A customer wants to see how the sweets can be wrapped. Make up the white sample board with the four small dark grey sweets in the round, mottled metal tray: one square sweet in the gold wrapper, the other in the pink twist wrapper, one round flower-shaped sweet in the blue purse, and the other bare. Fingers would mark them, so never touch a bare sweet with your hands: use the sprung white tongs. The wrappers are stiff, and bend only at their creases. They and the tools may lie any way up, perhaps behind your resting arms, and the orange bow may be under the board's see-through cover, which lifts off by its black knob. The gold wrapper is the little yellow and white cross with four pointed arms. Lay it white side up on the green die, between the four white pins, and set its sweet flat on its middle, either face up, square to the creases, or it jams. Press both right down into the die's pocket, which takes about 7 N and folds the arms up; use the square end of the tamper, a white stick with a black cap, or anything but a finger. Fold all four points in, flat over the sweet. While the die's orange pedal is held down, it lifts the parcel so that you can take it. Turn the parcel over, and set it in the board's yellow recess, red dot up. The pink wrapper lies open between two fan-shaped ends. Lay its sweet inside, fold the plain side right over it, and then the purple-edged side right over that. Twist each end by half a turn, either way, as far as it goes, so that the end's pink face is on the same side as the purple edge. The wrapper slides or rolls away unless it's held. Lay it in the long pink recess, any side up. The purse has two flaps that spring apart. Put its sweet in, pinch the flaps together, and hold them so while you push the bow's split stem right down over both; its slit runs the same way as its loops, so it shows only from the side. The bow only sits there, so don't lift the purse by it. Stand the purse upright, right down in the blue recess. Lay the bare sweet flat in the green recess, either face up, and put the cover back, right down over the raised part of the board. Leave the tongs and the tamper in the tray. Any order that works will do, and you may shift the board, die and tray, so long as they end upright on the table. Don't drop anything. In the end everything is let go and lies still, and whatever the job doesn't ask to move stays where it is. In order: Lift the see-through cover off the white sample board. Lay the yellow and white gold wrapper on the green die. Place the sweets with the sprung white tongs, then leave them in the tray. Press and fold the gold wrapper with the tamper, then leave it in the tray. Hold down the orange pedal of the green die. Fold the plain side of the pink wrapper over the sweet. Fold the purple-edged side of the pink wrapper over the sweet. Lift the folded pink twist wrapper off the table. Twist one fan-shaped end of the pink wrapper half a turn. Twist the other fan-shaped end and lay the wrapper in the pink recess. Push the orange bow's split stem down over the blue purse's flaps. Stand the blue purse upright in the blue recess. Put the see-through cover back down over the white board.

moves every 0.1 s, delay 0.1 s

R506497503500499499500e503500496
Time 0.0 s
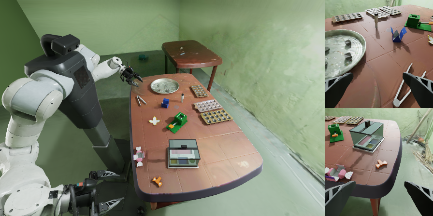C541 R454643294575555536542502409083e347622317 L447645494576558471467497406083e340621461

R523490512501495496500e510501485
R545480525503490492500e520500471
R558473538504487490500e530498460
R562471548504485491500e537493454
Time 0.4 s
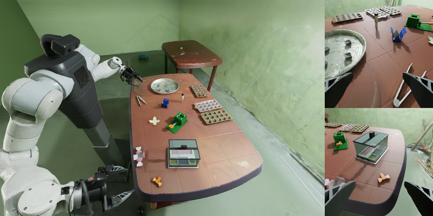C541 R473634306575544548554500416083e356620305 L447645494576558471467497406083e340621461

R558473554503485494500e543486450
R551479554502486497500e545478451
R541489548500488501500e545471454
R531500537497491505500e542465460
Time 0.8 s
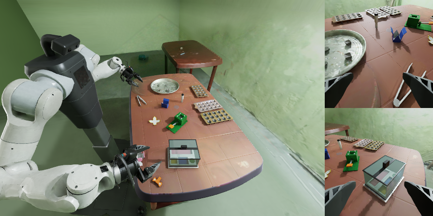C541 R492627324568540561567500426083e370613289 L447645494576558471467497406083e340621461

R523508524495495507500e536463467
R516512511494498507500e528465475
R510512503495500506500e520472483
R506508499496501504500e511482490
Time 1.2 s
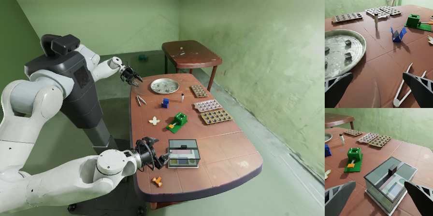C541 R499630330562550561569502428083e382601278 L447645494576558471467497406083e340621461

R502504499e505493496
hold
hold
hold
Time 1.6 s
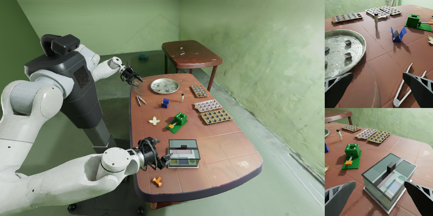C541 R500631330561553559569501428083e384598276 L447645494576558471467497406083e340621461

hold
R501499501e501500500
R503497505502500499500e503501500
R506495510503500498500e505501501
R510494515503501497500e508502501
R512491520505501497500e511502501
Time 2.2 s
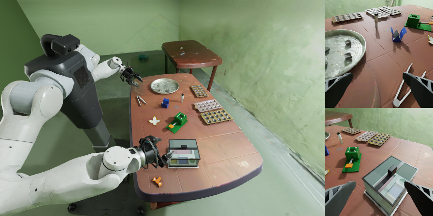C541 R502630333563549560568502427083e387598276 L447645494576558471467497406083e340621461

R513488525506501497500e513503502
R515487527506501496500e516502502
R515485530507501496500e517502502
R515486531507502498500e519501502
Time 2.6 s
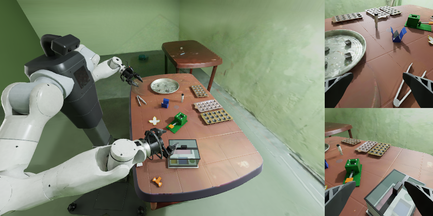C541 R509624345567540562566507425083e394599277 L447645494576558471467497406083e340621461

R515485532507503498500e521499502
R515486532506504498500e522497502
R513488531505504499500e523496503
R512490530505504501500e523494503
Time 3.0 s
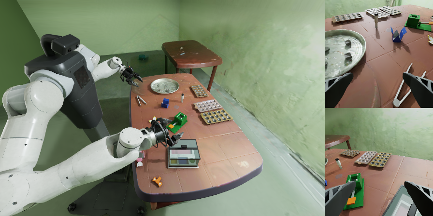C541 R516620357572534560560513421083e402597278 L447645494576558471467497406083e340621461

R511493527504505502500e524492503
R509496523503506502500e523489502
R507500519502506503500e522487502
R506504513500507505500e521485502
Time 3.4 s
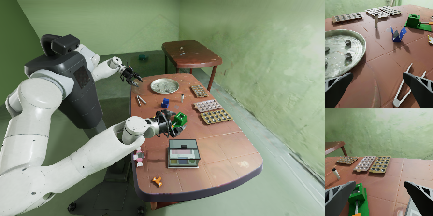C541 R519620364576535555552519417083e410593279 L447645494576558471467497406083e340621461

R505507507498508505500e520483502
R503509502496509505500e518482502
R502513496495509506500e516482502
R500513491495510507500e514481502
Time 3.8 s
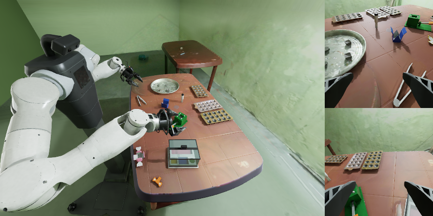C541 R521625364579544542537518409083e417586280 L447645494576558471467497406083e340621461

R499514485494511507500e512480501
R498514482493510506500e510480501
R497514478492510505500e508481501
R495512475492510505500e506482501
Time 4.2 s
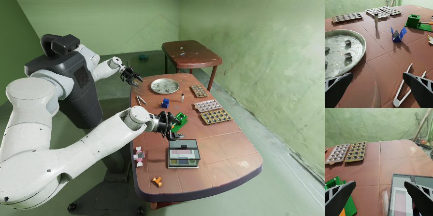C541 R521632354580555523519512403083e422579280 L447645494576558471467497406083e340621461

R494510475493510505500e505484500
R495508476494509504500e503486500
R495506479495508504500e503488500
R495505482495506503500e502490500
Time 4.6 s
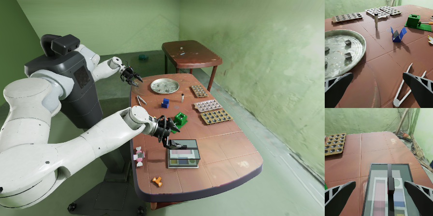C541 R518636343578563505504503400083e423573280 L447645494576558471467497406083e340621461

R496502487496504502500e501493500
R497502493498502501500e501496500
Re500498500
hold
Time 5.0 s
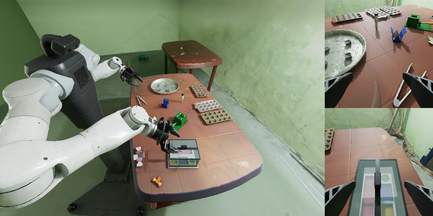C541 R517637340577564500500499400083e424571280 L447645494576558471467497406083e340621461

hold
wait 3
R504503501500500500491
R507507501500500500491
R507510501500500501482
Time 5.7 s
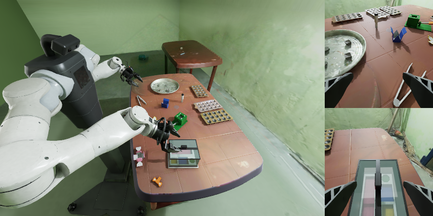C541 R519638340577564500501500400072e425571281 L447645494576558471467497406083e340621461

R505511500500500501482
R505510500500500501482
R505509500500500501482
R504508500500500500485
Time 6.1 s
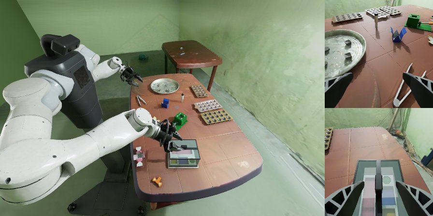C541 R521640340577564501501500400048e427572282 L447645494576558471467497406083e340621461

R503508500499500500492
R502507500
R503506500
R503506500
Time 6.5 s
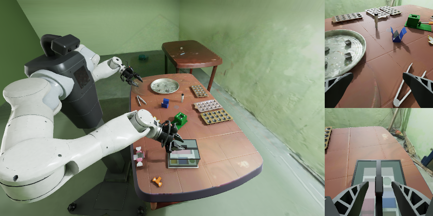C541 R523643340577564500501499400041e428573283 L447645494576558471467497406083e340621461

R502506500
R502506500
R502506500
R501505501
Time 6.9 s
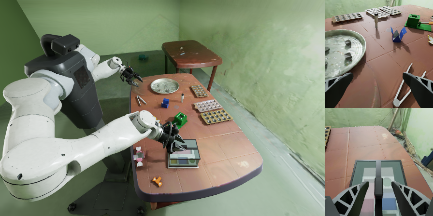C541 R524644340577564500501499400041e429573284 L447645494576558471467497406083e340621461

R501505500
R502506500
R502506500
R502505501
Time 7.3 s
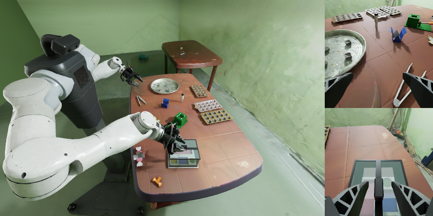C541 R525645340577564500501499400041e429574284 L447645494576558471467497406083e340621461

R502505500
R501504500
R500504500
R501505501
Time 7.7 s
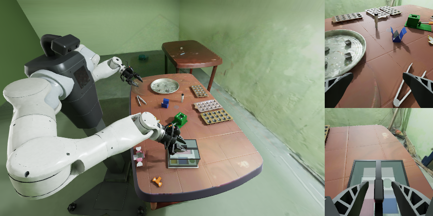C541 R526646340577564500501499400041e430574285 L447645494576558471467497406083e340621461

R501504500500500501491
R500503500500500501491
R499502500500500501482
R499502501500500500482
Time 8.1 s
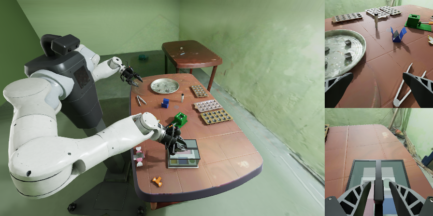C541 R526646340577564500501499400026e430574285 L447645494576558471467497406083e340621461

R499502501500500500483
R499502500500500501487
R499502500500500501489
R499502501500500501494
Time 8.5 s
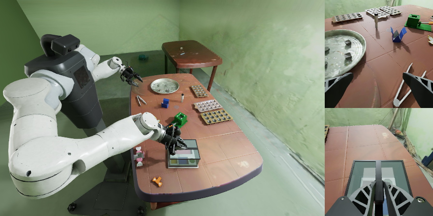C541 R526646340577564500501499400014e430574285 L447645494576558471467497406083e340621461

R498502501500500501494
R498502501500500501494
R499502500
R499502500
R499502501
R498502501
R498502501
R499502500
R499502500
R499502500
R498502501
R498502501
R499502500
R499502500
R499502500
R499502501
R499502501
R498502502500501500490
R497502503500503500490
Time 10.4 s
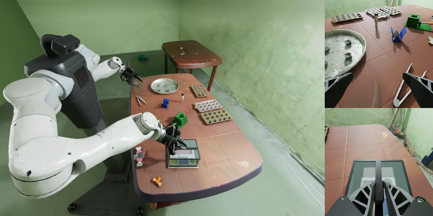C541 R526646340577564499500499400014e431574286 L447645494576558471467497406083e340621461

R494502508500506500490
R491502512501509501490
R493502512501506501490
R493502513500506500490
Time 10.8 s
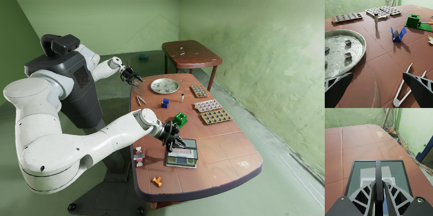C541 R524646343576564490488499401014e435576289 L447645494576558471467497406083e340621461

R491502513500509500490
R492503513501506501490
R493503513501505501490
R492502513500508501490
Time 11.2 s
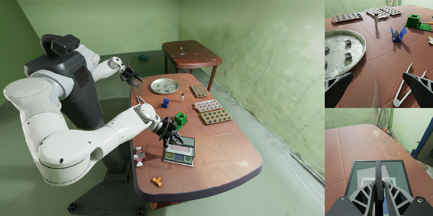C541 R521646347574564481476499403014e439577294 L447645494576558471467497406083e340621461

R493502511501506501490
R493503512501507500490
R491502511500510500490
R493502512500506501490
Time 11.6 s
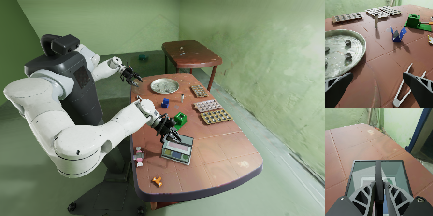C541 R519646350572564473466499406014e442578298 L447645494576558471467497406083e340621461

R497498505501500501490e505490504
R500494500501497500490e500485497
R501473499
R502454499
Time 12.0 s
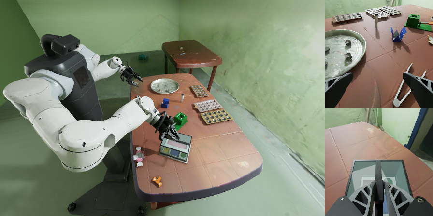C541 R517644351571566474467498406014e444575300 L447645494576558471467497406083e340621461

R504464501
R503485501
R500498500e501495501
R501498499e501495502
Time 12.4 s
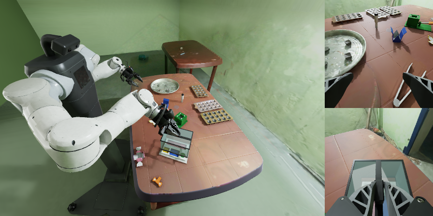C541 R517636351571565474467499406014e443571298 L447645494576558471467497406083e340621461

R503496501
R502496501
R502497501
R502497501
R502497501
R502497501
R502497500
R502497500
R501498500
R501498500
R501498500
R501498500
R501498500
hold
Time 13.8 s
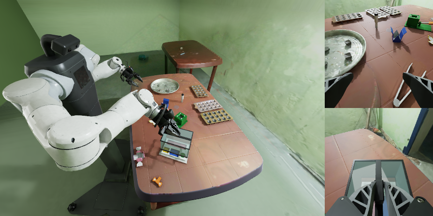C541 R518634351572565475467500406014e444570299 L447645494576558471467497406083e340621461

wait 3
R504499500e501500501
R516499502500498498490e502501503
R531498504500495496490e504503506
R542498503500494495490e505505507
R549499501499493495490e506507509
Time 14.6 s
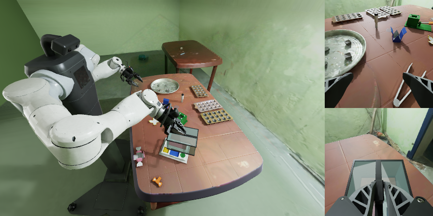C541 R530633353577560480474502404014e445571301 L447645494576558471467497406083e340621461

R554500500499491496490e507508511
R555502496499491497490e507508512
R552505491498491498490e507509513
R547509488498491500490e507509513
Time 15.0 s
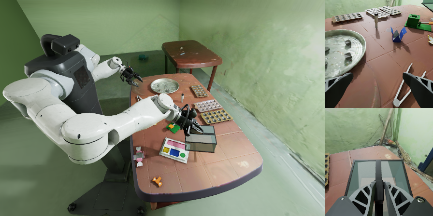C541 R555633353583556493491500400014e448574306 L447645494576558471467497406083e340621461

R540512484499492502490e506509513
R532514481499494504490e506509513
R524517480499495505490e505509512
R517517482500495505490e504508511
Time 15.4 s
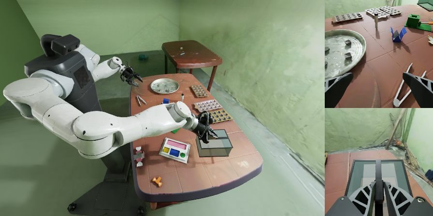C541 R567637347581559501502499400014e450577310 L447645494576558471467497406083e340621461

R511516483501497505490e503507509
R507513486501499504490e502506507
R503509492500499503490e502504505
R500506498e501502503
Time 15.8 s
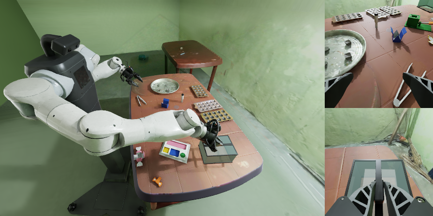C541 R570642341577564504505500400014e451579312 L447645494576558471467497406083e340621461

R499503501
R499503502
R499503501
R499503501
R499503501
R499503501
R499502502
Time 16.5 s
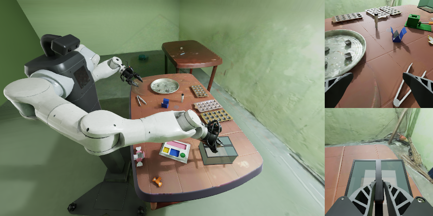C541 R570642341577564504505499400014e451579313 L447645494576558471467497406083e340621461

R499501501
hold
R500507500
R500513500
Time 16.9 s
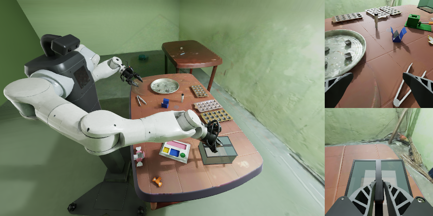C541 R570643342577564504505500400014e451579313 L447645494576558471467497406083e340621461

R499517500
R499514500
R499508499
R500504499
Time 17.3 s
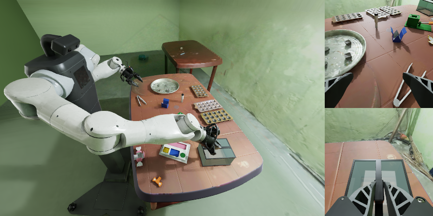C541 R570648342577564504505500400014e451581315 L447645494576558471467497406083e340621461

R501502500500500500527
R500501500500500500527
R499502500500500500519
R499502500
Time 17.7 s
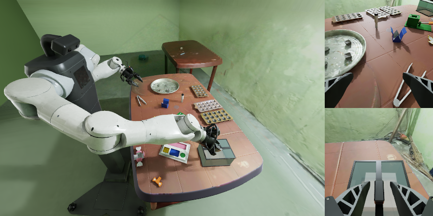C541 R571648342577564504505500400039e451582315 L447645494576558471467497406083e340621461

R499502499
R498502499
R498502499
R497498498
R497494498
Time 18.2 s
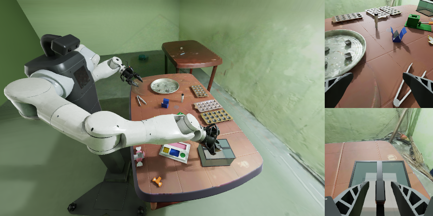C541 R570648342577564504505500400039e451580313 L447645494576558471467497406083e340621461

R492475499
R487459499
R492469500
R498490503
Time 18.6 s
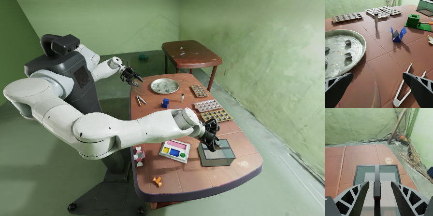C541 R567636341577563504505500400039e449577308 L447645494576558471467497406083e340621461

R498503501
R498503500
R498502500
R498502500
R498503499
R499503499
R499503499
R499502499
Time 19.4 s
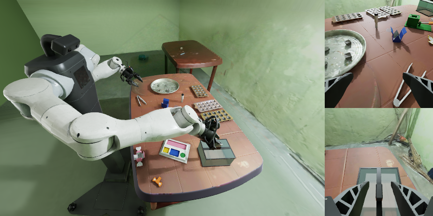C541 R567636342577563504505500400039e449576307 L447645494576558471467497406083e340621461

R498502500
R498503500
R498503500
R499502499
R499502499
R498503499
R498503500
R499502499
R499502499
R499503499
R498503499
R498502500
R499502500
R499503499
R499503499
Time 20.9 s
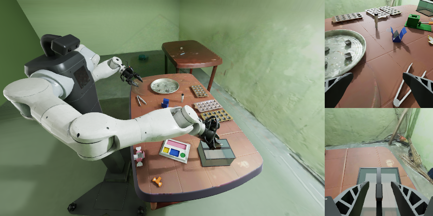C541 R567636342577563504505500400039e449576307 L447645494576558471467497406083e340621461

R498502500
R498502500
R498503500
R499503499
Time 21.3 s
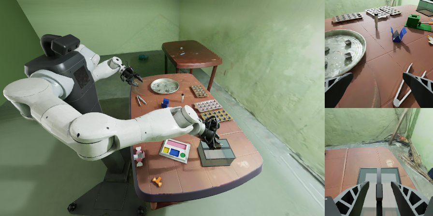C541 R567636342577563504505500400039e449576307 L447645494576558471467497406083e340621461

R499502499
R499502499 L502500498e501501501
R498503499 L509500491499503498500e505503503
R498503499 L519501482497507497500e511506507
R499502499 L528500473495510496500e517509511
R499502499 L535499465495512494500e522510512
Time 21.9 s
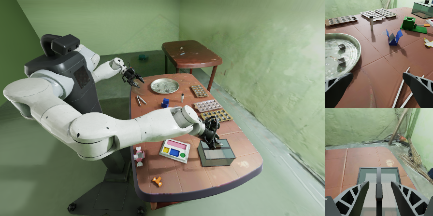C541 R567636342577563504505500400039e449576307 L454645487575554463459495409083e344623463

R499503499 L539498457495514493500e525511513
R498503500 L540496450495517493500e530510516
R498502500 L539494444495519494500e534509518
R499502500 L537494441496520494500e537507519
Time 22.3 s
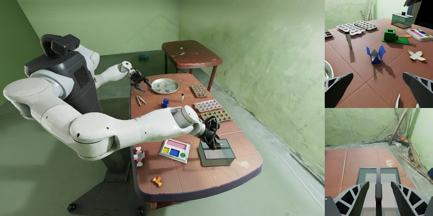C541 R567636342577563504505500400039e449576307 L470644466568544442438494422083e356627470

R499502499 L533495439497521494500e539505519
R499503499 L527496439499521496500e541502520
R498503500 L521498442501521497500e541498520
R498502500 L515502446502521497500e541494520
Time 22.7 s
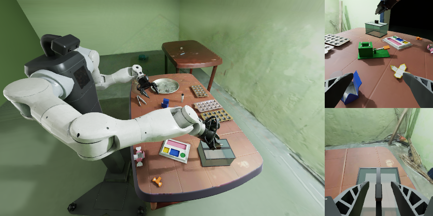C541 R567636342577563504505500400039e449576307 L482642441549539422416497446083e372628478

R499502500 L510507453504520498500e539491520
R499502499 L505511461506518500500e537488519
R499503499 L501514470507517500500e534485518
R498503500 L499517479508515501500e531483517
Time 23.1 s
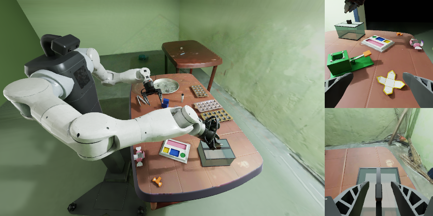C541 R567636342577563504505500400039e449576307 L484646423527545415404502471083e387623486

R498502500 L497520488509512502500e527482515
R499502500 L497521495509510502500e523482514
R499503499 L496521502509509502500e520482512
R499503499 L497519507508507502500e516483511
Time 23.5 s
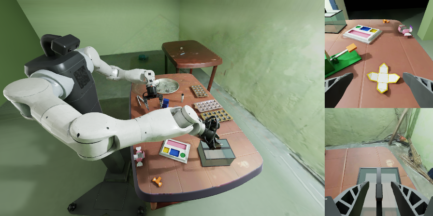C541 R567636342577563504505500400039e449576307 L482655420511557418401502487083e397616492

R498502500 L497516509507505502500e513485509
R498502500 L498513510506504501500e509488507
R498503500 L499509509505503501500e507491505
R499502499 L500506506503501501500e504495503
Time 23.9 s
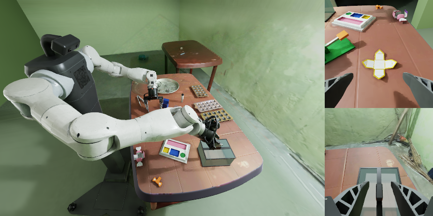C541 R567636342577563504505500400039e449576307 L481661424505564423400500494083e401611495

R499502499 L500502502e501498501
R499503499
R499503499
R498502499
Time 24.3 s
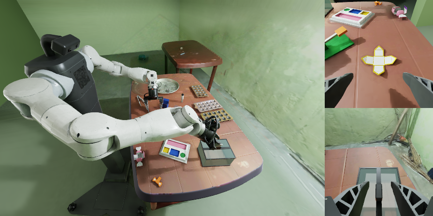C541 R567636342577563504505500400039e449576307 L481662424504565424400500494083e402610496

R498502500
R499503500
R499502499
R499502500
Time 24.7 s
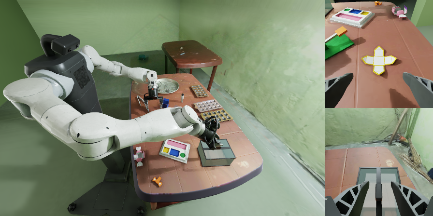C541 R567636342577563504505500400039e449576307 L481662424505565424400500494083e402610496

R498503500
R498503500
R498502500
R499502500
R499502499
R499503499
R498503499
R498502500
R499502500
R499502499
R499502499
R498503500
R498503500
R499502500
R499502499
R499502499
R498503499
R498503500
R499502499 L500505496500500500495
R499502499 L501509493500500500495
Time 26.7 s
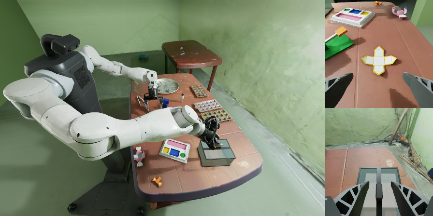C541 R567636342577563504505500400039e449576307 L481662424505565424400500494081e402611495

R499503499 L500512491500500500490
R499503500 L501512491500500500490
R498502500 L500512490500500500490
R498502500 L500510492500500500490
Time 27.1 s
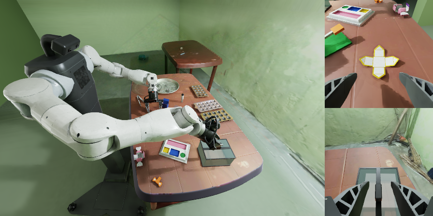C541 R567636342577563504505500400039e449576307 L481667420505565424400500494067e403613493

R498502500 L500510492500500500490
R499502499 L500512491500500500490
R499503499 L500512491500501500490
R499503499 L500509494500500500490
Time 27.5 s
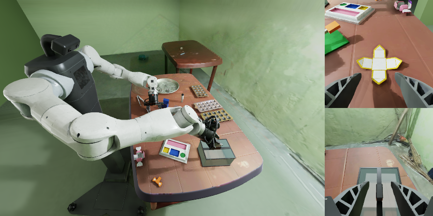C541 R567636342577563504505500400039e449576307 L482671416505564424400500494050e404615491

R499502499 L500505497500500500492
R498502500 L499504498
R498502500 L499503498500500500490
R499503499 L500501499500500500490
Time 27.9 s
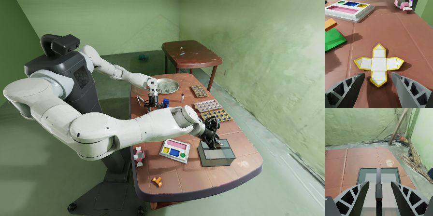C541 R567636342577563504505500400039e449576307 L482672415505564424400500494041e404616490

R499503499 L499501500500500500490
R499502499 L499501500500500500490
R498502500 L499501500500500500490
R498503500 L499501500500500500490
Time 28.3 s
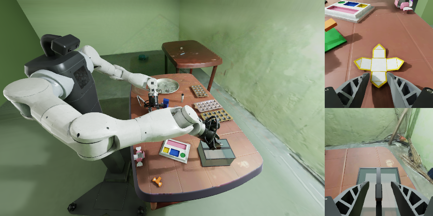C541 R567636342577563504505500400039e449576307 L482672415505564424400500494026e404616490

R499503499 L499501500500500500490
R499502499 L500501500500501500490
R499502499 L500501500500501500495
R498502500 L500501500500500500495
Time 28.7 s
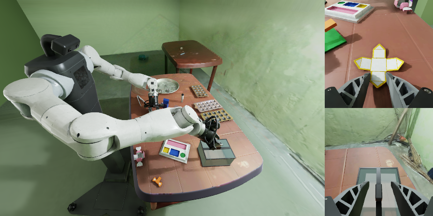C541 R567636342577563504505500400039e449576307 L482672415505564423400500494025e404616490

R498503500 L500496500500500500495
R498503500 L500492500500500500505
R499502499 L500473500
R499502499 L500456500
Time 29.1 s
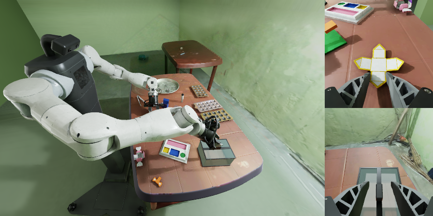C541 R567636342577563504505500400039e449576307 L481668415504564424400499494025e404614491

R499502499 L502448499
R499503499 L501450498
R498503499 L501470499
R498502500 L501490499
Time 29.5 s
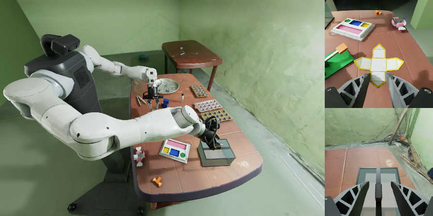C541 R567636342577564504505500400039e449576307 L482650415505564423400501494025e405610495

R499502500
R499502499
R499502499
R499502500
R499502500
R499502500
R499502500
R499502500
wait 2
L502499499500499500500e501500500
L509498496499496500500e503499499
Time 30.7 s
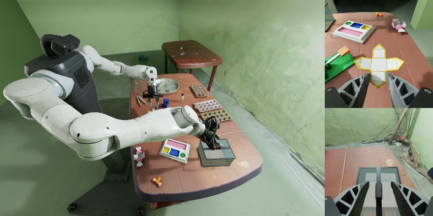C541 R567636342577564504505500400039e449576307 L482650415505564424400500493025e405610495

L518496491497493499500e505499499
L525495490496489498500e506499498
L530495490496486499500e507498498
L533497491496484499500e509497498
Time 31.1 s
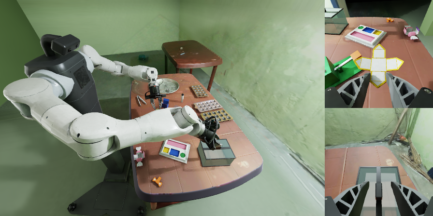C541 R567636342577564504505500400039e449576307 L492647411518560422402501478025e408609494

L537498494497483500500e510497497
L536502499498482501500e511497497
L536504503499481501500e511496497
L532508507501482502500e511496497
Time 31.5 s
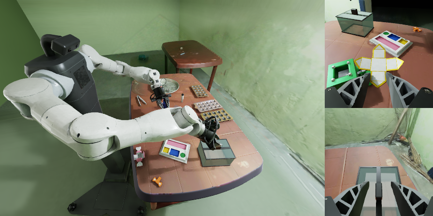C541 R567636342577564504505500400039e449576307 L507648410539557427412499452025e412608493

L529509510503483502500e511495497
L525510513504484502500e510495498
L520510513504486502500e508496498
L515510513504489502500e507497498
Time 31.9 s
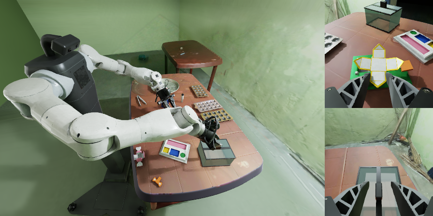C541 R567636342577564504505500400039e449576307 L518651414553561441426499433025e416606492

L510508510504492502500e505498498
L506505507502495501500e503498499
L502502502e501499500
L501501502
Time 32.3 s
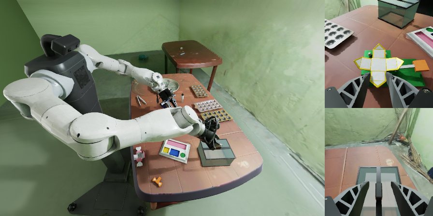C541 R567636342577564504505500400039e449576307 L520654417555564447431500427025e417605492

L502500502
L501500502
L501500502
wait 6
L502500499
L503500498
L503500497
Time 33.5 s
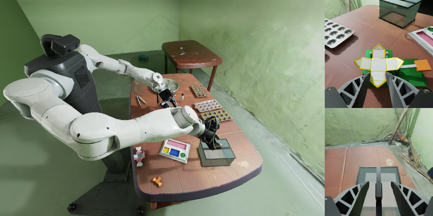C541 R567636342577564504505500400039e449576307 L521654417556564447432500427025e418605491

L503501497
L503500497
L503500497
L503500497
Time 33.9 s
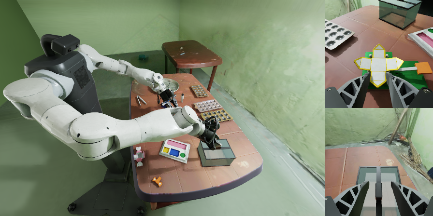C541 R567636342577564504505500400039e449576307 L522654416556564447432500427025e419606490

L503501497500499500500
L503501497
L502501497
L502500497
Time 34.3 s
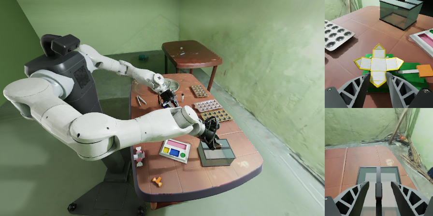C541 R567636342577564504505500400039e449576307 L523654415556564448432500426025e420606489

L503500497
L503500497
L502500499
hold
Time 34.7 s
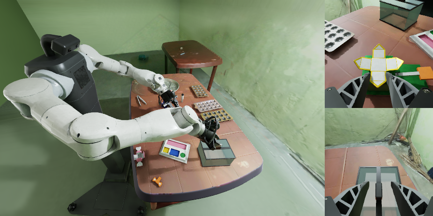C541 R567636342577564504505500400039e449576307 L524654414557564448432500426025e421607488

hold
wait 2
L499504499
L499507499
L499508499
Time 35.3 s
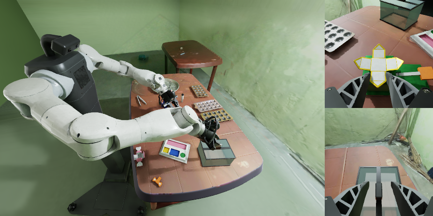C541 R567636342577564504505500400039e449576307 L524655414557564448432500426025e421607488

L499507499
L499506499
L499505499
L499503500499500500519
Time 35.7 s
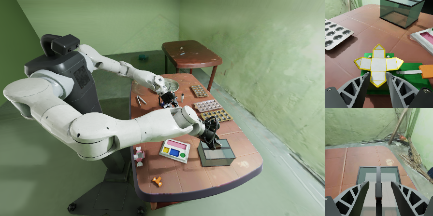C541 R567636342577564504505500400039e449576307 L524657414557564448432500426029e421607488

L499501500499500500519
L499501500500500501512
hold
hold
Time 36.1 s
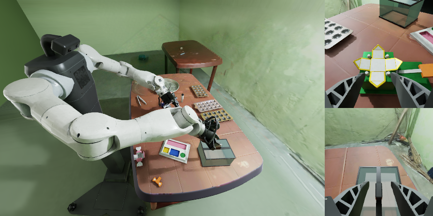C541 R567636342577564504505500400039e449576307 L524658414556564448432499426044e420607488

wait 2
L499496501
L498491502
L495473506500500499518
L492458509500500499518
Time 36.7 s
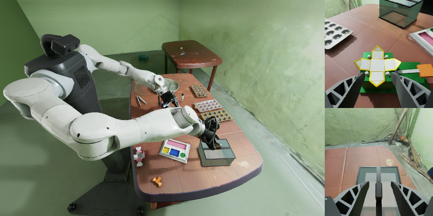C541 R567636342577564504505500400039e449576307 L522651415556565448432499426056e420606489

L496470505500500499510
L499490500
hold
hold
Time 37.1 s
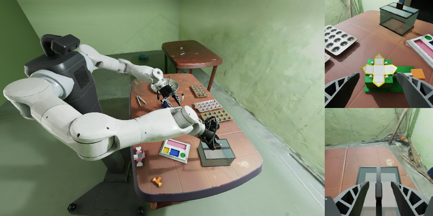C541 R567636342577564504505500400039e449576307 L522646416556564448432499426062e419603492

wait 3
L499478500500500500510
L499456500500500500510
L504463500500500498505
L502488500
hold
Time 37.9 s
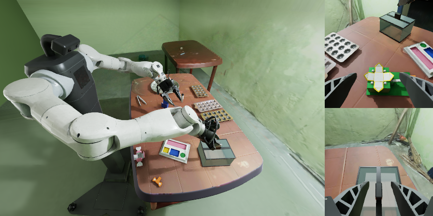C541 R567636342577564504505500400039e449576307 L521634416556564448432499426071e420601493

hold
L500500500499500500500e498502500
L499501499496500500500e495505500
L498503498493500499500e491509500
L496504499491500499500e487512500
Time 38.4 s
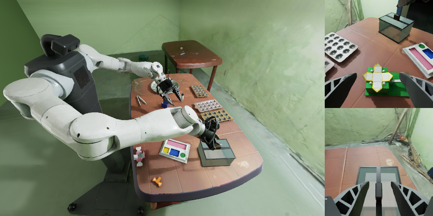C541 R567636342577564504505500400039e449576307 L521635415556561444432496427071e417603493

L494505502489501499500e483515500
L493506506487501499500e479517500
L492508512486500498500e474517500
L489509517486500497500e470517501
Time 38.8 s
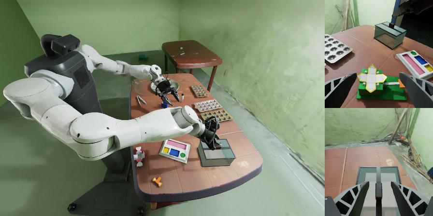C541 R567636342577564504505500400039e449576307 L518636417557548433431484430071e409610493

L485511523487499497500e466516501
L481513530489499496500e462514501
L475515536491500494500e459512501
L470518541493500494500e456508501
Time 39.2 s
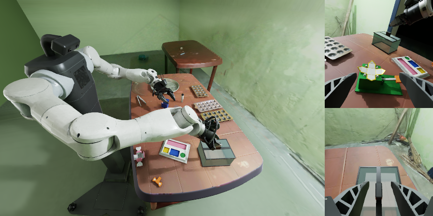C541 R567636342577564504505500400039e449576307 L510640428559531425428477434071e394615493

L464521544496500494500e455504501
L458521546500500494500e455499501
L451523546502502495500e455495501
L446522545504503496500e458491501
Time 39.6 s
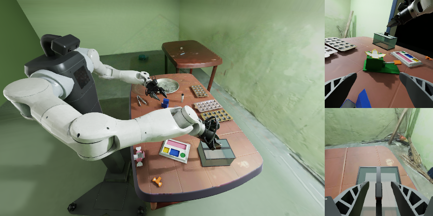C541 R567636342577564504505500400039e449576307 L489649449560523423424484437071e374615494

L444523544507504497500e460487501
L442521539509505498500e464485501
L443519536510506499500e467483501
L444516532510507499500e472482501
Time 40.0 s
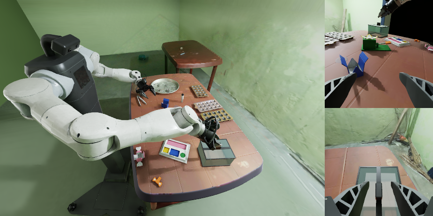C541 R567636342577564504505500400039e449576307 L468656463554530422419493441071e360610494

L449514530509507500500e476483501
L455512525508506502500e481484501
L463509520507505502500e485486500
L472506515506504501500e489490500
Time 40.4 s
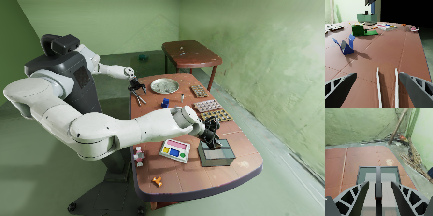C541 R567636342577564504505500400039e449576307 L449660473547539421414499449071e352604494

L484504509504502501500e494494500
L493502503e498498500
L498500501
hold
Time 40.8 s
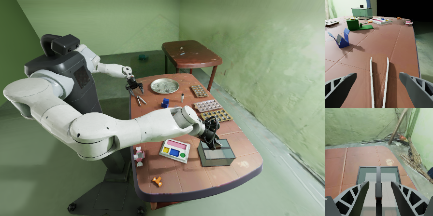C541 R567636342577564504505500400039e448576306 L445661475545542421413500450071e350601494

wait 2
R502499480e496502493
R503499441e487507479
R501501424e483508475
R499502454500503500500e490505486
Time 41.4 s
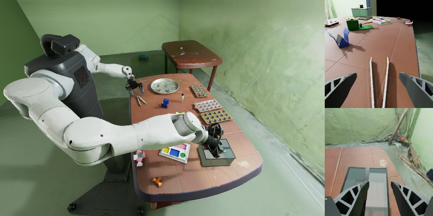C541 R567636323577564504505500400039e446577303 L445661475545543421413500450071e350601494

R499501493
R500500503
hold
hold
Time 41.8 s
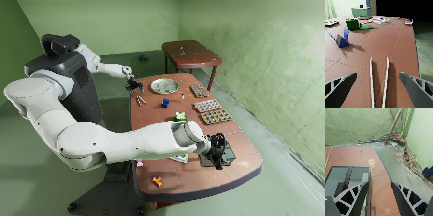C541 R567636322577564504505500400039e444578300 L445661475545543421413500450071e350602494

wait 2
L502505496500501500494
L504509493500501500494
L506510491500500499491
L506509491500500499494
L506509491e506498505
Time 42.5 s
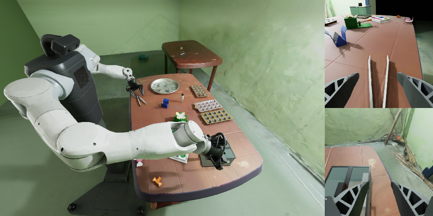C541 R567636322577564504505500400039e444578300 L446665472544543421413500451061e351603495

L506510491e506498505
L503508493
L505507492
L507507491
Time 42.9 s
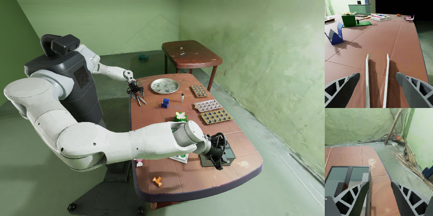C541 R567636322577564504505500400039e444578300 L448669468544543421413500451061e353604495

L507508490
L506506492
L504503495
L503502497
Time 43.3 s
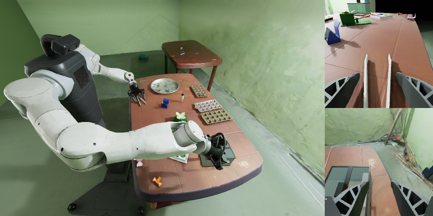C541 R567636322577564504505500400039e444578300 L450672466544542421413501451061e355605495

L502501498500500500494
L501500499500500500494
L501500500500499500489
L501500500500499500489
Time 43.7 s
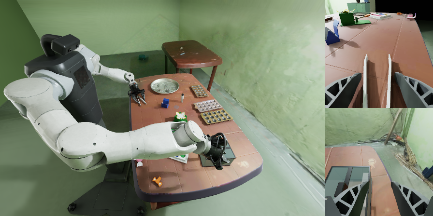C541 R567636322577564504505500400039e444578300 L450672465545542421413501451052e355606495

L501500499500500500489
L501500499500500500490
L501499500500500500493
hold
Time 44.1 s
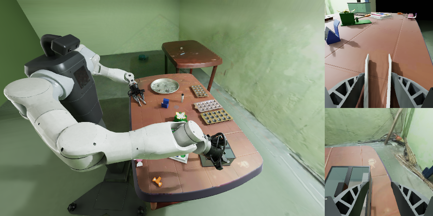C541 R567636322577564504505500400039e444578300 L450672465545543421413501451038e355606494

hold
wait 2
L501495499
L501491499
L500477500
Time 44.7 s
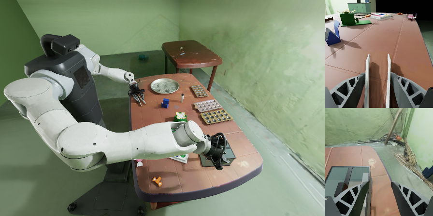C541 R567636322577564504505500400039e444578300 L450670465545543421413501451038e354604495

L500464500
L500459499
L499460498
L499460498
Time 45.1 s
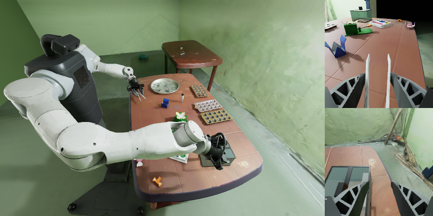C541 R567636322577564504505500400039e444578300 L451654466545543421413500451038e350599496

L499460498
L499477498
L499494499
hold
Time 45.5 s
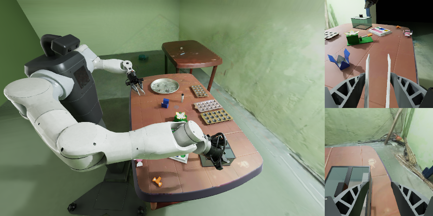C541 R567636322577564504505500400039e444578300 L450644465545543421413501451038e347597496

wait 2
L503502502500499501500e503502501
L513506510500496504500e511505504
L527511520500493508500e522508509
L538515530501490511500e531509512
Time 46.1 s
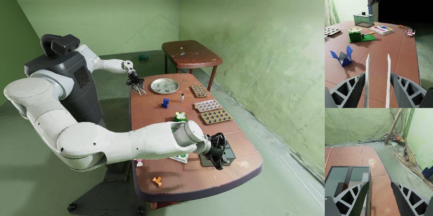C541 R567636322577564504505500400039e444578300 L456647469546545424416495446038e352598498

L544515539503486513500e537507513
L546513548504484515500e539503514
L544508555505483515500e541498514
L540502561506481515500e538492513
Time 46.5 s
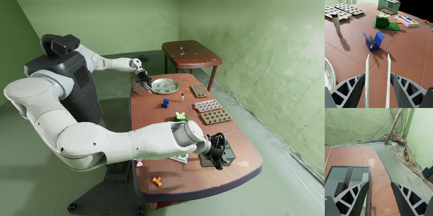C541 R567636322577564504505500400039e444578300 L474652488550560437433481429038e367599503

L533497561506481513500e533489511
L525492556506483511500e527488509
L516491545504486508500e519489506
L509493528503491504500e510492504
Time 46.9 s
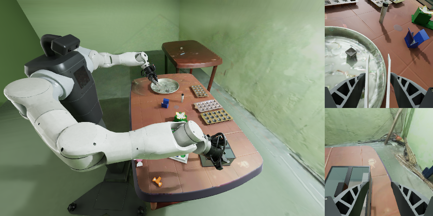C541 R567636322577564504505500400039e444578300 L484650510552572455456477413038e378595507

L503498511501496502500e504497501
L501499502
hold
hold
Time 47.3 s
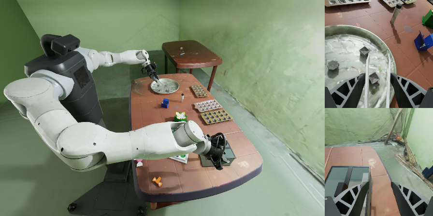C541 R567636322577564504505500400039e444578300 L485650513552574457459477412038e381594507

hold
L502503505502499501500e503501500
L507509517506496502500e509505498
L513515530511493504500e516509497
L517516537514491505500e522509496
L519511537514491505500e524508495
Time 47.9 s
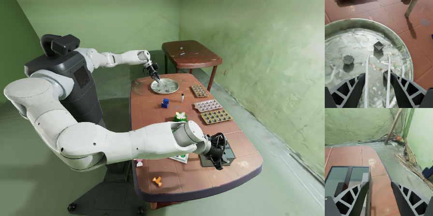C541 R567636322577564504505500400039e444578300 L489655524550582474469489406038e386596506

L517506531513492504500e522505496
L512502520508495502500e514502497
L505500507503498500500e506501499
hold
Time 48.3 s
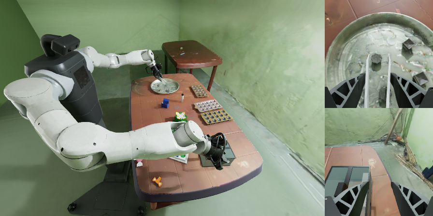C541 R567636322577564504505500400039e444578300 L494657534549587488477500403038e392598505

hold
hold
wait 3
L503504501
L506509501
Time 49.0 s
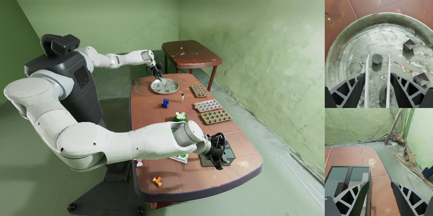C541 R567636322577564504505500400039e444578300 L494658533549586488477500403038e393599505

L505512501
L503513502
L501509502
L500504501
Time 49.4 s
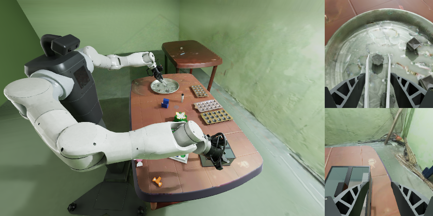C541 R567636322577564504505500400039e444578300 L495663533549586488477500403038e395600504

L501502501
L500502501500500501495
L500501501500500501495
L501499501500500500491
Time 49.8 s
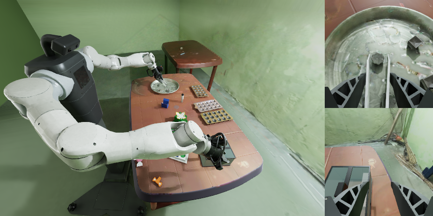C541 R567636322577564504505500400039e444578300 L496663534548587488477499403034e395601503

L500499501501500500491
L500500500501500500491
L500500500500500500491
L500500501500500500495
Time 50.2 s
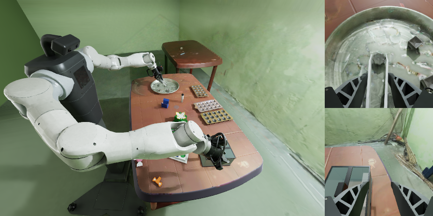C541 R567636322577564504505500400039e444578300 L496663534548587488477500403030e395601503

L500500501500500500495
L500495501500500500495
L500491500500500500506
L500468501
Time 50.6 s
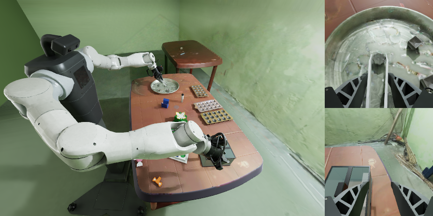C541 R567636322577564504505500400039e444578300 L495660533548587488477499403030e395598505

L500449500
L502439502
L502442499
L502466500
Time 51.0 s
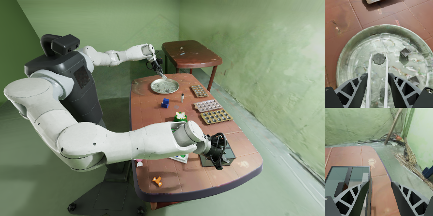C541 R567636322577564504505500400039e444578300 L495639534548587488477499403030e394592507

L501490500
hold
hold
hold
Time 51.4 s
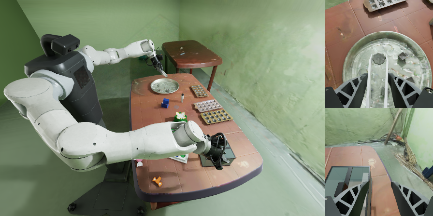C541 R567636322577564504505500400039e444578300 L496637534548587488477500403030e394590508

hold
L503501495499501499500e501501500
L511506480496503498500e505504498
L521512460493506497500e510509495
L530514439490508496500e515512493
L535512422487510495500e520513491
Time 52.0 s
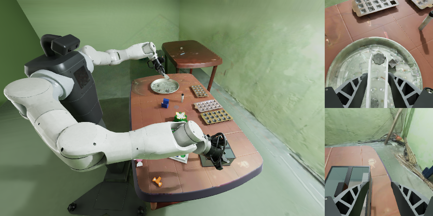C541 R567636322577564504505500400039e444578300 L505642514551582473468488406030e399593506

L537508408485511495500e524513489
L536503398484512495500e527512487
L531497391484513496500e530509485
L524493389485513498500e531506484
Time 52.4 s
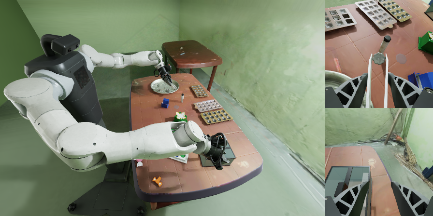C541 R567636322577564504505500400039e444578300 L518644476549570449454471416030e408597501

L517488393486513499500e531503483
L509486401488512499500e529501483
L503486415491510500500e525498485
L498488430493509501500e522496487
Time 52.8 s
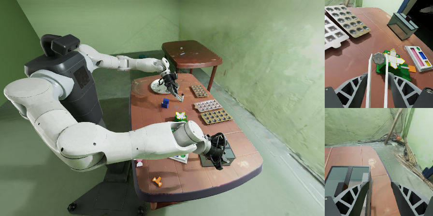C541 R567636322577564504505500400039e444578300 L522639434539559429441456432030e419598495

L497491449495507501500e517496490
L498495471498504500500e510497494
L500497489e504499498
L501498498
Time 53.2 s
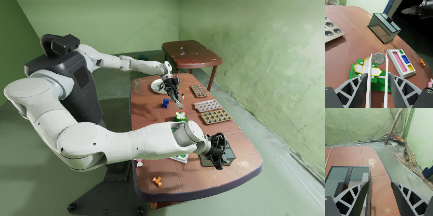C541 R567636322577564504505500400039e444578300 L521637420533556424437453438030e424597492

hold
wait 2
L502501494e504500497
L504505477500501501500e511501490
L504511455500502503500e521501480
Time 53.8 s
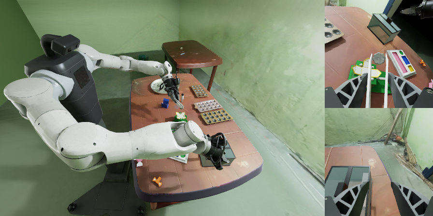C541 R567636322577564504505500400039e444578300 L522637416533556424437452438030e428597488

L504515436501503504500e529500470
L501519424503504505500e534496461
L497521416507505504500e537491454
L493523417512505502500e536486448
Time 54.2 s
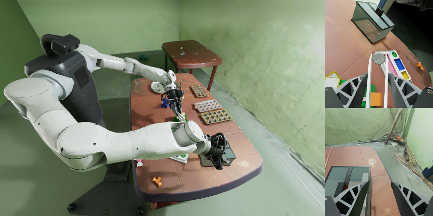C541 R567636322577564504505500400039e444578300 L521647380524563426437452439030e441594471

L490523423515504500500e532480444
L489523435518503497500e527475442
L491520450521503494500e520473443
L496515464522502492500e514472445
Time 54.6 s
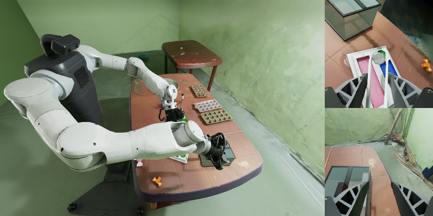C541 R567636322577564504505500400039e444578300 L517655355523578442433469432030e451587451

L502509477520500490500e508473451
L506503487518499490500e503477460
L507500494514499491500e500483470
L506498498508500494500e499490483
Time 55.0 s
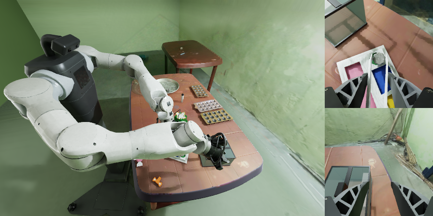C541 R567636322577564504505500400039e444578300 L517657347534587463431497428030e454578434

L504499502503499497500e500496495
L503500502
hold
hold
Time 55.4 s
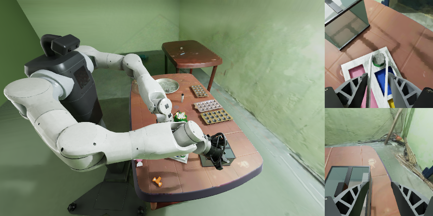C541 R567636322577564504505500400039e444578300 L518657348536587466431500427030e453576431

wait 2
L501501500
L501503501
L501505501
L500508501
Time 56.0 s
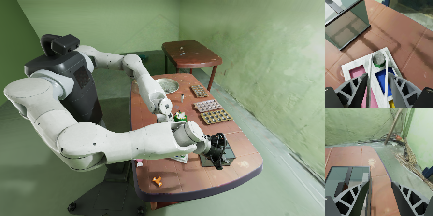C541 R567636322577564504505500400039e444578300 L519658348537587466431500427030e453577430

L500507500
L499505500
L500502500500500500514
L500502500500501501507
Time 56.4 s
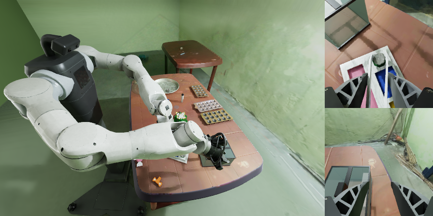C541 R567636322577564504505500400039e444578300 L519659348537587466431500427035e453578430

L500501500
hold
hold
hold
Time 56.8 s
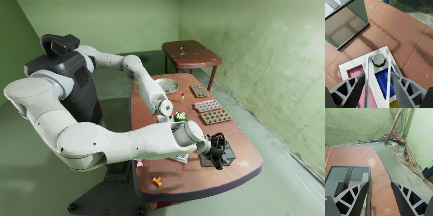C541 R567636322577564504505500400039e444578300 L519660347536587465431500428038e453577430

hold
L499496501
L500492501
L501470500
L500451500
L501442498
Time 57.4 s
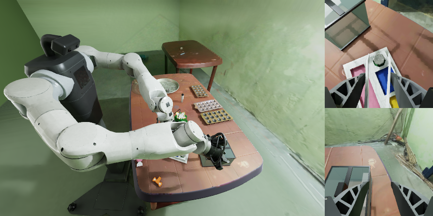C541 R567636322577564504505500400039e444578300 L519649348535587466431500428038e454572432

L500445498e500463505
L500467499e499475502
L502489501
L498502501
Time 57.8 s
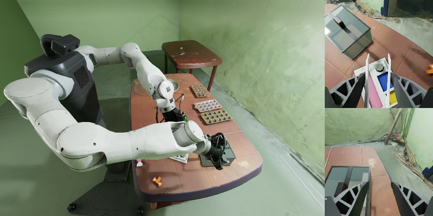C541 R567636322577564504505500400039e444578300 L519634347536587465431500428038e454563434

hold
hold
L503501507501498499500e500499503
L513501525502496498500e501495511
L526500550504492498500e500489522
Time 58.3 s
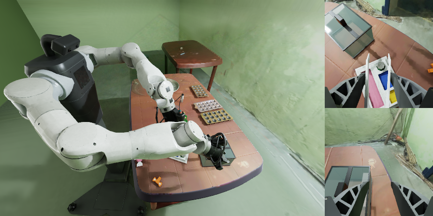C541 R567636322577564504505500400039e444578300 L520635352537587468432502426038e454561437

L537498577506488497500e499484532
L540496599507485496500e496480542
L537494618507482497500e491477549
L528493632507479498500e485476554
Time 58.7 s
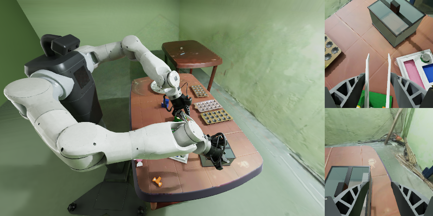C541 R567636322577564504505500400039e444578300 L538634400547588489454513412038e450553456

L515493642505476498500e478477557
L499496645503475500500e471479558
L482501641501474502500e466483556
L466507630498473503500e461488553
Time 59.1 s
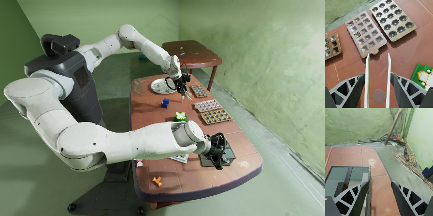C541 R567636322577564504505500400039e444578300 L537633454547588508485516402038e440547476

L453514614496474503500e458493549
L446519594494476504500e458498543
L443524573492479504500e460503536
L447525554491482503500e463506529
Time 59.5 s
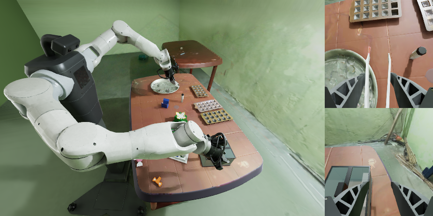C541 R567636322577564504505500400039e444578300 L515641496537591516521508403038e424545494

L454524535492485503500e470508522
L467518520494490502500e478507515
L481511509496494501500e487504508
L493503502498498500500e495501503
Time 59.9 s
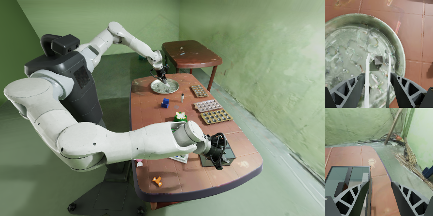C541 R567636322577564504505500400039e444578300 L500650507532594513536501407038e414547502

hold
hold
hold
hold
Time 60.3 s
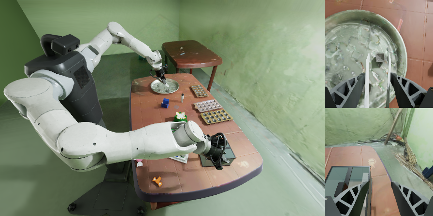C541 R567636322577564504505500400039e444578300 L500650507532594512536500407038e414548502

L502506500499499501500
L503512499499498501500
L503510500
L503509500500498501500
L504512499500497502500
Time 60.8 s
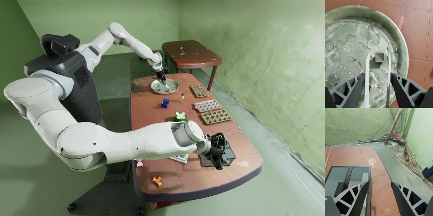C541 R567636322577564504505500400039e444578300 L501654506530595512539500408038e417549501

L503510499
L501510501
L501512500
L501512500
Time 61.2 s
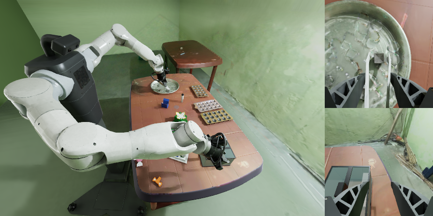C541 R567636322577564504505500400039e444578300 L501659506529595513540500408038e420550499

L501507500
L501504500
L501502500500500500495
L501500500500500500495
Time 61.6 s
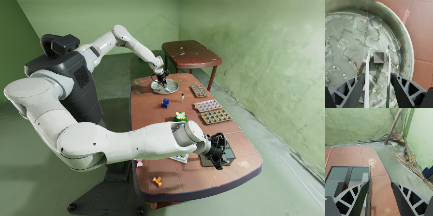C541 R567636322577564504505500400039e444578300 L501661506528595513540500408037e421551499

L501500500500500500491
L501500499500500500491
L501500499500500500491
L500500499500500500491
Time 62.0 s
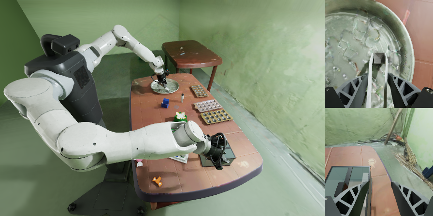C541 R567636322577564504505500400039e444578300 L501660506529595513540500408027e422551499

L500500500500500500491
L500500500500500500495
L500500500500500500495
L500496500500500500495
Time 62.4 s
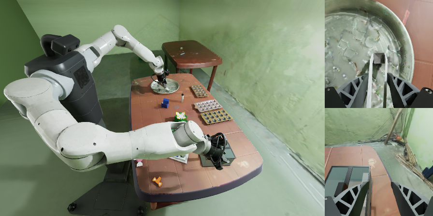C541 R567636322577564504505500400039e444578300 L501660506529595513540500408027e421551499

L500491500500500500506
L501469500
L500450499
L503441498
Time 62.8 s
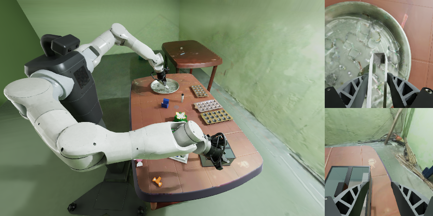C541 R567636322577564504505500400039e444578300 L501648506528595513540501408027e417547500

L501443499
L501467500
L502491500
L498502499
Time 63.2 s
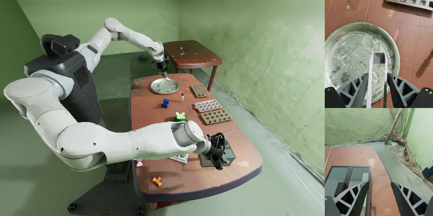C541 R567636322577564504505500400039e444578300 L502634506529595513540500408027e412542501

hold
hold
L505498497500502499500e503499498
L517494488502507498500e510496493
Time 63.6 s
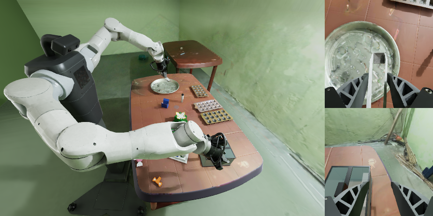C541 R567636322577564504505500400039e444578300 L502634506530595512539500408027e414541500

L532490475504515496500e521493486
L543489456505522495500e529492478
L547492437505528496500e536493472
L544498417504533498500e540497465
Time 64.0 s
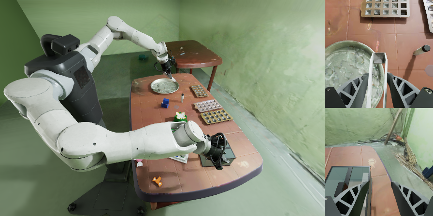C541 R567636322577564504505500400039e444578300 L521630483540592506502506400027e426539490

L534506402503535501500e541502461
L521514392501536503500e539507458
L507521391499534505500e535511458
L493524399499531506500e530513460
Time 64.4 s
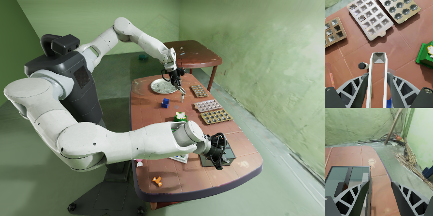C541 R567636322577564504505500400039e444578300 L528635438534593487452505413027e440541474

L485523413499526506500e523513465
L483518435499520506500e516512473
L488511462499512504500e509508484
L496504486499504501500e503504494
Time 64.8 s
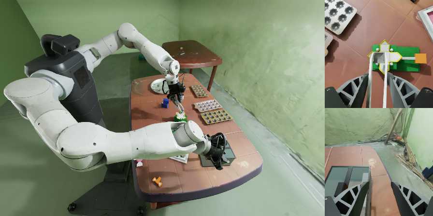C541 R567636322577564504505500400039e444578300 L523642415523595479431500427027e447545464

L500501498
hold
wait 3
L500505498500499500500
L500509498
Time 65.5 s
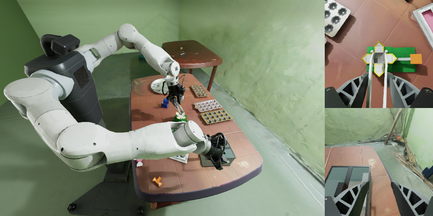C541 R567636322577564504505500400039e444578300 L523642415523595479432500427027e447546464

L499512498
L500512499
L500509500e502500493
L500505501e502497493
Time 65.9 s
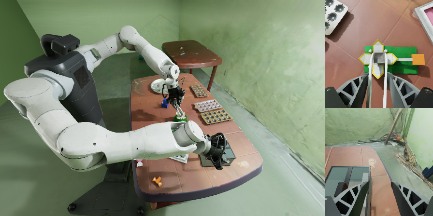C541 R567636322577564504505500400039e444578300 L523647415523595478432500427027e448547463

L501501500501500500514
L501500500500500500508
hold
hold
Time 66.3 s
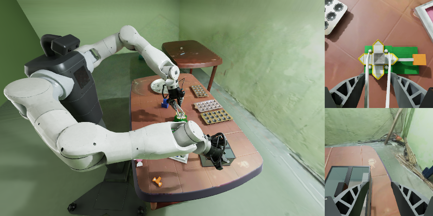C541 R567636322577564504505500400039e444578300 L523647414523595478432500427037e448547461

hold
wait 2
L500496501
L500491501
L500468500
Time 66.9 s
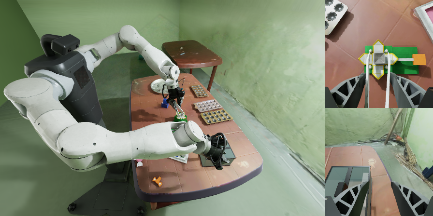C541 R567636322577564504505500400039e444578300 L523644415523595479432500427037e447544462

L499449499
L502463498
L500490499e498491495
L498502500e500497495
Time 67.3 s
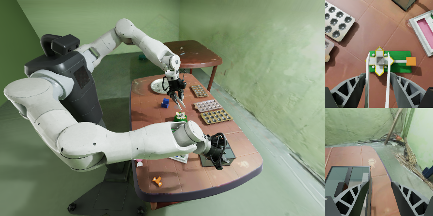C541 R567636322577564504505500400039e444578300 L523633415523595478432500427037e445539462

hold
hold
hold
L502498511501498500500e498498503
L505497543503492498500e492494514
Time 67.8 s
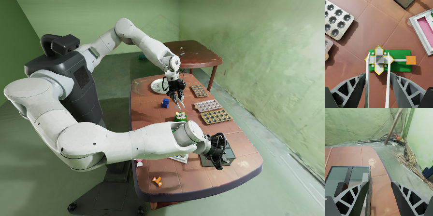C541 R567636322577564504505500400039e444578300 L523633416523595479432500426037e443538464

L506496585506484497500e482489530
L497497616506478497500e472487542
L481501632505474498500e463488549
L461510634503471500500e456493551
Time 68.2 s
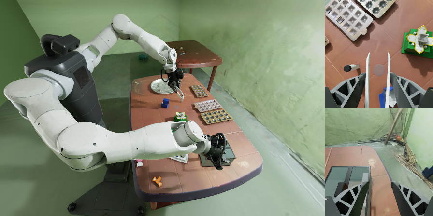C541 R567636322577564504505500400039e444578300 L522632462532595495458509410037e433535478

L442521620500471502500e451500550
L429532597498472503500e450507546
L426539568495475504500e453513539
L431541540493481505500e461516530
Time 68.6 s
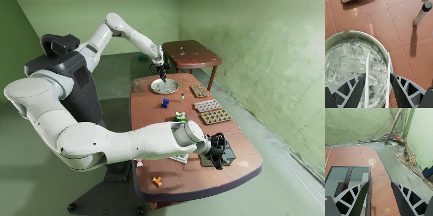C541 R567636322577564504505500400039e444578300 L491646506526596505501505400037e413537497

L447535520493486505500e471515521
L469521506495492503500e483511512
L489507501498497501500e493504504
L498501499
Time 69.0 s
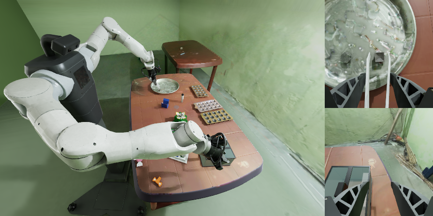C541 R567636322577564504505500400039e444578300 L479654510522597502511500401037e406541503

hold
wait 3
L502504498500496501500
L503509497500493503500
L502512499500496503500
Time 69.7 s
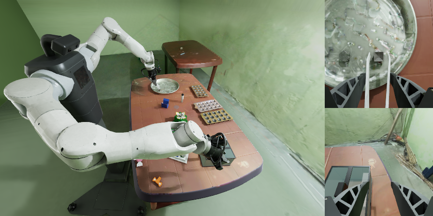C541 R567636322577564504505500400039e444578300 L480656509521598503517500401037e407542503

L501514501
L500510500
L500504500
L501502500
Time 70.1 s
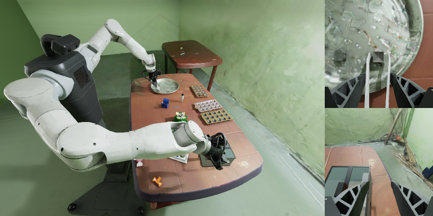C541 R567636322577564504505500400039e444578300 L480659509519598503518500402037e410543502

L501502500500499500495
L500501500500499500495
L500500500500500500491
L500500500500500500491
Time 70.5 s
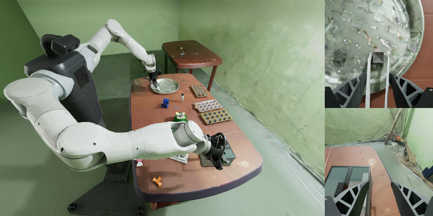C541 R567636322577564504505500400039e444578300 L480660509519598503519500402029e411544502

L500500500500500500491
L500500500500500500491
L500500500500500500495
L500500500500500500495
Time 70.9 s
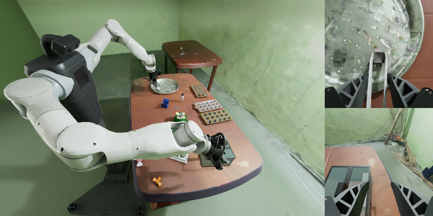C541 R567636322577564504505500400039e444578300 L480660509519598503519500402027e410543502

L500496500500500500495
L500491500500500500506
L500470500
L500450500
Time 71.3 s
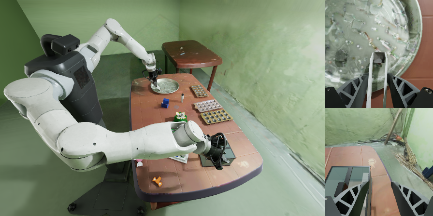C541 R567636322577564504505500400039e444578300 L480655509518598503519500402027e408540502

L503441500
L501442500
L500467500e494478489
L501491500e502489492
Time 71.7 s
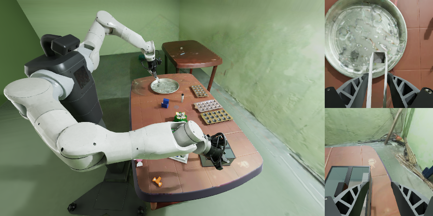C541 R567636322577564504505500400039e444578300 L481633509520598504518500402027e401532500

L498502500
hold
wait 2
L502499498501501500500e503499498
L510493494503505500500e508495494
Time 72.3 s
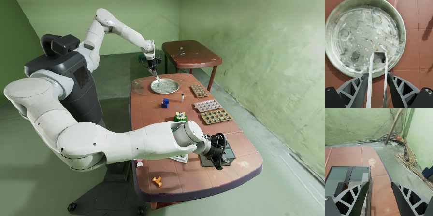C541 R567636322577564504505500400039e444578300 L481633509519598504518500402027e403529497

L521486486507509500500e516491488
L530481476510513500500e523488481
L537481461511518500500e530487475
L542485445511523500500e536489468
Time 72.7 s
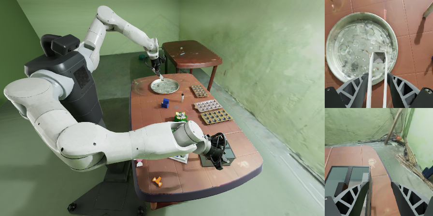C541 R567636322577564504505500400039e444578300 L493626498522597513499513401027e412525489

L542492425511526501500e541493462
L537501404510529502500e545499457
L527512384507532504500e546506452
L511523369504534505500e545513448
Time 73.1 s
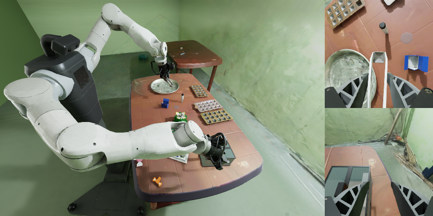C541 R567636322577564504505500400039e444578300 L509625459526595516458526413027e429525472

L492532359501535505500e541519447
L471536356499534507500e536525446
L452535359496532508500e530529448
L438529369493530508500e523530452
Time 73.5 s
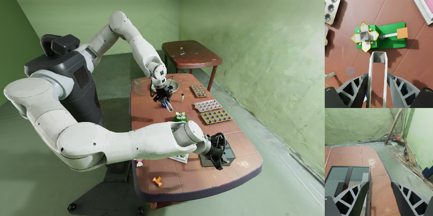C541 R567636322577564504505500400039e444578300 L499639399522598502419519444027e444533450

L429522384492527508500e516529456
L428514402491523508500e511527462
L435507423492518508500e506523469
L449502446494512506500e503518478
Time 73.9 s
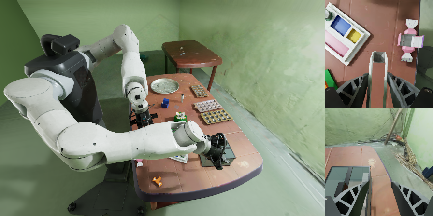C541 R567636322577564504505500400039e444578300 L467646353507598483403502476027e450544433

L470500469496507503500e502511487
L489500490499503501500e501504496
hold
hold
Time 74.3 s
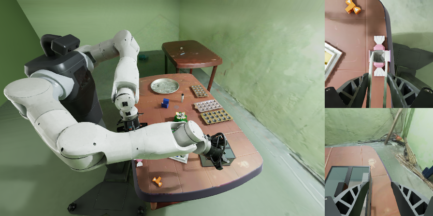C541 R567636322577564504505500400039e444578300 L462646348504598481402500480027e451548429

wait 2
L500506500
L500512499500499500500
L500512500e496495490
L500512500e495492489
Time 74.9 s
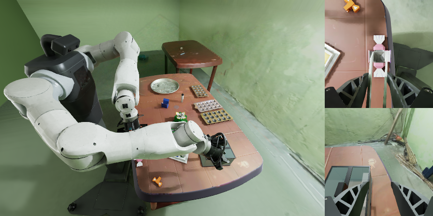C541 R567636322577564504505500400039e444578300 L461650348504598481402500479027e451549428

L503512501
L501512501500499500500
L500512500
L500514500e499502493
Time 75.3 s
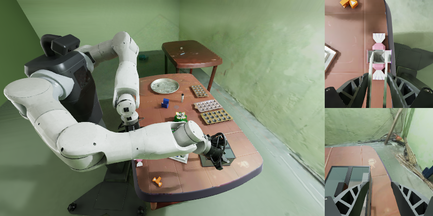C541 R567636322577564504505500400039e444578300 L461655348504598481402500479027e450549425

L501515500e499503493
L501513501
L501509501
L500505500
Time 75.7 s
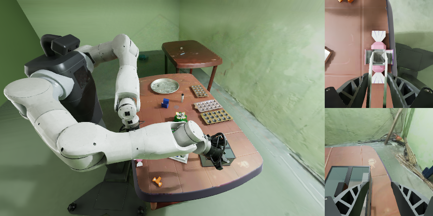C541 R567636322577564504505500400039e444578300 L461659348504598481402500479027e450551423

L502502500500500500514
L501501501500500500508
hold
hold
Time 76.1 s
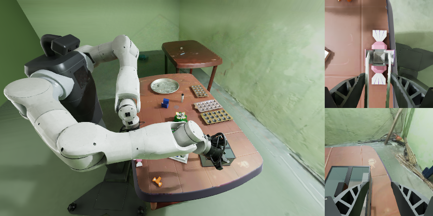C541 R567636322577564504505500400039e444578300 L461660348504598481402500479037e450551423

hold
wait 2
L501496500
L500491500
L500470499
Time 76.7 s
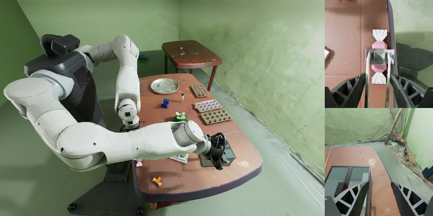C541 R567636322577564504505500400039e444578300 L462658348504598481402500478037e450548424

L500452500
L502444499
L500445499e482459505
L499468499e486472500
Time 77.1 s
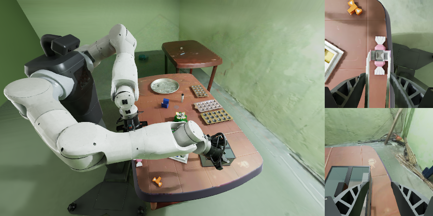C541 R567636322577564504505500400039e444578300 L462636348504598481402499478037e446538427

L501490500
L498501501
hold
hold
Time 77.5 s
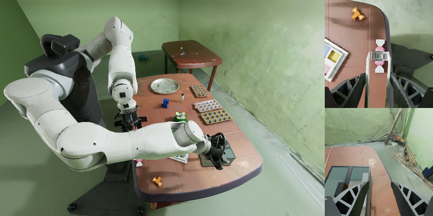C541 R567636322577564504505500400039e444578300 L462635348504598481402500478037e444534428

L505499502499499499500e500499503
L521496509497497498500e500496512
L541491520494496496500e501494524
L558487532492495494500e500492535
L565485546491495494500e497491543
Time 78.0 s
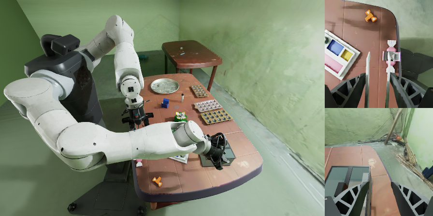C541 R567636322577564504505500400039e444578300 L477632356510596473404503474037e444532437

L566484561491496494500e494492550
L560485575492497494500e490494556
L547489586493499496500e485497558
L530494593495501499500e480500558
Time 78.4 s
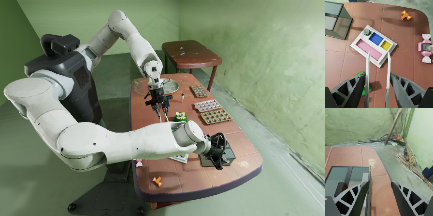C541 R567636322577564504505500400039e444578300 L502626386518591462405507470037e440530459

L512501595497503501500e477503556
L495508592497505503500e474507552
L481514585498505505500e473509546
L472517573499505506500e475511539
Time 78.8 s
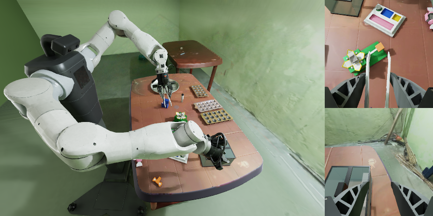C541 R567636322577564504505500400039e444578300 L501629425512590457403502477037e431532480

L469517557499506506500e478511530
L473514541499504506500e484509521
L483508523499502504500e490505512
L494502508e496502505
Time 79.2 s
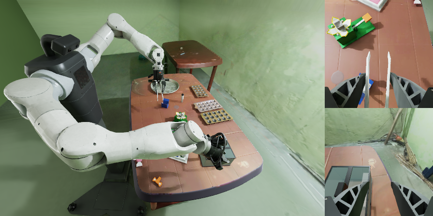C541 R567636322577564504505500400039e444578300 L490635443502590456402493483037e424535490

hold
hold
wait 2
L504501506501501498500e500501501
L512505520503502495500e500504502
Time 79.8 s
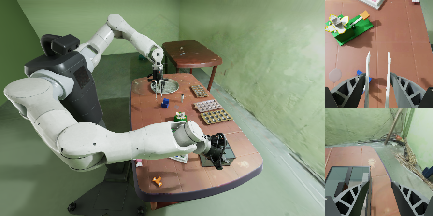C541 R567636322577564504505500400039e444578300 L491635446503590457401496484037e423537492

L520512541506503492500e501508505
L524519562509505491500e501513507
L522523578512507491500e501516508
L515524592514508492500e500517509
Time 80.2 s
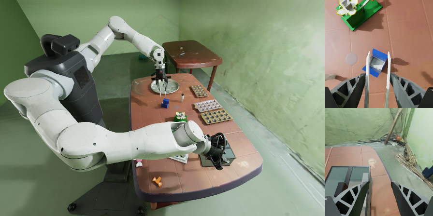C541 R567636322577564504505500400039e444578300 L499641468511594467401509494037e423541494

L504525601516509495500e499518509
L492523605518510499500e498519509
L480520602519510502500e497518509
L473515594517509505500e497515508
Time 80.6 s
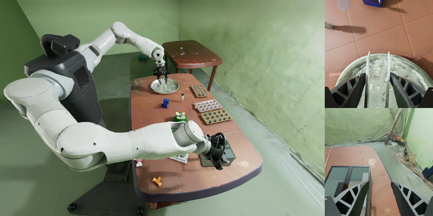C541 R567636322577564504505500400039e444578300 L496650510510599491402511513037e422548497

L470510579514508507500e498513506
L473505561511506506500e498510504
L482503536507503504500e498506503
L493501514e499503501
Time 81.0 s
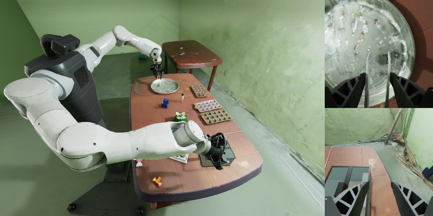C541 R567636322577564504505500400039e444578300 L485653536502600507403500524037e421552499

L499501502
hold
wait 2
L501505500501500500500
L502510499503500499500
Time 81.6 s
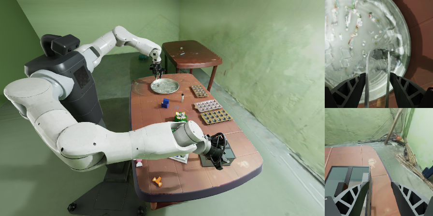C541 R567636322577564504505500400039e444578300 L486654537502600508403500523037e421553499

L502513499
L500515498
L500509500
L501504500
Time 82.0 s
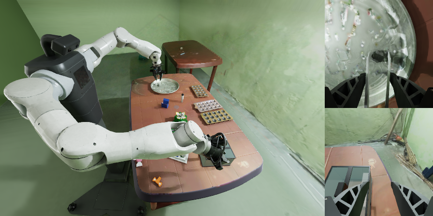C541 R567636322577564504505500400039e444578300 L486659536502600509403500524037e422554499

L502502500
L500502500500499500495
L501500500500500500495
L501500500500500500491
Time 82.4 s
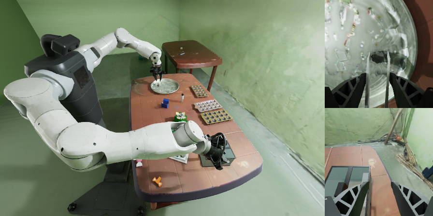C541 R567636322577564504505500400039e444578300 L486659536502600509403500523033e423555499

L500500500500500500491
L500500500500500500491
L500500500500500500491
L500500500500500500495
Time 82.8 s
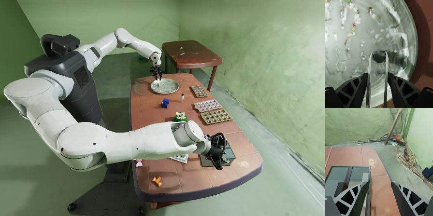C541 R567636322577564504505500400039e444578300 L486659536502600509403500524029e423555499

L500500500500500500495
L500496500500500500495
L500491500500500500506
L500469500
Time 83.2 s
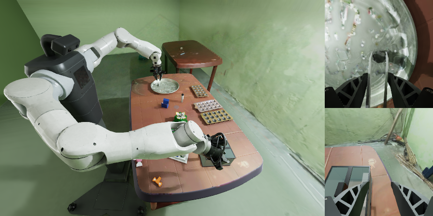C541 R567636322577564504505500400039e444578300 L486658536502600509403500523029e421552499

L500450500
L503442499
L501443498
L501467499
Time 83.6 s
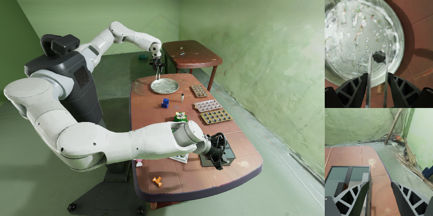C541 R567636322577564504505500400039e444578300 L486634536502600510403500524029e416545500

L502491500
hold
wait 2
L503501495e501500499
L512503480501501500500e506500497
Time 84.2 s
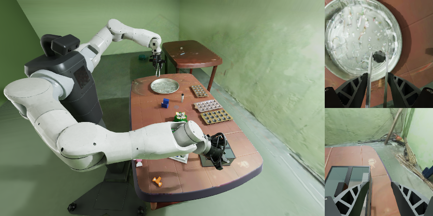C541 R567636322577564504505500400039e444578300 L486633536502600509403500523029e416543499

L524505460502502500500e512499493
L530509440501504500500e518500489
L531512424501505500500e522502487
L527514412501506501500e524505485
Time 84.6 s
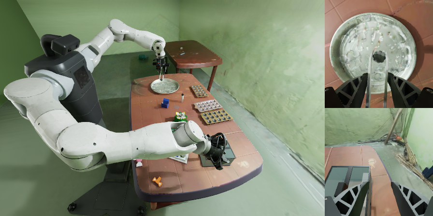C541 R567636322577564504505500400039e444578300 L498636514503599512404500526029e422544496

L521515403500507501500e525507484
L512515403499506501500e524509484
L503513408498506501500e521510484
L497509420498505500500e517509486
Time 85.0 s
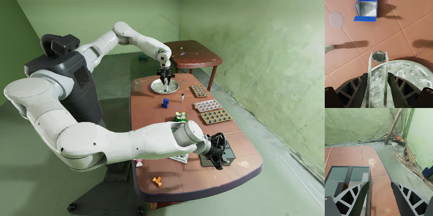C541 R567636322577564504505500400039e444578300 L505642474503599511406500534029e431547489

L494506439498504500500e513507489
L495503463499503501500e508505493
L498502486e503503497
L500500497
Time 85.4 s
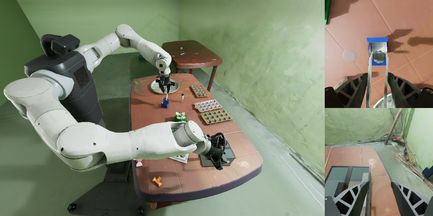C541 R567636322577564504505500400039e444578300 L503643457503600509407500538029e435549486

hold
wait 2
L501505500
L502511499500499499500
L501512499
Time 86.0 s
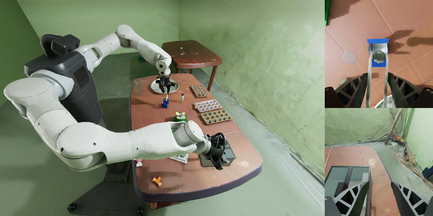C541 R567636322577564504505500400039e444578300 L503646457504600509407500537029e436550486

L500512500
L501514500
L500513500
L500513501
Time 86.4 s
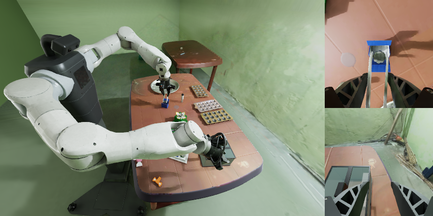C541 R567636322577564504505500400039e444578300 L503650456504600509407500537029e437553485

L500514501
L499513501
L500508501
L501505501
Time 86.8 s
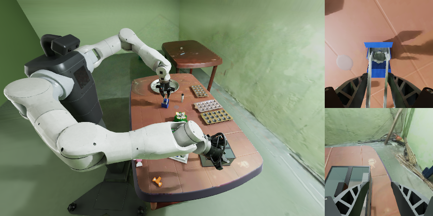C541 R567636322577564504505500400039e444578300 L503655457504600509407500537029e438554485

L501502500500499500514
L500501500500499500506
hold
hold
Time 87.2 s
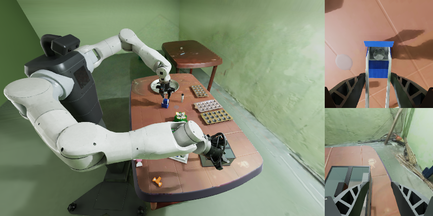C541 R567636322577564504505500400039e444578300 L504655457504600509407500536037e438555484

hold
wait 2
L500496500
L500491500
L501469500
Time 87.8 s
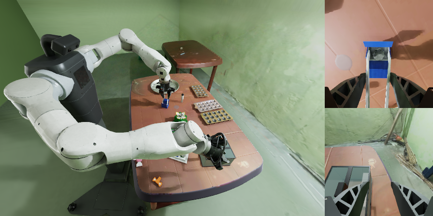C541 R567636322577564504505500400039e444578300 L503652457503600509407499536037e437552485

L501451500
L503443499
L501445499
L502467499
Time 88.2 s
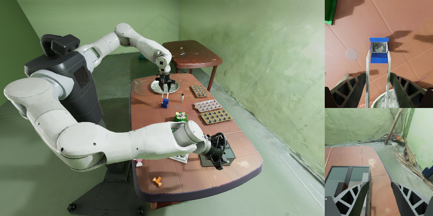C541 R567636322577564504505500400039e444578300 L503633457503600509407499536037e434547486

L502489499
hold
hold
L498502502499500501500e499501501
L494508503494497504500e497505506
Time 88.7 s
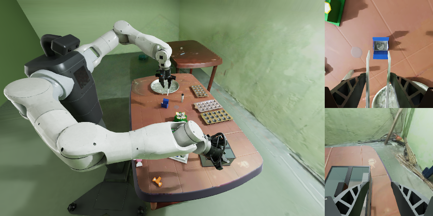C541 R567636322577564504505500400039e444578300 L503631457503600508407500536037e433545487

L490516506487493506500e494510512
L487521509481490507500e489514517
L487522511476487507500e486517520
L490520512473483505500e482520522
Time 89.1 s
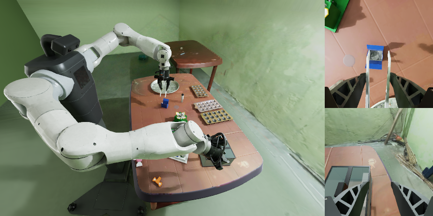C541 R567636322577564504505500400039e444578300 L498638458494598480403499523037e429550493

L494516517471480502500e479521523
L499511523471478499500e476521522
L505507531472476496500e475521520
L509503539475474494500e474520518
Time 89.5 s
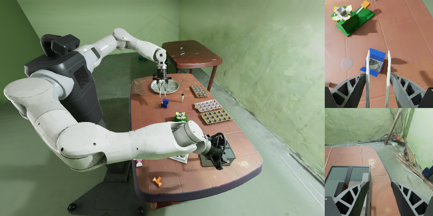C541 R567636322577564504505500400039e444578300 L498642466508579439400504491037e419558502

L510500547479474492500e474518516
L508498550483476491500e476514513
L505498549487479492500e479511509
L503498540492484493500e484508507
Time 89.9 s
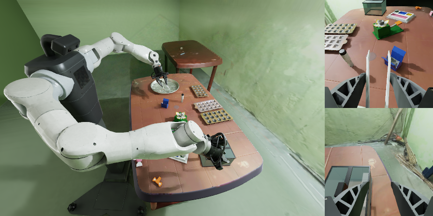C541 R567636322577564504505500400039e444578300 L501641487543556429412509453037e409565507

L501499525496491496500e490504504
L500499510499497498500e497502501
L500499502
hold
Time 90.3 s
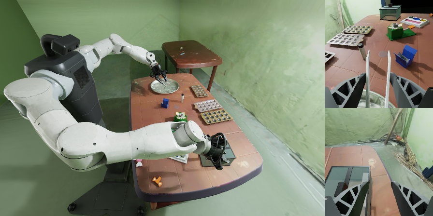C541 R567636322577564504505500400039e444578300 L501641491549553431415510448037e407566508

hold
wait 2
L502504503499497500500e501501500
L505517511496489501500e503505499
L506534522493480503500e505510498
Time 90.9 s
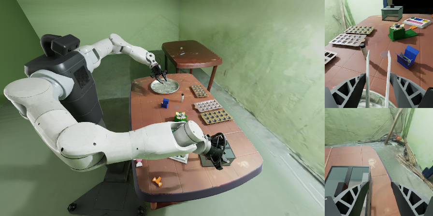C541 R567636322577564504505500400039e444578300 L504645495557550435422507438037e407568508

L502547535494474504500e505513498
L495551544497472504500e504514498
L490546543499476504500e503512498
L491531529500485504500e503509499
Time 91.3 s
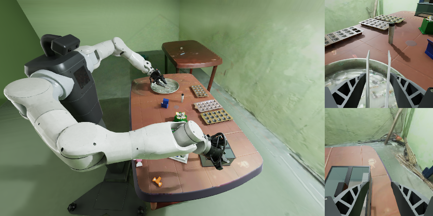C541 R567636322577564504505500400039e444578300 L503662510574550455448501415037e408571508

L496513511500494502500e501504499
L499502502
hold
hold
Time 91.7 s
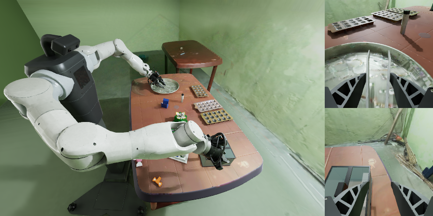C541 R567636322577564504505500400039e444578300 L502665513576551459452500412037e409574507

hold
L500506500
L500512499
L500516499
L500513500
L500508500
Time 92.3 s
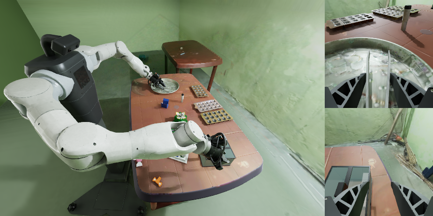C541 R567636322577564504505500400039e444578300 L502670513576551459452500412037e412576506

L500504500
L500502500500500500524
L500501500500500500524
L501500499500500500513
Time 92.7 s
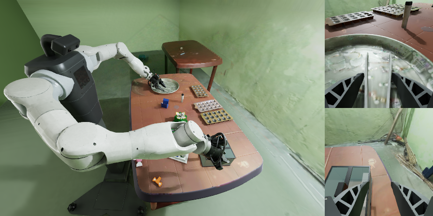C541 R567636322577564504505500400039e444578300 L501671513576551459453500412058e412577506

hold
hold
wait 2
L499496500
L497492501
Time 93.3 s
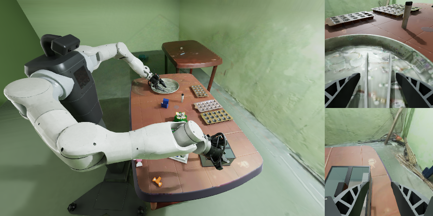C541 R567636322577564504505500400039e444578300 L502670512575551459452500412060e410576507

L491475506
L487460508
L493472505
L500491498
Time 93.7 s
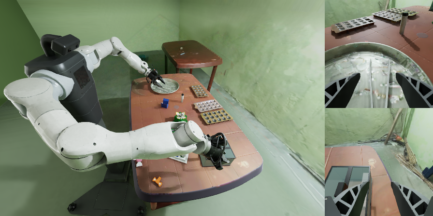C541 R567636322577564504505500400039e444578300 L498659515576551459453500412060e403570510

L500501498
hold
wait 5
L504499496e502500499
L518497484500499497500e508500498
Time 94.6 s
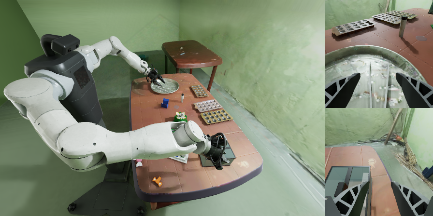C541 R567636322577564504505500400039e444578300 L500659514576551460453501412060e404570509

L535494468499498494500e515501495
L544492451498498493500e520502493
L546491441497497493500e523502492
L543490433496497493500e524503490
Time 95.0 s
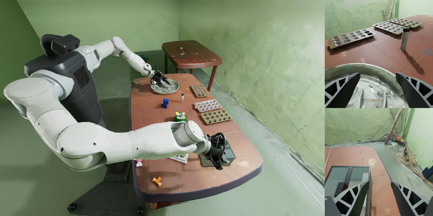C541 R567636322577564504505500400039e444578300 L516656498582543463458503409060e410570507

L536490432495497494500e523504489
L527492437495497496500e520505490
L518493450496498497500e515504492
L509496468e509503495
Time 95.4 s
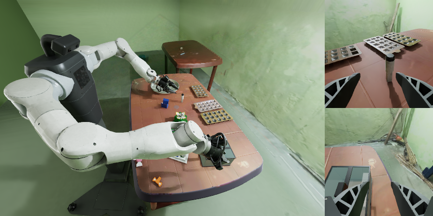C541 R567636322577564504505500400039e444578300 L529652473587535465462501407060e417572504

L502499488e503501498
L500500497
hold
hold
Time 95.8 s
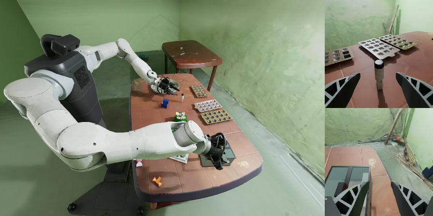C541 R567636322577564504505500400039e444578300 L529652470587535465462500407060e419572503

hold
hold
L505502498500497500480
L509506496500495500480
L510508493499495500489
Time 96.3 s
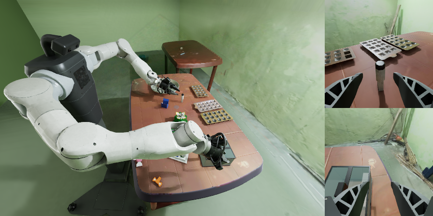C541 R567636322577564504505500400039e444578300 L532654469589535469467500406041e422573501

L510508495499494500500
L510508495500494500500
L510508496500497500500
L511508497
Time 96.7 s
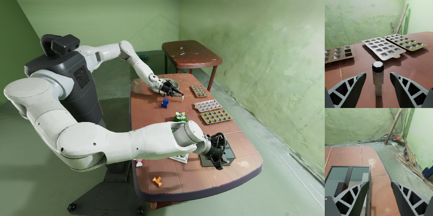C541 R567636322577564504505500400039e444578300 L536657467590535474472500404040e426575498

L512508499
L510506498
L506504500
L503502500
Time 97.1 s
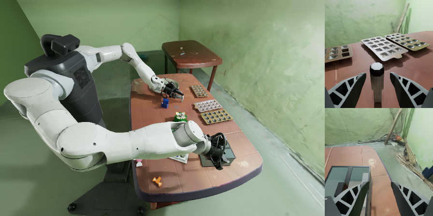C541 R567636322577564504505500400039e444578300 L539659466590534474473500404040e429578495

L501501500500499500460
L501500500500499500460
L500500500500500500475
L500500500500500500481
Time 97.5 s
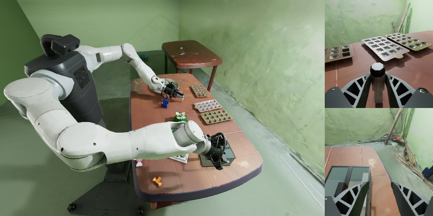C541 R567636322577564504505500400039e444578300 L540659466590535475473500404020e429578495

L500500500500500500481
L500500500500500500481
L500496500
L500491500
L500472501
L500457500
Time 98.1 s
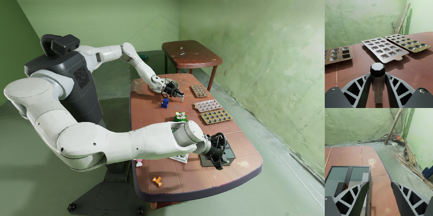C541 R567636322577564504505500400039e444578300 L539655466590535475473500404020e428575496

L501469499
L500491498
L499502500
hold
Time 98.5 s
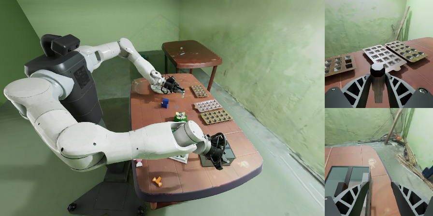C541 R567636322577564504505500400039e444578300 L540647466591534475473500404020e426571498

hold
L500500495500501501490e501499499
L503497480500504503490e506494496
L505492460501509507490e513487490
L505486445502513510490e517479486
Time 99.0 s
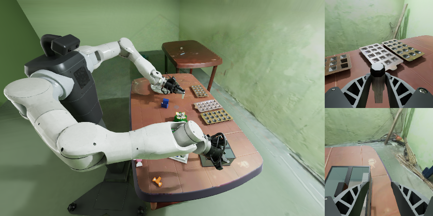C541 R567636322577564504505500400039e444578300 L541646458586540470467499406020e428568496

L500482437504515512490e519474482
L493480434506516513490e518468479
L485479437508516514490e516464476
L479479446510515515490e512462475
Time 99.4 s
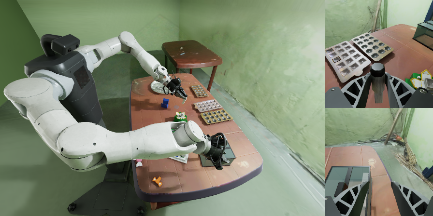C541 R567636322577564504505500400039e444578300 L538640431567560456447498415020e435556488

L474479456511514514490e508462475
L472481468512512512490e504464476
L474484479511509511490e501469479
L479488487508506508490e499477484
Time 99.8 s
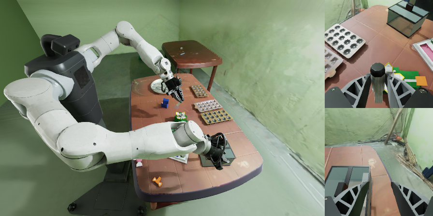C541 R567636322577564504505500400039e444578300 L525632416545579458433499426020e438542478

L488492494505503504490e499486491
L495498498502501502490e499495497
L499499500
hold
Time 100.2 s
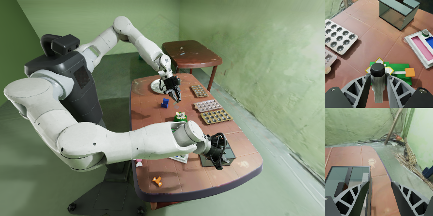C541 R567636322577564504505500400039e444578300 L523630415542582460431499427020e438538476

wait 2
L501501499499500499490e501502501
L505505495497501496490e502509504
L509512491494502493490e504518507
L510516488491502490490e505525510
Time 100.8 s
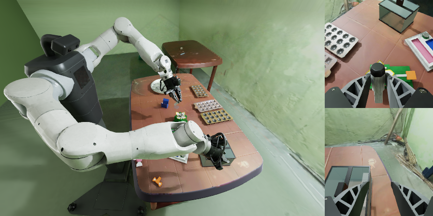C541 R567636322577564504505500400039e444578300 L525632413546577456430500428020e439542477

L511516488489501488490e504531513
L508516488487500487490e502534514
L506514490486500487490e500535514
L502511493487500488490e498534514
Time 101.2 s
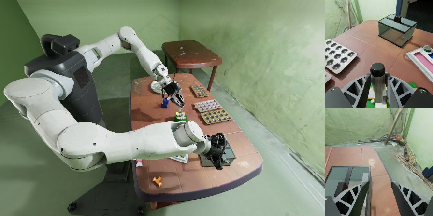C541 R567636322577564504505500400039e444578300 L530638408559557443429501429020e439554483

L501506498488498488490e495531513
L499504501489498490490e494526511
L497504501491499493490e495520508
L498502501495499495490e497512504
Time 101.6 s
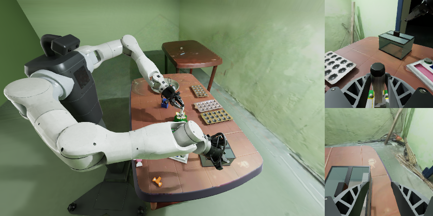C541 R567636322577564504505500400039e444578300 L530639408567538436431501428020e438564487

Le499505502
hold
hold
hold
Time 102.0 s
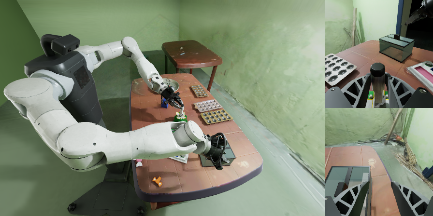C541 R567636322577564504505500400039e444578300 L530639408568536436432501427020e437567488

hold
L500502500
L500504500
L500506500
L500507499
L500505500
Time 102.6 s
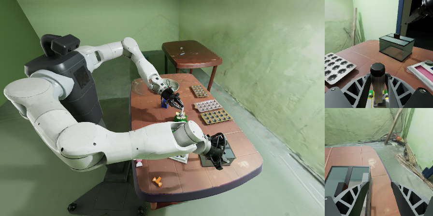C541 R567636322577564504505500400039e444578300 L530641408569535436432501427020e438568487

L500505500
L500507500
L499508500
L498509501
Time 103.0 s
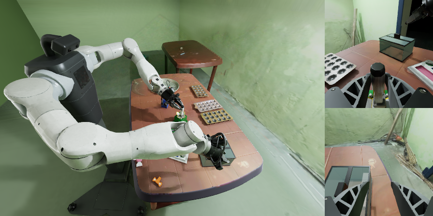C541 R567636322577564504505500400039e444578300 L531642408569534436432501427020e438569487

L498510501
L498511501
L497511501
L498508501
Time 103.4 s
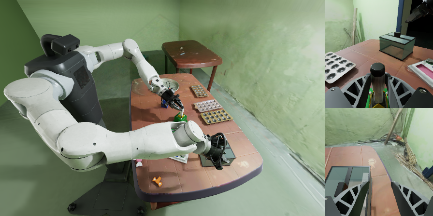C541 R567636322577564504505500400039e444578300 L530644408569535436432501427020e439570486

L500505500
L500505500
L500505499
L500504499
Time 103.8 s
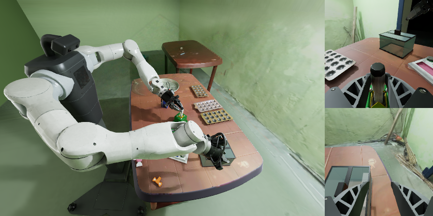C541 R567636322577564504505500400039e444578300 L530646408569535436432501427020e439571486

L499505500
L498506500
L498508500
L498509500
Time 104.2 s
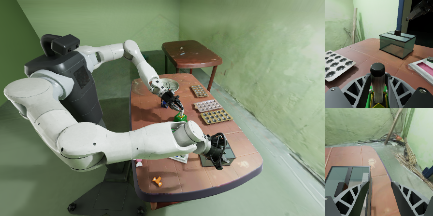C541 R567636322577564504505500400039e444578300 L531646408569534436432501427020e439571485

L497509500
L497509501
L497509501
L496509501
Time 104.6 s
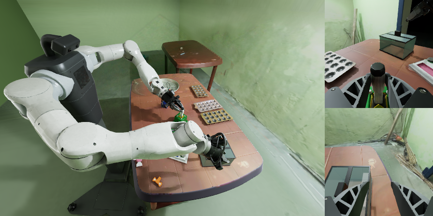C541 R567636322577564504505500400039e444578300 L531646407569533436432502427020e439571486

L496509501
L496509501
L496509501
L496509501
L496509501
L496498501
L496486501
L498482501
L501482500
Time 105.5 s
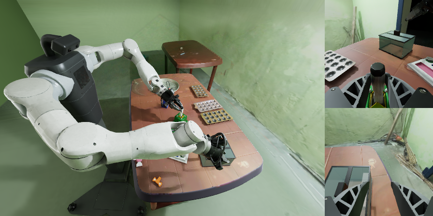C541 R567636322577564504505500400039e444578300 L530641408568535436432501427020e438569487

L500491500
L501496499
hold
hold
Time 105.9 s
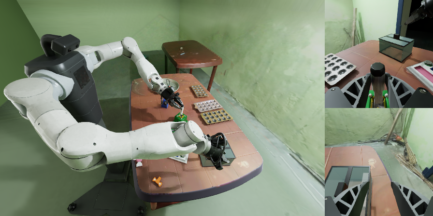C541 R567636322577564504505500400039e444578300 L530640408568535436431501427020e437567488

L504501504
L508502509
L507503508
L507503507499500500490
L509503508
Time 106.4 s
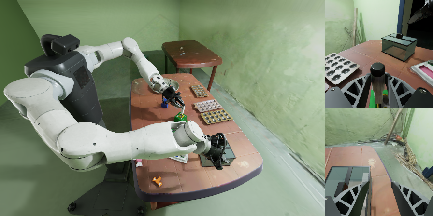C541 R567636322577564504505500400039e444578300 L533641411568535436431501427020e438568487

L508502508499499499490
L502503502
L497505497
L496506495
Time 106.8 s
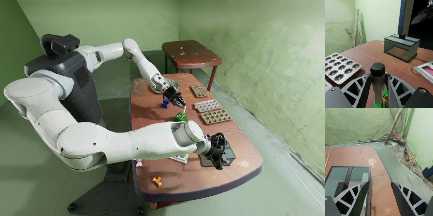C541 R567636322577564504505500400039e444578300 L534642412569534436432501427020e438570487

L495506494
L495508496
L496509496
L496496497
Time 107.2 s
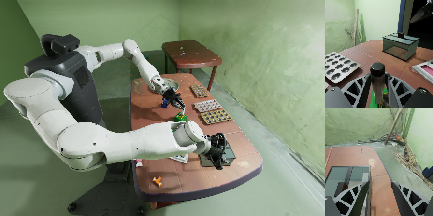C541 R567636322577564504505500400039e444578300 L533644411569533436432501427020e438570487

L497482499
L494485501
L489497502
L489503503
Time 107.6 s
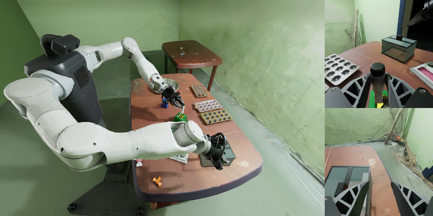C541 R567636322577564504505500400039e444578300 L530640411569534436432501427020e436568489

L490501503
L488501504
L489502503
L497503500
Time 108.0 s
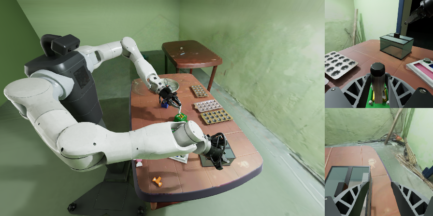C541 R567636322577564504505500400039e444578300 L526641412569534436432501427020e435568491

L503504497
L504506496
L504505496
L503506497
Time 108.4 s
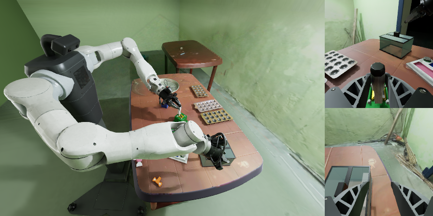C541 R567636322577564504505500400039e444578300 L527643411569534436432501427020e436569490

L503508497
L502495498
L501481499
L500484493
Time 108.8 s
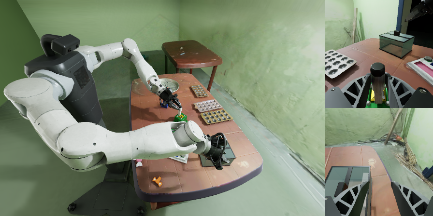C541 R567636322577564504505500400039e444578300 L528641410569534436432501427020e437569489

L497497487
L495503489
L495503490
L496503487
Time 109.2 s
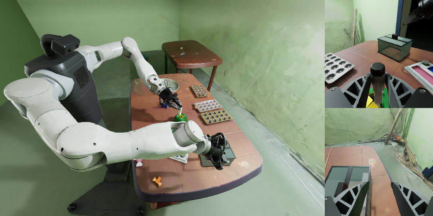C541 R567636322577564504505500400039e444578300 L527641407570534437432501426020e437568488

L496502487
L499503496
L502505502
L503506504
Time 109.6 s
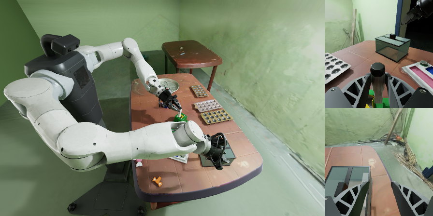C541 R567636322577564504505500400039e444578300 L527642404569534436432501427020e438569487

L504506504
L503507503
L503508503
L502495502
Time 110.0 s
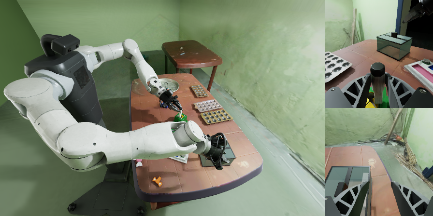C541 R567636322577564504505500400039e444578300 L528644405569534436432501427020e438569487

L501481502
L507484499
L511496495
L510503497
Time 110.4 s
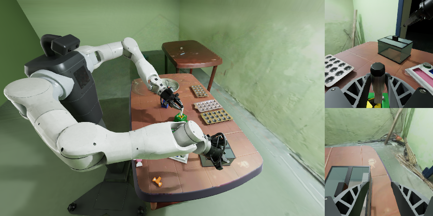C541 R567636322577564504505500400039e444578300 L531640405569533436432501427020e439568486

L510503498
L512504497
L510503497
L503504501
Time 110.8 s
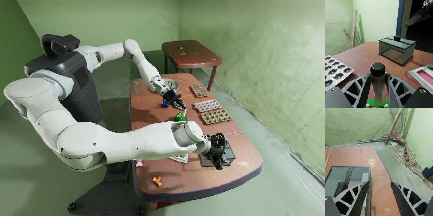C541 R567636322577564504505500400039e444578300 L535641404569534436432501427020e441570484

L498505503
L496507504
L495507504
L495508503
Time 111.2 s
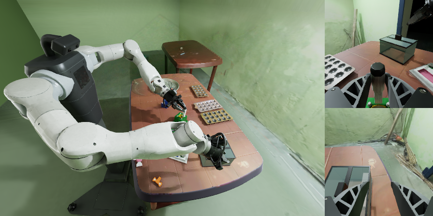C541 R567636322577564504505500400039e444578300 L533643405569533436432501427020e441571484

L496509503
L497503503
L498495503
L495496506
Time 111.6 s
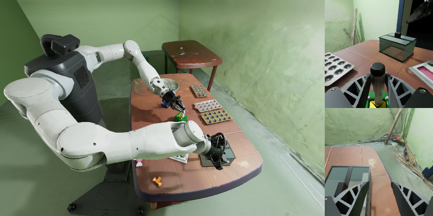C541 R567636322577564504505500400039e444578300 L532643406569534436432500427020e440571485

L491500508
L493502506
L498502501
L500504500
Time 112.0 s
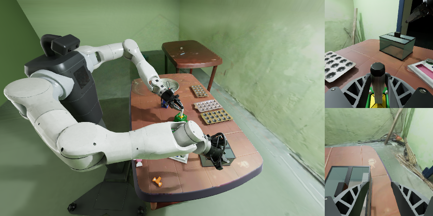C541 R567636322577564504505500400039e444578300 L530643408569534436432501427020e438570486

L500506500
L499507500
L499508500
L499509500
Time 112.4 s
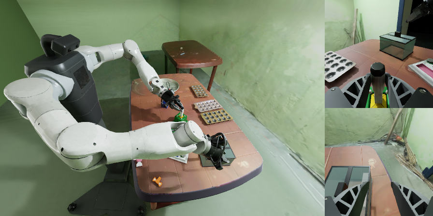C541 R567636322577564504505500400039e444578300 L531645408569533436432501427020e439571486

L499507501
L497507501
L497502501
L497496502
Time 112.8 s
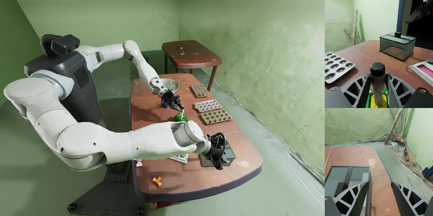C541 R567636322577564504505500400039e444578300 L531645408570533436432501427020e438570486

L498475501
L500454500
L501466499
L499490498
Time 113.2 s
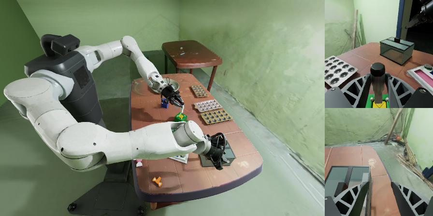C541 R567636322577564504505500400039e444578300 L531633408569533436432501427020e436565489

L498502500
hold
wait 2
L500501502501502500490e500499500
L500499505505505498490e498497502
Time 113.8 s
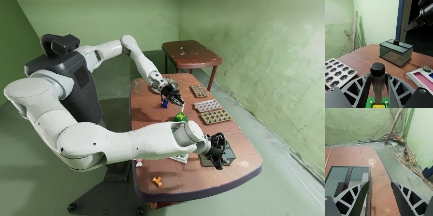C541 R567636322577564504505500400039e444578300 L530633408568534435431501428020e435564490

L502496512510509495490e496494504
L501496520514513494490e494492506
L500501532519515494490e492490507
L499506545523516495490e490489508
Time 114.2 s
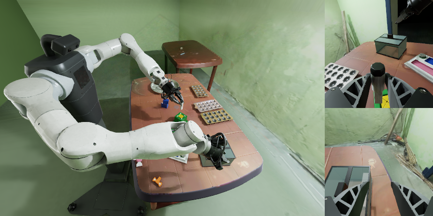C541 R567636322577564504505500400039e444578300 L528634417556546431417523449020e432561492

L497510559527515498490e489488508
L495513575530512501490e488488509
L493513588531510504490e487488509
L490512598531506507490e487490508
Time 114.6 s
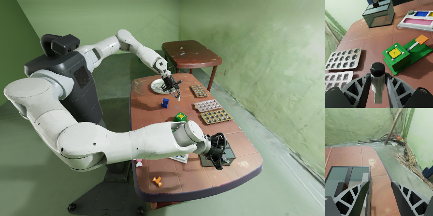C541 R567636322577564504505500400039e444578300 L525640445542572445409535476020e428557495

L486506603530502509490e487491508
L482501600527499510490e488492507
L481495592524496510490e489493506
L480492578519495509490e491495505
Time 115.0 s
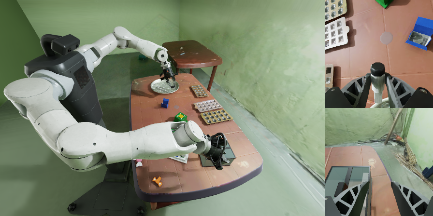C541 R567636322577564504505500400039e444578300 L515642490527595483404526490020e423553498

L484491558514495506490e493496504
L490494535508497504490e496498502
L497497512503499502490e499499500
L500499503
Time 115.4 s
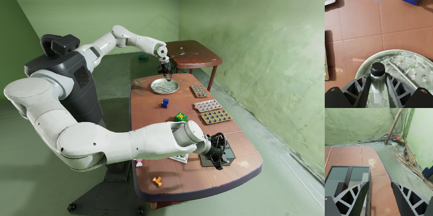C541 R567636322577564504505500400039e444578300 L512640502523597494403522489020e422553499

hold
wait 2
L492519519507500504490e505506498
L471558561524501514490e518521492
L452579591535503522490e526534487
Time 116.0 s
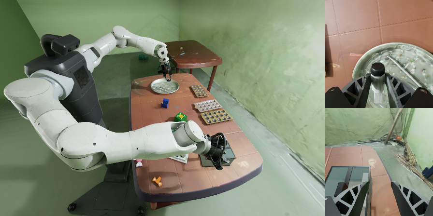C541 R567636322577564504505500400039e444578300 L507650514514598510401515493020e424556498

L457559573528504519490e520531489
L481522532512502508490e508515495
L498503506
L502499501
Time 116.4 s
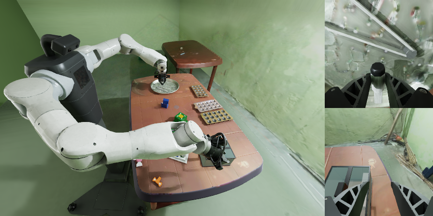C541 R567636322577564504505500400039e444578300 L495665532498594533400499498020e430564495

L502499501
hold
hold
hold
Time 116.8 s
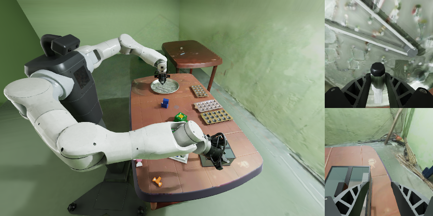C541 R567636322577564504505500400039e444578300 L496665533498594534400499498020e430564495

L501506499
L501512499
L499515499
L500511500
L500507500
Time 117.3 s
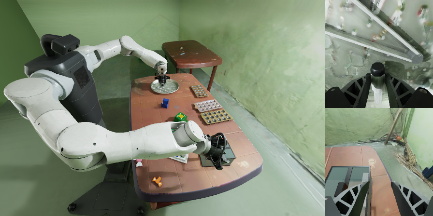C541 R567636322577564504505500400039e444578300 L496670532498594534400499498020e431566494

L501504500
L500502500500500500521
L500500500500500500521
L500500500500500500517
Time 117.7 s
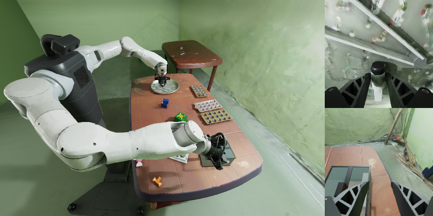C541 R567636322577564504505500400039e444578300 L496671532499594534400499498037e432567494

hold
hold
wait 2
L500495499
L500491498
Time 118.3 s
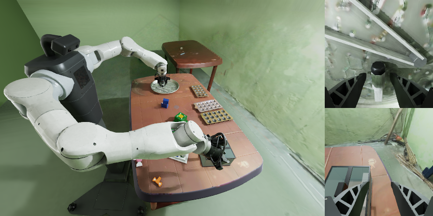C541 R567636322577564504505500400039e444578300 L496670532499594533400499499040e431566494

L501472498
L500457496
L502470497
L500492498
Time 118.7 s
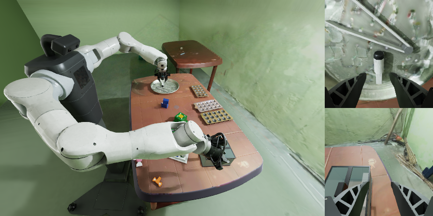C541 R567636322577564504505500400039e444578300 L497658530499594533400500499040e428561496

L498501501
hold
hold
hold
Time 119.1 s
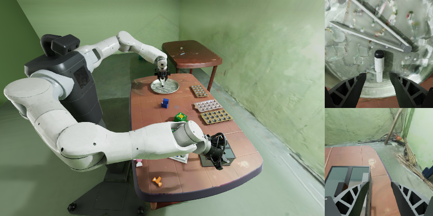C541 R567636322577564504505500400039e444577300 L496658531499594534400499498040e428560496

hold
R500478500
R500455500
R503461500
R502485501
hold
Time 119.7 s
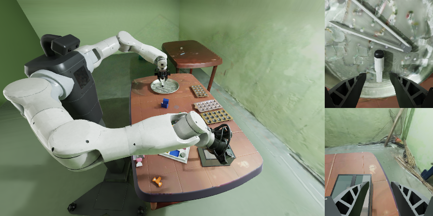C541 R567625322577564504505500400039e443574299 L496658531499594534400499498040e428560496

hold
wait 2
L502500497499500499500e500499500
L508502488497499497500e501499499
L517503474494499494500e503499498
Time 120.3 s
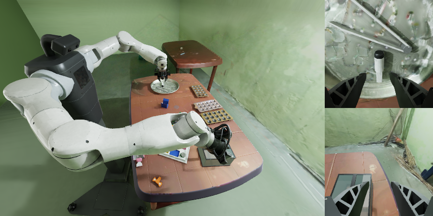C541 R567625322577564504505500400039e443574299 L497659529500595532400501498040e428560496

L525503461491498491500e504499496
L530503451488497489500e506499495
L534502442486496488500e507498493
L536499435485495488500e509499492
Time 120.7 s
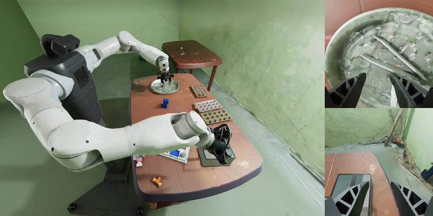C541 R567625322577564504505500400039e443574299 L510660509514598516402516491040e431559494

L536495429483494487500e509498491
L535492426482493487500e509498491
L533488425482491489500e510498489
L529486424482490491500e511499488
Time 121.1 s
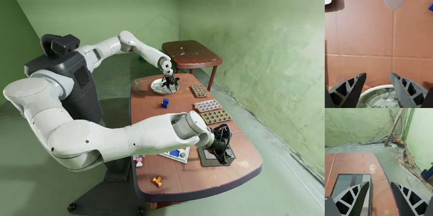C541 R567625322577564504505500400039e443574299 L525657479532595494408529474040e435559490

L523487427483489493500e510499488
L518487430483488495500e510499488
L512487434484489497500e510499488
L506488439486489500500e509499488
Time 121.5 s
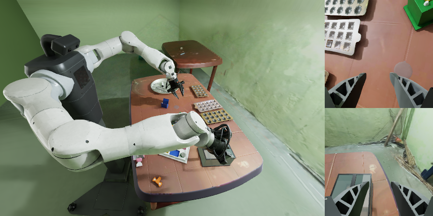C541 R567625322577564504505500400039e443574299 L534651449542588477417527451040e439558484

L500491443488489502500e509500488
L495493447489490503500e508500488
L491495452490491505500e507499489
L489497458492492506500e507500489
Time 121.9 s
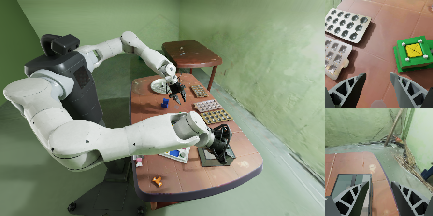C541 R567625322577564504505500400039e443574299 L533648427543585469426513434040e442558480

L487498464494493506500e506500491
L486499470495495506500e505500492
L488499476497497505500e504500494
L491500483498497504500e503500495
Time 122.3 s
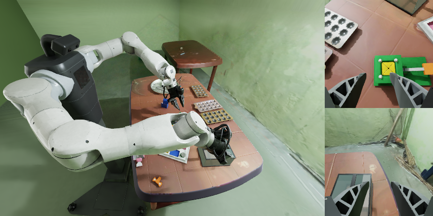C541 R567625322577564504505500400039e443574299 L527647414538586467431502427040e445558476

L494500489498498503500e501500497
L497500496e500500500
hold
hold
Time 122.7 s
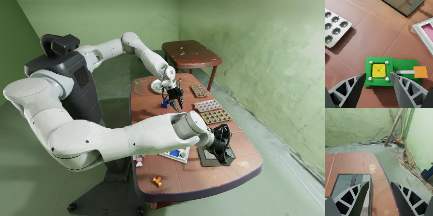C541 R567625322577564504506500400039e443574298 L526647412536587466432500427040e445558475

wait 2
R498503505500498500500e500501500
R493511520498494500500e499503499
R485522541496488500500e498506499
R474533561496482500500e497509498
R461540573497478501500e495511496
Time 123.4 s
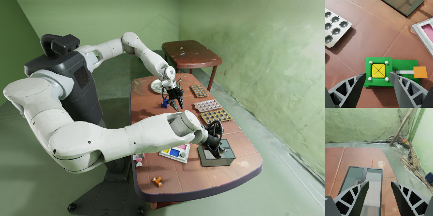C541 R561633337576564513521496402039e442576298 L526647412536587466432500426040e445558475

R447543581497475501500e495512496
R436542585499474501500e494513496
R427539583501474502500e494513496
R424533575503476503500e494511496
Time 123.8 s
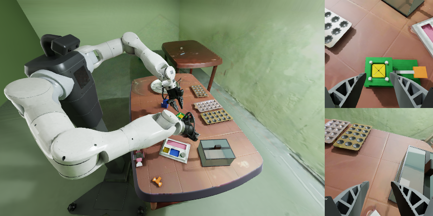C541 R537649370566565538554494416039e440581296 L526647412536587466432500426040e445558475

R428524562504479503500e495509496
R441515545504484502500e495507497
R463508526503491501500e497504498
R486503510501496500500e499501499
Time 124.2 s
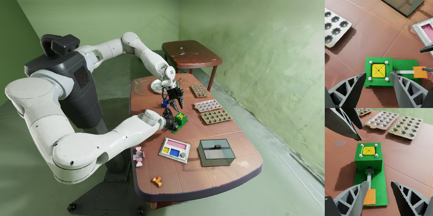C541 R513657390553564555572500431039e438584295 L526647412536587466432500426040e445558475

R498500502
hold
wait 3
R501501500500500500491
R501502500500501500491
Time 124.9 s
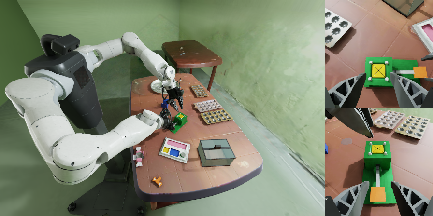C541 R512657390553564556573500431036e438584295 L526647412536587466432500426040e445558475

R500504501500500500482
R499504502500500500482
R499504502500500500484
R499504502500500500488
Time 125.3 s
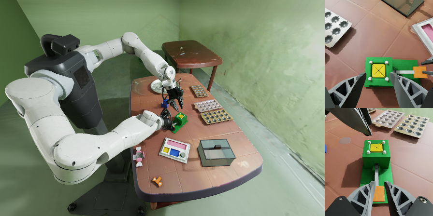C541 R512658390553564555572500431012e438585295 L526647412536587466432500426040e445558475

R500505502500500500490
R500505502500500500494
R499505501
R499505501
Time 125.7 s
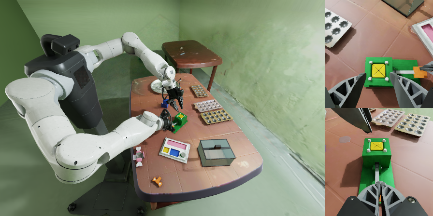C541 R512660390553564555572500431000e439586296 L526647412536587466432500426040e445558475

R500504502
R500504502
R500504502
R499505501
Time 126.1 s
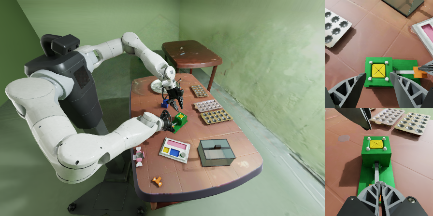C541 R513662390553564555572500431000e439586296 L526647412536587466432500426040e445558475

R499503502
R499503502
R499504502
R499505501
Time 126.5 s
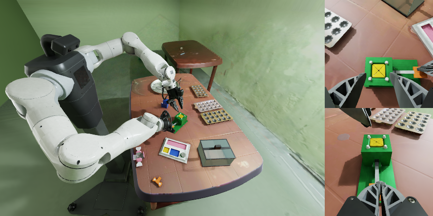C541 R512663390553564555572500431000e439587297 L526647412536587466432500426040e445558475

R499505501
R499504502
R499504502
R499505501
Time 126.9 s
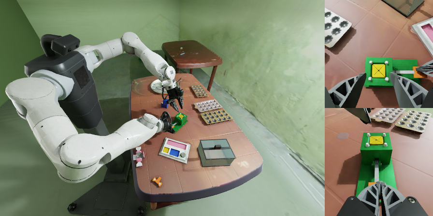C541 R513664390554564555572500431000e439587297 L526647412536587466432500426040e445558475

R499505501
R499505501
R498506501
R498506501
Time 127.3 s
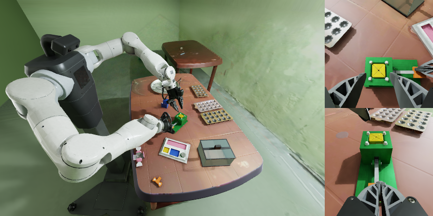C541 R513665390554564555572500431000e439588298 L526647412536587466432500426040e445558475

R498506501
R498506501
R498506501
R498506501
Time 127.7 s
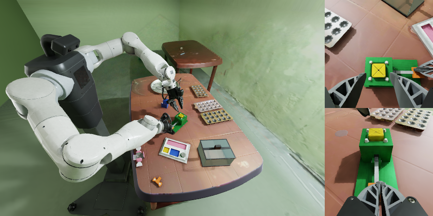C541 R513667390554564555572500431000e439589298 L526647412536587466432500426040e445558475

R498505501
R498504501
R498503501
R498503501
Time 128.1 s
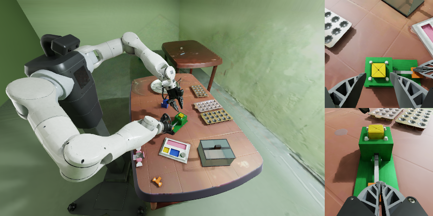C541 R513668390554564555572500431000e439589298 L526647412536587466432500426040e445558475

R499502501
hold
hold
hold
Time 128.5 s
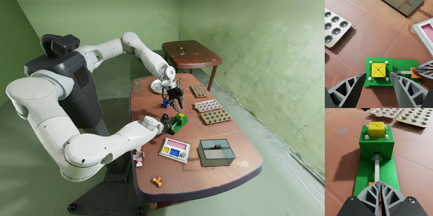C541 R512668391553564555572500431000e439589299 L526647412536587466432500426040e445558475

hold
R499500501499500500504 L502506499500501500506
L503511497500501500506
L504514496
L505514497
L504512498
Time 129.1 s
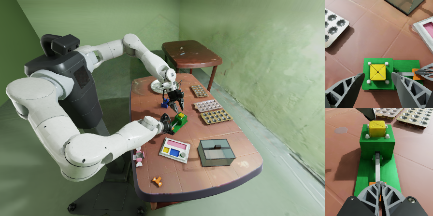C541 R512669391553565555572499431000e439589299 L528652410536587466432499427045e447561473

L504512497
L505513496
L504512497
L503508499
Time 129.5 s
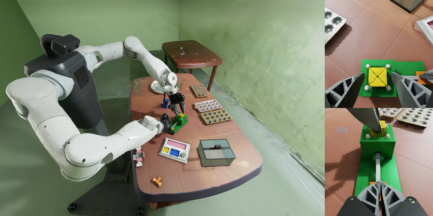C541 R512669391553565555572499431000e439589299 L529657409536587466432499427045e448564470

L502504499
L501502499500501500494
L500501499500501500494
L500501500500500499488
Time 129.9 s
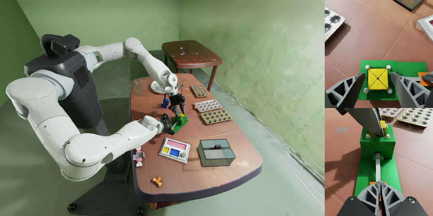C541 R512669391553565555572499431000e439589299 L530657409536587465431499427040e449564469

L500501500500500499488
L500501500500500500488
L500500500500500500488
L500500500500500500488
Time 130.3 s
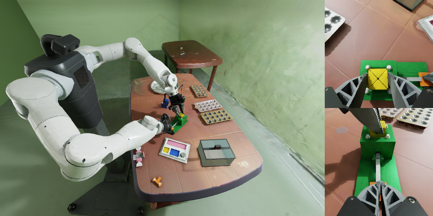C541 R512669391553565555572499431000e439589299 L530658409536587465432500427029e449564470

L500500500500500500494
L500500500500500500494
L500496500500500500494
L500491500500500500504
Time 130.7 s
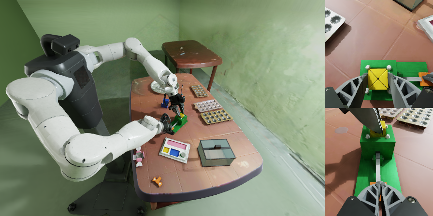C541 R512669391553565555572499431000e439589298 L529657409536587465432499427029e448563470

R501489500 L501480500
R501478500 L501471499
R501466500501500499540 L502467499
R501460499500500499540 L501468499
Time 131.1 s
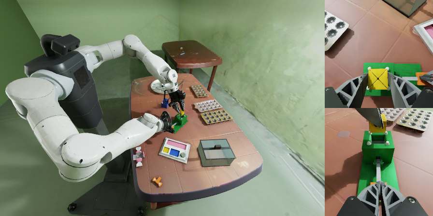C541 R512662391553565555572499431011e439587297 L529648409536587466432499427029e447560471

R502473500500500499534 L501480499
R503488501501500499515 L500493499
hold
hold
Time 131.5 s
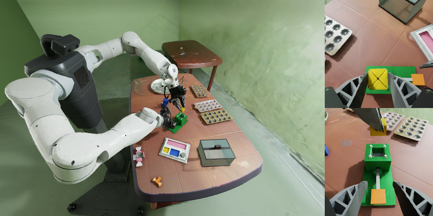C541 R512655391553565555572499431045e438584295 L529643409536587465432500427029e447557472

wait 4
R499499502501500500500e499502500
R497498507505499500500e497506499
R494496513510498500500e493512497
R491494515513498500500e489518495
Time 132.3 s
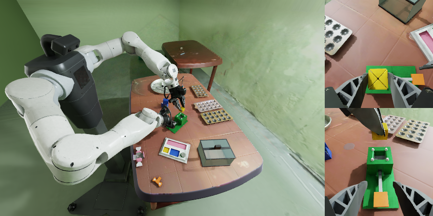C541 R511653394552560560573504432045e437586294 L529643409536587465432500427029e447557472

R490490516516499500500e485522494
R489487514519499499500e480525493
R489483509521498497500e476526492
R489481501521498496500e472526491
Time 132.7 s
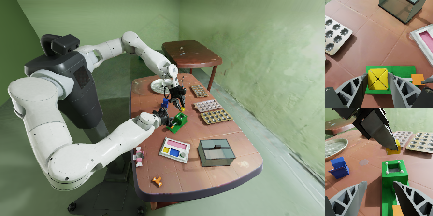C541 R507645400552536578576522439045e427596291 L530643409536587465432500427029e447557472

R489480493520499494500e468525490
R487480485518500492500e465522490
R485482478516500491500e463518489
R482483472513499490500e462514490
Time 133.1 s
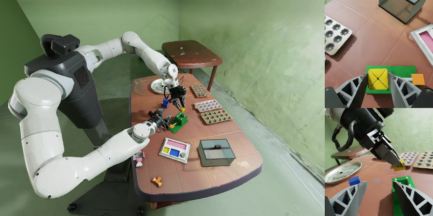C541 R502636395553510584580527446045e416604287 L530643409536587465432500427029e447557472

R480486468510499488500e462510490
R477489467507499487500e464506490
R474494469504498488500e466502491
R472496471502497489500e469499492
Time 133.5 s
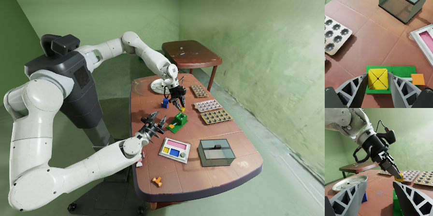C541 R492629380549489586587515452045e401606283 L530643409536587465432500427029e447557472

R472498475500497489500e473497492
R474500479499497490500e477496494
R478501484498497493500e482496495
R484502489498498495500e487496496
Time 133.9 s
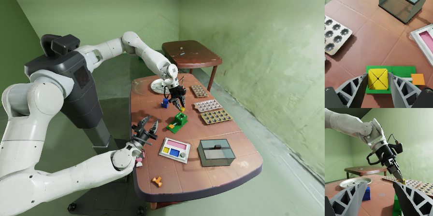C541 R483628373544484588590503456045e393605281 L530643409536587465432500427029e447557472

R490501494499499497500e493497498
R495502498e497499499
R498501500
hold
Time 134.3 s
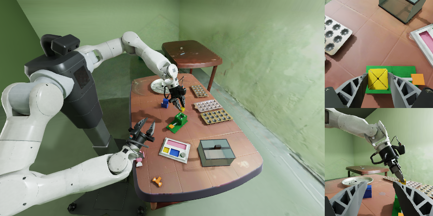C541 R480629371543483589590500457045e390605280 L530643409536587465432500427029e446558473

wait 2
L488506492494500505500e499506504
L457515473478498519500e494521517
L427512454460495532500e487537530
L419490450450493537500e478544537
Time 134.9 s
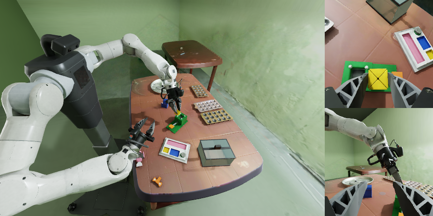C541 R480629371543484589590500457045e390605280 L513646398516578439440459431029e443564479

L434462461449492535500e472542536
L458451481456492527500e472533529
L480463495472494515500e479520519
L492486499489497506500e491508507
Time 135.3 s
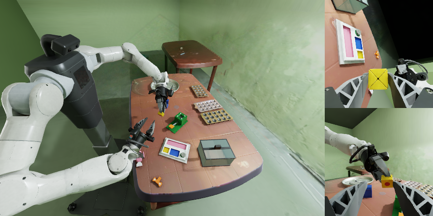C541 R480629371543484589590500457045e390605280 L494629388504531405473409469029e434577490

L497496498
hold
hold
hold
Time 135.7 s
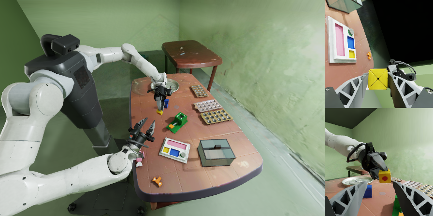C541 R480629371543484589590500457045e390605280 L493628387503527404475407473029e431581492

L494500496495499505500e498507500
L483498489482496515500e493522501
L477498488473494522500e487533502
L482501494479494519500e488527502
L493501499492497508500e494511501
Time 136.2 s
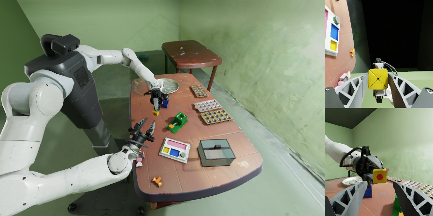C541 R480629371543484589590500457045e390605280 L486627384507501400500400499029e429587492

L499499500
hold
hold
hold
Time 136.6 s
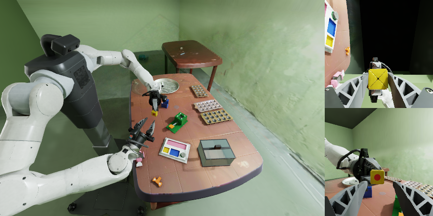C541 R480629371543484589590500457045e390605280 L486627384508499400500400501029e428589493

R502499504
R503499508
R504497510
R504497510
R505498509
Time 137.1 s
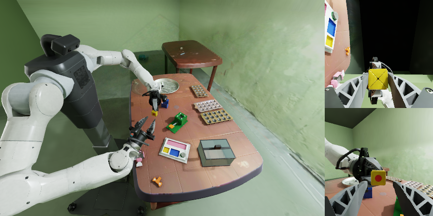C541 R481629375542484589590500457045e391607281 L486627384508499400500400501029e428589493

R504498508501500500500
R504498506
R504499505
R504499505
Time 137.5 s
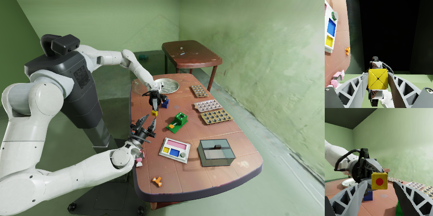C541 R482628378542483589590501457045e392608283 L486627384508499400500400501029e428589493

R503499504
R503499504
R503499504
R503498504
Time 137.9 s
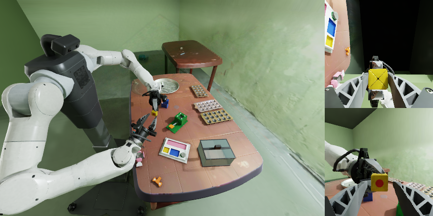C541 R483628379542483589590501457045e393610283 L486627384508499400500400501029e428589493

R503499504
R503499504
R503499504
R504498503
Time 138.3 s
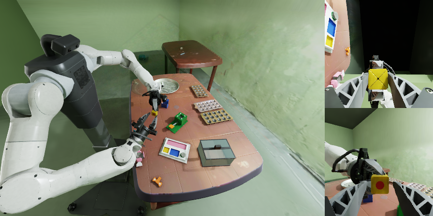C541 R483627381542483589590501457045e393611284 L486627384508499400500400501029e428589493

R504499503
R503499504
R503499504
R503498503
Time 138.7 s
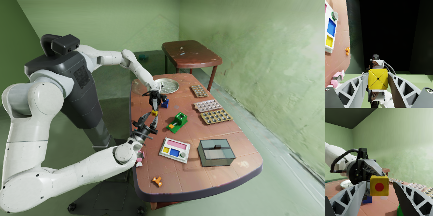C541 R484627382542483589590501457045e394611285 L486627384508499400500400501029e428589493

R502499502501500500494
R501499501501500500494
R501500501500500500488
R502499500500500500488
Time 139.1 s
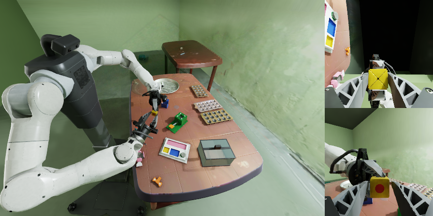C541 R484627383542483589590501457036e394612285 L486627384508499400500400501029e428589493

R501499500500500500488
R501499500500500500488
R501499500500500500488
R501499501501500500494
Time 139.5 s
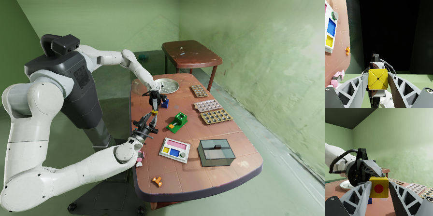C541 R485627382542483589590501457029e394612285 L486627384508500400500400500029e428589493

R501499501501500500494
R500499500500500500494
R500499500500500500504
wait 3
L500500500500500500518
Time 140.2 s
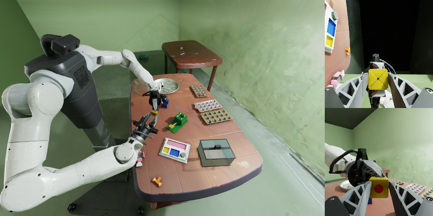C541 R485627382542483589590501457029e394612285 L486627384508499400500400501032e428589493

L500500500500500500518
L500500500500500500511
hold
hold
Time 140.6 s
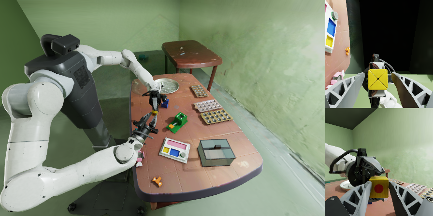C541 R485627382542483589590501457029e394612285 L486627384508499400500400501046e428589493

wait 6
L500500506
L499500512
L499501515
L499501514
L499501509
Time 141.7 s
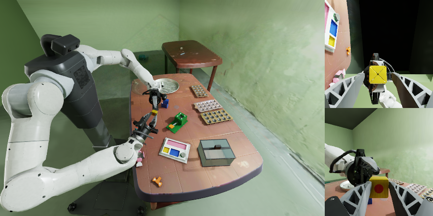C541 R485627382542483589590501457029e394611285 L486626389508499400500400501046e426588495

R502503498497500502500 L499501510
R503505495493499503500 L498501513
R504505493491499503500 L499501515
R505504493492500503500 L499501514
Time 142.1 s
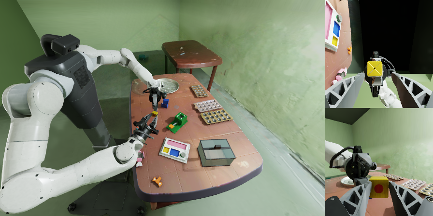C541 R485629381542492591591501458029e395609283 L485626394508499400500400501046e424587496

R503502495495500501500 L499501510
R504504494493500502500 L500501504
R505508491488499505500
R506506490488499504500
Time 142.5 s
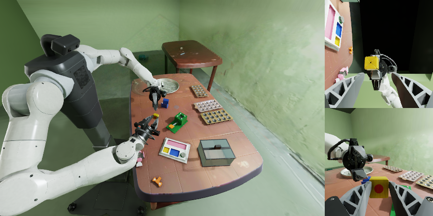C541 R487632378541506591591501458029e396605281 L485627396508499400500400501046e423587497

R506505491489499503500
R505507491488499504500 Le503494500
R505506491489499504500 Le503494499
R505507491488499504500
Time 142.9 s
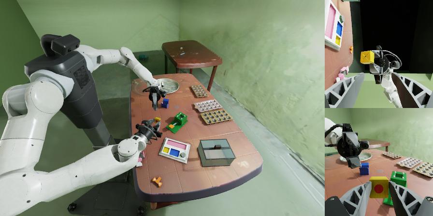C541 R490636374539525588591500460029e399600279 L485627396507500400500400500046e424586497

R506509490487499504500
R506506491489499503500
R506506490489500504500
R506508489487500504500
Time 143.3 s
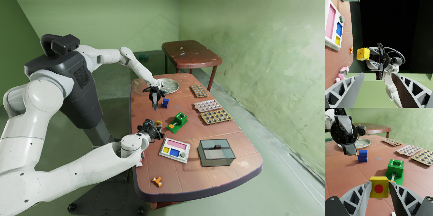C541 R492639370536543583592500460029e402598278 L485627396508499400500400501046e424585497

R506506491488499503500
R505506491489499504500
R506507490488499505500
R507506491489499504500
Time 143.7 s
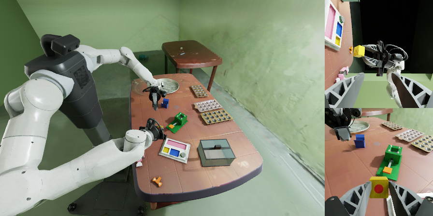C541 R493642366532558575592499462029e406597279 L485627396508499400500400501046e424585497

R508506492489499503500
R507508490488499504500
R506506491489500504500 Le503495499
R507506491489500504500 Le503494499
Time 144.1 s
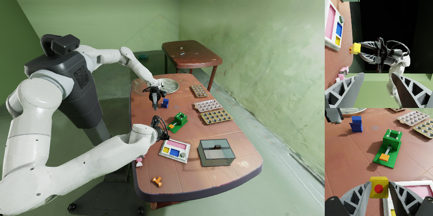C541 R495646362526573563593499463029e413596281 L485627396508499400500400501046e424585497

R507508491488499505500
R507506491489499504500
R507506491489499504500
R507508489488499504500
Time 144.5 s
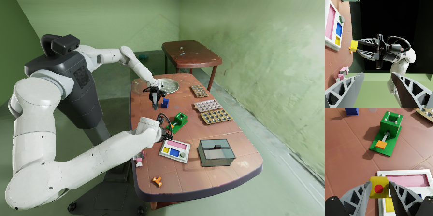C541 R497649358520584550594499465029e420595284 L485627396508499400500400501046e425584497

R507506491489500504500
R506506491489500504500
R506507491489499504500
R506507491489499504500
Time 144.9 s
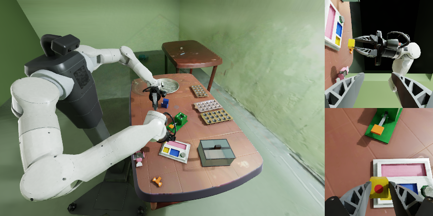C541 R499652354514592537594500466029e425593287 L485627396508499400500400501046e425584497

R505504494493500502500
R504503495494500502500
R504506493493500503500e512489506
R505505494493500503500
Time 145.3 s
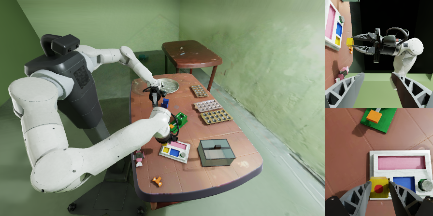C541 R501654352509596527594500466029e431590290 L485627396508499400500400501046e425584497

R504504493493500502500
R503504495494500501500
R502505497496500501500 Le503495499
R502505498 Le503495499
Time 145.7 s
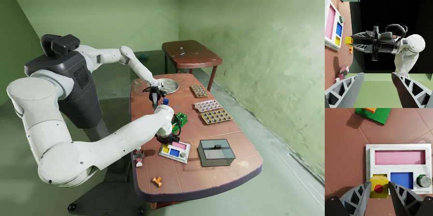C541 R502656350507598520594500466029e434588292 L485627396508499400500400501046e425584497

R501505498
R501505498499500500500
R500506499
R500506499499500501500
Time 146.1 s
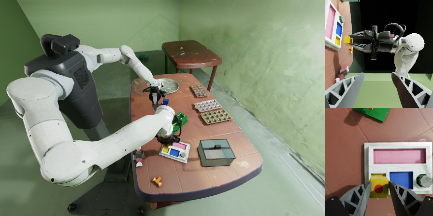C541 R502657350507598519594500466029e435588293 L485627396508499400500400501046e426583497

R500506499
R500506499498500501500
R500505498
R501504499
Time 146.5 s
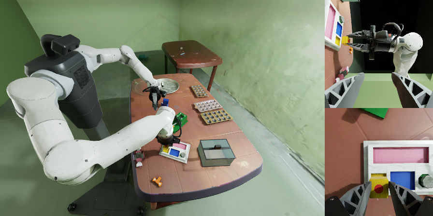C541 R502659349506598518594500466029e435588293 L485627396508499400500400501046e426583497

R502504498
R501505499499500500500e503496501
R500506499e503495501
R501503498498499500500
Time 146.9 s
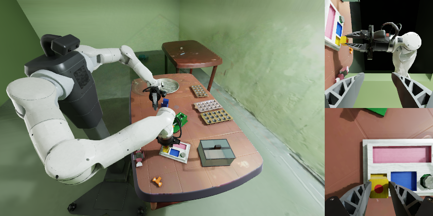C541 R502661349506598517594500466029e436588294 L485627396508499400500400501046e426583497

R501502499
hold
hold
hold
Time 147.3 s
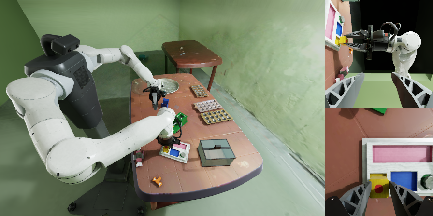C541 R502661349506599516594500467029e438586296 L485627396508499400500400501046e426583497

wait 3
R500501500497500506500
R500502500494499512500
R504500501493498513500
R504500499492499513500
R504501498495500508500
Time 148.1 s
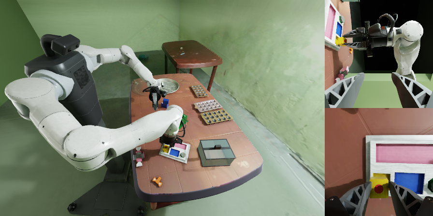C541 R502662350486599507594516469029e445583304 L485627396508499400500400501046e426583497

R503502498e507489508
R501502497e502489500
R501501498
R501503500
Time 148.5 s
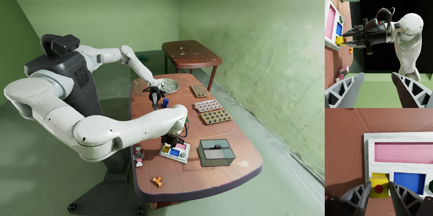C541 R503663349484599505593517468029e448580308 L485627396508499400500400501046e426583497

R500503501
R500502501
R501501502e503493503
R502501502e504491504
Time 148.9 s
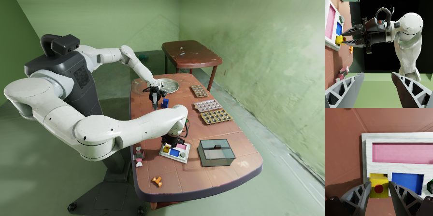C541 R503664350484598506593517468029e449579308 L485627396508499400500400501046e426583497

R504500499
R501501499502500494500
R499502500505501489500
R495503499505501492500
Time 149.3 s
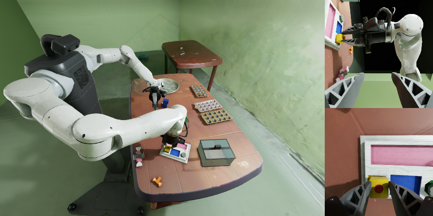C541 R505664349493599508594509468029e447579305 L485627396508499400500400501046e426583497

R494503501505500492500
R495504501506500490500
R494504500505501492500
R495504501503500497500e493499491
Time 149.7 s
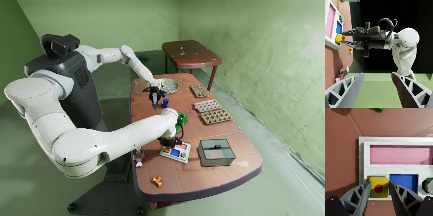C541 R504665349507599515595498468029e440581297 L485627396508499400500400501046e426583497

R495505501e500495498
R495507499
R495508499
R500500500500500500500
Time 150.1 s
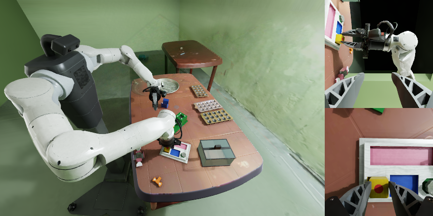C541 R504665350508598517595498468029e439580295 L485627396508499400500400501046e426583497

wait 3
R497488500
R495475499500500501500
R498481499
R500495499
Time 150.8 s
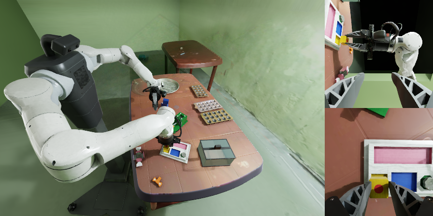C541 R503659350507598517595499468029e439578294 L485627396508499400500400501046e426583497

R499503499
R499505499
R498505499e502496502
R498505500e502495502
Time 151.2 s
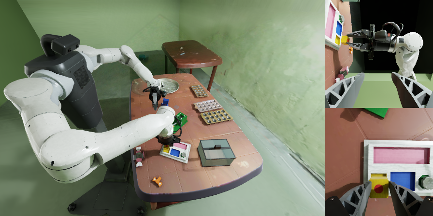C541 R502661349507598517595499468029e439577294 L485627396508499400500400501046e426583497

R500503499
R500503501500500501500
R500503501
hold
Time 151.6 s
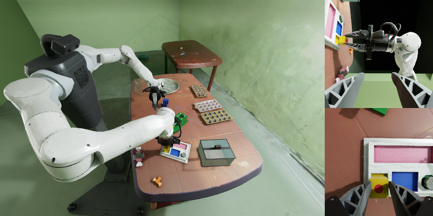C541 R502662349506598516595499468029e439577294 L485627396508499400500400501046e426583497

hold
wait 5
R500500500497500506500
R501500500494500513500
R506498499493499513500
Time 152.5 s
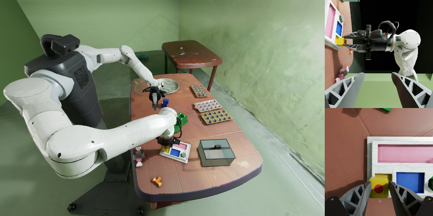C541 R501663351492599512594511469029e444576301 L485627396508499400500400501046e426583497

R508499497492500513500
R506501496495500507500
R506502497
R503501496
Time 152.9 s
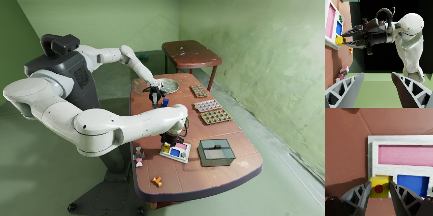C541 R502663350484598507593518469029e450573310 L485627396508499400500400501046e426583497

R501502498e502495502
R500503498e502495503
R502501497
R504499500
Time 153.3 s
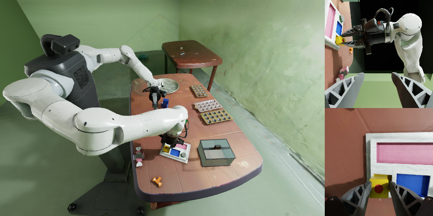C541 R502664350483598507593518469029e450573310 L485627396508499400500400501046e426583497

R505499501
R504499501
R503499500
R501501500502501495500
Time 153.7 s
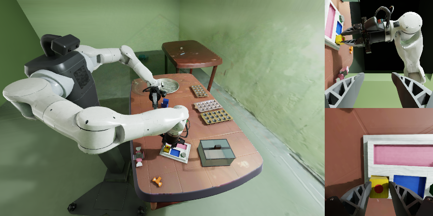C541 R504664350486599507594516468029e449573308 L485627396508499400500400501046e426583497

R500502499504501490500
R496502499505500491500
R496502499505500491500e485499476
R496502499505501490500e483500476
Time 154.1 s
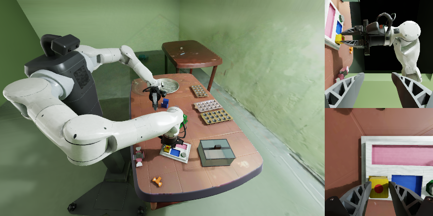C541 R504665350498599514595506468029e445574302 L485627396508499400500400501046e426583497

R497501499504500491500
R498502500502500496500
R498503500
R500503500
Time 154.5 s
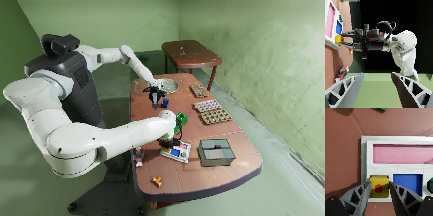C541 R503666350505598517595500468029e441575296 L485627396508499400500400501046e426583497

R500504500
R500502500
Re501495501
Re501495501
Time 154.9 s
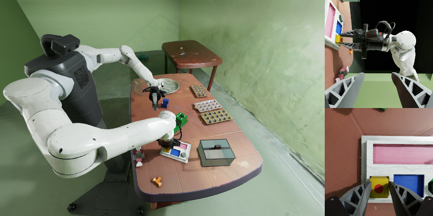C541 R503666350506598517595500467029e441575296 L485627396508499400500400501046e426583497

hold
hold
hold
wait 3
R499501499500500500514
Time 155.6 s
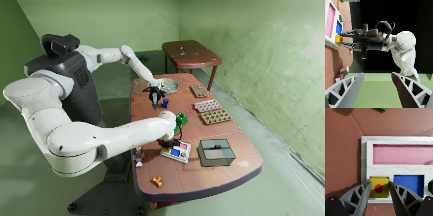C541 R503666350506598517595500468029e442574296 L485627396508499400500400501046e426583497

R499501499500500500513
R500501499500500500508
hold
hold
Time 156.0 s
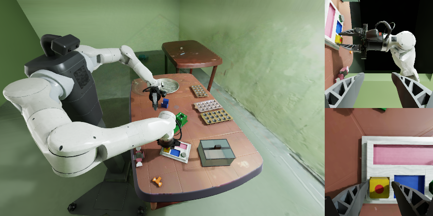C541 R503667350506598517595500468041e441573296 L485627396508499400500400501046e426583497

hold
R500496499
R500491499
R500472498500500499531
R500455497500500499531
R503467498500500499518
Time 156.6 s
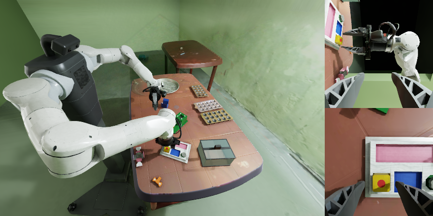C541 R502656349505598517595501468070e440570295 L485627396508499400500400501046e426583497

R504488499
hold
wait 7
L497504496502501499500e501500499
L489516486507504495500e505499496
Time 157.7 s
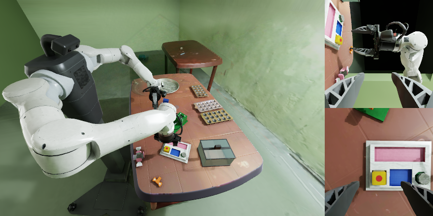C541 R502655349505598517595500468071e440568294 L485627396508500400500400500046e427583496

L477532473515509490500e511498491
L469544466521513485500e516496487
L467550465523515479500e520494483
L469552467525516473500e522492480
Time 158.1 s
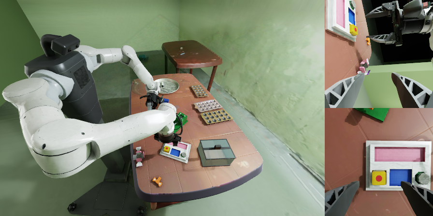C541 R502654349505598517595500468071e440568294 L473649382494535406469410469046e434581490

L474548470524517468500e523490477
L481537472520517465500e523488475
L488525473515515463500e522486473
L491512472510515463500e520484473
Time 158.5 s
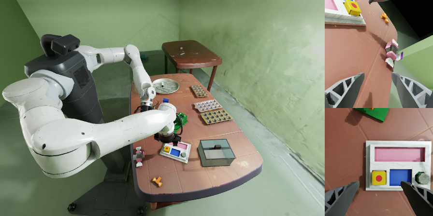C541 R502654349505598517595500468071e440568294 L467663372500560420427446459046e442577481

L490499471505514465500e518484473
L489489471500512469500e515484475
L486483473497511475500e512485477
L485482477496510480500e509487481
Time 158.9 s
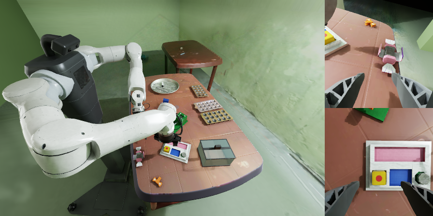C541 R502654349505598517595500468071e440568294 L464660360514559420404488474046e448571471

L487485483496507486500e506491486
L490491491497504493500e503494492
L496496497499502497500e501497497
hold
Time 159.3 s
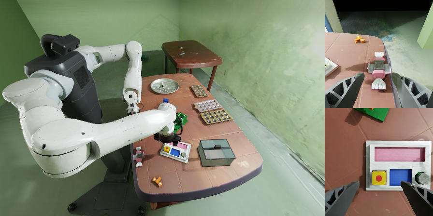C541 R502654349505598517595500468071e440568294 L460656355516553417402500481046e450568466

hold
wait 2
R498500498499498499500e499498498
R494500493498495498500e495493494
R487500486498490497500e490487489
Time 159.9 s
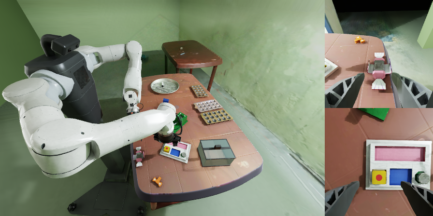C541 R501655348506599516596499471071e438566292 L460656355516553417402500481046e450567466

R478501480497487497500e484482485
R468502478497485498500e479480482
R459503481499483500500e476480481
R452505485501483501500e473482481
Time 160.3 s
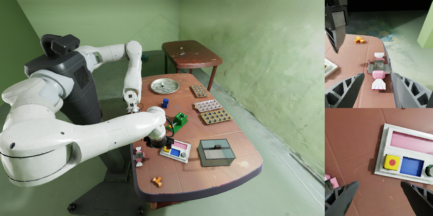C541 R487656339505599515600496496071e430559285 L460656355516553417402500481046e450567466

R447505491504484502500e472485482
R446505499506485504500e473489484
R452503504506488504500e477494487
R461501507506491503500e481497490
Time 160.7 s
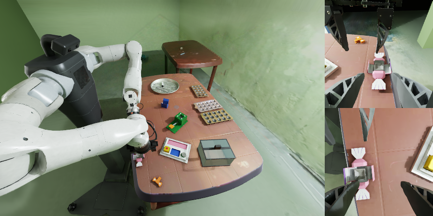C541 R467658339497597523599500516071e421555280 L460656355516553417402500481046e450567466

R476500506504495502500e488498494
R490500503e495499498
R498500501
hold
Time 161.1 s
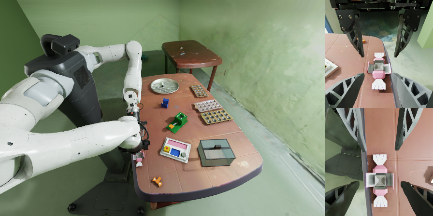C541 R462658340495597525598501519071e418554278 L460656355516553417402500481046e450568466

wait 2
L500506497
L501511495
L501514494
L502513494
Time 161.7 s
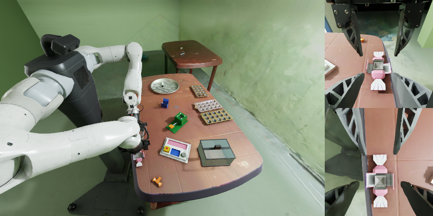C541 R462658340495597525598501519071e418554278 L460659353516553417402501481046e451570464

L501511495
L502510496
L501507497
L501506497
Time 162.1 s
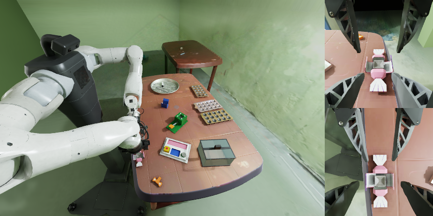C541 R462658340495597525598501519071e418554278 L461663351516554417402500481046e452573461

L501506496
L501507495
L501506495
L501505496
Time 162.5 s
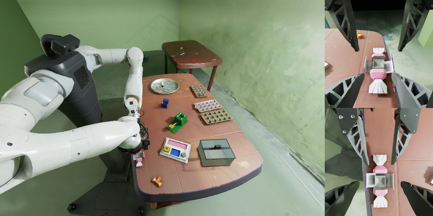C541 R462658340495597525598501519071e418554278 L461666349516554417402501481046e452575459

L501505497
L501505497
L500504497
L500503497
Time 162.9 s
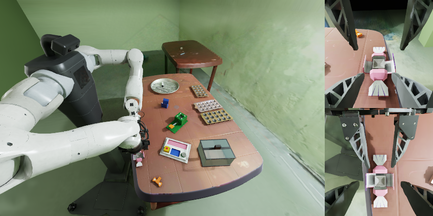C541 R462658340495597525598501519071e418554278 L461667348516554417402501481046e452577458

L500503497
L501503497
L501503498
L500503498
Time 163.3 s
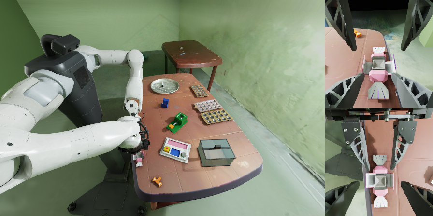C541 R462658340495597525598501519071e418554278 L462668347516553417402501481046e452578456

L500504497
L500504497
L500503497
L500503497
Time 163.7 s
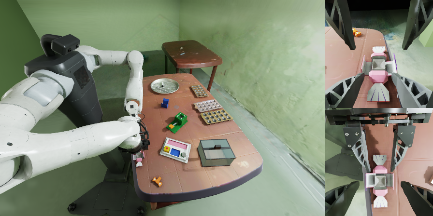C541 R462658340495597525598501519071e418554278 L462669346516553417402501481046e452579455

L500503497
L500503498
L500502499499500501460
L500501500499500501460
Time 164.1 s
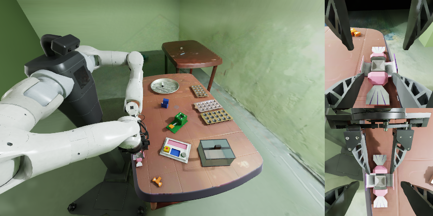C541 R462658340495597525598501519071e418554278 L462670345516553417402500482031e453579455

L500501501500499500469
L500501501500499500470
L499501500500500501470
L499501501500500501470
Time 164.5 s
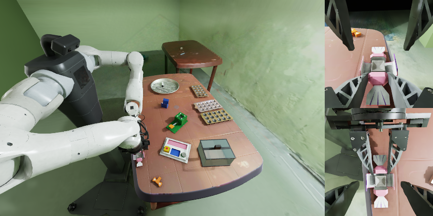C541 R462658340495597525598501519071e418554278 L462670345516553417402500481031e452580455

hold
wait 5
R500506501500499499500
R500512502
R498515502500499501500
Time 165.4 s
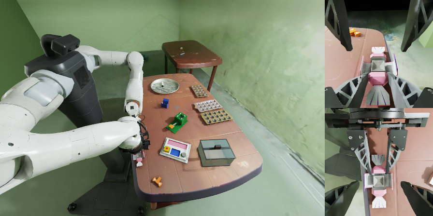C541 R463660340496597525598499520071e419555279 L462670345516553417402500481031e452580455

R499514501
R499514501
R499515500
R499515500
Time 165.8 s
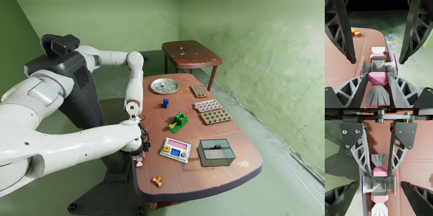C541 R463666340495597525598499520071e422556280 L462670345516553417402500481031e452580455

R499515500
R497509500
R495503500
R495498499
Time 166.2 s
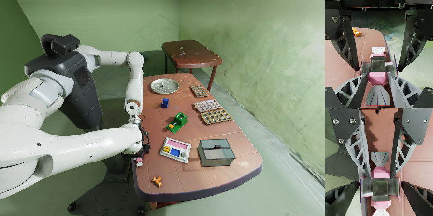C541 R462669341495597525598500520071e423557281 L462670345516553417402500481031e452580455

R495496498
R495495498
R494495499
R493496499
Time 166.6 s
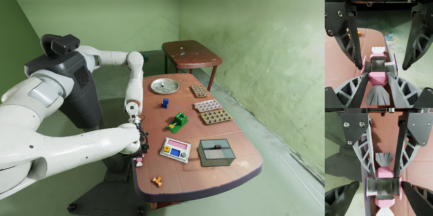C541 R460667340495597525598500520071e420557279 L462670345516553417402500481031e452580455

R492497498
R492498498
R492499498
R491500498
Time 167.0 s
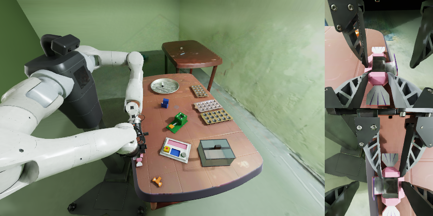C541 R457667339495597525598500520071e418557278 L462670345516553417402500481031e452580455

R491501498
R492502498
R493503498
R496498499
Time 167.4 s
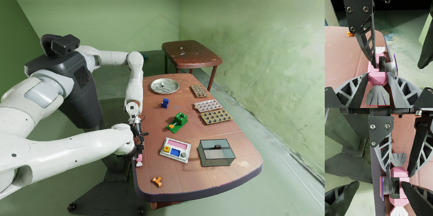C541 R454667339495597525598500520071e415558276 L462670345516553417402500481031e452580455

R499493500
R506494501
R512498502
R515500503
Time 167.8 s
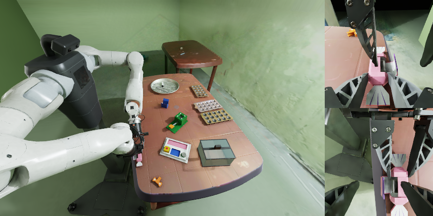C541 R456665339495597525598500520071e416557277 L462670345516553417402500481031e452580455

R511501502
R510501502
R512501502
R514500503
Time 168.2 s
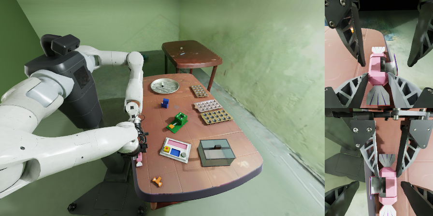C541 R460666340495597525598500520071e420556279 L462670345516553417402500481031e452580455

R511500502
R505504501
R500507500
R499508500
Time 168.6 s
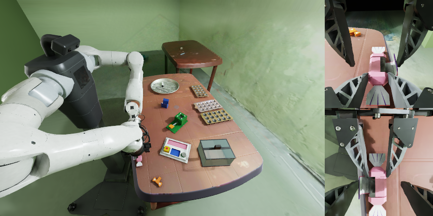C541 R463667341495597525598500520071e423556281 L462670345516553417402500481031e452580455

R500508500
R501505501
R502502502
R505498502
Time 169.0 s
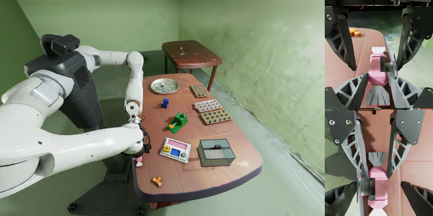C541 R464669341495597525598500520071e424557281 L462670345516553417402500481031e452580455

R505495501
R507494501
R509493502
R511494502
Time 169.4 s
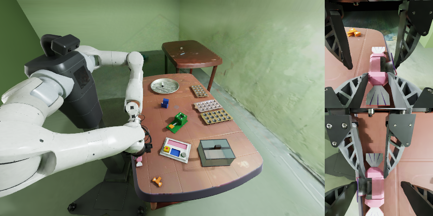C541 R465667341494597525598501520072e425556282 L462670345516553417402500481031e452580455

R511495502
R511497502
R509499502
R508501502
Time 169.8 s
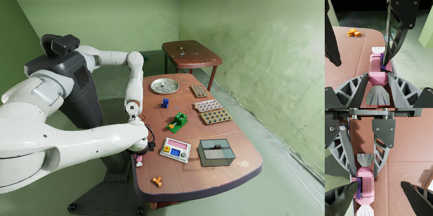C541 R470666342495597525598499520072e428555284 L462670345516553417402500481031e452580455

R508502502
R508503502
R508505502
R504501502
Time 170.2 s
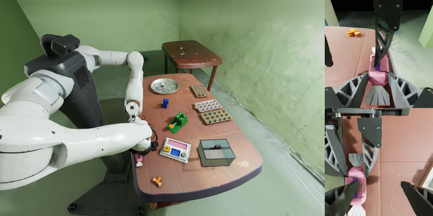C541 R473667343495597525598500520072e429555285 L462670345516553417402500481031e452580455

R501495501
R494495499500499500491
R489497498501500500491
R486500497500500500491
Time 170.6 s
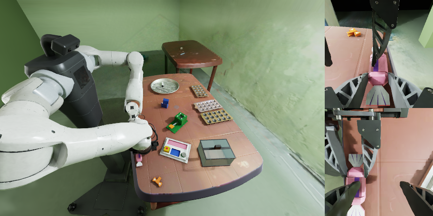C541 R470665342495597526598500521063e428555284 L462670345516553417402500481031e452580455

R489499498500500500495
R490499499500500500484
R491499497500500500486
R490499498500500500492
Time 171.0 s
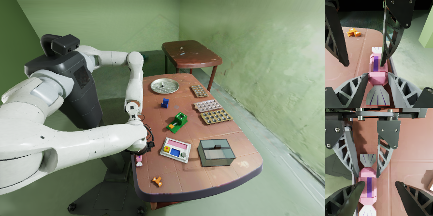C541 R467665341495596526598500521047e425556282 L462670345516553417402500481031e452580455

R491499498
R492500499
R494500498
R497500499
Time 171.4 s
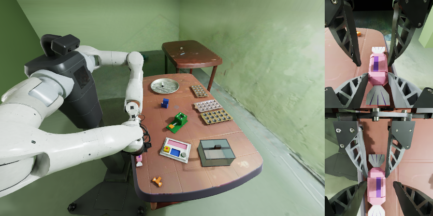C541 R463665341495596526598500521046e423556281 L462670345516553417402500481031e452580455

R499502499
R500504500
R500505500
R500506500
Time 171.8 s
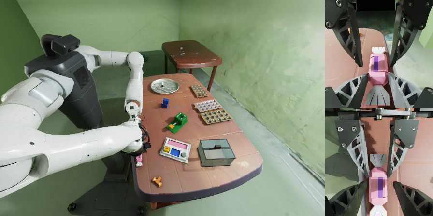C541 R463666341495597526598499521046e422556280 L462670345516553417402500481031e452580455

R500505500
R499504500
R500503500
R500504500
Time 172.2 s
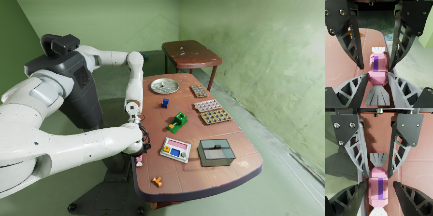C541 R463668341495597526598499521046e423557281 L462670345516553417402500481031e452580455

R500504500
R499504500
R500505500
R500505500
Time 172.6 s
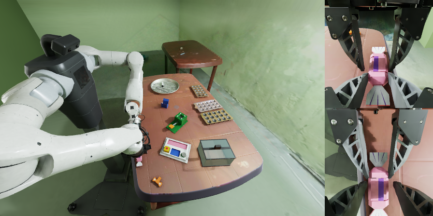C541 R463669341495597526598499521046e424557281 L462670345516553417402500481031e452580455

R500505500
R500504501
R500503501
R500502501500500500491
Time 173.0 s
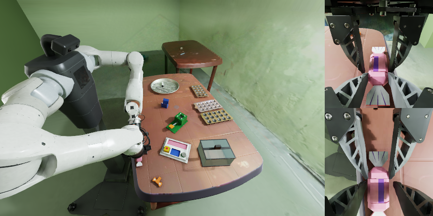C541 R463671341495597526598499521046e425558282 L462670345516553417402500481031e452580455

R500501500500500500491
R499500500500500501482
R499500500500500501482
R500500500500500500482
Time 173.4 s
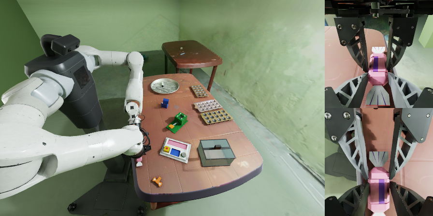C541 R463671341495597526598500521031e425558282 L462670345516553417402500481031e452580455

R501500500500500500482
R500500500500500500491
R500500500500500500491
R500500500500500500491
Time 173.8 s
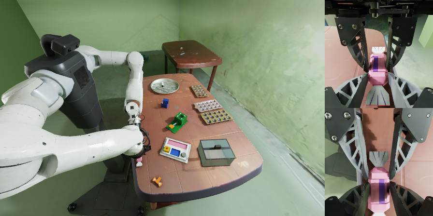C541 R463671341495597526598500521031e425558282 L462670345516553417402500481031e452580455

R501501500
R501501500
R500500500
L500500500500500500518
L500500500500500500518
L500500499500500500515
hold
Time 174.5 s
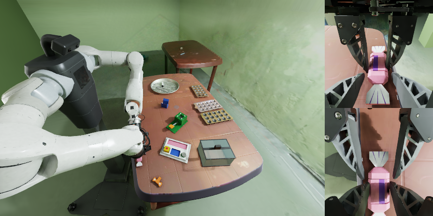C541 R463671341495597526598500521031e425558282 L462670346516553417402500481047e452580455

hold
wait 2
L500495501
L500491503
L500473509
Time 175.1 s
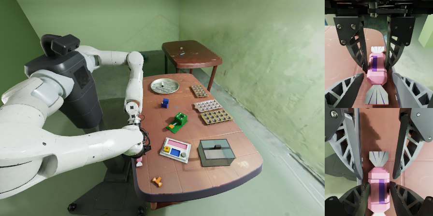C541 R463671341495597526598500521031e425558282 L461669346516553417402500481047e452577457

L498458514
L499470508
L498491501
hold
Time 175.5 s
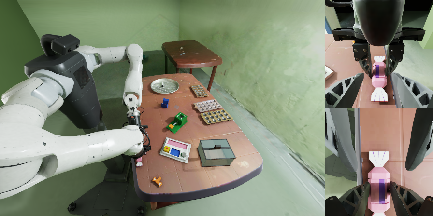C541 R463671341495597526598500521031e424557281 L461658349516553417402500481047e452571461

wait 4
R500480500
R500460500
R504470502
R503490502
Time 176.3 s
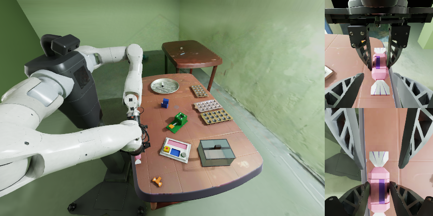C541 R463661341495597526598500521031e421555280 L461658349516553417402500481047e452571462

hold
hold
L500496498497499502500e498505505
L501486496488494507500e493518518
L507474498478487513500e483535534
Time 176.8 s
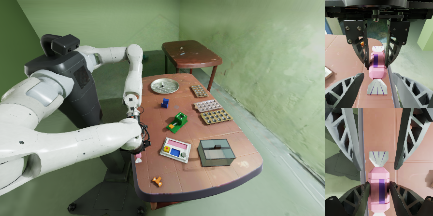C541 R463661341495597526598499521031e420555279 L462655348517547414403494477047e449576466

L517469510472481515500e471545545
L531469530469476514500e459547551
L539476553472473512500e448541552
L540485571477472508500e443530548
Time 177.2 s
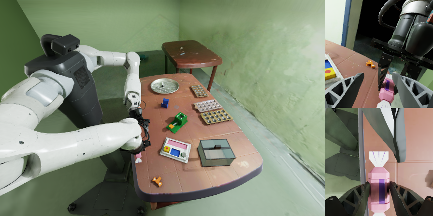C541 R463661341495597526598500521031e420555279 L476642364546510412421459454047e432591486

L533493577483474504500e446518539
L522499568490480502500e456508529
L511500543495488500500e473502517
L503500516498496500500e490501506
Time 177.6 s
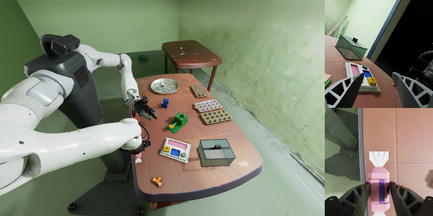C541 R463661341495597526598500521031e420555279 L484641387566501425435450443047e418597497

L500500503
hold
hold
hold
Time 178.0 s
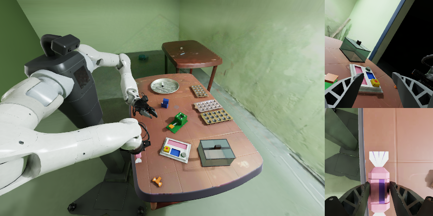C541 R463661341495597526598500521031e420555279 L484640388566500425435450443047e416597498

R505501500500499498490e501501500
R518502503502497492490e501502500
R534503508504494483490e502504501
R546501513505491477490e503506501
R551495521507489474490e505509501
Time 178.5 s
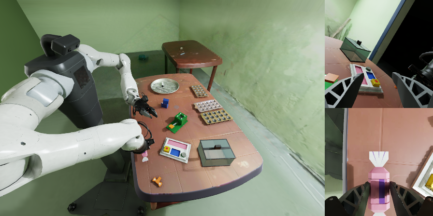C541 R476661344515594531593476529031e421556279 L484640388566500425435450443047e416597498

R550488529510487472490e505510501
R544481535513485471490e504510501
R534476538514485473490e504510501
R522474538514485476490e504510501
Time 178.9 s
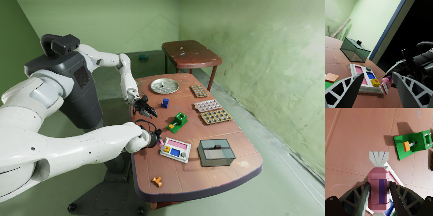C541 R496652359543573553566434538031e422560280 L484640388566500425435450443047e416597498

R512473537514485480490e504509501
R504476531512487485490e503508501
R500482522509490489490e502506501
R498490513506494494490e502504501
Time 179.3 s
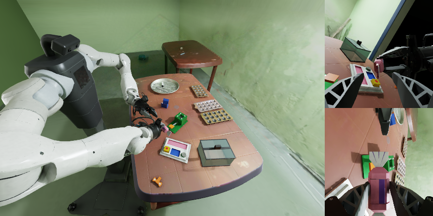C541 R499642372546550573539415534031e423563280 L484640388566500425435450443047e416597498

R499498505502498498490e501502501
hold
hold
hold
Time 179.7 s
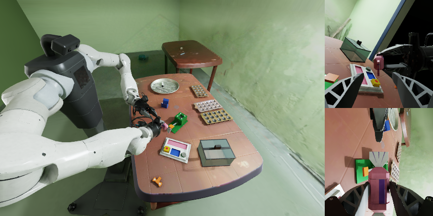C541 R498641373545548575537413533030e423563280 L484640388566500425435450443047e416597498

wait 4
L503499497500500500476
L506499495500500500476
L507498493500500499488
L507498494
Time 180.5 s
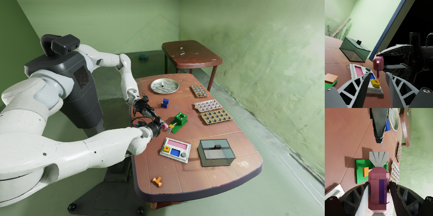C541 R498641373545548575537413533030e424563280 L485641386566500425435450443025e417597497

L506497495
L506497496
L506498496501500499500
L504499497
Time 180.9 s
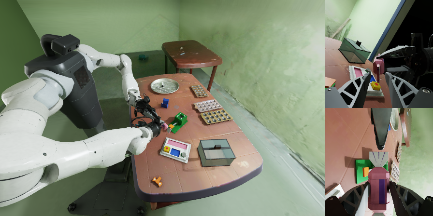C541 R498641373545548575537413533030e424563280 L488640385566501425435451442025e419598495

L503498496
L503498496
L504498496
L504499497
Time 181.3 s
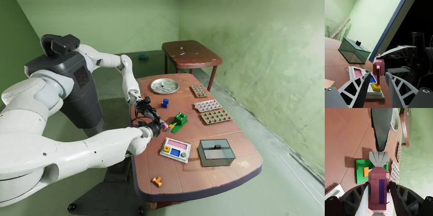C541 R498641373545548575537413533030e424563280 L489640383566501425435451442025e420598495

L503498496
L503498496
L504498496
L504499497
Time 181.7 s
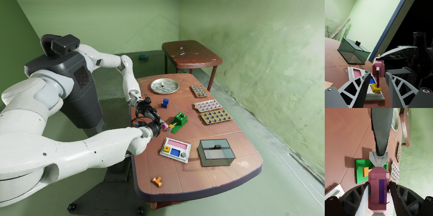C541 R498641373545548575537413533030e424563280 L490640382566501425435451442025e421599493

L503499497
L503499497
L503498497
L504498497
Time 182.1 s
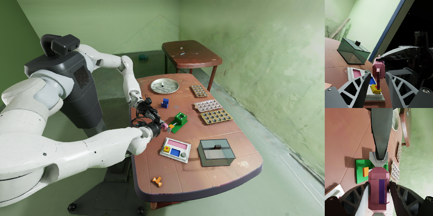C541 R498641373545548575537413533030e424563280 L491640381566501425435451442025e421599493

L503499497
L502499498500500500476
L501498499500500500476
L501498499500500500489
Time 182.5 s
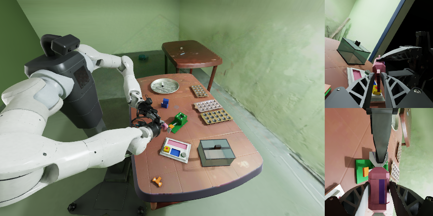C541 R498641373545548575537413533031e424563280 L491640380566501425435451442004e422599492

hold
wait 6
L500499500515500482497
L500499500531501464497
L500499500535501460497
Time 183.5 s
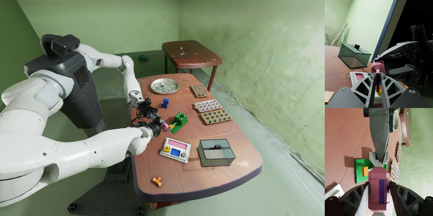C541 R499641373545548575537413533031e424563280 L491640380566501425426484435004e424598492

L500499500535500460497
L500500500534500460497
L500500500534501460497
L501500500535501460497
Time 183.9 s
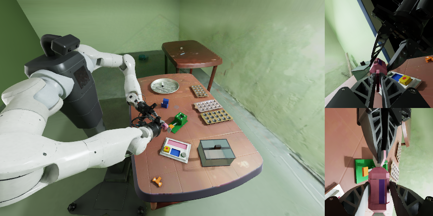C541 R499641373545548575537413533031e424563280 L491640380566501425440561448004e428595490

L501500500535500460497
L501500500534500460497
L500500500535501460497
L500500501535501460497
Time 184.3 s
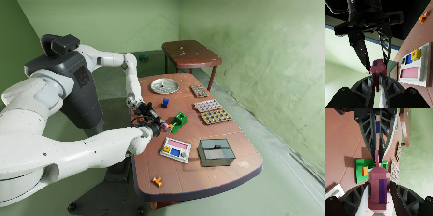C541 R499641373545548575537413533031e424563280 L491640380566501425492600494004e433591487

L501499501535500460497
L501499500535500459497
L501499500535501459497
L502499500535501460497
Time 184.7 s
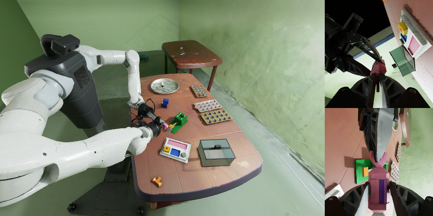C541 R498641373545548575537413533031e424563280 L491640380566501425549575544004e439584482

L502499500535501460497e506490493
L501498501521500474497
L501497502511499484497
L501498501503499495497
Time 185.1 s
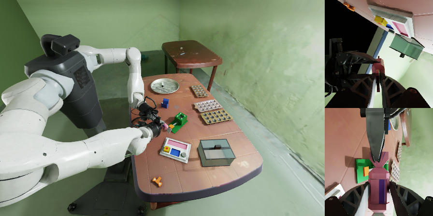C541 R499641373545548575537413533031e424563280 L491640380566501424570538561004e443579478

hold
hold
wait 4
L501499500500500500527
L501499500500500500527
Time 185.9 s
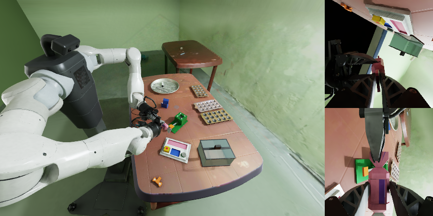C541 R498641373545548575537413533031e424563280 L491640380566501425570538561012e443580479

L500501501500500500518
L499503501
L499503501
L498503501
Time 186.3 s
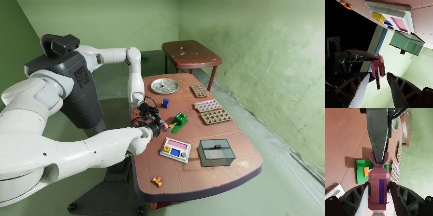C541 R498641373545548575537414533031e424563280 L492639380566500425570538561030e443579479

L498503501
L498503501
L498503501
L498503501
L499503501
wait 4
L496501505499500501500
L492500509498500503500
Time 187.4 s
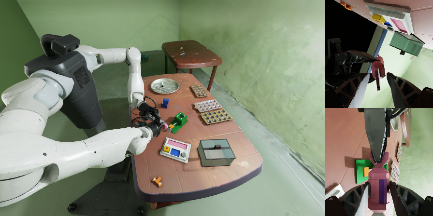C541 R498641373545548575537413533031e424563280 L491639381566500425570538561030e442580480

L490501510498500503500
L491500509498500503500e481512521
L491500508498500503500e478514523
L493500508498500502500
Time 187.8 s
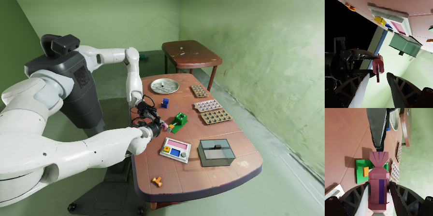C541 R498641373545548575537413533031e424563280 L488640386566501425567543560030e437582486

L493499505498501502500
L494500505e485509513
L494500505498500502500e482512514
L495500505
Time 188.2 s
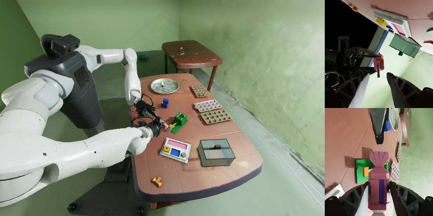C541 R498641373545548575537413533031e424563280 L485640389566500425567546558030e431585492

L496499503
L496499503499500501500
L496500503e484509510
L496500503499500501500e482511511
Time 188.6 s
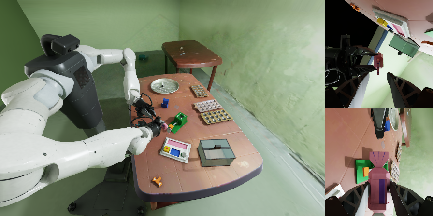C541 R498641373545548575537413533031e424563280 L483640390566500425566547558030e428586494

L497500503
L498499500
R500500500510511517490
R500500500521522534490 Le491506504
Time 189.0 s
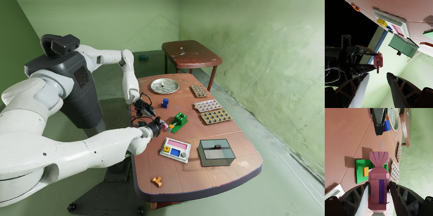C541 R499641373545549575549416525031e423564280 L483640391566500425566548558030e423589496

R499499500524524538490 Le489508505
R499500500523524538490
R499500499523525538490
R499501499523525538490
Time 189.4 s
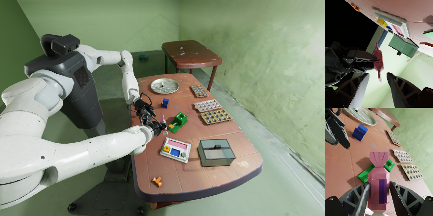C541 R499641373546548575587459474031e422566279 L483640391566500425566548558030e421591497

R499501500523524538490
R500500500523524538490 Le493505503
R501500498523525538490 Le492506503
R500500499524525538490
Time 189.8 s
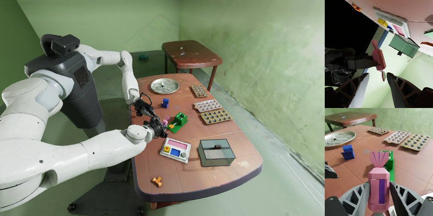C541 R498641373545549575575525438031e421568279 L483640391566500425566548558030e420592498

R499500499524525538490
R500501499523525538490
R501500499523524537490
R500500498523524537490
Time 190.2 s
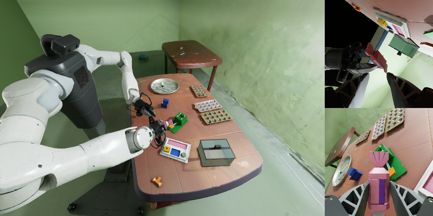C541 R498641374545548575519577439031e420570278 L483640391566500425566548558030e419592498

R501501497523525538490 Le494504502
R500501499523525538490 Le493505502
R500501499512517519490 L501500500
R500501498501510501490 L502500498
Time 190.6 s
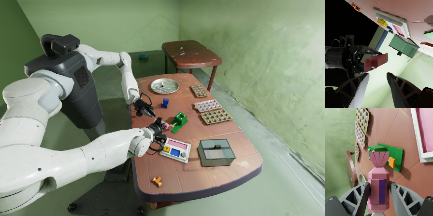C541 R499641373548548573463587467031e419572278 L483640391566500425566548558030e418593498

R499500501499508497490 L502500497
R498500501499507497490 L503500497
R498500500498507496490e493508497 L504501497
R498501500498508496490e494509498 L504501497
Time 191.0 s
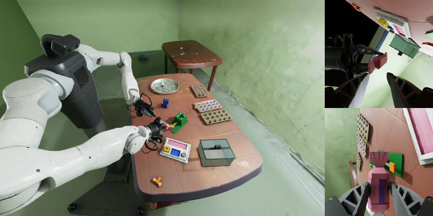C541 R499641373559547566465588468031e418573277 L483640389566500424566548557030e418594498

R497501501499508497490 L504500498
R497500501498507497490 L504500498e497504500
R498499501497511495490 L503500499e496505500
R498500502497514493490
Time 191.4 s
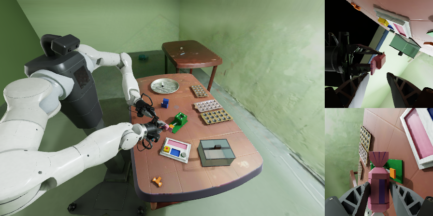C541 R500640372571545554466589470031e418576277 L484639388566500425566548557030e419595497

R495502505497514493490
R495502504496514494490e511521510
R495502504498507497490e504516505
R496502503
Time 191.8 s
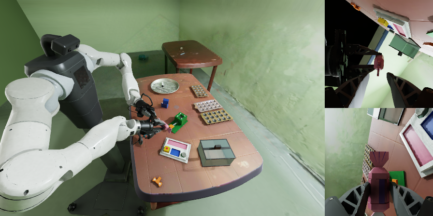C541 R498641373583541539468591472031e421581280 L484640388566500425566548558030e418595497

hold
hold
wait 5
L502500496
L505501493502500499500
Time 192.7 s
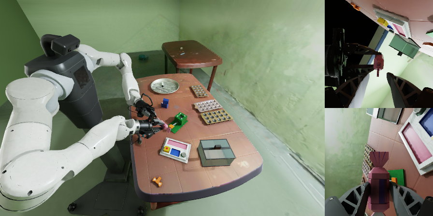C541 R498641373583541538468591472031e421582280 L485640388566500425566548558030e419596497

L505500492503500499500
L506499493502499498500
L504499494
L503499495501500499494
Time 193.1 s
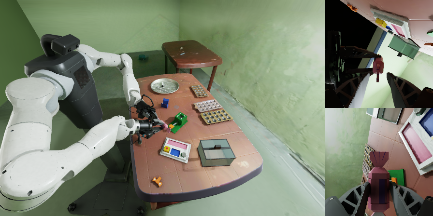C541 R498641373583541538468591472031e421582280 L487640385566501425566545560030e421596495

L504499496501500500494
L504498495
L504499496
L504500496501499499500
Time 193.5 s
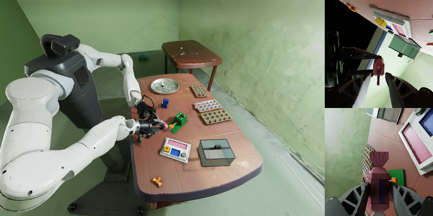C541 R498641373583541538468591472031e421582280 L488640384566502425566545560024e422597494

L504499496
L503498496
L503499497
L503499497
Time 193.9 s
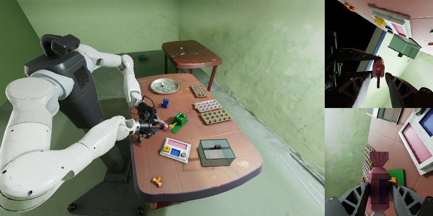C541 R498641373583541538468591472031e421582280 L489641382567502426566543561024e423597493

L504499497
L504499497
L504499497
L503499497
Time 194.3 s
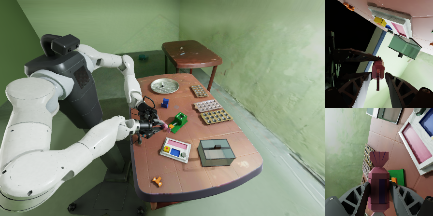C541 R498641373583541538468591472031e421582280 L490641381567502426566543561024e424598492

L503499497
L503499497
L504499497
L503498498500500500476
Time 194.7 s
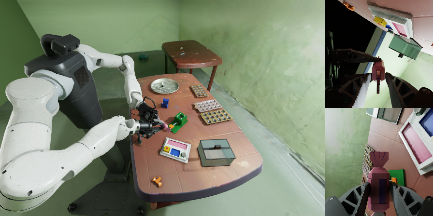C541 R498641373583541538468591472031e421582280 L491641380567502426566543561024e425598491

L501498499500500500476
L501499500500500500490
hold
hold
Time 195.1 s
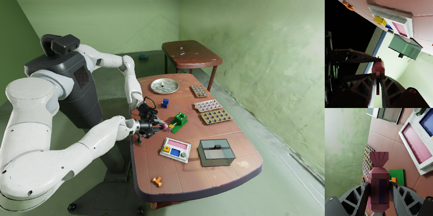C541 R498641373583541538468591472031e421582280 L491641380567503425566543561004e424599491

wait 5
L500499500484499517497
L500499500468499535497
L500500500465499539497
L500500501465498539497
L500500501465498539497
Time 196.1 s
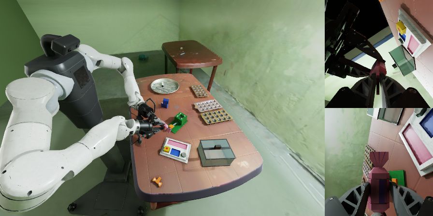C541 R499641373583541538469591472031e421582280 L491640379566502425517597519004e419604491

L500500501465498539497
L500501502465498540497
L500501502465498540497
L500501502465498539497
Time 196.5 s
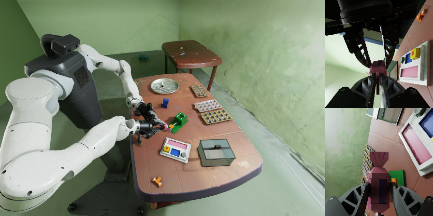C541 R499641373583541538468591472031e421582280 L491640379566502425459584466004e414609491

L500501502465498539497
L501502502465498539497
L501502501466499539497e496502500
L500502501466499540497e497501501
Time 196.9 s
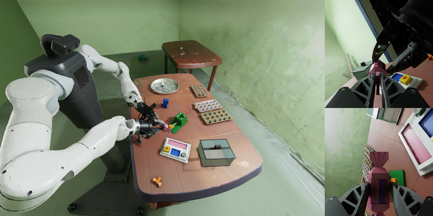C541 R498641373583541538468590472031e421582280 L491640379566502425426519435004e410611491

L500501502466499539497
R500499501 L500502501466498539497
L500502501466498539497
L499502501481499522497
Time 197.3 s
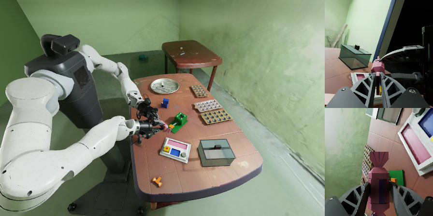C541 R498641373583541538468590472031e421582280 L491640380566502425436451441004e409612491

L499502500496500505497
hold
hold
hold
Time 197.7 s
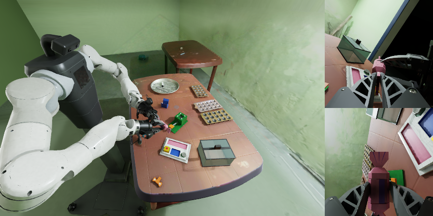C541 R498641373583541538468591472031e421582280 L491640380566502425438446443004e408613491

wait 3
L499501500500500500540
L499501500500500500540
L500501500500500500540
L500500500500500500522
L499499500500500500508
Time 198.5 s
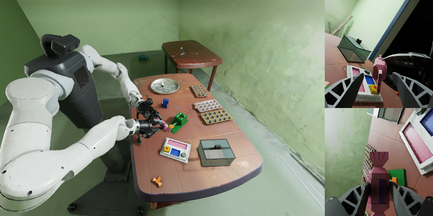C541 R498641373583540539469591472031e421582280 L492641380567502425438446443054e408613491

hold
hold
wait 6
L493500508502500497500e490499505
L480500524507500492500e472495516
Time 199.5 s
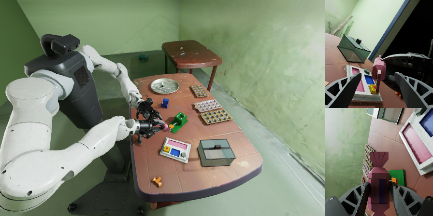C541 R498641373583541538469591472031e421582280 L489640383567502426436450441056e404612493

L476500526508500492500e468492517
L487499511503501497500e484496508
L497498501
hold
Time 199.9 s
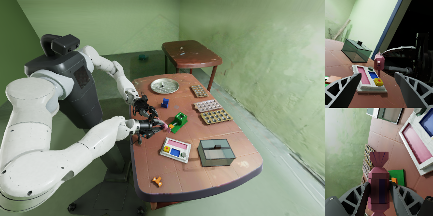C541 R498641373583541538469591472031e421582280 L484640388566502425433456440056e398611496

hold
hold
R501501502500499501490e501500500
R505504505498496503490e502500501
R509506507494491504490e504499502
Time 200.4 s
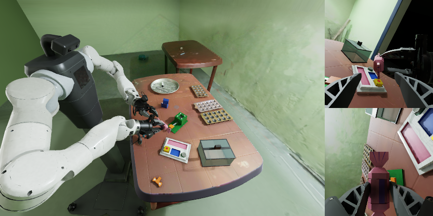C541 R499643374580544540466589470031e421582280 L484640388566502425433456440056e398611496

R514507506491488505490e505499503
R517507500488488506490e506499503
R518507492485488506490e507498504
R518506485482489505490e506498504
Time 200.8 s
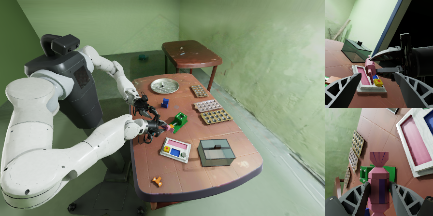C541 R503648374566560545465578448031e423581281 L484640388566502425433456440056e398611496

R518503479482492503490e506498503
R515500480486494502490e504498503
R511499486491497501490e503499502
R506497495497499500490e502500501
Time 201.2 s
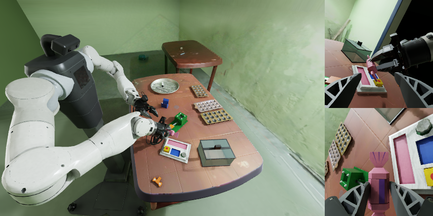C541 R508650366559572536467563430031e425581282 L484640388566502425433456440056e398611496

R502497501
R501498500
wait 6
R502503500498500501490e504501503
R507512498494498505490e512503509
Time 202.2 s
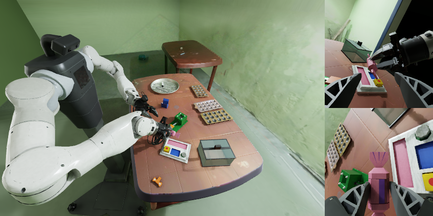C541 R509651366557574535467560427031e428581285 L484640388566502425433456440056e398611496

R512521497488496509490e522505518
R517525494483495511490e529507526
R518525493481494512490e532507533
R519520489479495512490e532506537
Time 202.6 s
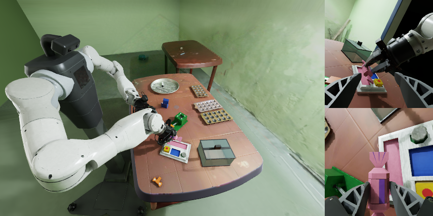C541 R514662363540590518465533412031e438584295 L484640388566502425433456440056e398611496

R517513488479495512490e529505539
R515506490481495510490e524504536
R512502491485497507490e518502529
R507500495491498504490e510501518
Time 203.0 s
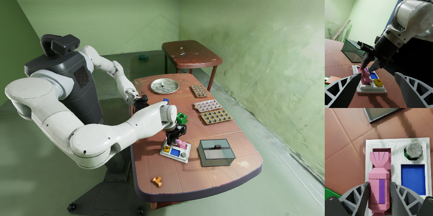C541 R518665359527596497469506405030e446585306 L484640388566502425433456440056e398611496

R504500498496499501490e504500507
hold
hold
hold
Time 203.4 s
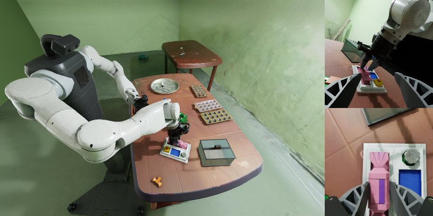C541 R519664359527596495469504405030e448585309 L484640388566502425433456440056e398611496

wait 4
R500501500500501499490
R500503499
R499505499499500499490
R499505498499501499490
R498506500
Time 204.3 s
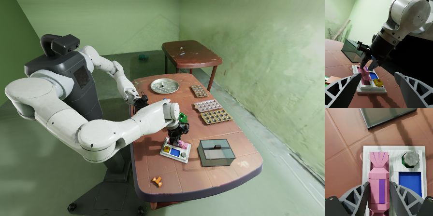C541 R520665358529595494468503405030e448586309 L484640388566502425433456440056e398611496

R498506501
R497507500
R498506500
R498506500
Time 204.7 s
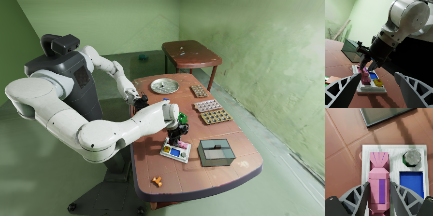C541 R520667358529595494468504405030e448586310 L484640388566502425433456440056e398611496

R499506500
R498507501
R498507500
R498505500
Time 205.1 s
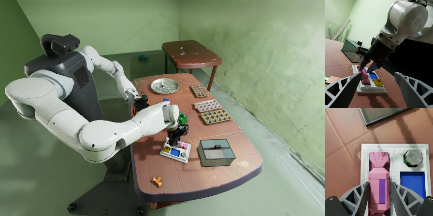C541 R520668359529595494468504405030e448587310 L484640388566502425433456440056e398611496

R500500500
hold
hold
hold
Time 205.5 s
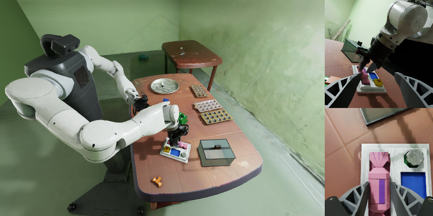C541 R520668359529595494468504405030e448587310 L484640388566502425433456440056e398611496

hold
R499501500500500500514
R500501500500500500512
R500500500500500500508
hold
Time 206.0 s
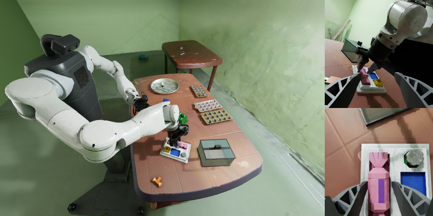C541 R520668358529595494467504406041e448587310 L484640388566502425433456440056e398611496

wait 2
R499496500
R498492500
R498472501500500499515
R497456501500500499515
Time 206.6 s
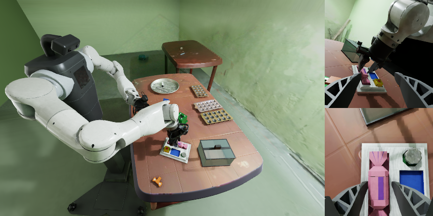C541 R518661358528596493467503405051e447585309 L484640388566502425433456440056e398611496

R500468502501500499508
R502489501
hold
hold
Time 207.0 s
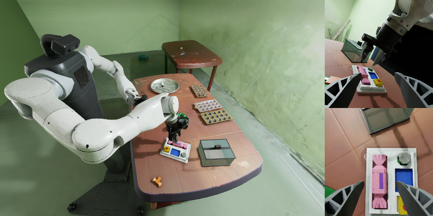C541 R519656359530595494468504405055e446582305 L484640388566502425433456440056e398611496

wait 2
R502500497501498498500e497500495
R507500493502493493500e491501485
R509501488502487489500e484501475
R502502488502484488500e479501471
R496502490502484491500e479501473
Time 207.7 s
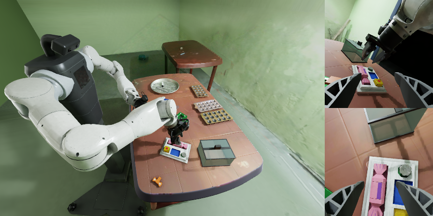C541 R523655355544590503485510402055e443582300 L484640388566502425433456440056e398611496

R493502495502489495500e485500482
R496502499501496498500e494500493
R498502501
R499502501
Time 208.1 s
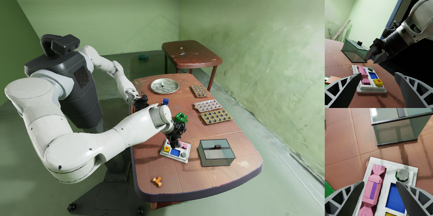C541 R521655354547588508495512401055e438582294 L484640388566502425433456440056e398611496

R499501501
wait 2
R500501501e500501500
R503501502502500499500e498504499
R508501504505501497500e496507498
R512501504508502495500e494510497
R515500502510502493500e491513495
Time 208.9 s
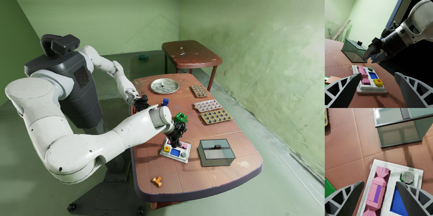C541 R524655356551585514495519402055e437585293 L484640388566502425433456440056e398611496

R517500500511502492500e489515495
R519499498512503490500e488517495
R521497493512503488500e485519494
R521496487512503487500e483520494
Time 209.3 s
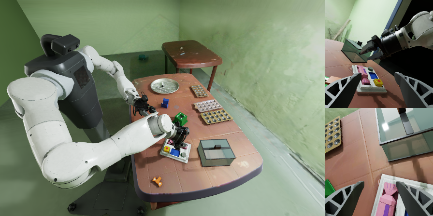C541 R533653356564572527498537407055e432591291 L484640388566502425433456440056e398611496

R521495481511503486500e481520494
R518494475509502485500e479519493
R514493468508501484500e476518492
R509493462506500484500e474516492
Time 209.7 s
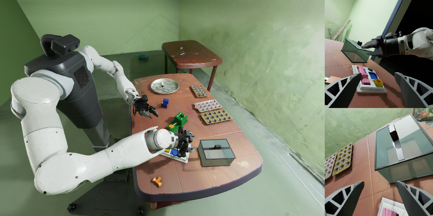C541 R541648346580547536509550414055e422599288 L484640388566502425433456440056e398611496

R503495458503499483500e472515492
R496495456500498483500e471513492
R488498455497497485500e470510491
R481500456495495485500e470507491
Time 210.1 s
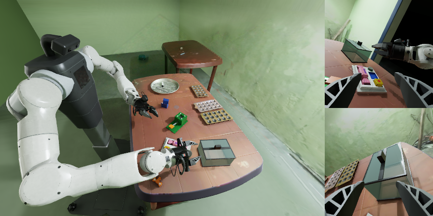C541 R540645332587528540525546415055e412604285 L484640388566502425433456440056e398611496

R474503459493492486500e470505492
R467508461490490489500e471502492
R462511464488490491500e472499492
R458514468487489493500e473497492
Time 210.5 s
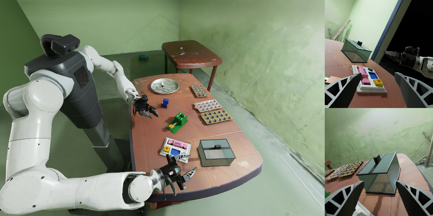C541 R527646318584517551546528415055e400605282 L484640388566502425433456440056e398611496

R455518473487487496500e476496493
R453519475487486498500e478495494
R452520476487486499500e480494494
R453521478487487501500e482493495
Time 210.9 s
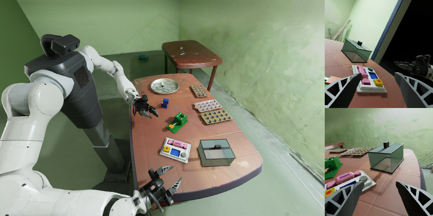C541 R505655308571526566566508426055e390603279 L484640388566502425433456440056e398611496

R456521480488488502500e484493495
R459518482490489503500e487493496
R464516483491490504500e490493496
R471512486493492503500e492494497
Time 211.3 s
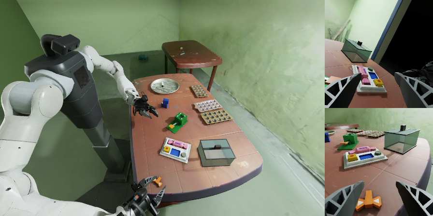C541 R489662302558538572578501437055e385601278 L484640388566502425433456440056e398611496

R479508489495495502500e494496498
R487505493497497501500e496498499
R495502497e499499499
R499501498
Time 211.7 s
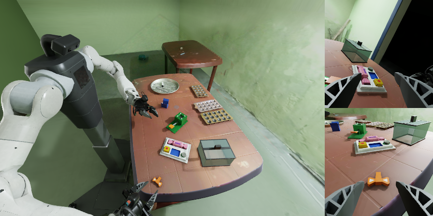C541 R484663300554541573580500440055e384600277 L484640388566502425433456440056e398611496

hold
hold
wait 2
R503503503500500500510
R506507507500500500510
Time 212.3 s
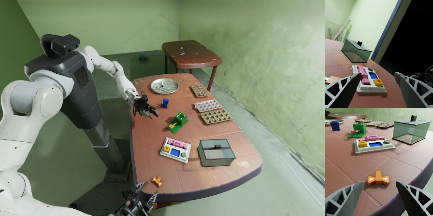C541 R484664299554542573580500441060e384600277 L484640388566502425433456440056e398611496

R508508510500500500506
R509508510
R509508509
R507506507
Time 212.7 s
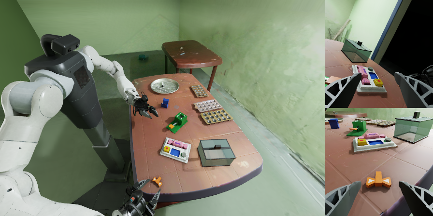C541 R487668303554542573581500441065e386603279 L484640388566502425433456440056e398611496

R507506508
R508508509
R508508510
R506505507
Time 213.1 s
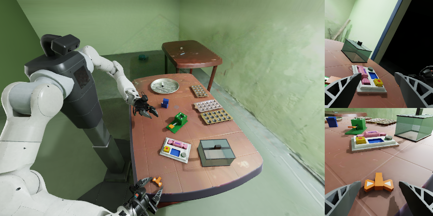C541 R490671307554542573581500441065e389606281 L484640388566502425433456440056e398611496

R504502504
R503502502
R502501501500500500492
R501500501500500500492
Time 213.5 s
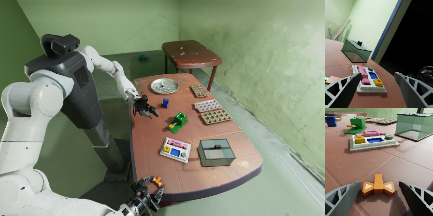C541 R491672308554542573581500441063e389608282 L484640388566502425433456440056e398611496

R501500500500500500484
R501500500500500500484
R501500501500500500484
R500500501500500500484
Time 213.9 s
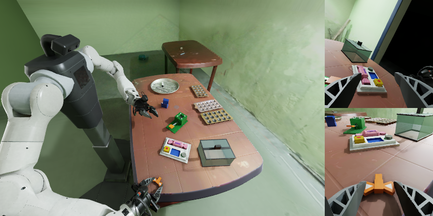C541 R491672308554542573581500441047e390608282 L484640388566502425433456440056e398611496

R500500501500500500492
R500500501500500500492
R500496501500500500492
R500491500
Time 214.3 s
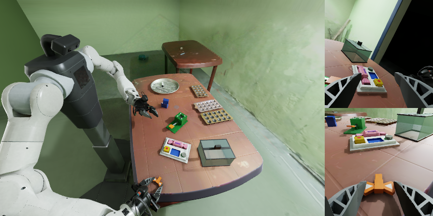C541 R491671308553542573581500441047e388605280 L484640388566502425433456440056e398611496

R501472499
R500457500
R500471501
R498493502
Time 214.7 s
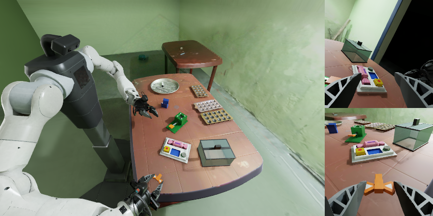C541 R491659308554542573581499441047e386601278 L484640388566502425433456440056e398611496

R499501501
R500500500
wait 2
L500500501500499499500e498501500
L503500507500497499500e494502500
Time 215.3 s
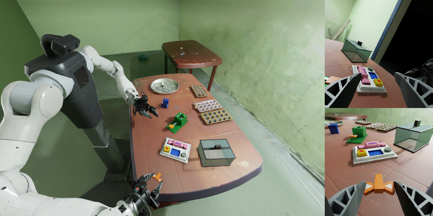C541 R491660308554543573581500441047e386600277 L485640388567502426434457439056e396611497

L506501515501496499500e488503501
L508503523502494498500e483502502
L508506530503492498500e479502502
L509508538504491498500e475501502
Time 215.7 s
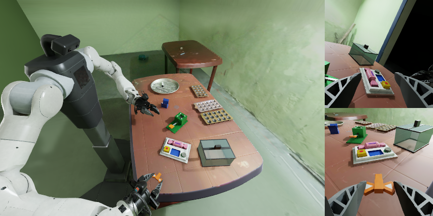C541 R491659308554542573581500441047e386600277 L487641397573502431438460433056e391612497

L509509545506490497500e472499503
L506512550508489498500e470497503
L503513554509489498500e469494503
L501513557510490498500e469492504
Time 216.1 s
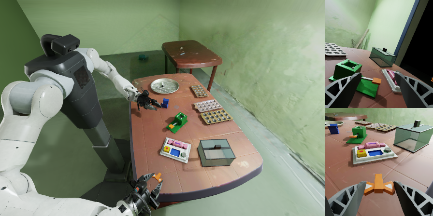C541 R491659308554542573581500441047e386600277 L491645417583505444447470420056e379611498

L498513558511490499500e471489504
L495513557512491499500e473487504
L493511554513492499500e475487503
L493509549512494500500e478486503
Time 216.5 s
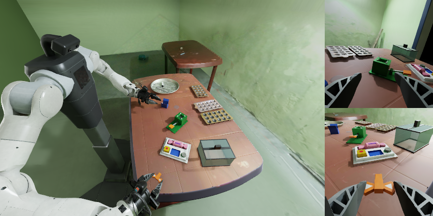C541 R491659308554542573581500441047e386600277 L489649441589512457458486410056e368606499

L492506542511495500500e482487503
L493505535510496500500e486488502
L494504525507497500500e490491502
L497502515504499500500e495494501
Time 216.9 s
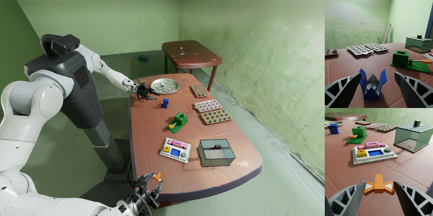C541 R491659308554542573581500441047e386600277 L486651456592517464464499407056e362602500

L498501506e498497501
hold
hold
hold
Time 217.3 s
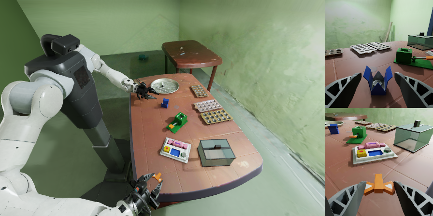C541 R491659308554542573581500441047e387600277 L486651457592517464464500407056e361601500

hold
R501500501e501500500
R504501505498499499490e502501501
R508501510496497497490e505503501
R511501517495495495490e508504502
R515500522493494493490e511504503
R519498528491493490490e514504503
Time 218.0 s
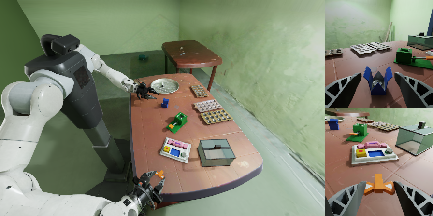C541 R495661313552545572583490446047e390601278 L486651457592517464464500407056e361601501

R523494533490491488490e517504504
R525490538489489486490e521505505
R529484543488488483490e523503505
R530479548487487481490e526501506
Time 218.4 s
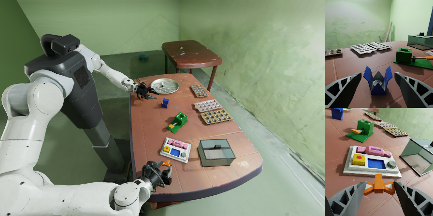C541 R507657330552547572585461465047e399603280 L486651457592517464464500407056e361601501

R529472553487485478490e528500506
R528465558487483475490e530497507
R525459562487482473490e532493507
R520453565487481471490e533490508
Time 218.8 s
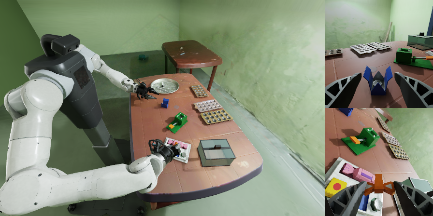C541 R518643354551542575568427495047e411601283 L486651457592517464464500407056e361601501

R513449567486479469490e534486508
R505447569486477468490e534482508
R496447569486476468490e533477508
R486450567486475468490e531473508
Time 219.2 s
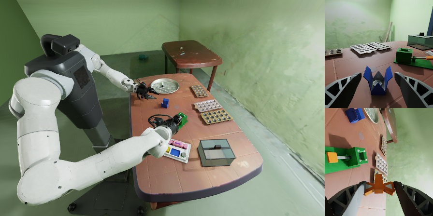C541 R520625378544537582531408525047e422595286 L486651457592517464464500407056e361601501

R476455563486473468490e529470508
R468463557485472468490e526467508
R463472549484473470490e523463508
R459481539483473472490e519461507
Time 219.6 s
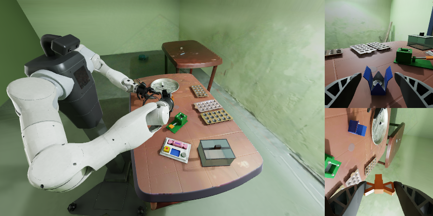C541 R505609404525540588467418547047e434580290 L486651457592517464464500407056e361601501

R458490528482473474490e515460507
R460499517481474476490e511459507
R464506507480475478490e508459507
R468511497479478480490e504459506
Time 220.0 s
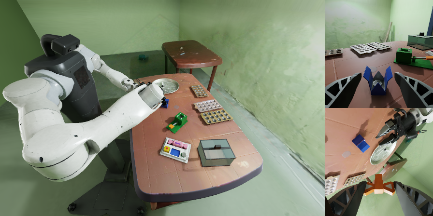C541 R491609410510556582430445546047e438566292 L486651457592517464464500407056e361601501

R474514487479480483490e500461505
R479516480479482485490e497463505
R486515474480485486490e495465504
R489513471481487489490e493468504
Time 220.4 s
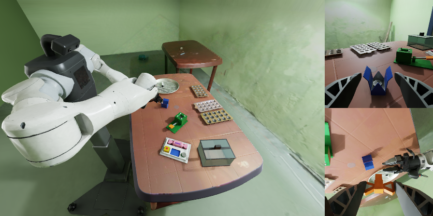C541 R482615403505576564409477535047e438552295 L486651457592517464464500407056e361601501

R493511470483490491490e492472503
R496509471485492492490e492476503
R498507473487493493490e492480502
R499505478489495495490e493484502
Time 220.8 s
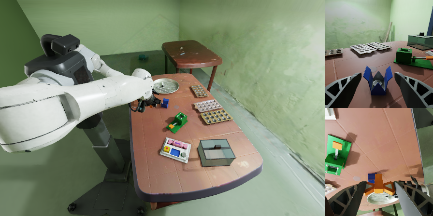C541 R480620390508589545403496526047e435541296 L486651457592517464464500407056e361601501

R500503483492497497490e495489502
R500501490495498498490e497494500
R500500496e498497500
hold
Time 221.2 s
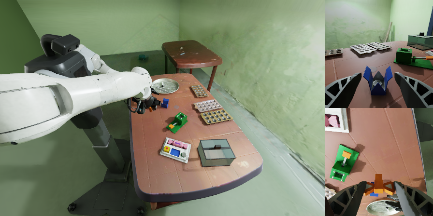C541 R480620387509591540403499524047e434538296 L486651457592517464464500407056e361601501

hold
hold
hold
L505504498500500500526
L509507497500500500526
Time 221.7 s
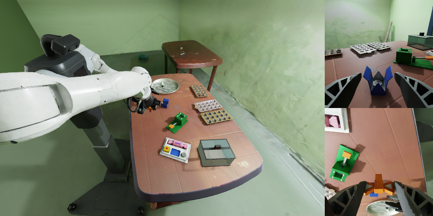C541 R480620387509591540403500524047e434538297 L487652457592517464464500407067e362602500

L511509497500500500514
L511510497
L511511497
L511510498
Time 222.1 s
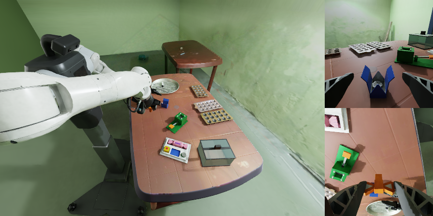C541 R480620387509591540403500524047e434538297 L491656455592517464463500407081e365607498

L509509498
L510508497
L512507495
L513506495
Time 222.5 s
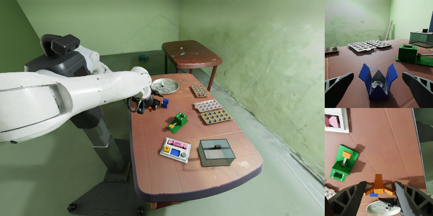C541 R480620387509591540403500524047e434538297 L496659454592517464463500407081e368612495

L511506496
L507504498
L504502499
L501502499500500500491
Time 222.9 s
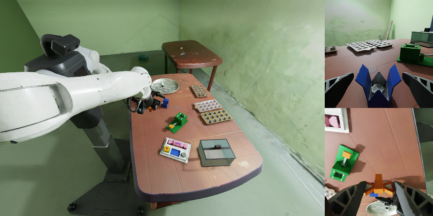C541 R480620387509591540403500524047e434538297 L498660453592517464464500407081e370614494

L500501499500500500491
L500501499500500501482
L500501500500500501486
L501500500499500500493
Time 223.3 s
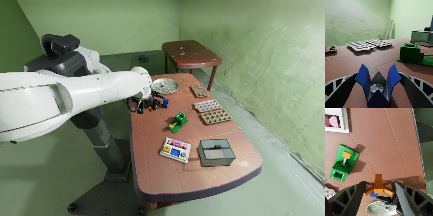C541 R480620387509591540403500524047e434538297 L498660453592518464463500407061e370614494

hold
hold
hold
L500500500500500500491
L500500500500500500491
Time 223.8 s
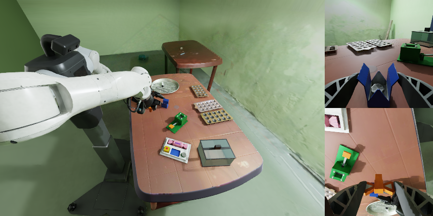C541 R480620387509591540403500524047e434538297 L499660453592517464463500407054e370614494

L500500500500500500482
L500500500500500500484
L500500500500500500491
hold
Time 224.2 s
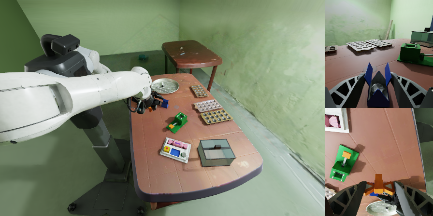C541 R480620387509591540403500524047e434538297 L499660453592517464463500407037e370614494

hold
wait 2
L500501500500500500491
L500502500500500500491
L500503499500500500482
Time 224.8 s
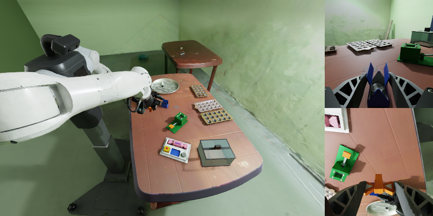C541 R480620387509591540403500524047e434538297 L499661453592517464464500407029e370615494

L500503499500500500482
L500502500500500500485
L500501500500501500489
L500500499500501500492
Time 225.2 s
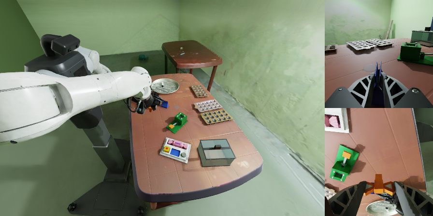C541 R480620387509591540403500524047e434538297 L498662453591517463463500407004e370615493

hold
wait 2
L500495500
L500491500
L500476501
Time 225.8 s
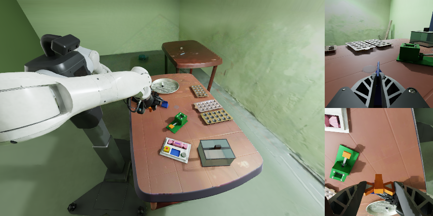C541 R480620387509591540403500524047e434538297 L499658453591517463463500407003e370613495

L500463500
L500473498
L499492497
L498502500
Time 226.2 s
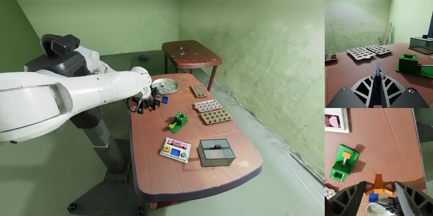C541 R480620387509591540403500524047e434538297 L499650453591517463463500407003e369609498

hold
hold
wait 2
L501485504500499500498e501488508
L501460504e505466522
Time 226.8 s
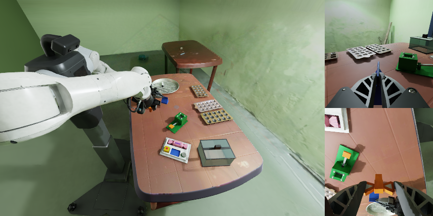C541 R480620387509591540403500524047e434538297 L499648454592518464464499407003e370606499

L500455496e508462523
L498477492e505481511
L498497496
hold
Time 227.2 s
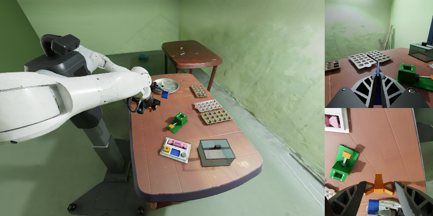C541 R480620387509591540403500524047e434538297 L499637453592517464464500407003e371598505

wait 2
R515505495501505500490e502504500
R542514483501513500490e508510503
R548518478500515500490e510511504
R525511487499509500490e506506503
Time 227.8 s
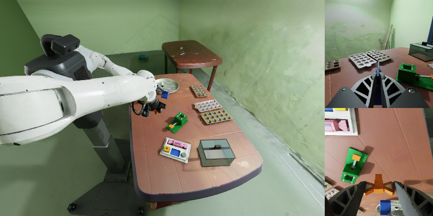C541 R493624381516591539407500537047e435540297 L499637453592517464464500407003e371598505

R505503498
hold
hold
hold
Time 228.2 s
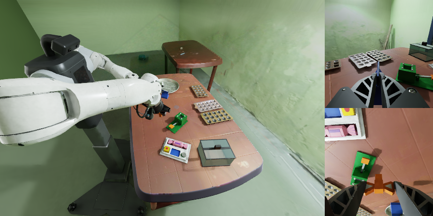C541 R494625381516591538408500539047e436541298 L499637453592517464464500407003e372599504

hold
L500502498e501502499
L501509492501498501498e503508497
L502515484503495501498e507517493
L503516473503495500498e511523489
L503512463503496499498e515526486
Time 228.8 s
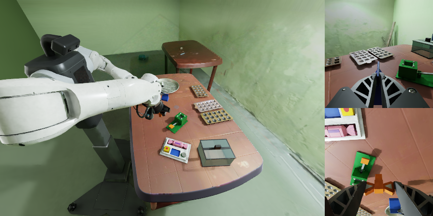C541 R494625381516591538408500539047e436541298 L499643447593520470469503405003e374604502

L504506456504497497498e520526485
L503498451504498495498e523524484
L502492453504499494498e523520486
L500489462503501495498e519514489
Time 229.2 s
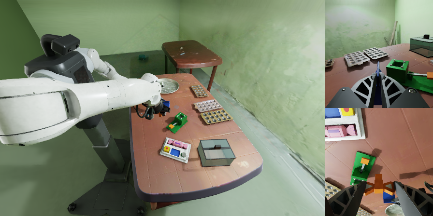C541 R494625381516591538408500539047e436541298 L501644428596516475474510404003e382613496

L500491477502501496498e512507493
L500495491e505503497
L500499498
hold
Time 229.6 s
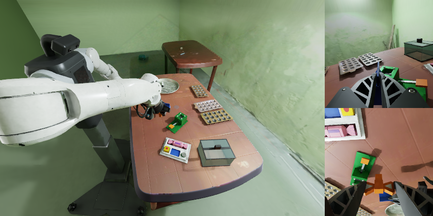C541 R494625381516591538408500539047e436541298 L500642422596513475473513405003e386617493

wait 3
L499502493499500501498e502503497
L495508472496501503498e509512488
L489512445494503505498e517521477
L483511426493505505498e524524469
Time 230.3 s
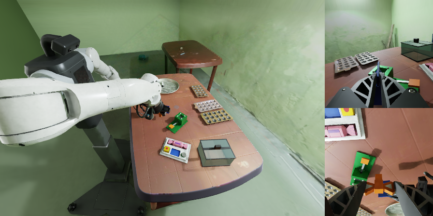C541 R494625381516591538408500539047e436541298 L498645411595516473471507405003e390621488

L480505420494507504498e527521467
L480501429497508503498e524516470
L485498454498506501498e516509481
L494500483e506503493
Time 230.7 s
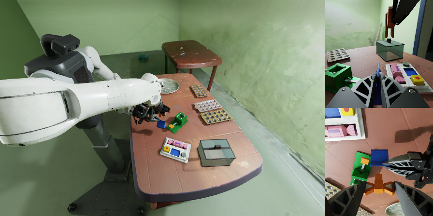C541 R494625381516591538408500539047e436541298 L490646382591518462462500408003e398628478

L499501498
hold
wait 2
R500510500e503504501
R500527500e507512502
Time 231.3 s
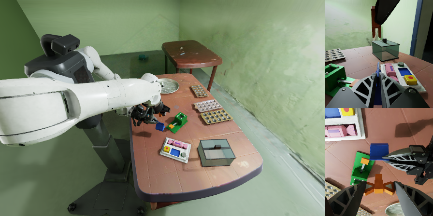C541 R494627381517591538408501539047e437542298 L490646382591517462462500408003e399628476

R499532499e508514502
R498519498e505508501
R500505499
hold
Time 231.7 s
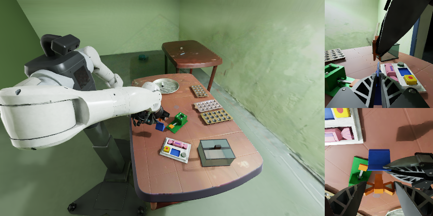C541 R494634381516591538408500539047e439545298 L490646382591517462462500408003e399628476

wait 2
R500502500
R500504499500499501490
R499504499
R500504499
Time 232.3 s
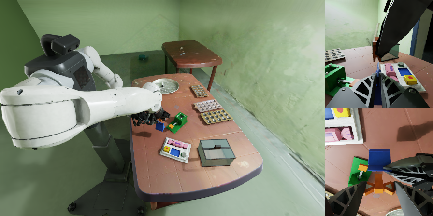C541 R494635381515591538408499538047e439545298 L490646382591517462462500408003e399628476

R499504500
R499505499
R499505499
R499503499501500500490
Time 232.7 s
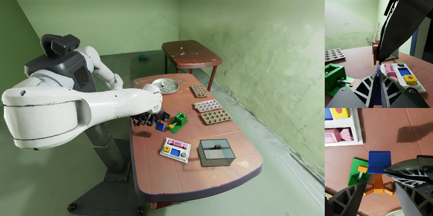C541 R494636381515591538408499538047e439546299 L490646382591517462462500408003e399628476

R500503500
R500504499e501496503
R499504499e501496504
R501502499
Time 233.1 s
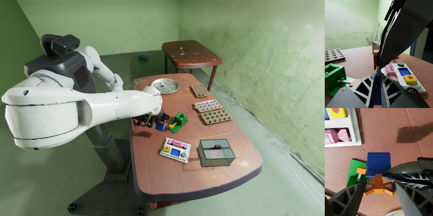C541 R493638380515591539407499538047e440546299 L490646382591517462462500408003e399628476

R501501500
R500502500
R499504500
R499505500
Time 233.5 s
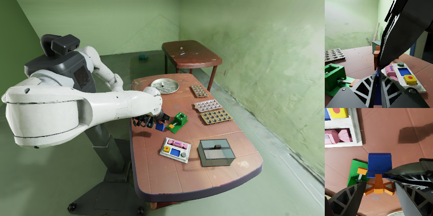C541 R494639380515591539408499538047e440546299 L490646382591517462462500408003e399628476

R499504500
R500503500
R500503500
R500504500
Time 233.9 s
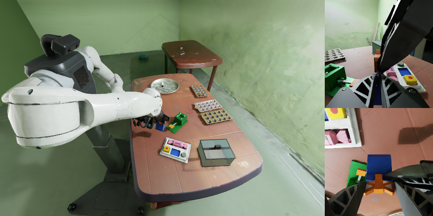C541 R493640381515591539408499538047e440546299 L490646382591517462462500408003e399628476

R500504500
R500504500
R500503499
R500500500
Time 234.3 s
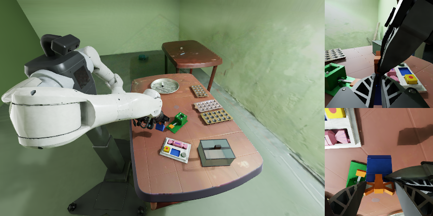C541 R493641381515591539408499538047e441547300 L490646382591518462462500408003e399628476

hold
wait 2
R500500500500500500515
R500500500500500500515
R500500500500500500511
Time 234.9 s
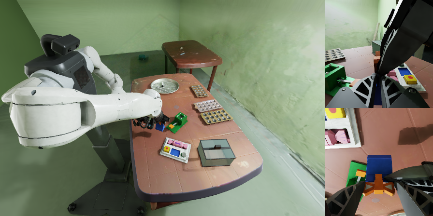C541 R493641381515591539407499538060e441547300 L490646382591517462461500408003e399628476

L501501501
L501501501
hold
L501502501
R500496499 L501502501
R500491498
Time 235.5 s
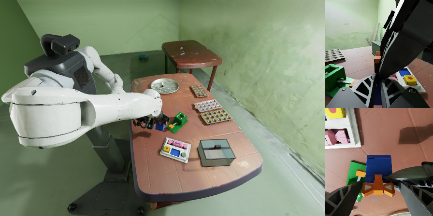C541 R493641381515591539408499538061e440546299 L490646382591517462462500408003e399628476

R499472496
R498456494
R501467498
R501488501
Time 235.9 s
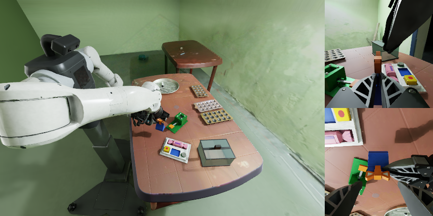C541 R493629379515591539408499538061e437542297 L490646382591517462462500408003e399628476

R498499500
hold
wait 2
R499499502501500501500e500501499
R498499507504501502500e501503499
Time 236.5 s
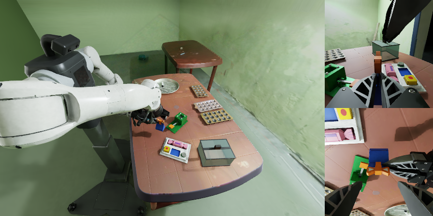C541 R493629379515591539407499538061e436542297 L490646382591517462462500408003e399628476

R497499513507503505500e503506499
R497498519511505508500e504510499
R497496525514507509500e505514499
R498494528517508511500e506517498
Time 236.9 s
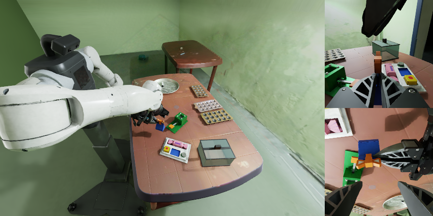C541 R491627387509585552411483543061e438545297 L490646382591517462462500408003e399628476

R500490530520509513500e506519499
R505487530522511515500e506522499
R510483530523513516500e506524499
R516480527525516516500e505526498
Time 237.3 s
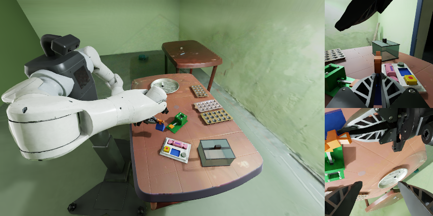C541 R493621400503566575426451545061e440554296 L490646382591517462462500408003e399628476

R523477522526517517500e503527498
R531478513526519518500e503529498
R539478505527521518500e501530498
R545482495527522518500e499530498
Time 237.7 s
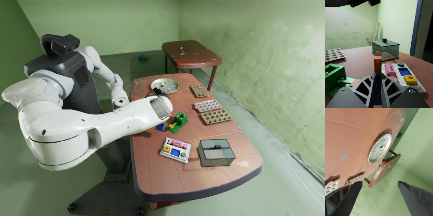C541 R505610407514533593455418536061e441565295 L490646382591517462462500408003e399628476

R550486484526524518500e498530498
R554492473525525519500e496529497
R555500463524525518500e494529498
R554509454523526518500e493528498
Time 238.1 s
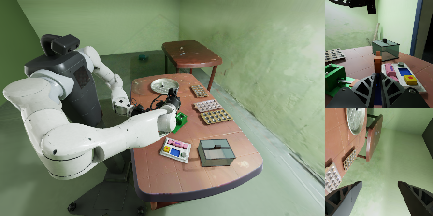C541 R530605395547502588492401507061e439577294 L490646382591517462462500408003e399628476

R550517446521526518500e491526497
R545524441519525517500e491524497
R539529438517524516500e490522498
R531533439515523515500e490520498
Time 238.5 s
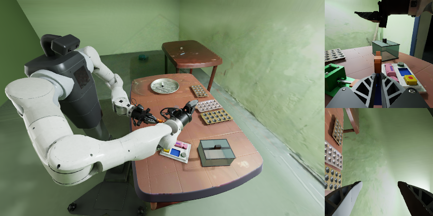C541 R547613374573495569512403481061e436586293 L490646382591517462462500408003e399628476

R524535441513521513500e490518498
R517535446511519512500e491516498
R512532451509516510500e492513498
R507527461508513508500e493510499
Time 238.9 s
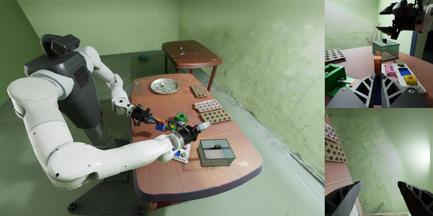C541 R555626352589500546520411460061e433592293 L490646382591517462462500408003e399628476

R504521470505510506500e495507499
R502513483503505503500e497504499
R501505492e499502500
R500502498
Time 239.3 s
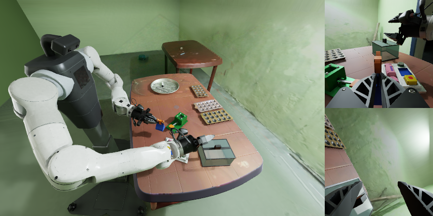C541 R556631343593502537521414453061e431594292 L490646382591517462462500408003e399628476

hold
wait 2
R503499499501502501500e501500501
R510492493505507502500e502502503
R518484487509512502500e505503506
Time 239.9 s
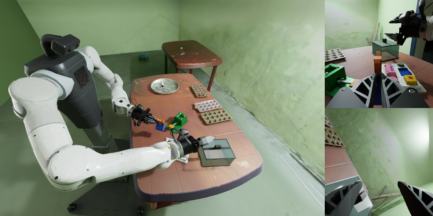C541 R559629341595503530519417447061e432595294 L490646382591517462462500408003e399628476

R523482481514517504500e507505510
R525485476518521507500e508507513
R522490475521522510500e509508515
R515499479524522514500e509508516
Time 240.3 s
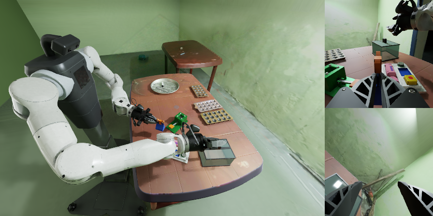C541 R567625332599509505510433426061e435597298 L490646382591517462462500408003e399628476

R508509486525520518500e508508516
R500516497526516520500e508508517
R494520507526512521500e506508516
R489521517525508521500e506508515
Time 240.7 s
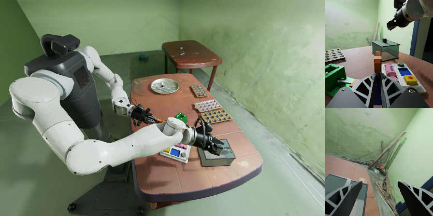C541 R567632330591541490504468405061e438600304 L490646382591517462462500408003e399628476

R486518523523504519500e505507514
R486513524519501515500e503506511
R489509521514500511500e502504508
R493505513509500507500e502502506
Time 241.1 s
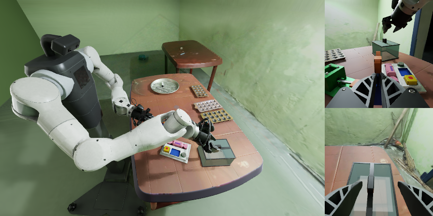C541 R561639341578563503506498400061e440602309 L490646382591517462462500408003e399628476

R497502504503500503500e501501503
R500501500
hold
hold
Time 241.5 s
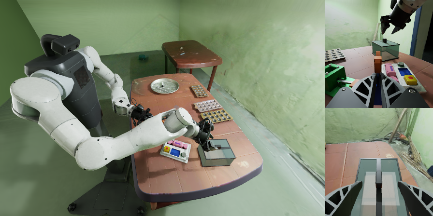C541 R561639342576564504505500400061e440603310 L490646382591517462462500408003e400628476

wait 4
L505496496499499499498e506501496
L520487486496498497498e521502485
L535475474492497494498e537500474
L541467469491497493498e545496469
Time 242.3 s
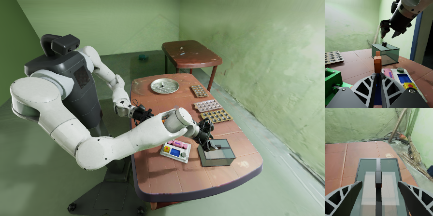C541 R561639341576564504505500400061e440603310 L500638374593509464464494407003e409628469

L536468471493498493498e541492471
L524478481496498495498e528492481
L510493493e511496492
hold
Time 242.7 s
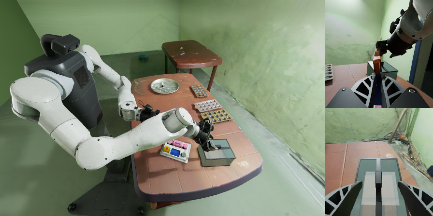C541 R561639341576564504505500400061e440603310 L508631367594502466466490406003e419626462

hold
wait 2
L499507492500501501498e504499496
L499524474501502505498e516495483
L499539456503503507498e529488467
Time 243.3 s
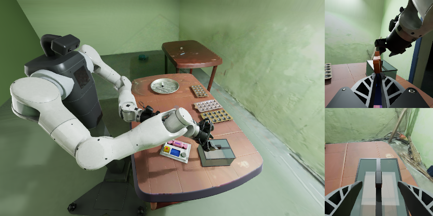C541 R561639341576564504505500400061e440603310 L508636363593506464465489407003e423624457

L503544453507502506498e535481458
L509540464510500503498e534476457
L515526479510498499498e527476463
L514513492507498497498e517483477
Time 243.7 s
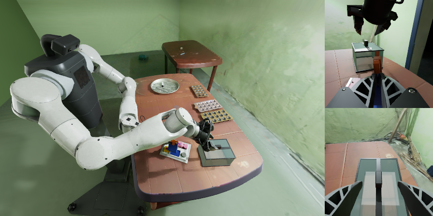C541 R561639341576564504505500400061e440603310 L510652346592515465465497407003e434618444

L508503499503499498498e507492491
L503501502
hold
hold
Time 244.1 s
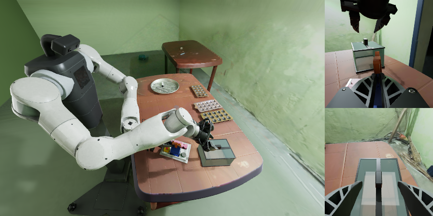C541 R561639341576564504505500400061e440603310 L512653346593516466465499406003e437615440

hold
L501501501498500504498
L501503501495500507498
L501500501496500505498
L501501501496499506498
L501503500495500508498
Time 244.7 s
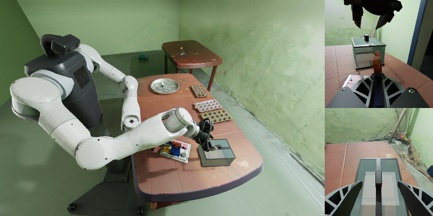C541 R561639341576564504505500400061e440603310 L513654347591522465467490406003e437615441

L500502500496500506498
L500503501498500503498
L499504499
L499503500
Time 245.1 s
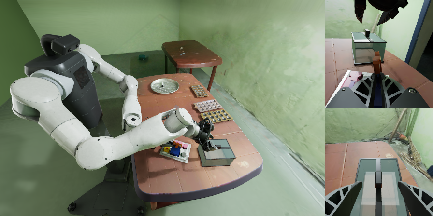C541 R561639341576564504505500400061e440603310 L513655347590525464467486407003e437615442

L499503500
L499504500
L499503499
L501502499
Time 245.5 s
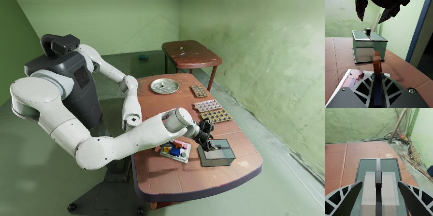C541 R561639341576564504505500400061e440603310 L513656347590525464467486407003e437615442

L502501500
L503501501
L502500501
L501500501502500497498
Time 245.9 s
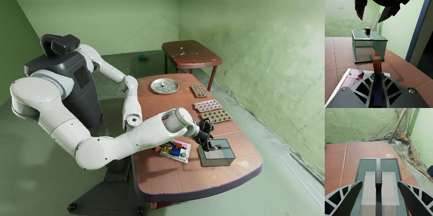C541 R561639341576564504505500400061e440603310 L514656347590525464467486407003e437615442

L499501500503500495498
L498502498504500494498
L498503498503500496498
L497504498503500496498
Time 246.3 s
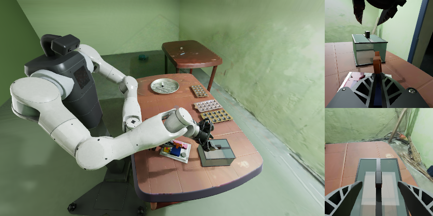C541 R561639341576564504505500400061e440603310 L514656347592519465466494406003e436616440

L497504499503500495498
L497504499504500494498
L498503499503500496498
L499504499
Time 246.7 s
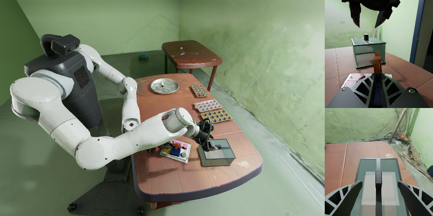C541 R561639341576564504505500400061e440603310 L513657347593515466466500406003e436616438

L499505500
L498506500
L498507500
L498507500
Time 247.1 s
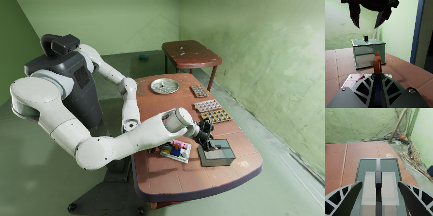C541 R561639341576564504505500400061e440603310 L513657346593514466466500406003e436617437

L498506501
L499502500
L499502500
L499502500
L499502500
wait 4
L500501500500500500522
L500501500500500500522
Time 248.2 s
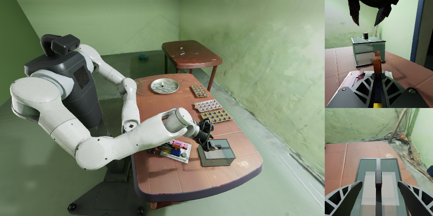C541 R561639341576564504505500400061e440603310 L513659347593515466466500406016e435617437

L500500500500500500514
hold
hold
hold
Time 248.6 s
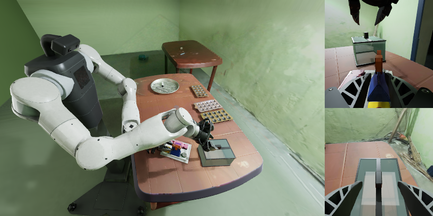C541 R561639341576564504505500400061e440603310 L512659347593515466466500406023e435617439

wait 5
L492499502e500501505
L475496508e498503516
L461495513e497504524
L465496510e497503520
L482497503e498501510
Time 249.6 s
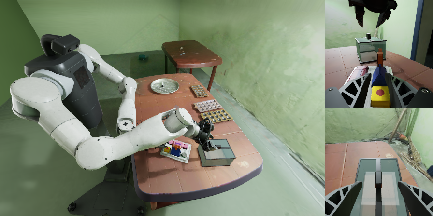C541 R561639341576564504505500400061e440603310 L500657351593515466466500406023e434618443

L496499501
hold
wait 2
L500501504501501500500e501499505
L501500512502503500500e503495517
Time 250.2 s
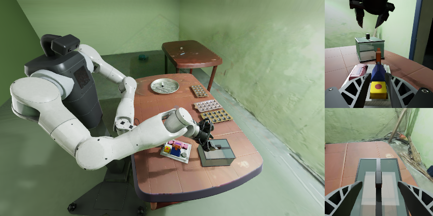C541 R561639341576564504505500400061e440603310 L500657352593515466465500406023e435617447

L502498523503505501500e506488531
L500496533504507502500e507481543
L496492539504509503500e505475552
L492488542503509504500e500471556
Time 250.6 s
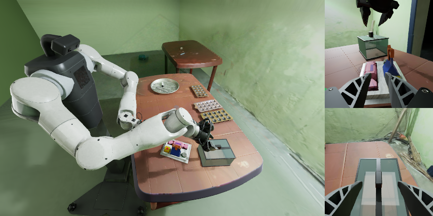C541 R561639341576564504505500400061e440603310 L500656365589520458456504410023e435611462

L487484543502508505500e494468555
L481481540502507506500e489467552
L478478534501506506500e485468545
L478478527499505505500e484472537
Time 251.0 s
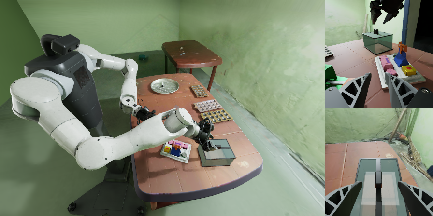C541 R561639341576564504505500400061e440603310 L493650383582529450447503415023e432599483

L482482519499503504500e485479527
L489489510499502502500e490488515
L495495502e497495506
L499498501
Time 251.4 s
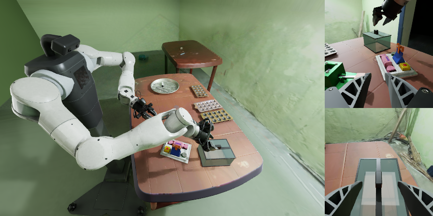C541 R561639341576564504505500400061e440603310 L488645388579531447445500417023e428592492

hold
hold
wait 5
R504504500500500500491
R508509500500500500491
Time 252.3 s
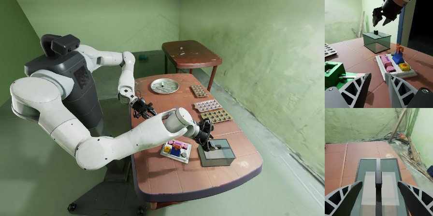C541 R562640341576564504505500400058e441603311 L488645388579531447445500417023e427592492

R510510500500500500482
R510510499500500500486
R510510499500501499492
R508509499
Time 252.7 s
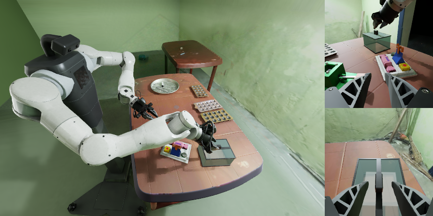C541 R566644341577564504505500400040e443602314 L488645388579531447445500417023e427592492

R508509500
R510509499
R510510500
R507507499
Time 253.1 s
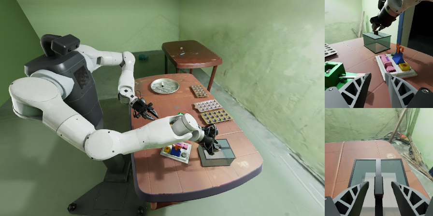C541 R569648342577564504505500400040e445601318 L488645388579531447445500417023e427592492

R504504499
R503502499
R501501500500500500491
R501499500500500500491
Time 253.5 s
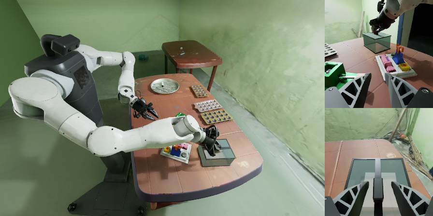C541 R570650341577564504505500400036e446600320 L488645388579531447445500417023e427592492

R501499500500500500482
R500499500500500500482
R500499500500499500483
R500500500500499500487
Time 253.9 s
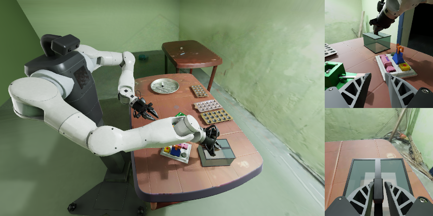C541 R570649342577564504505500400014e446600320 L488645388579531447445500417023e427592492

R500500499499500500489
R500500499499500500494
R500500499500500500494
R500495499500500500494
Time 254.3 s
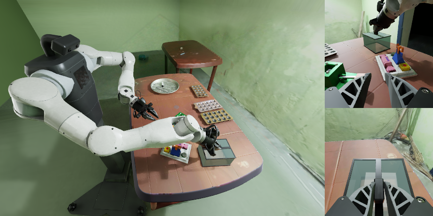C541 R570649342577564504506500400014e446599319 L488645388579531447445500417023e427592492

R500491499
R501471499
R502452499
R505460501
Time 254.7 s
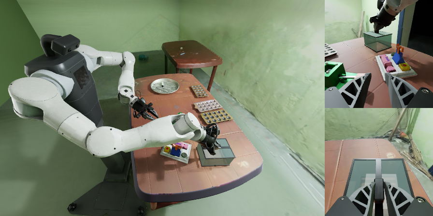C541 R570639341576565504505499400014e446598318 L488645388579531447445500417023e427592492

R504483501
R501498499
hold
R500498500
R501497500
R501498500
R501498499
R501497500
R501497500
R501497500
R501497500
R501497500
R501497500
R501498500
R501498500
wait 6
R500494502499500498490e500499498
R501483508499500495490e499494492
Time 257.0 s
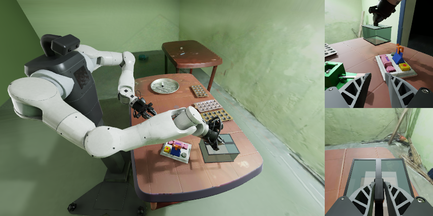C541 R570635342578563504505500400014e446595315 L488645388579531447445500417023e427592492

R498474515498499492490e499489486
R492474519497499492490e498486482
R484486519497500495490e497485481
R480499515e497487484
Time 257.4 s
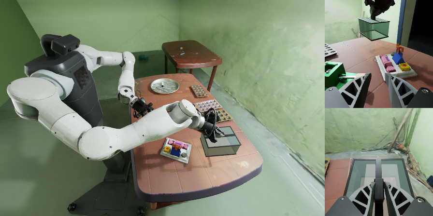C541 R567627348583555502504498400014e446592310 L488645388579531447445500417023e427592492

R484504508e497492489
R493503501e499496496
hold
hold
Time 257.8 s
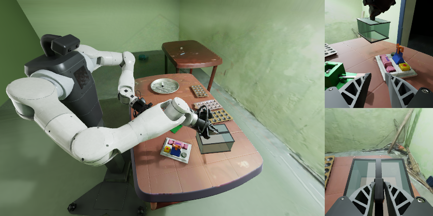C541 R564628350583555502505497400014e445589307 L488645388579531447445500417023e427592492

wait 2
R500495505e502497501
R499482519502499497490e504491502
R496466538504497493490e506483502
R490456553506496491490e508475502
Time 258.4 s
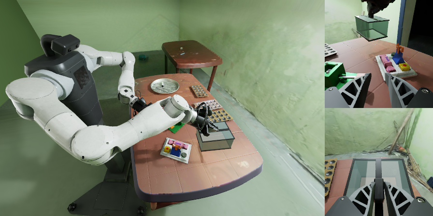C541 R562619359586550505505501400014e447583307 L488645388579531447445500417023e427592492

R480453559507496492490e509468502
R469458558506496494490e507462502
R459469549506498497490e505457501
R450486534504501501490e502454501
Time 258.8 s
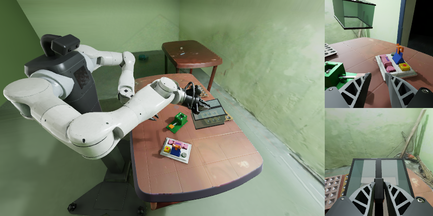C541 R548605380589544512507512401014e448568307 L488645388579531447445500417023e427592492

R444501514501505505490e498453501
R442514494498509508490e495454500
R441521475496513510490e492456500
R442525461495515510490e489460500
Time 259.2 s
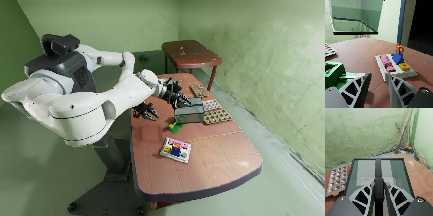C541 R523612375583556496488511401014e446551307 L488645388579531447445500417023e427592492

R446523454493516510490e488465499
R452519453493515509490e489472500
R464512462495512506490e490479500
R478506476496507504490e494487500
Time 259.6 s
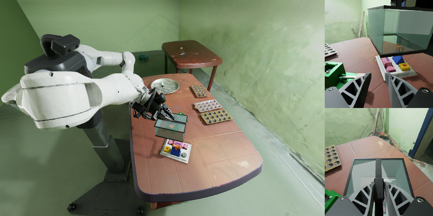C541 R505620358573564476467501406014e443541307 L488645388579531447445500417023e427592492

R492502491498503501490e498495500
hold
hold
hold
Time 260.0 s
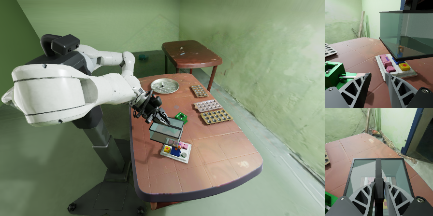C541 R504620356572564474465501406014e442539307 L488645388579531447445500417023e427592492

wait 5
R512504496e501502499
R534511488501500499490e503506499
R538512484e503507499
R519507488e502504499
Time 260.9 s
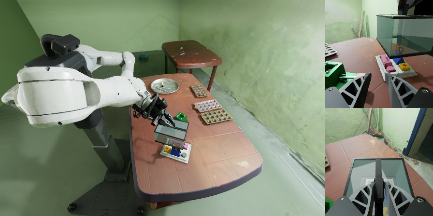C541 R514623353573564475466501406014e443541307 L488645388579531447445500417023e427592492

R504502497
hold
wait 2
R506502499
R511505497
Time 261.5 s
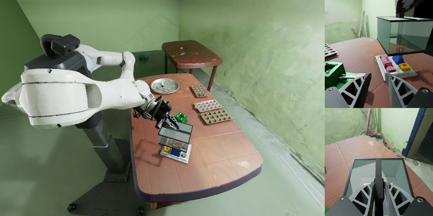C541 R516624352573564474466501406014e443542307 L488645388579531447445500417023e427592492

R509504497
R503508499
R501512500
R500516500
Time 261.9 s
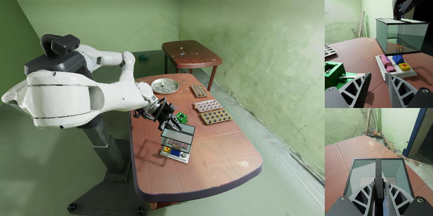C541 R518627351573564474466501406014e444543308 L488645388579531447445500417023e427592492

R500515500
R500512500
R500512499
R500513500
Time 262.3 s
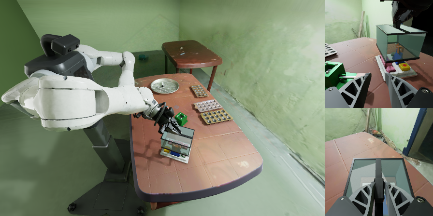C541 R519632351573564474466501406014e446546309 L488645388579531447445500417023e427592492

R499514500
R500513500
R500511500
R500507500
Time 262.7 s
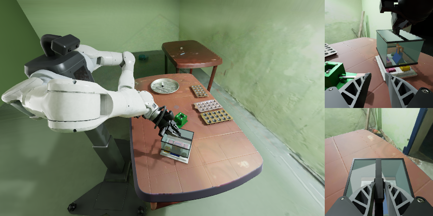C541 R518638351573564474465501406014e448549310 L488645388579531447445500417023e427592492

R500507500
R500507500
R500508500
R500507500
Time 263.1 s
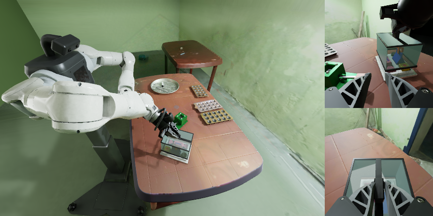C541 R518641351573564474466501406014e448550310 L488645388579531447445500417023e427592492

R500507500
R500506500
R500505500
R500504500
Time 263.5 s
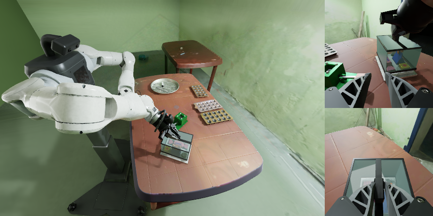C541 R518643351573564474465501406014e449552311 L488645388579531447445500417023e427592492

R500504500
R501504500
R501504500
R500504501
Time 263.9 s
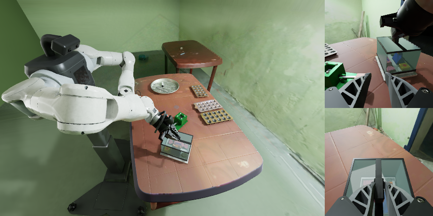C541 R518645351573564474466501406014e449553311 L488645388579531447445500417023e427592492

R500504501
R500504500
R500504500
R500504500
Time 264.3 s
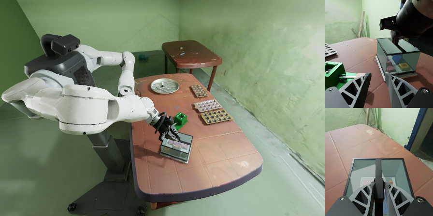C541 R518646351573564474465501406014e450554312 L488645388579531447445500417023e427592492

R500504500
R500503500
hold
hold
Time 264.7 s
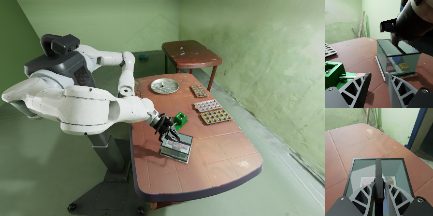C541 R518647351573564474465501406014e450554312 L488645388579531447445500417023e427592492

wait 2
R500501500500499500527
R500501500500499500527
R499501499500500501519
hold
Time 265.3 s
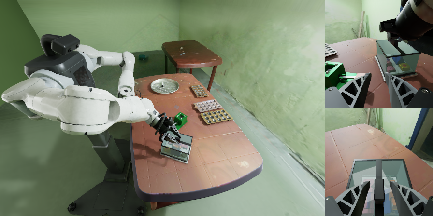C541 R519647352573563475467501406039e450554312 L488645388579531447445500417023e427592492

hold
hold
hold
R497496500
R496492501
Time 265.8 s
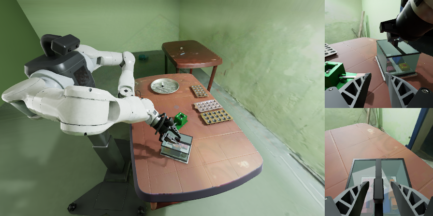C541 R518647351573564475466501406039e450553312 L488645388579531447445500417023e427592492

R492481504
R487473505
R486468507
R485468506
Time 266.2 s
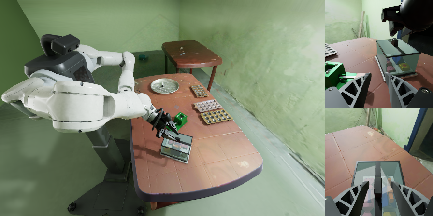C541 R514638353572564475466501406039e448549310 L488645388579531447445500417023e427592492

R492480504
R498493502
hold
hold
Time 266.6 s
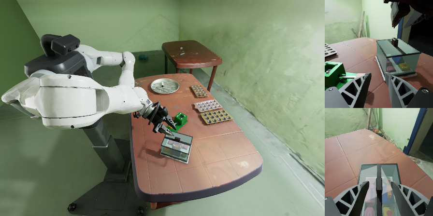C541 R512633354573564475466502406039e446545309 L488645388579531447445500417023e427592492

hold
hold
hold
hold
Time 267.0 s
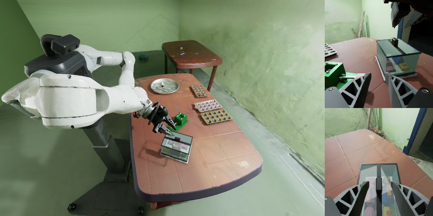C541 R512633354573564475466501406039e446545309 L488645388579531447445500417023e427592492

hold
hold
hold
hold
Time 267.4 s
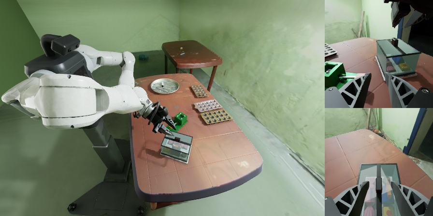C541 R512633354573564475466501406039e446545309 L488645388579531447445500417023e427592492

hold
hold
hold
hold
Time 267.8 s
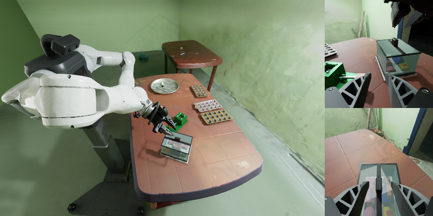C541 R512633354573564475466501406039e446545309 L488645388579531447445500417023e427592492

done
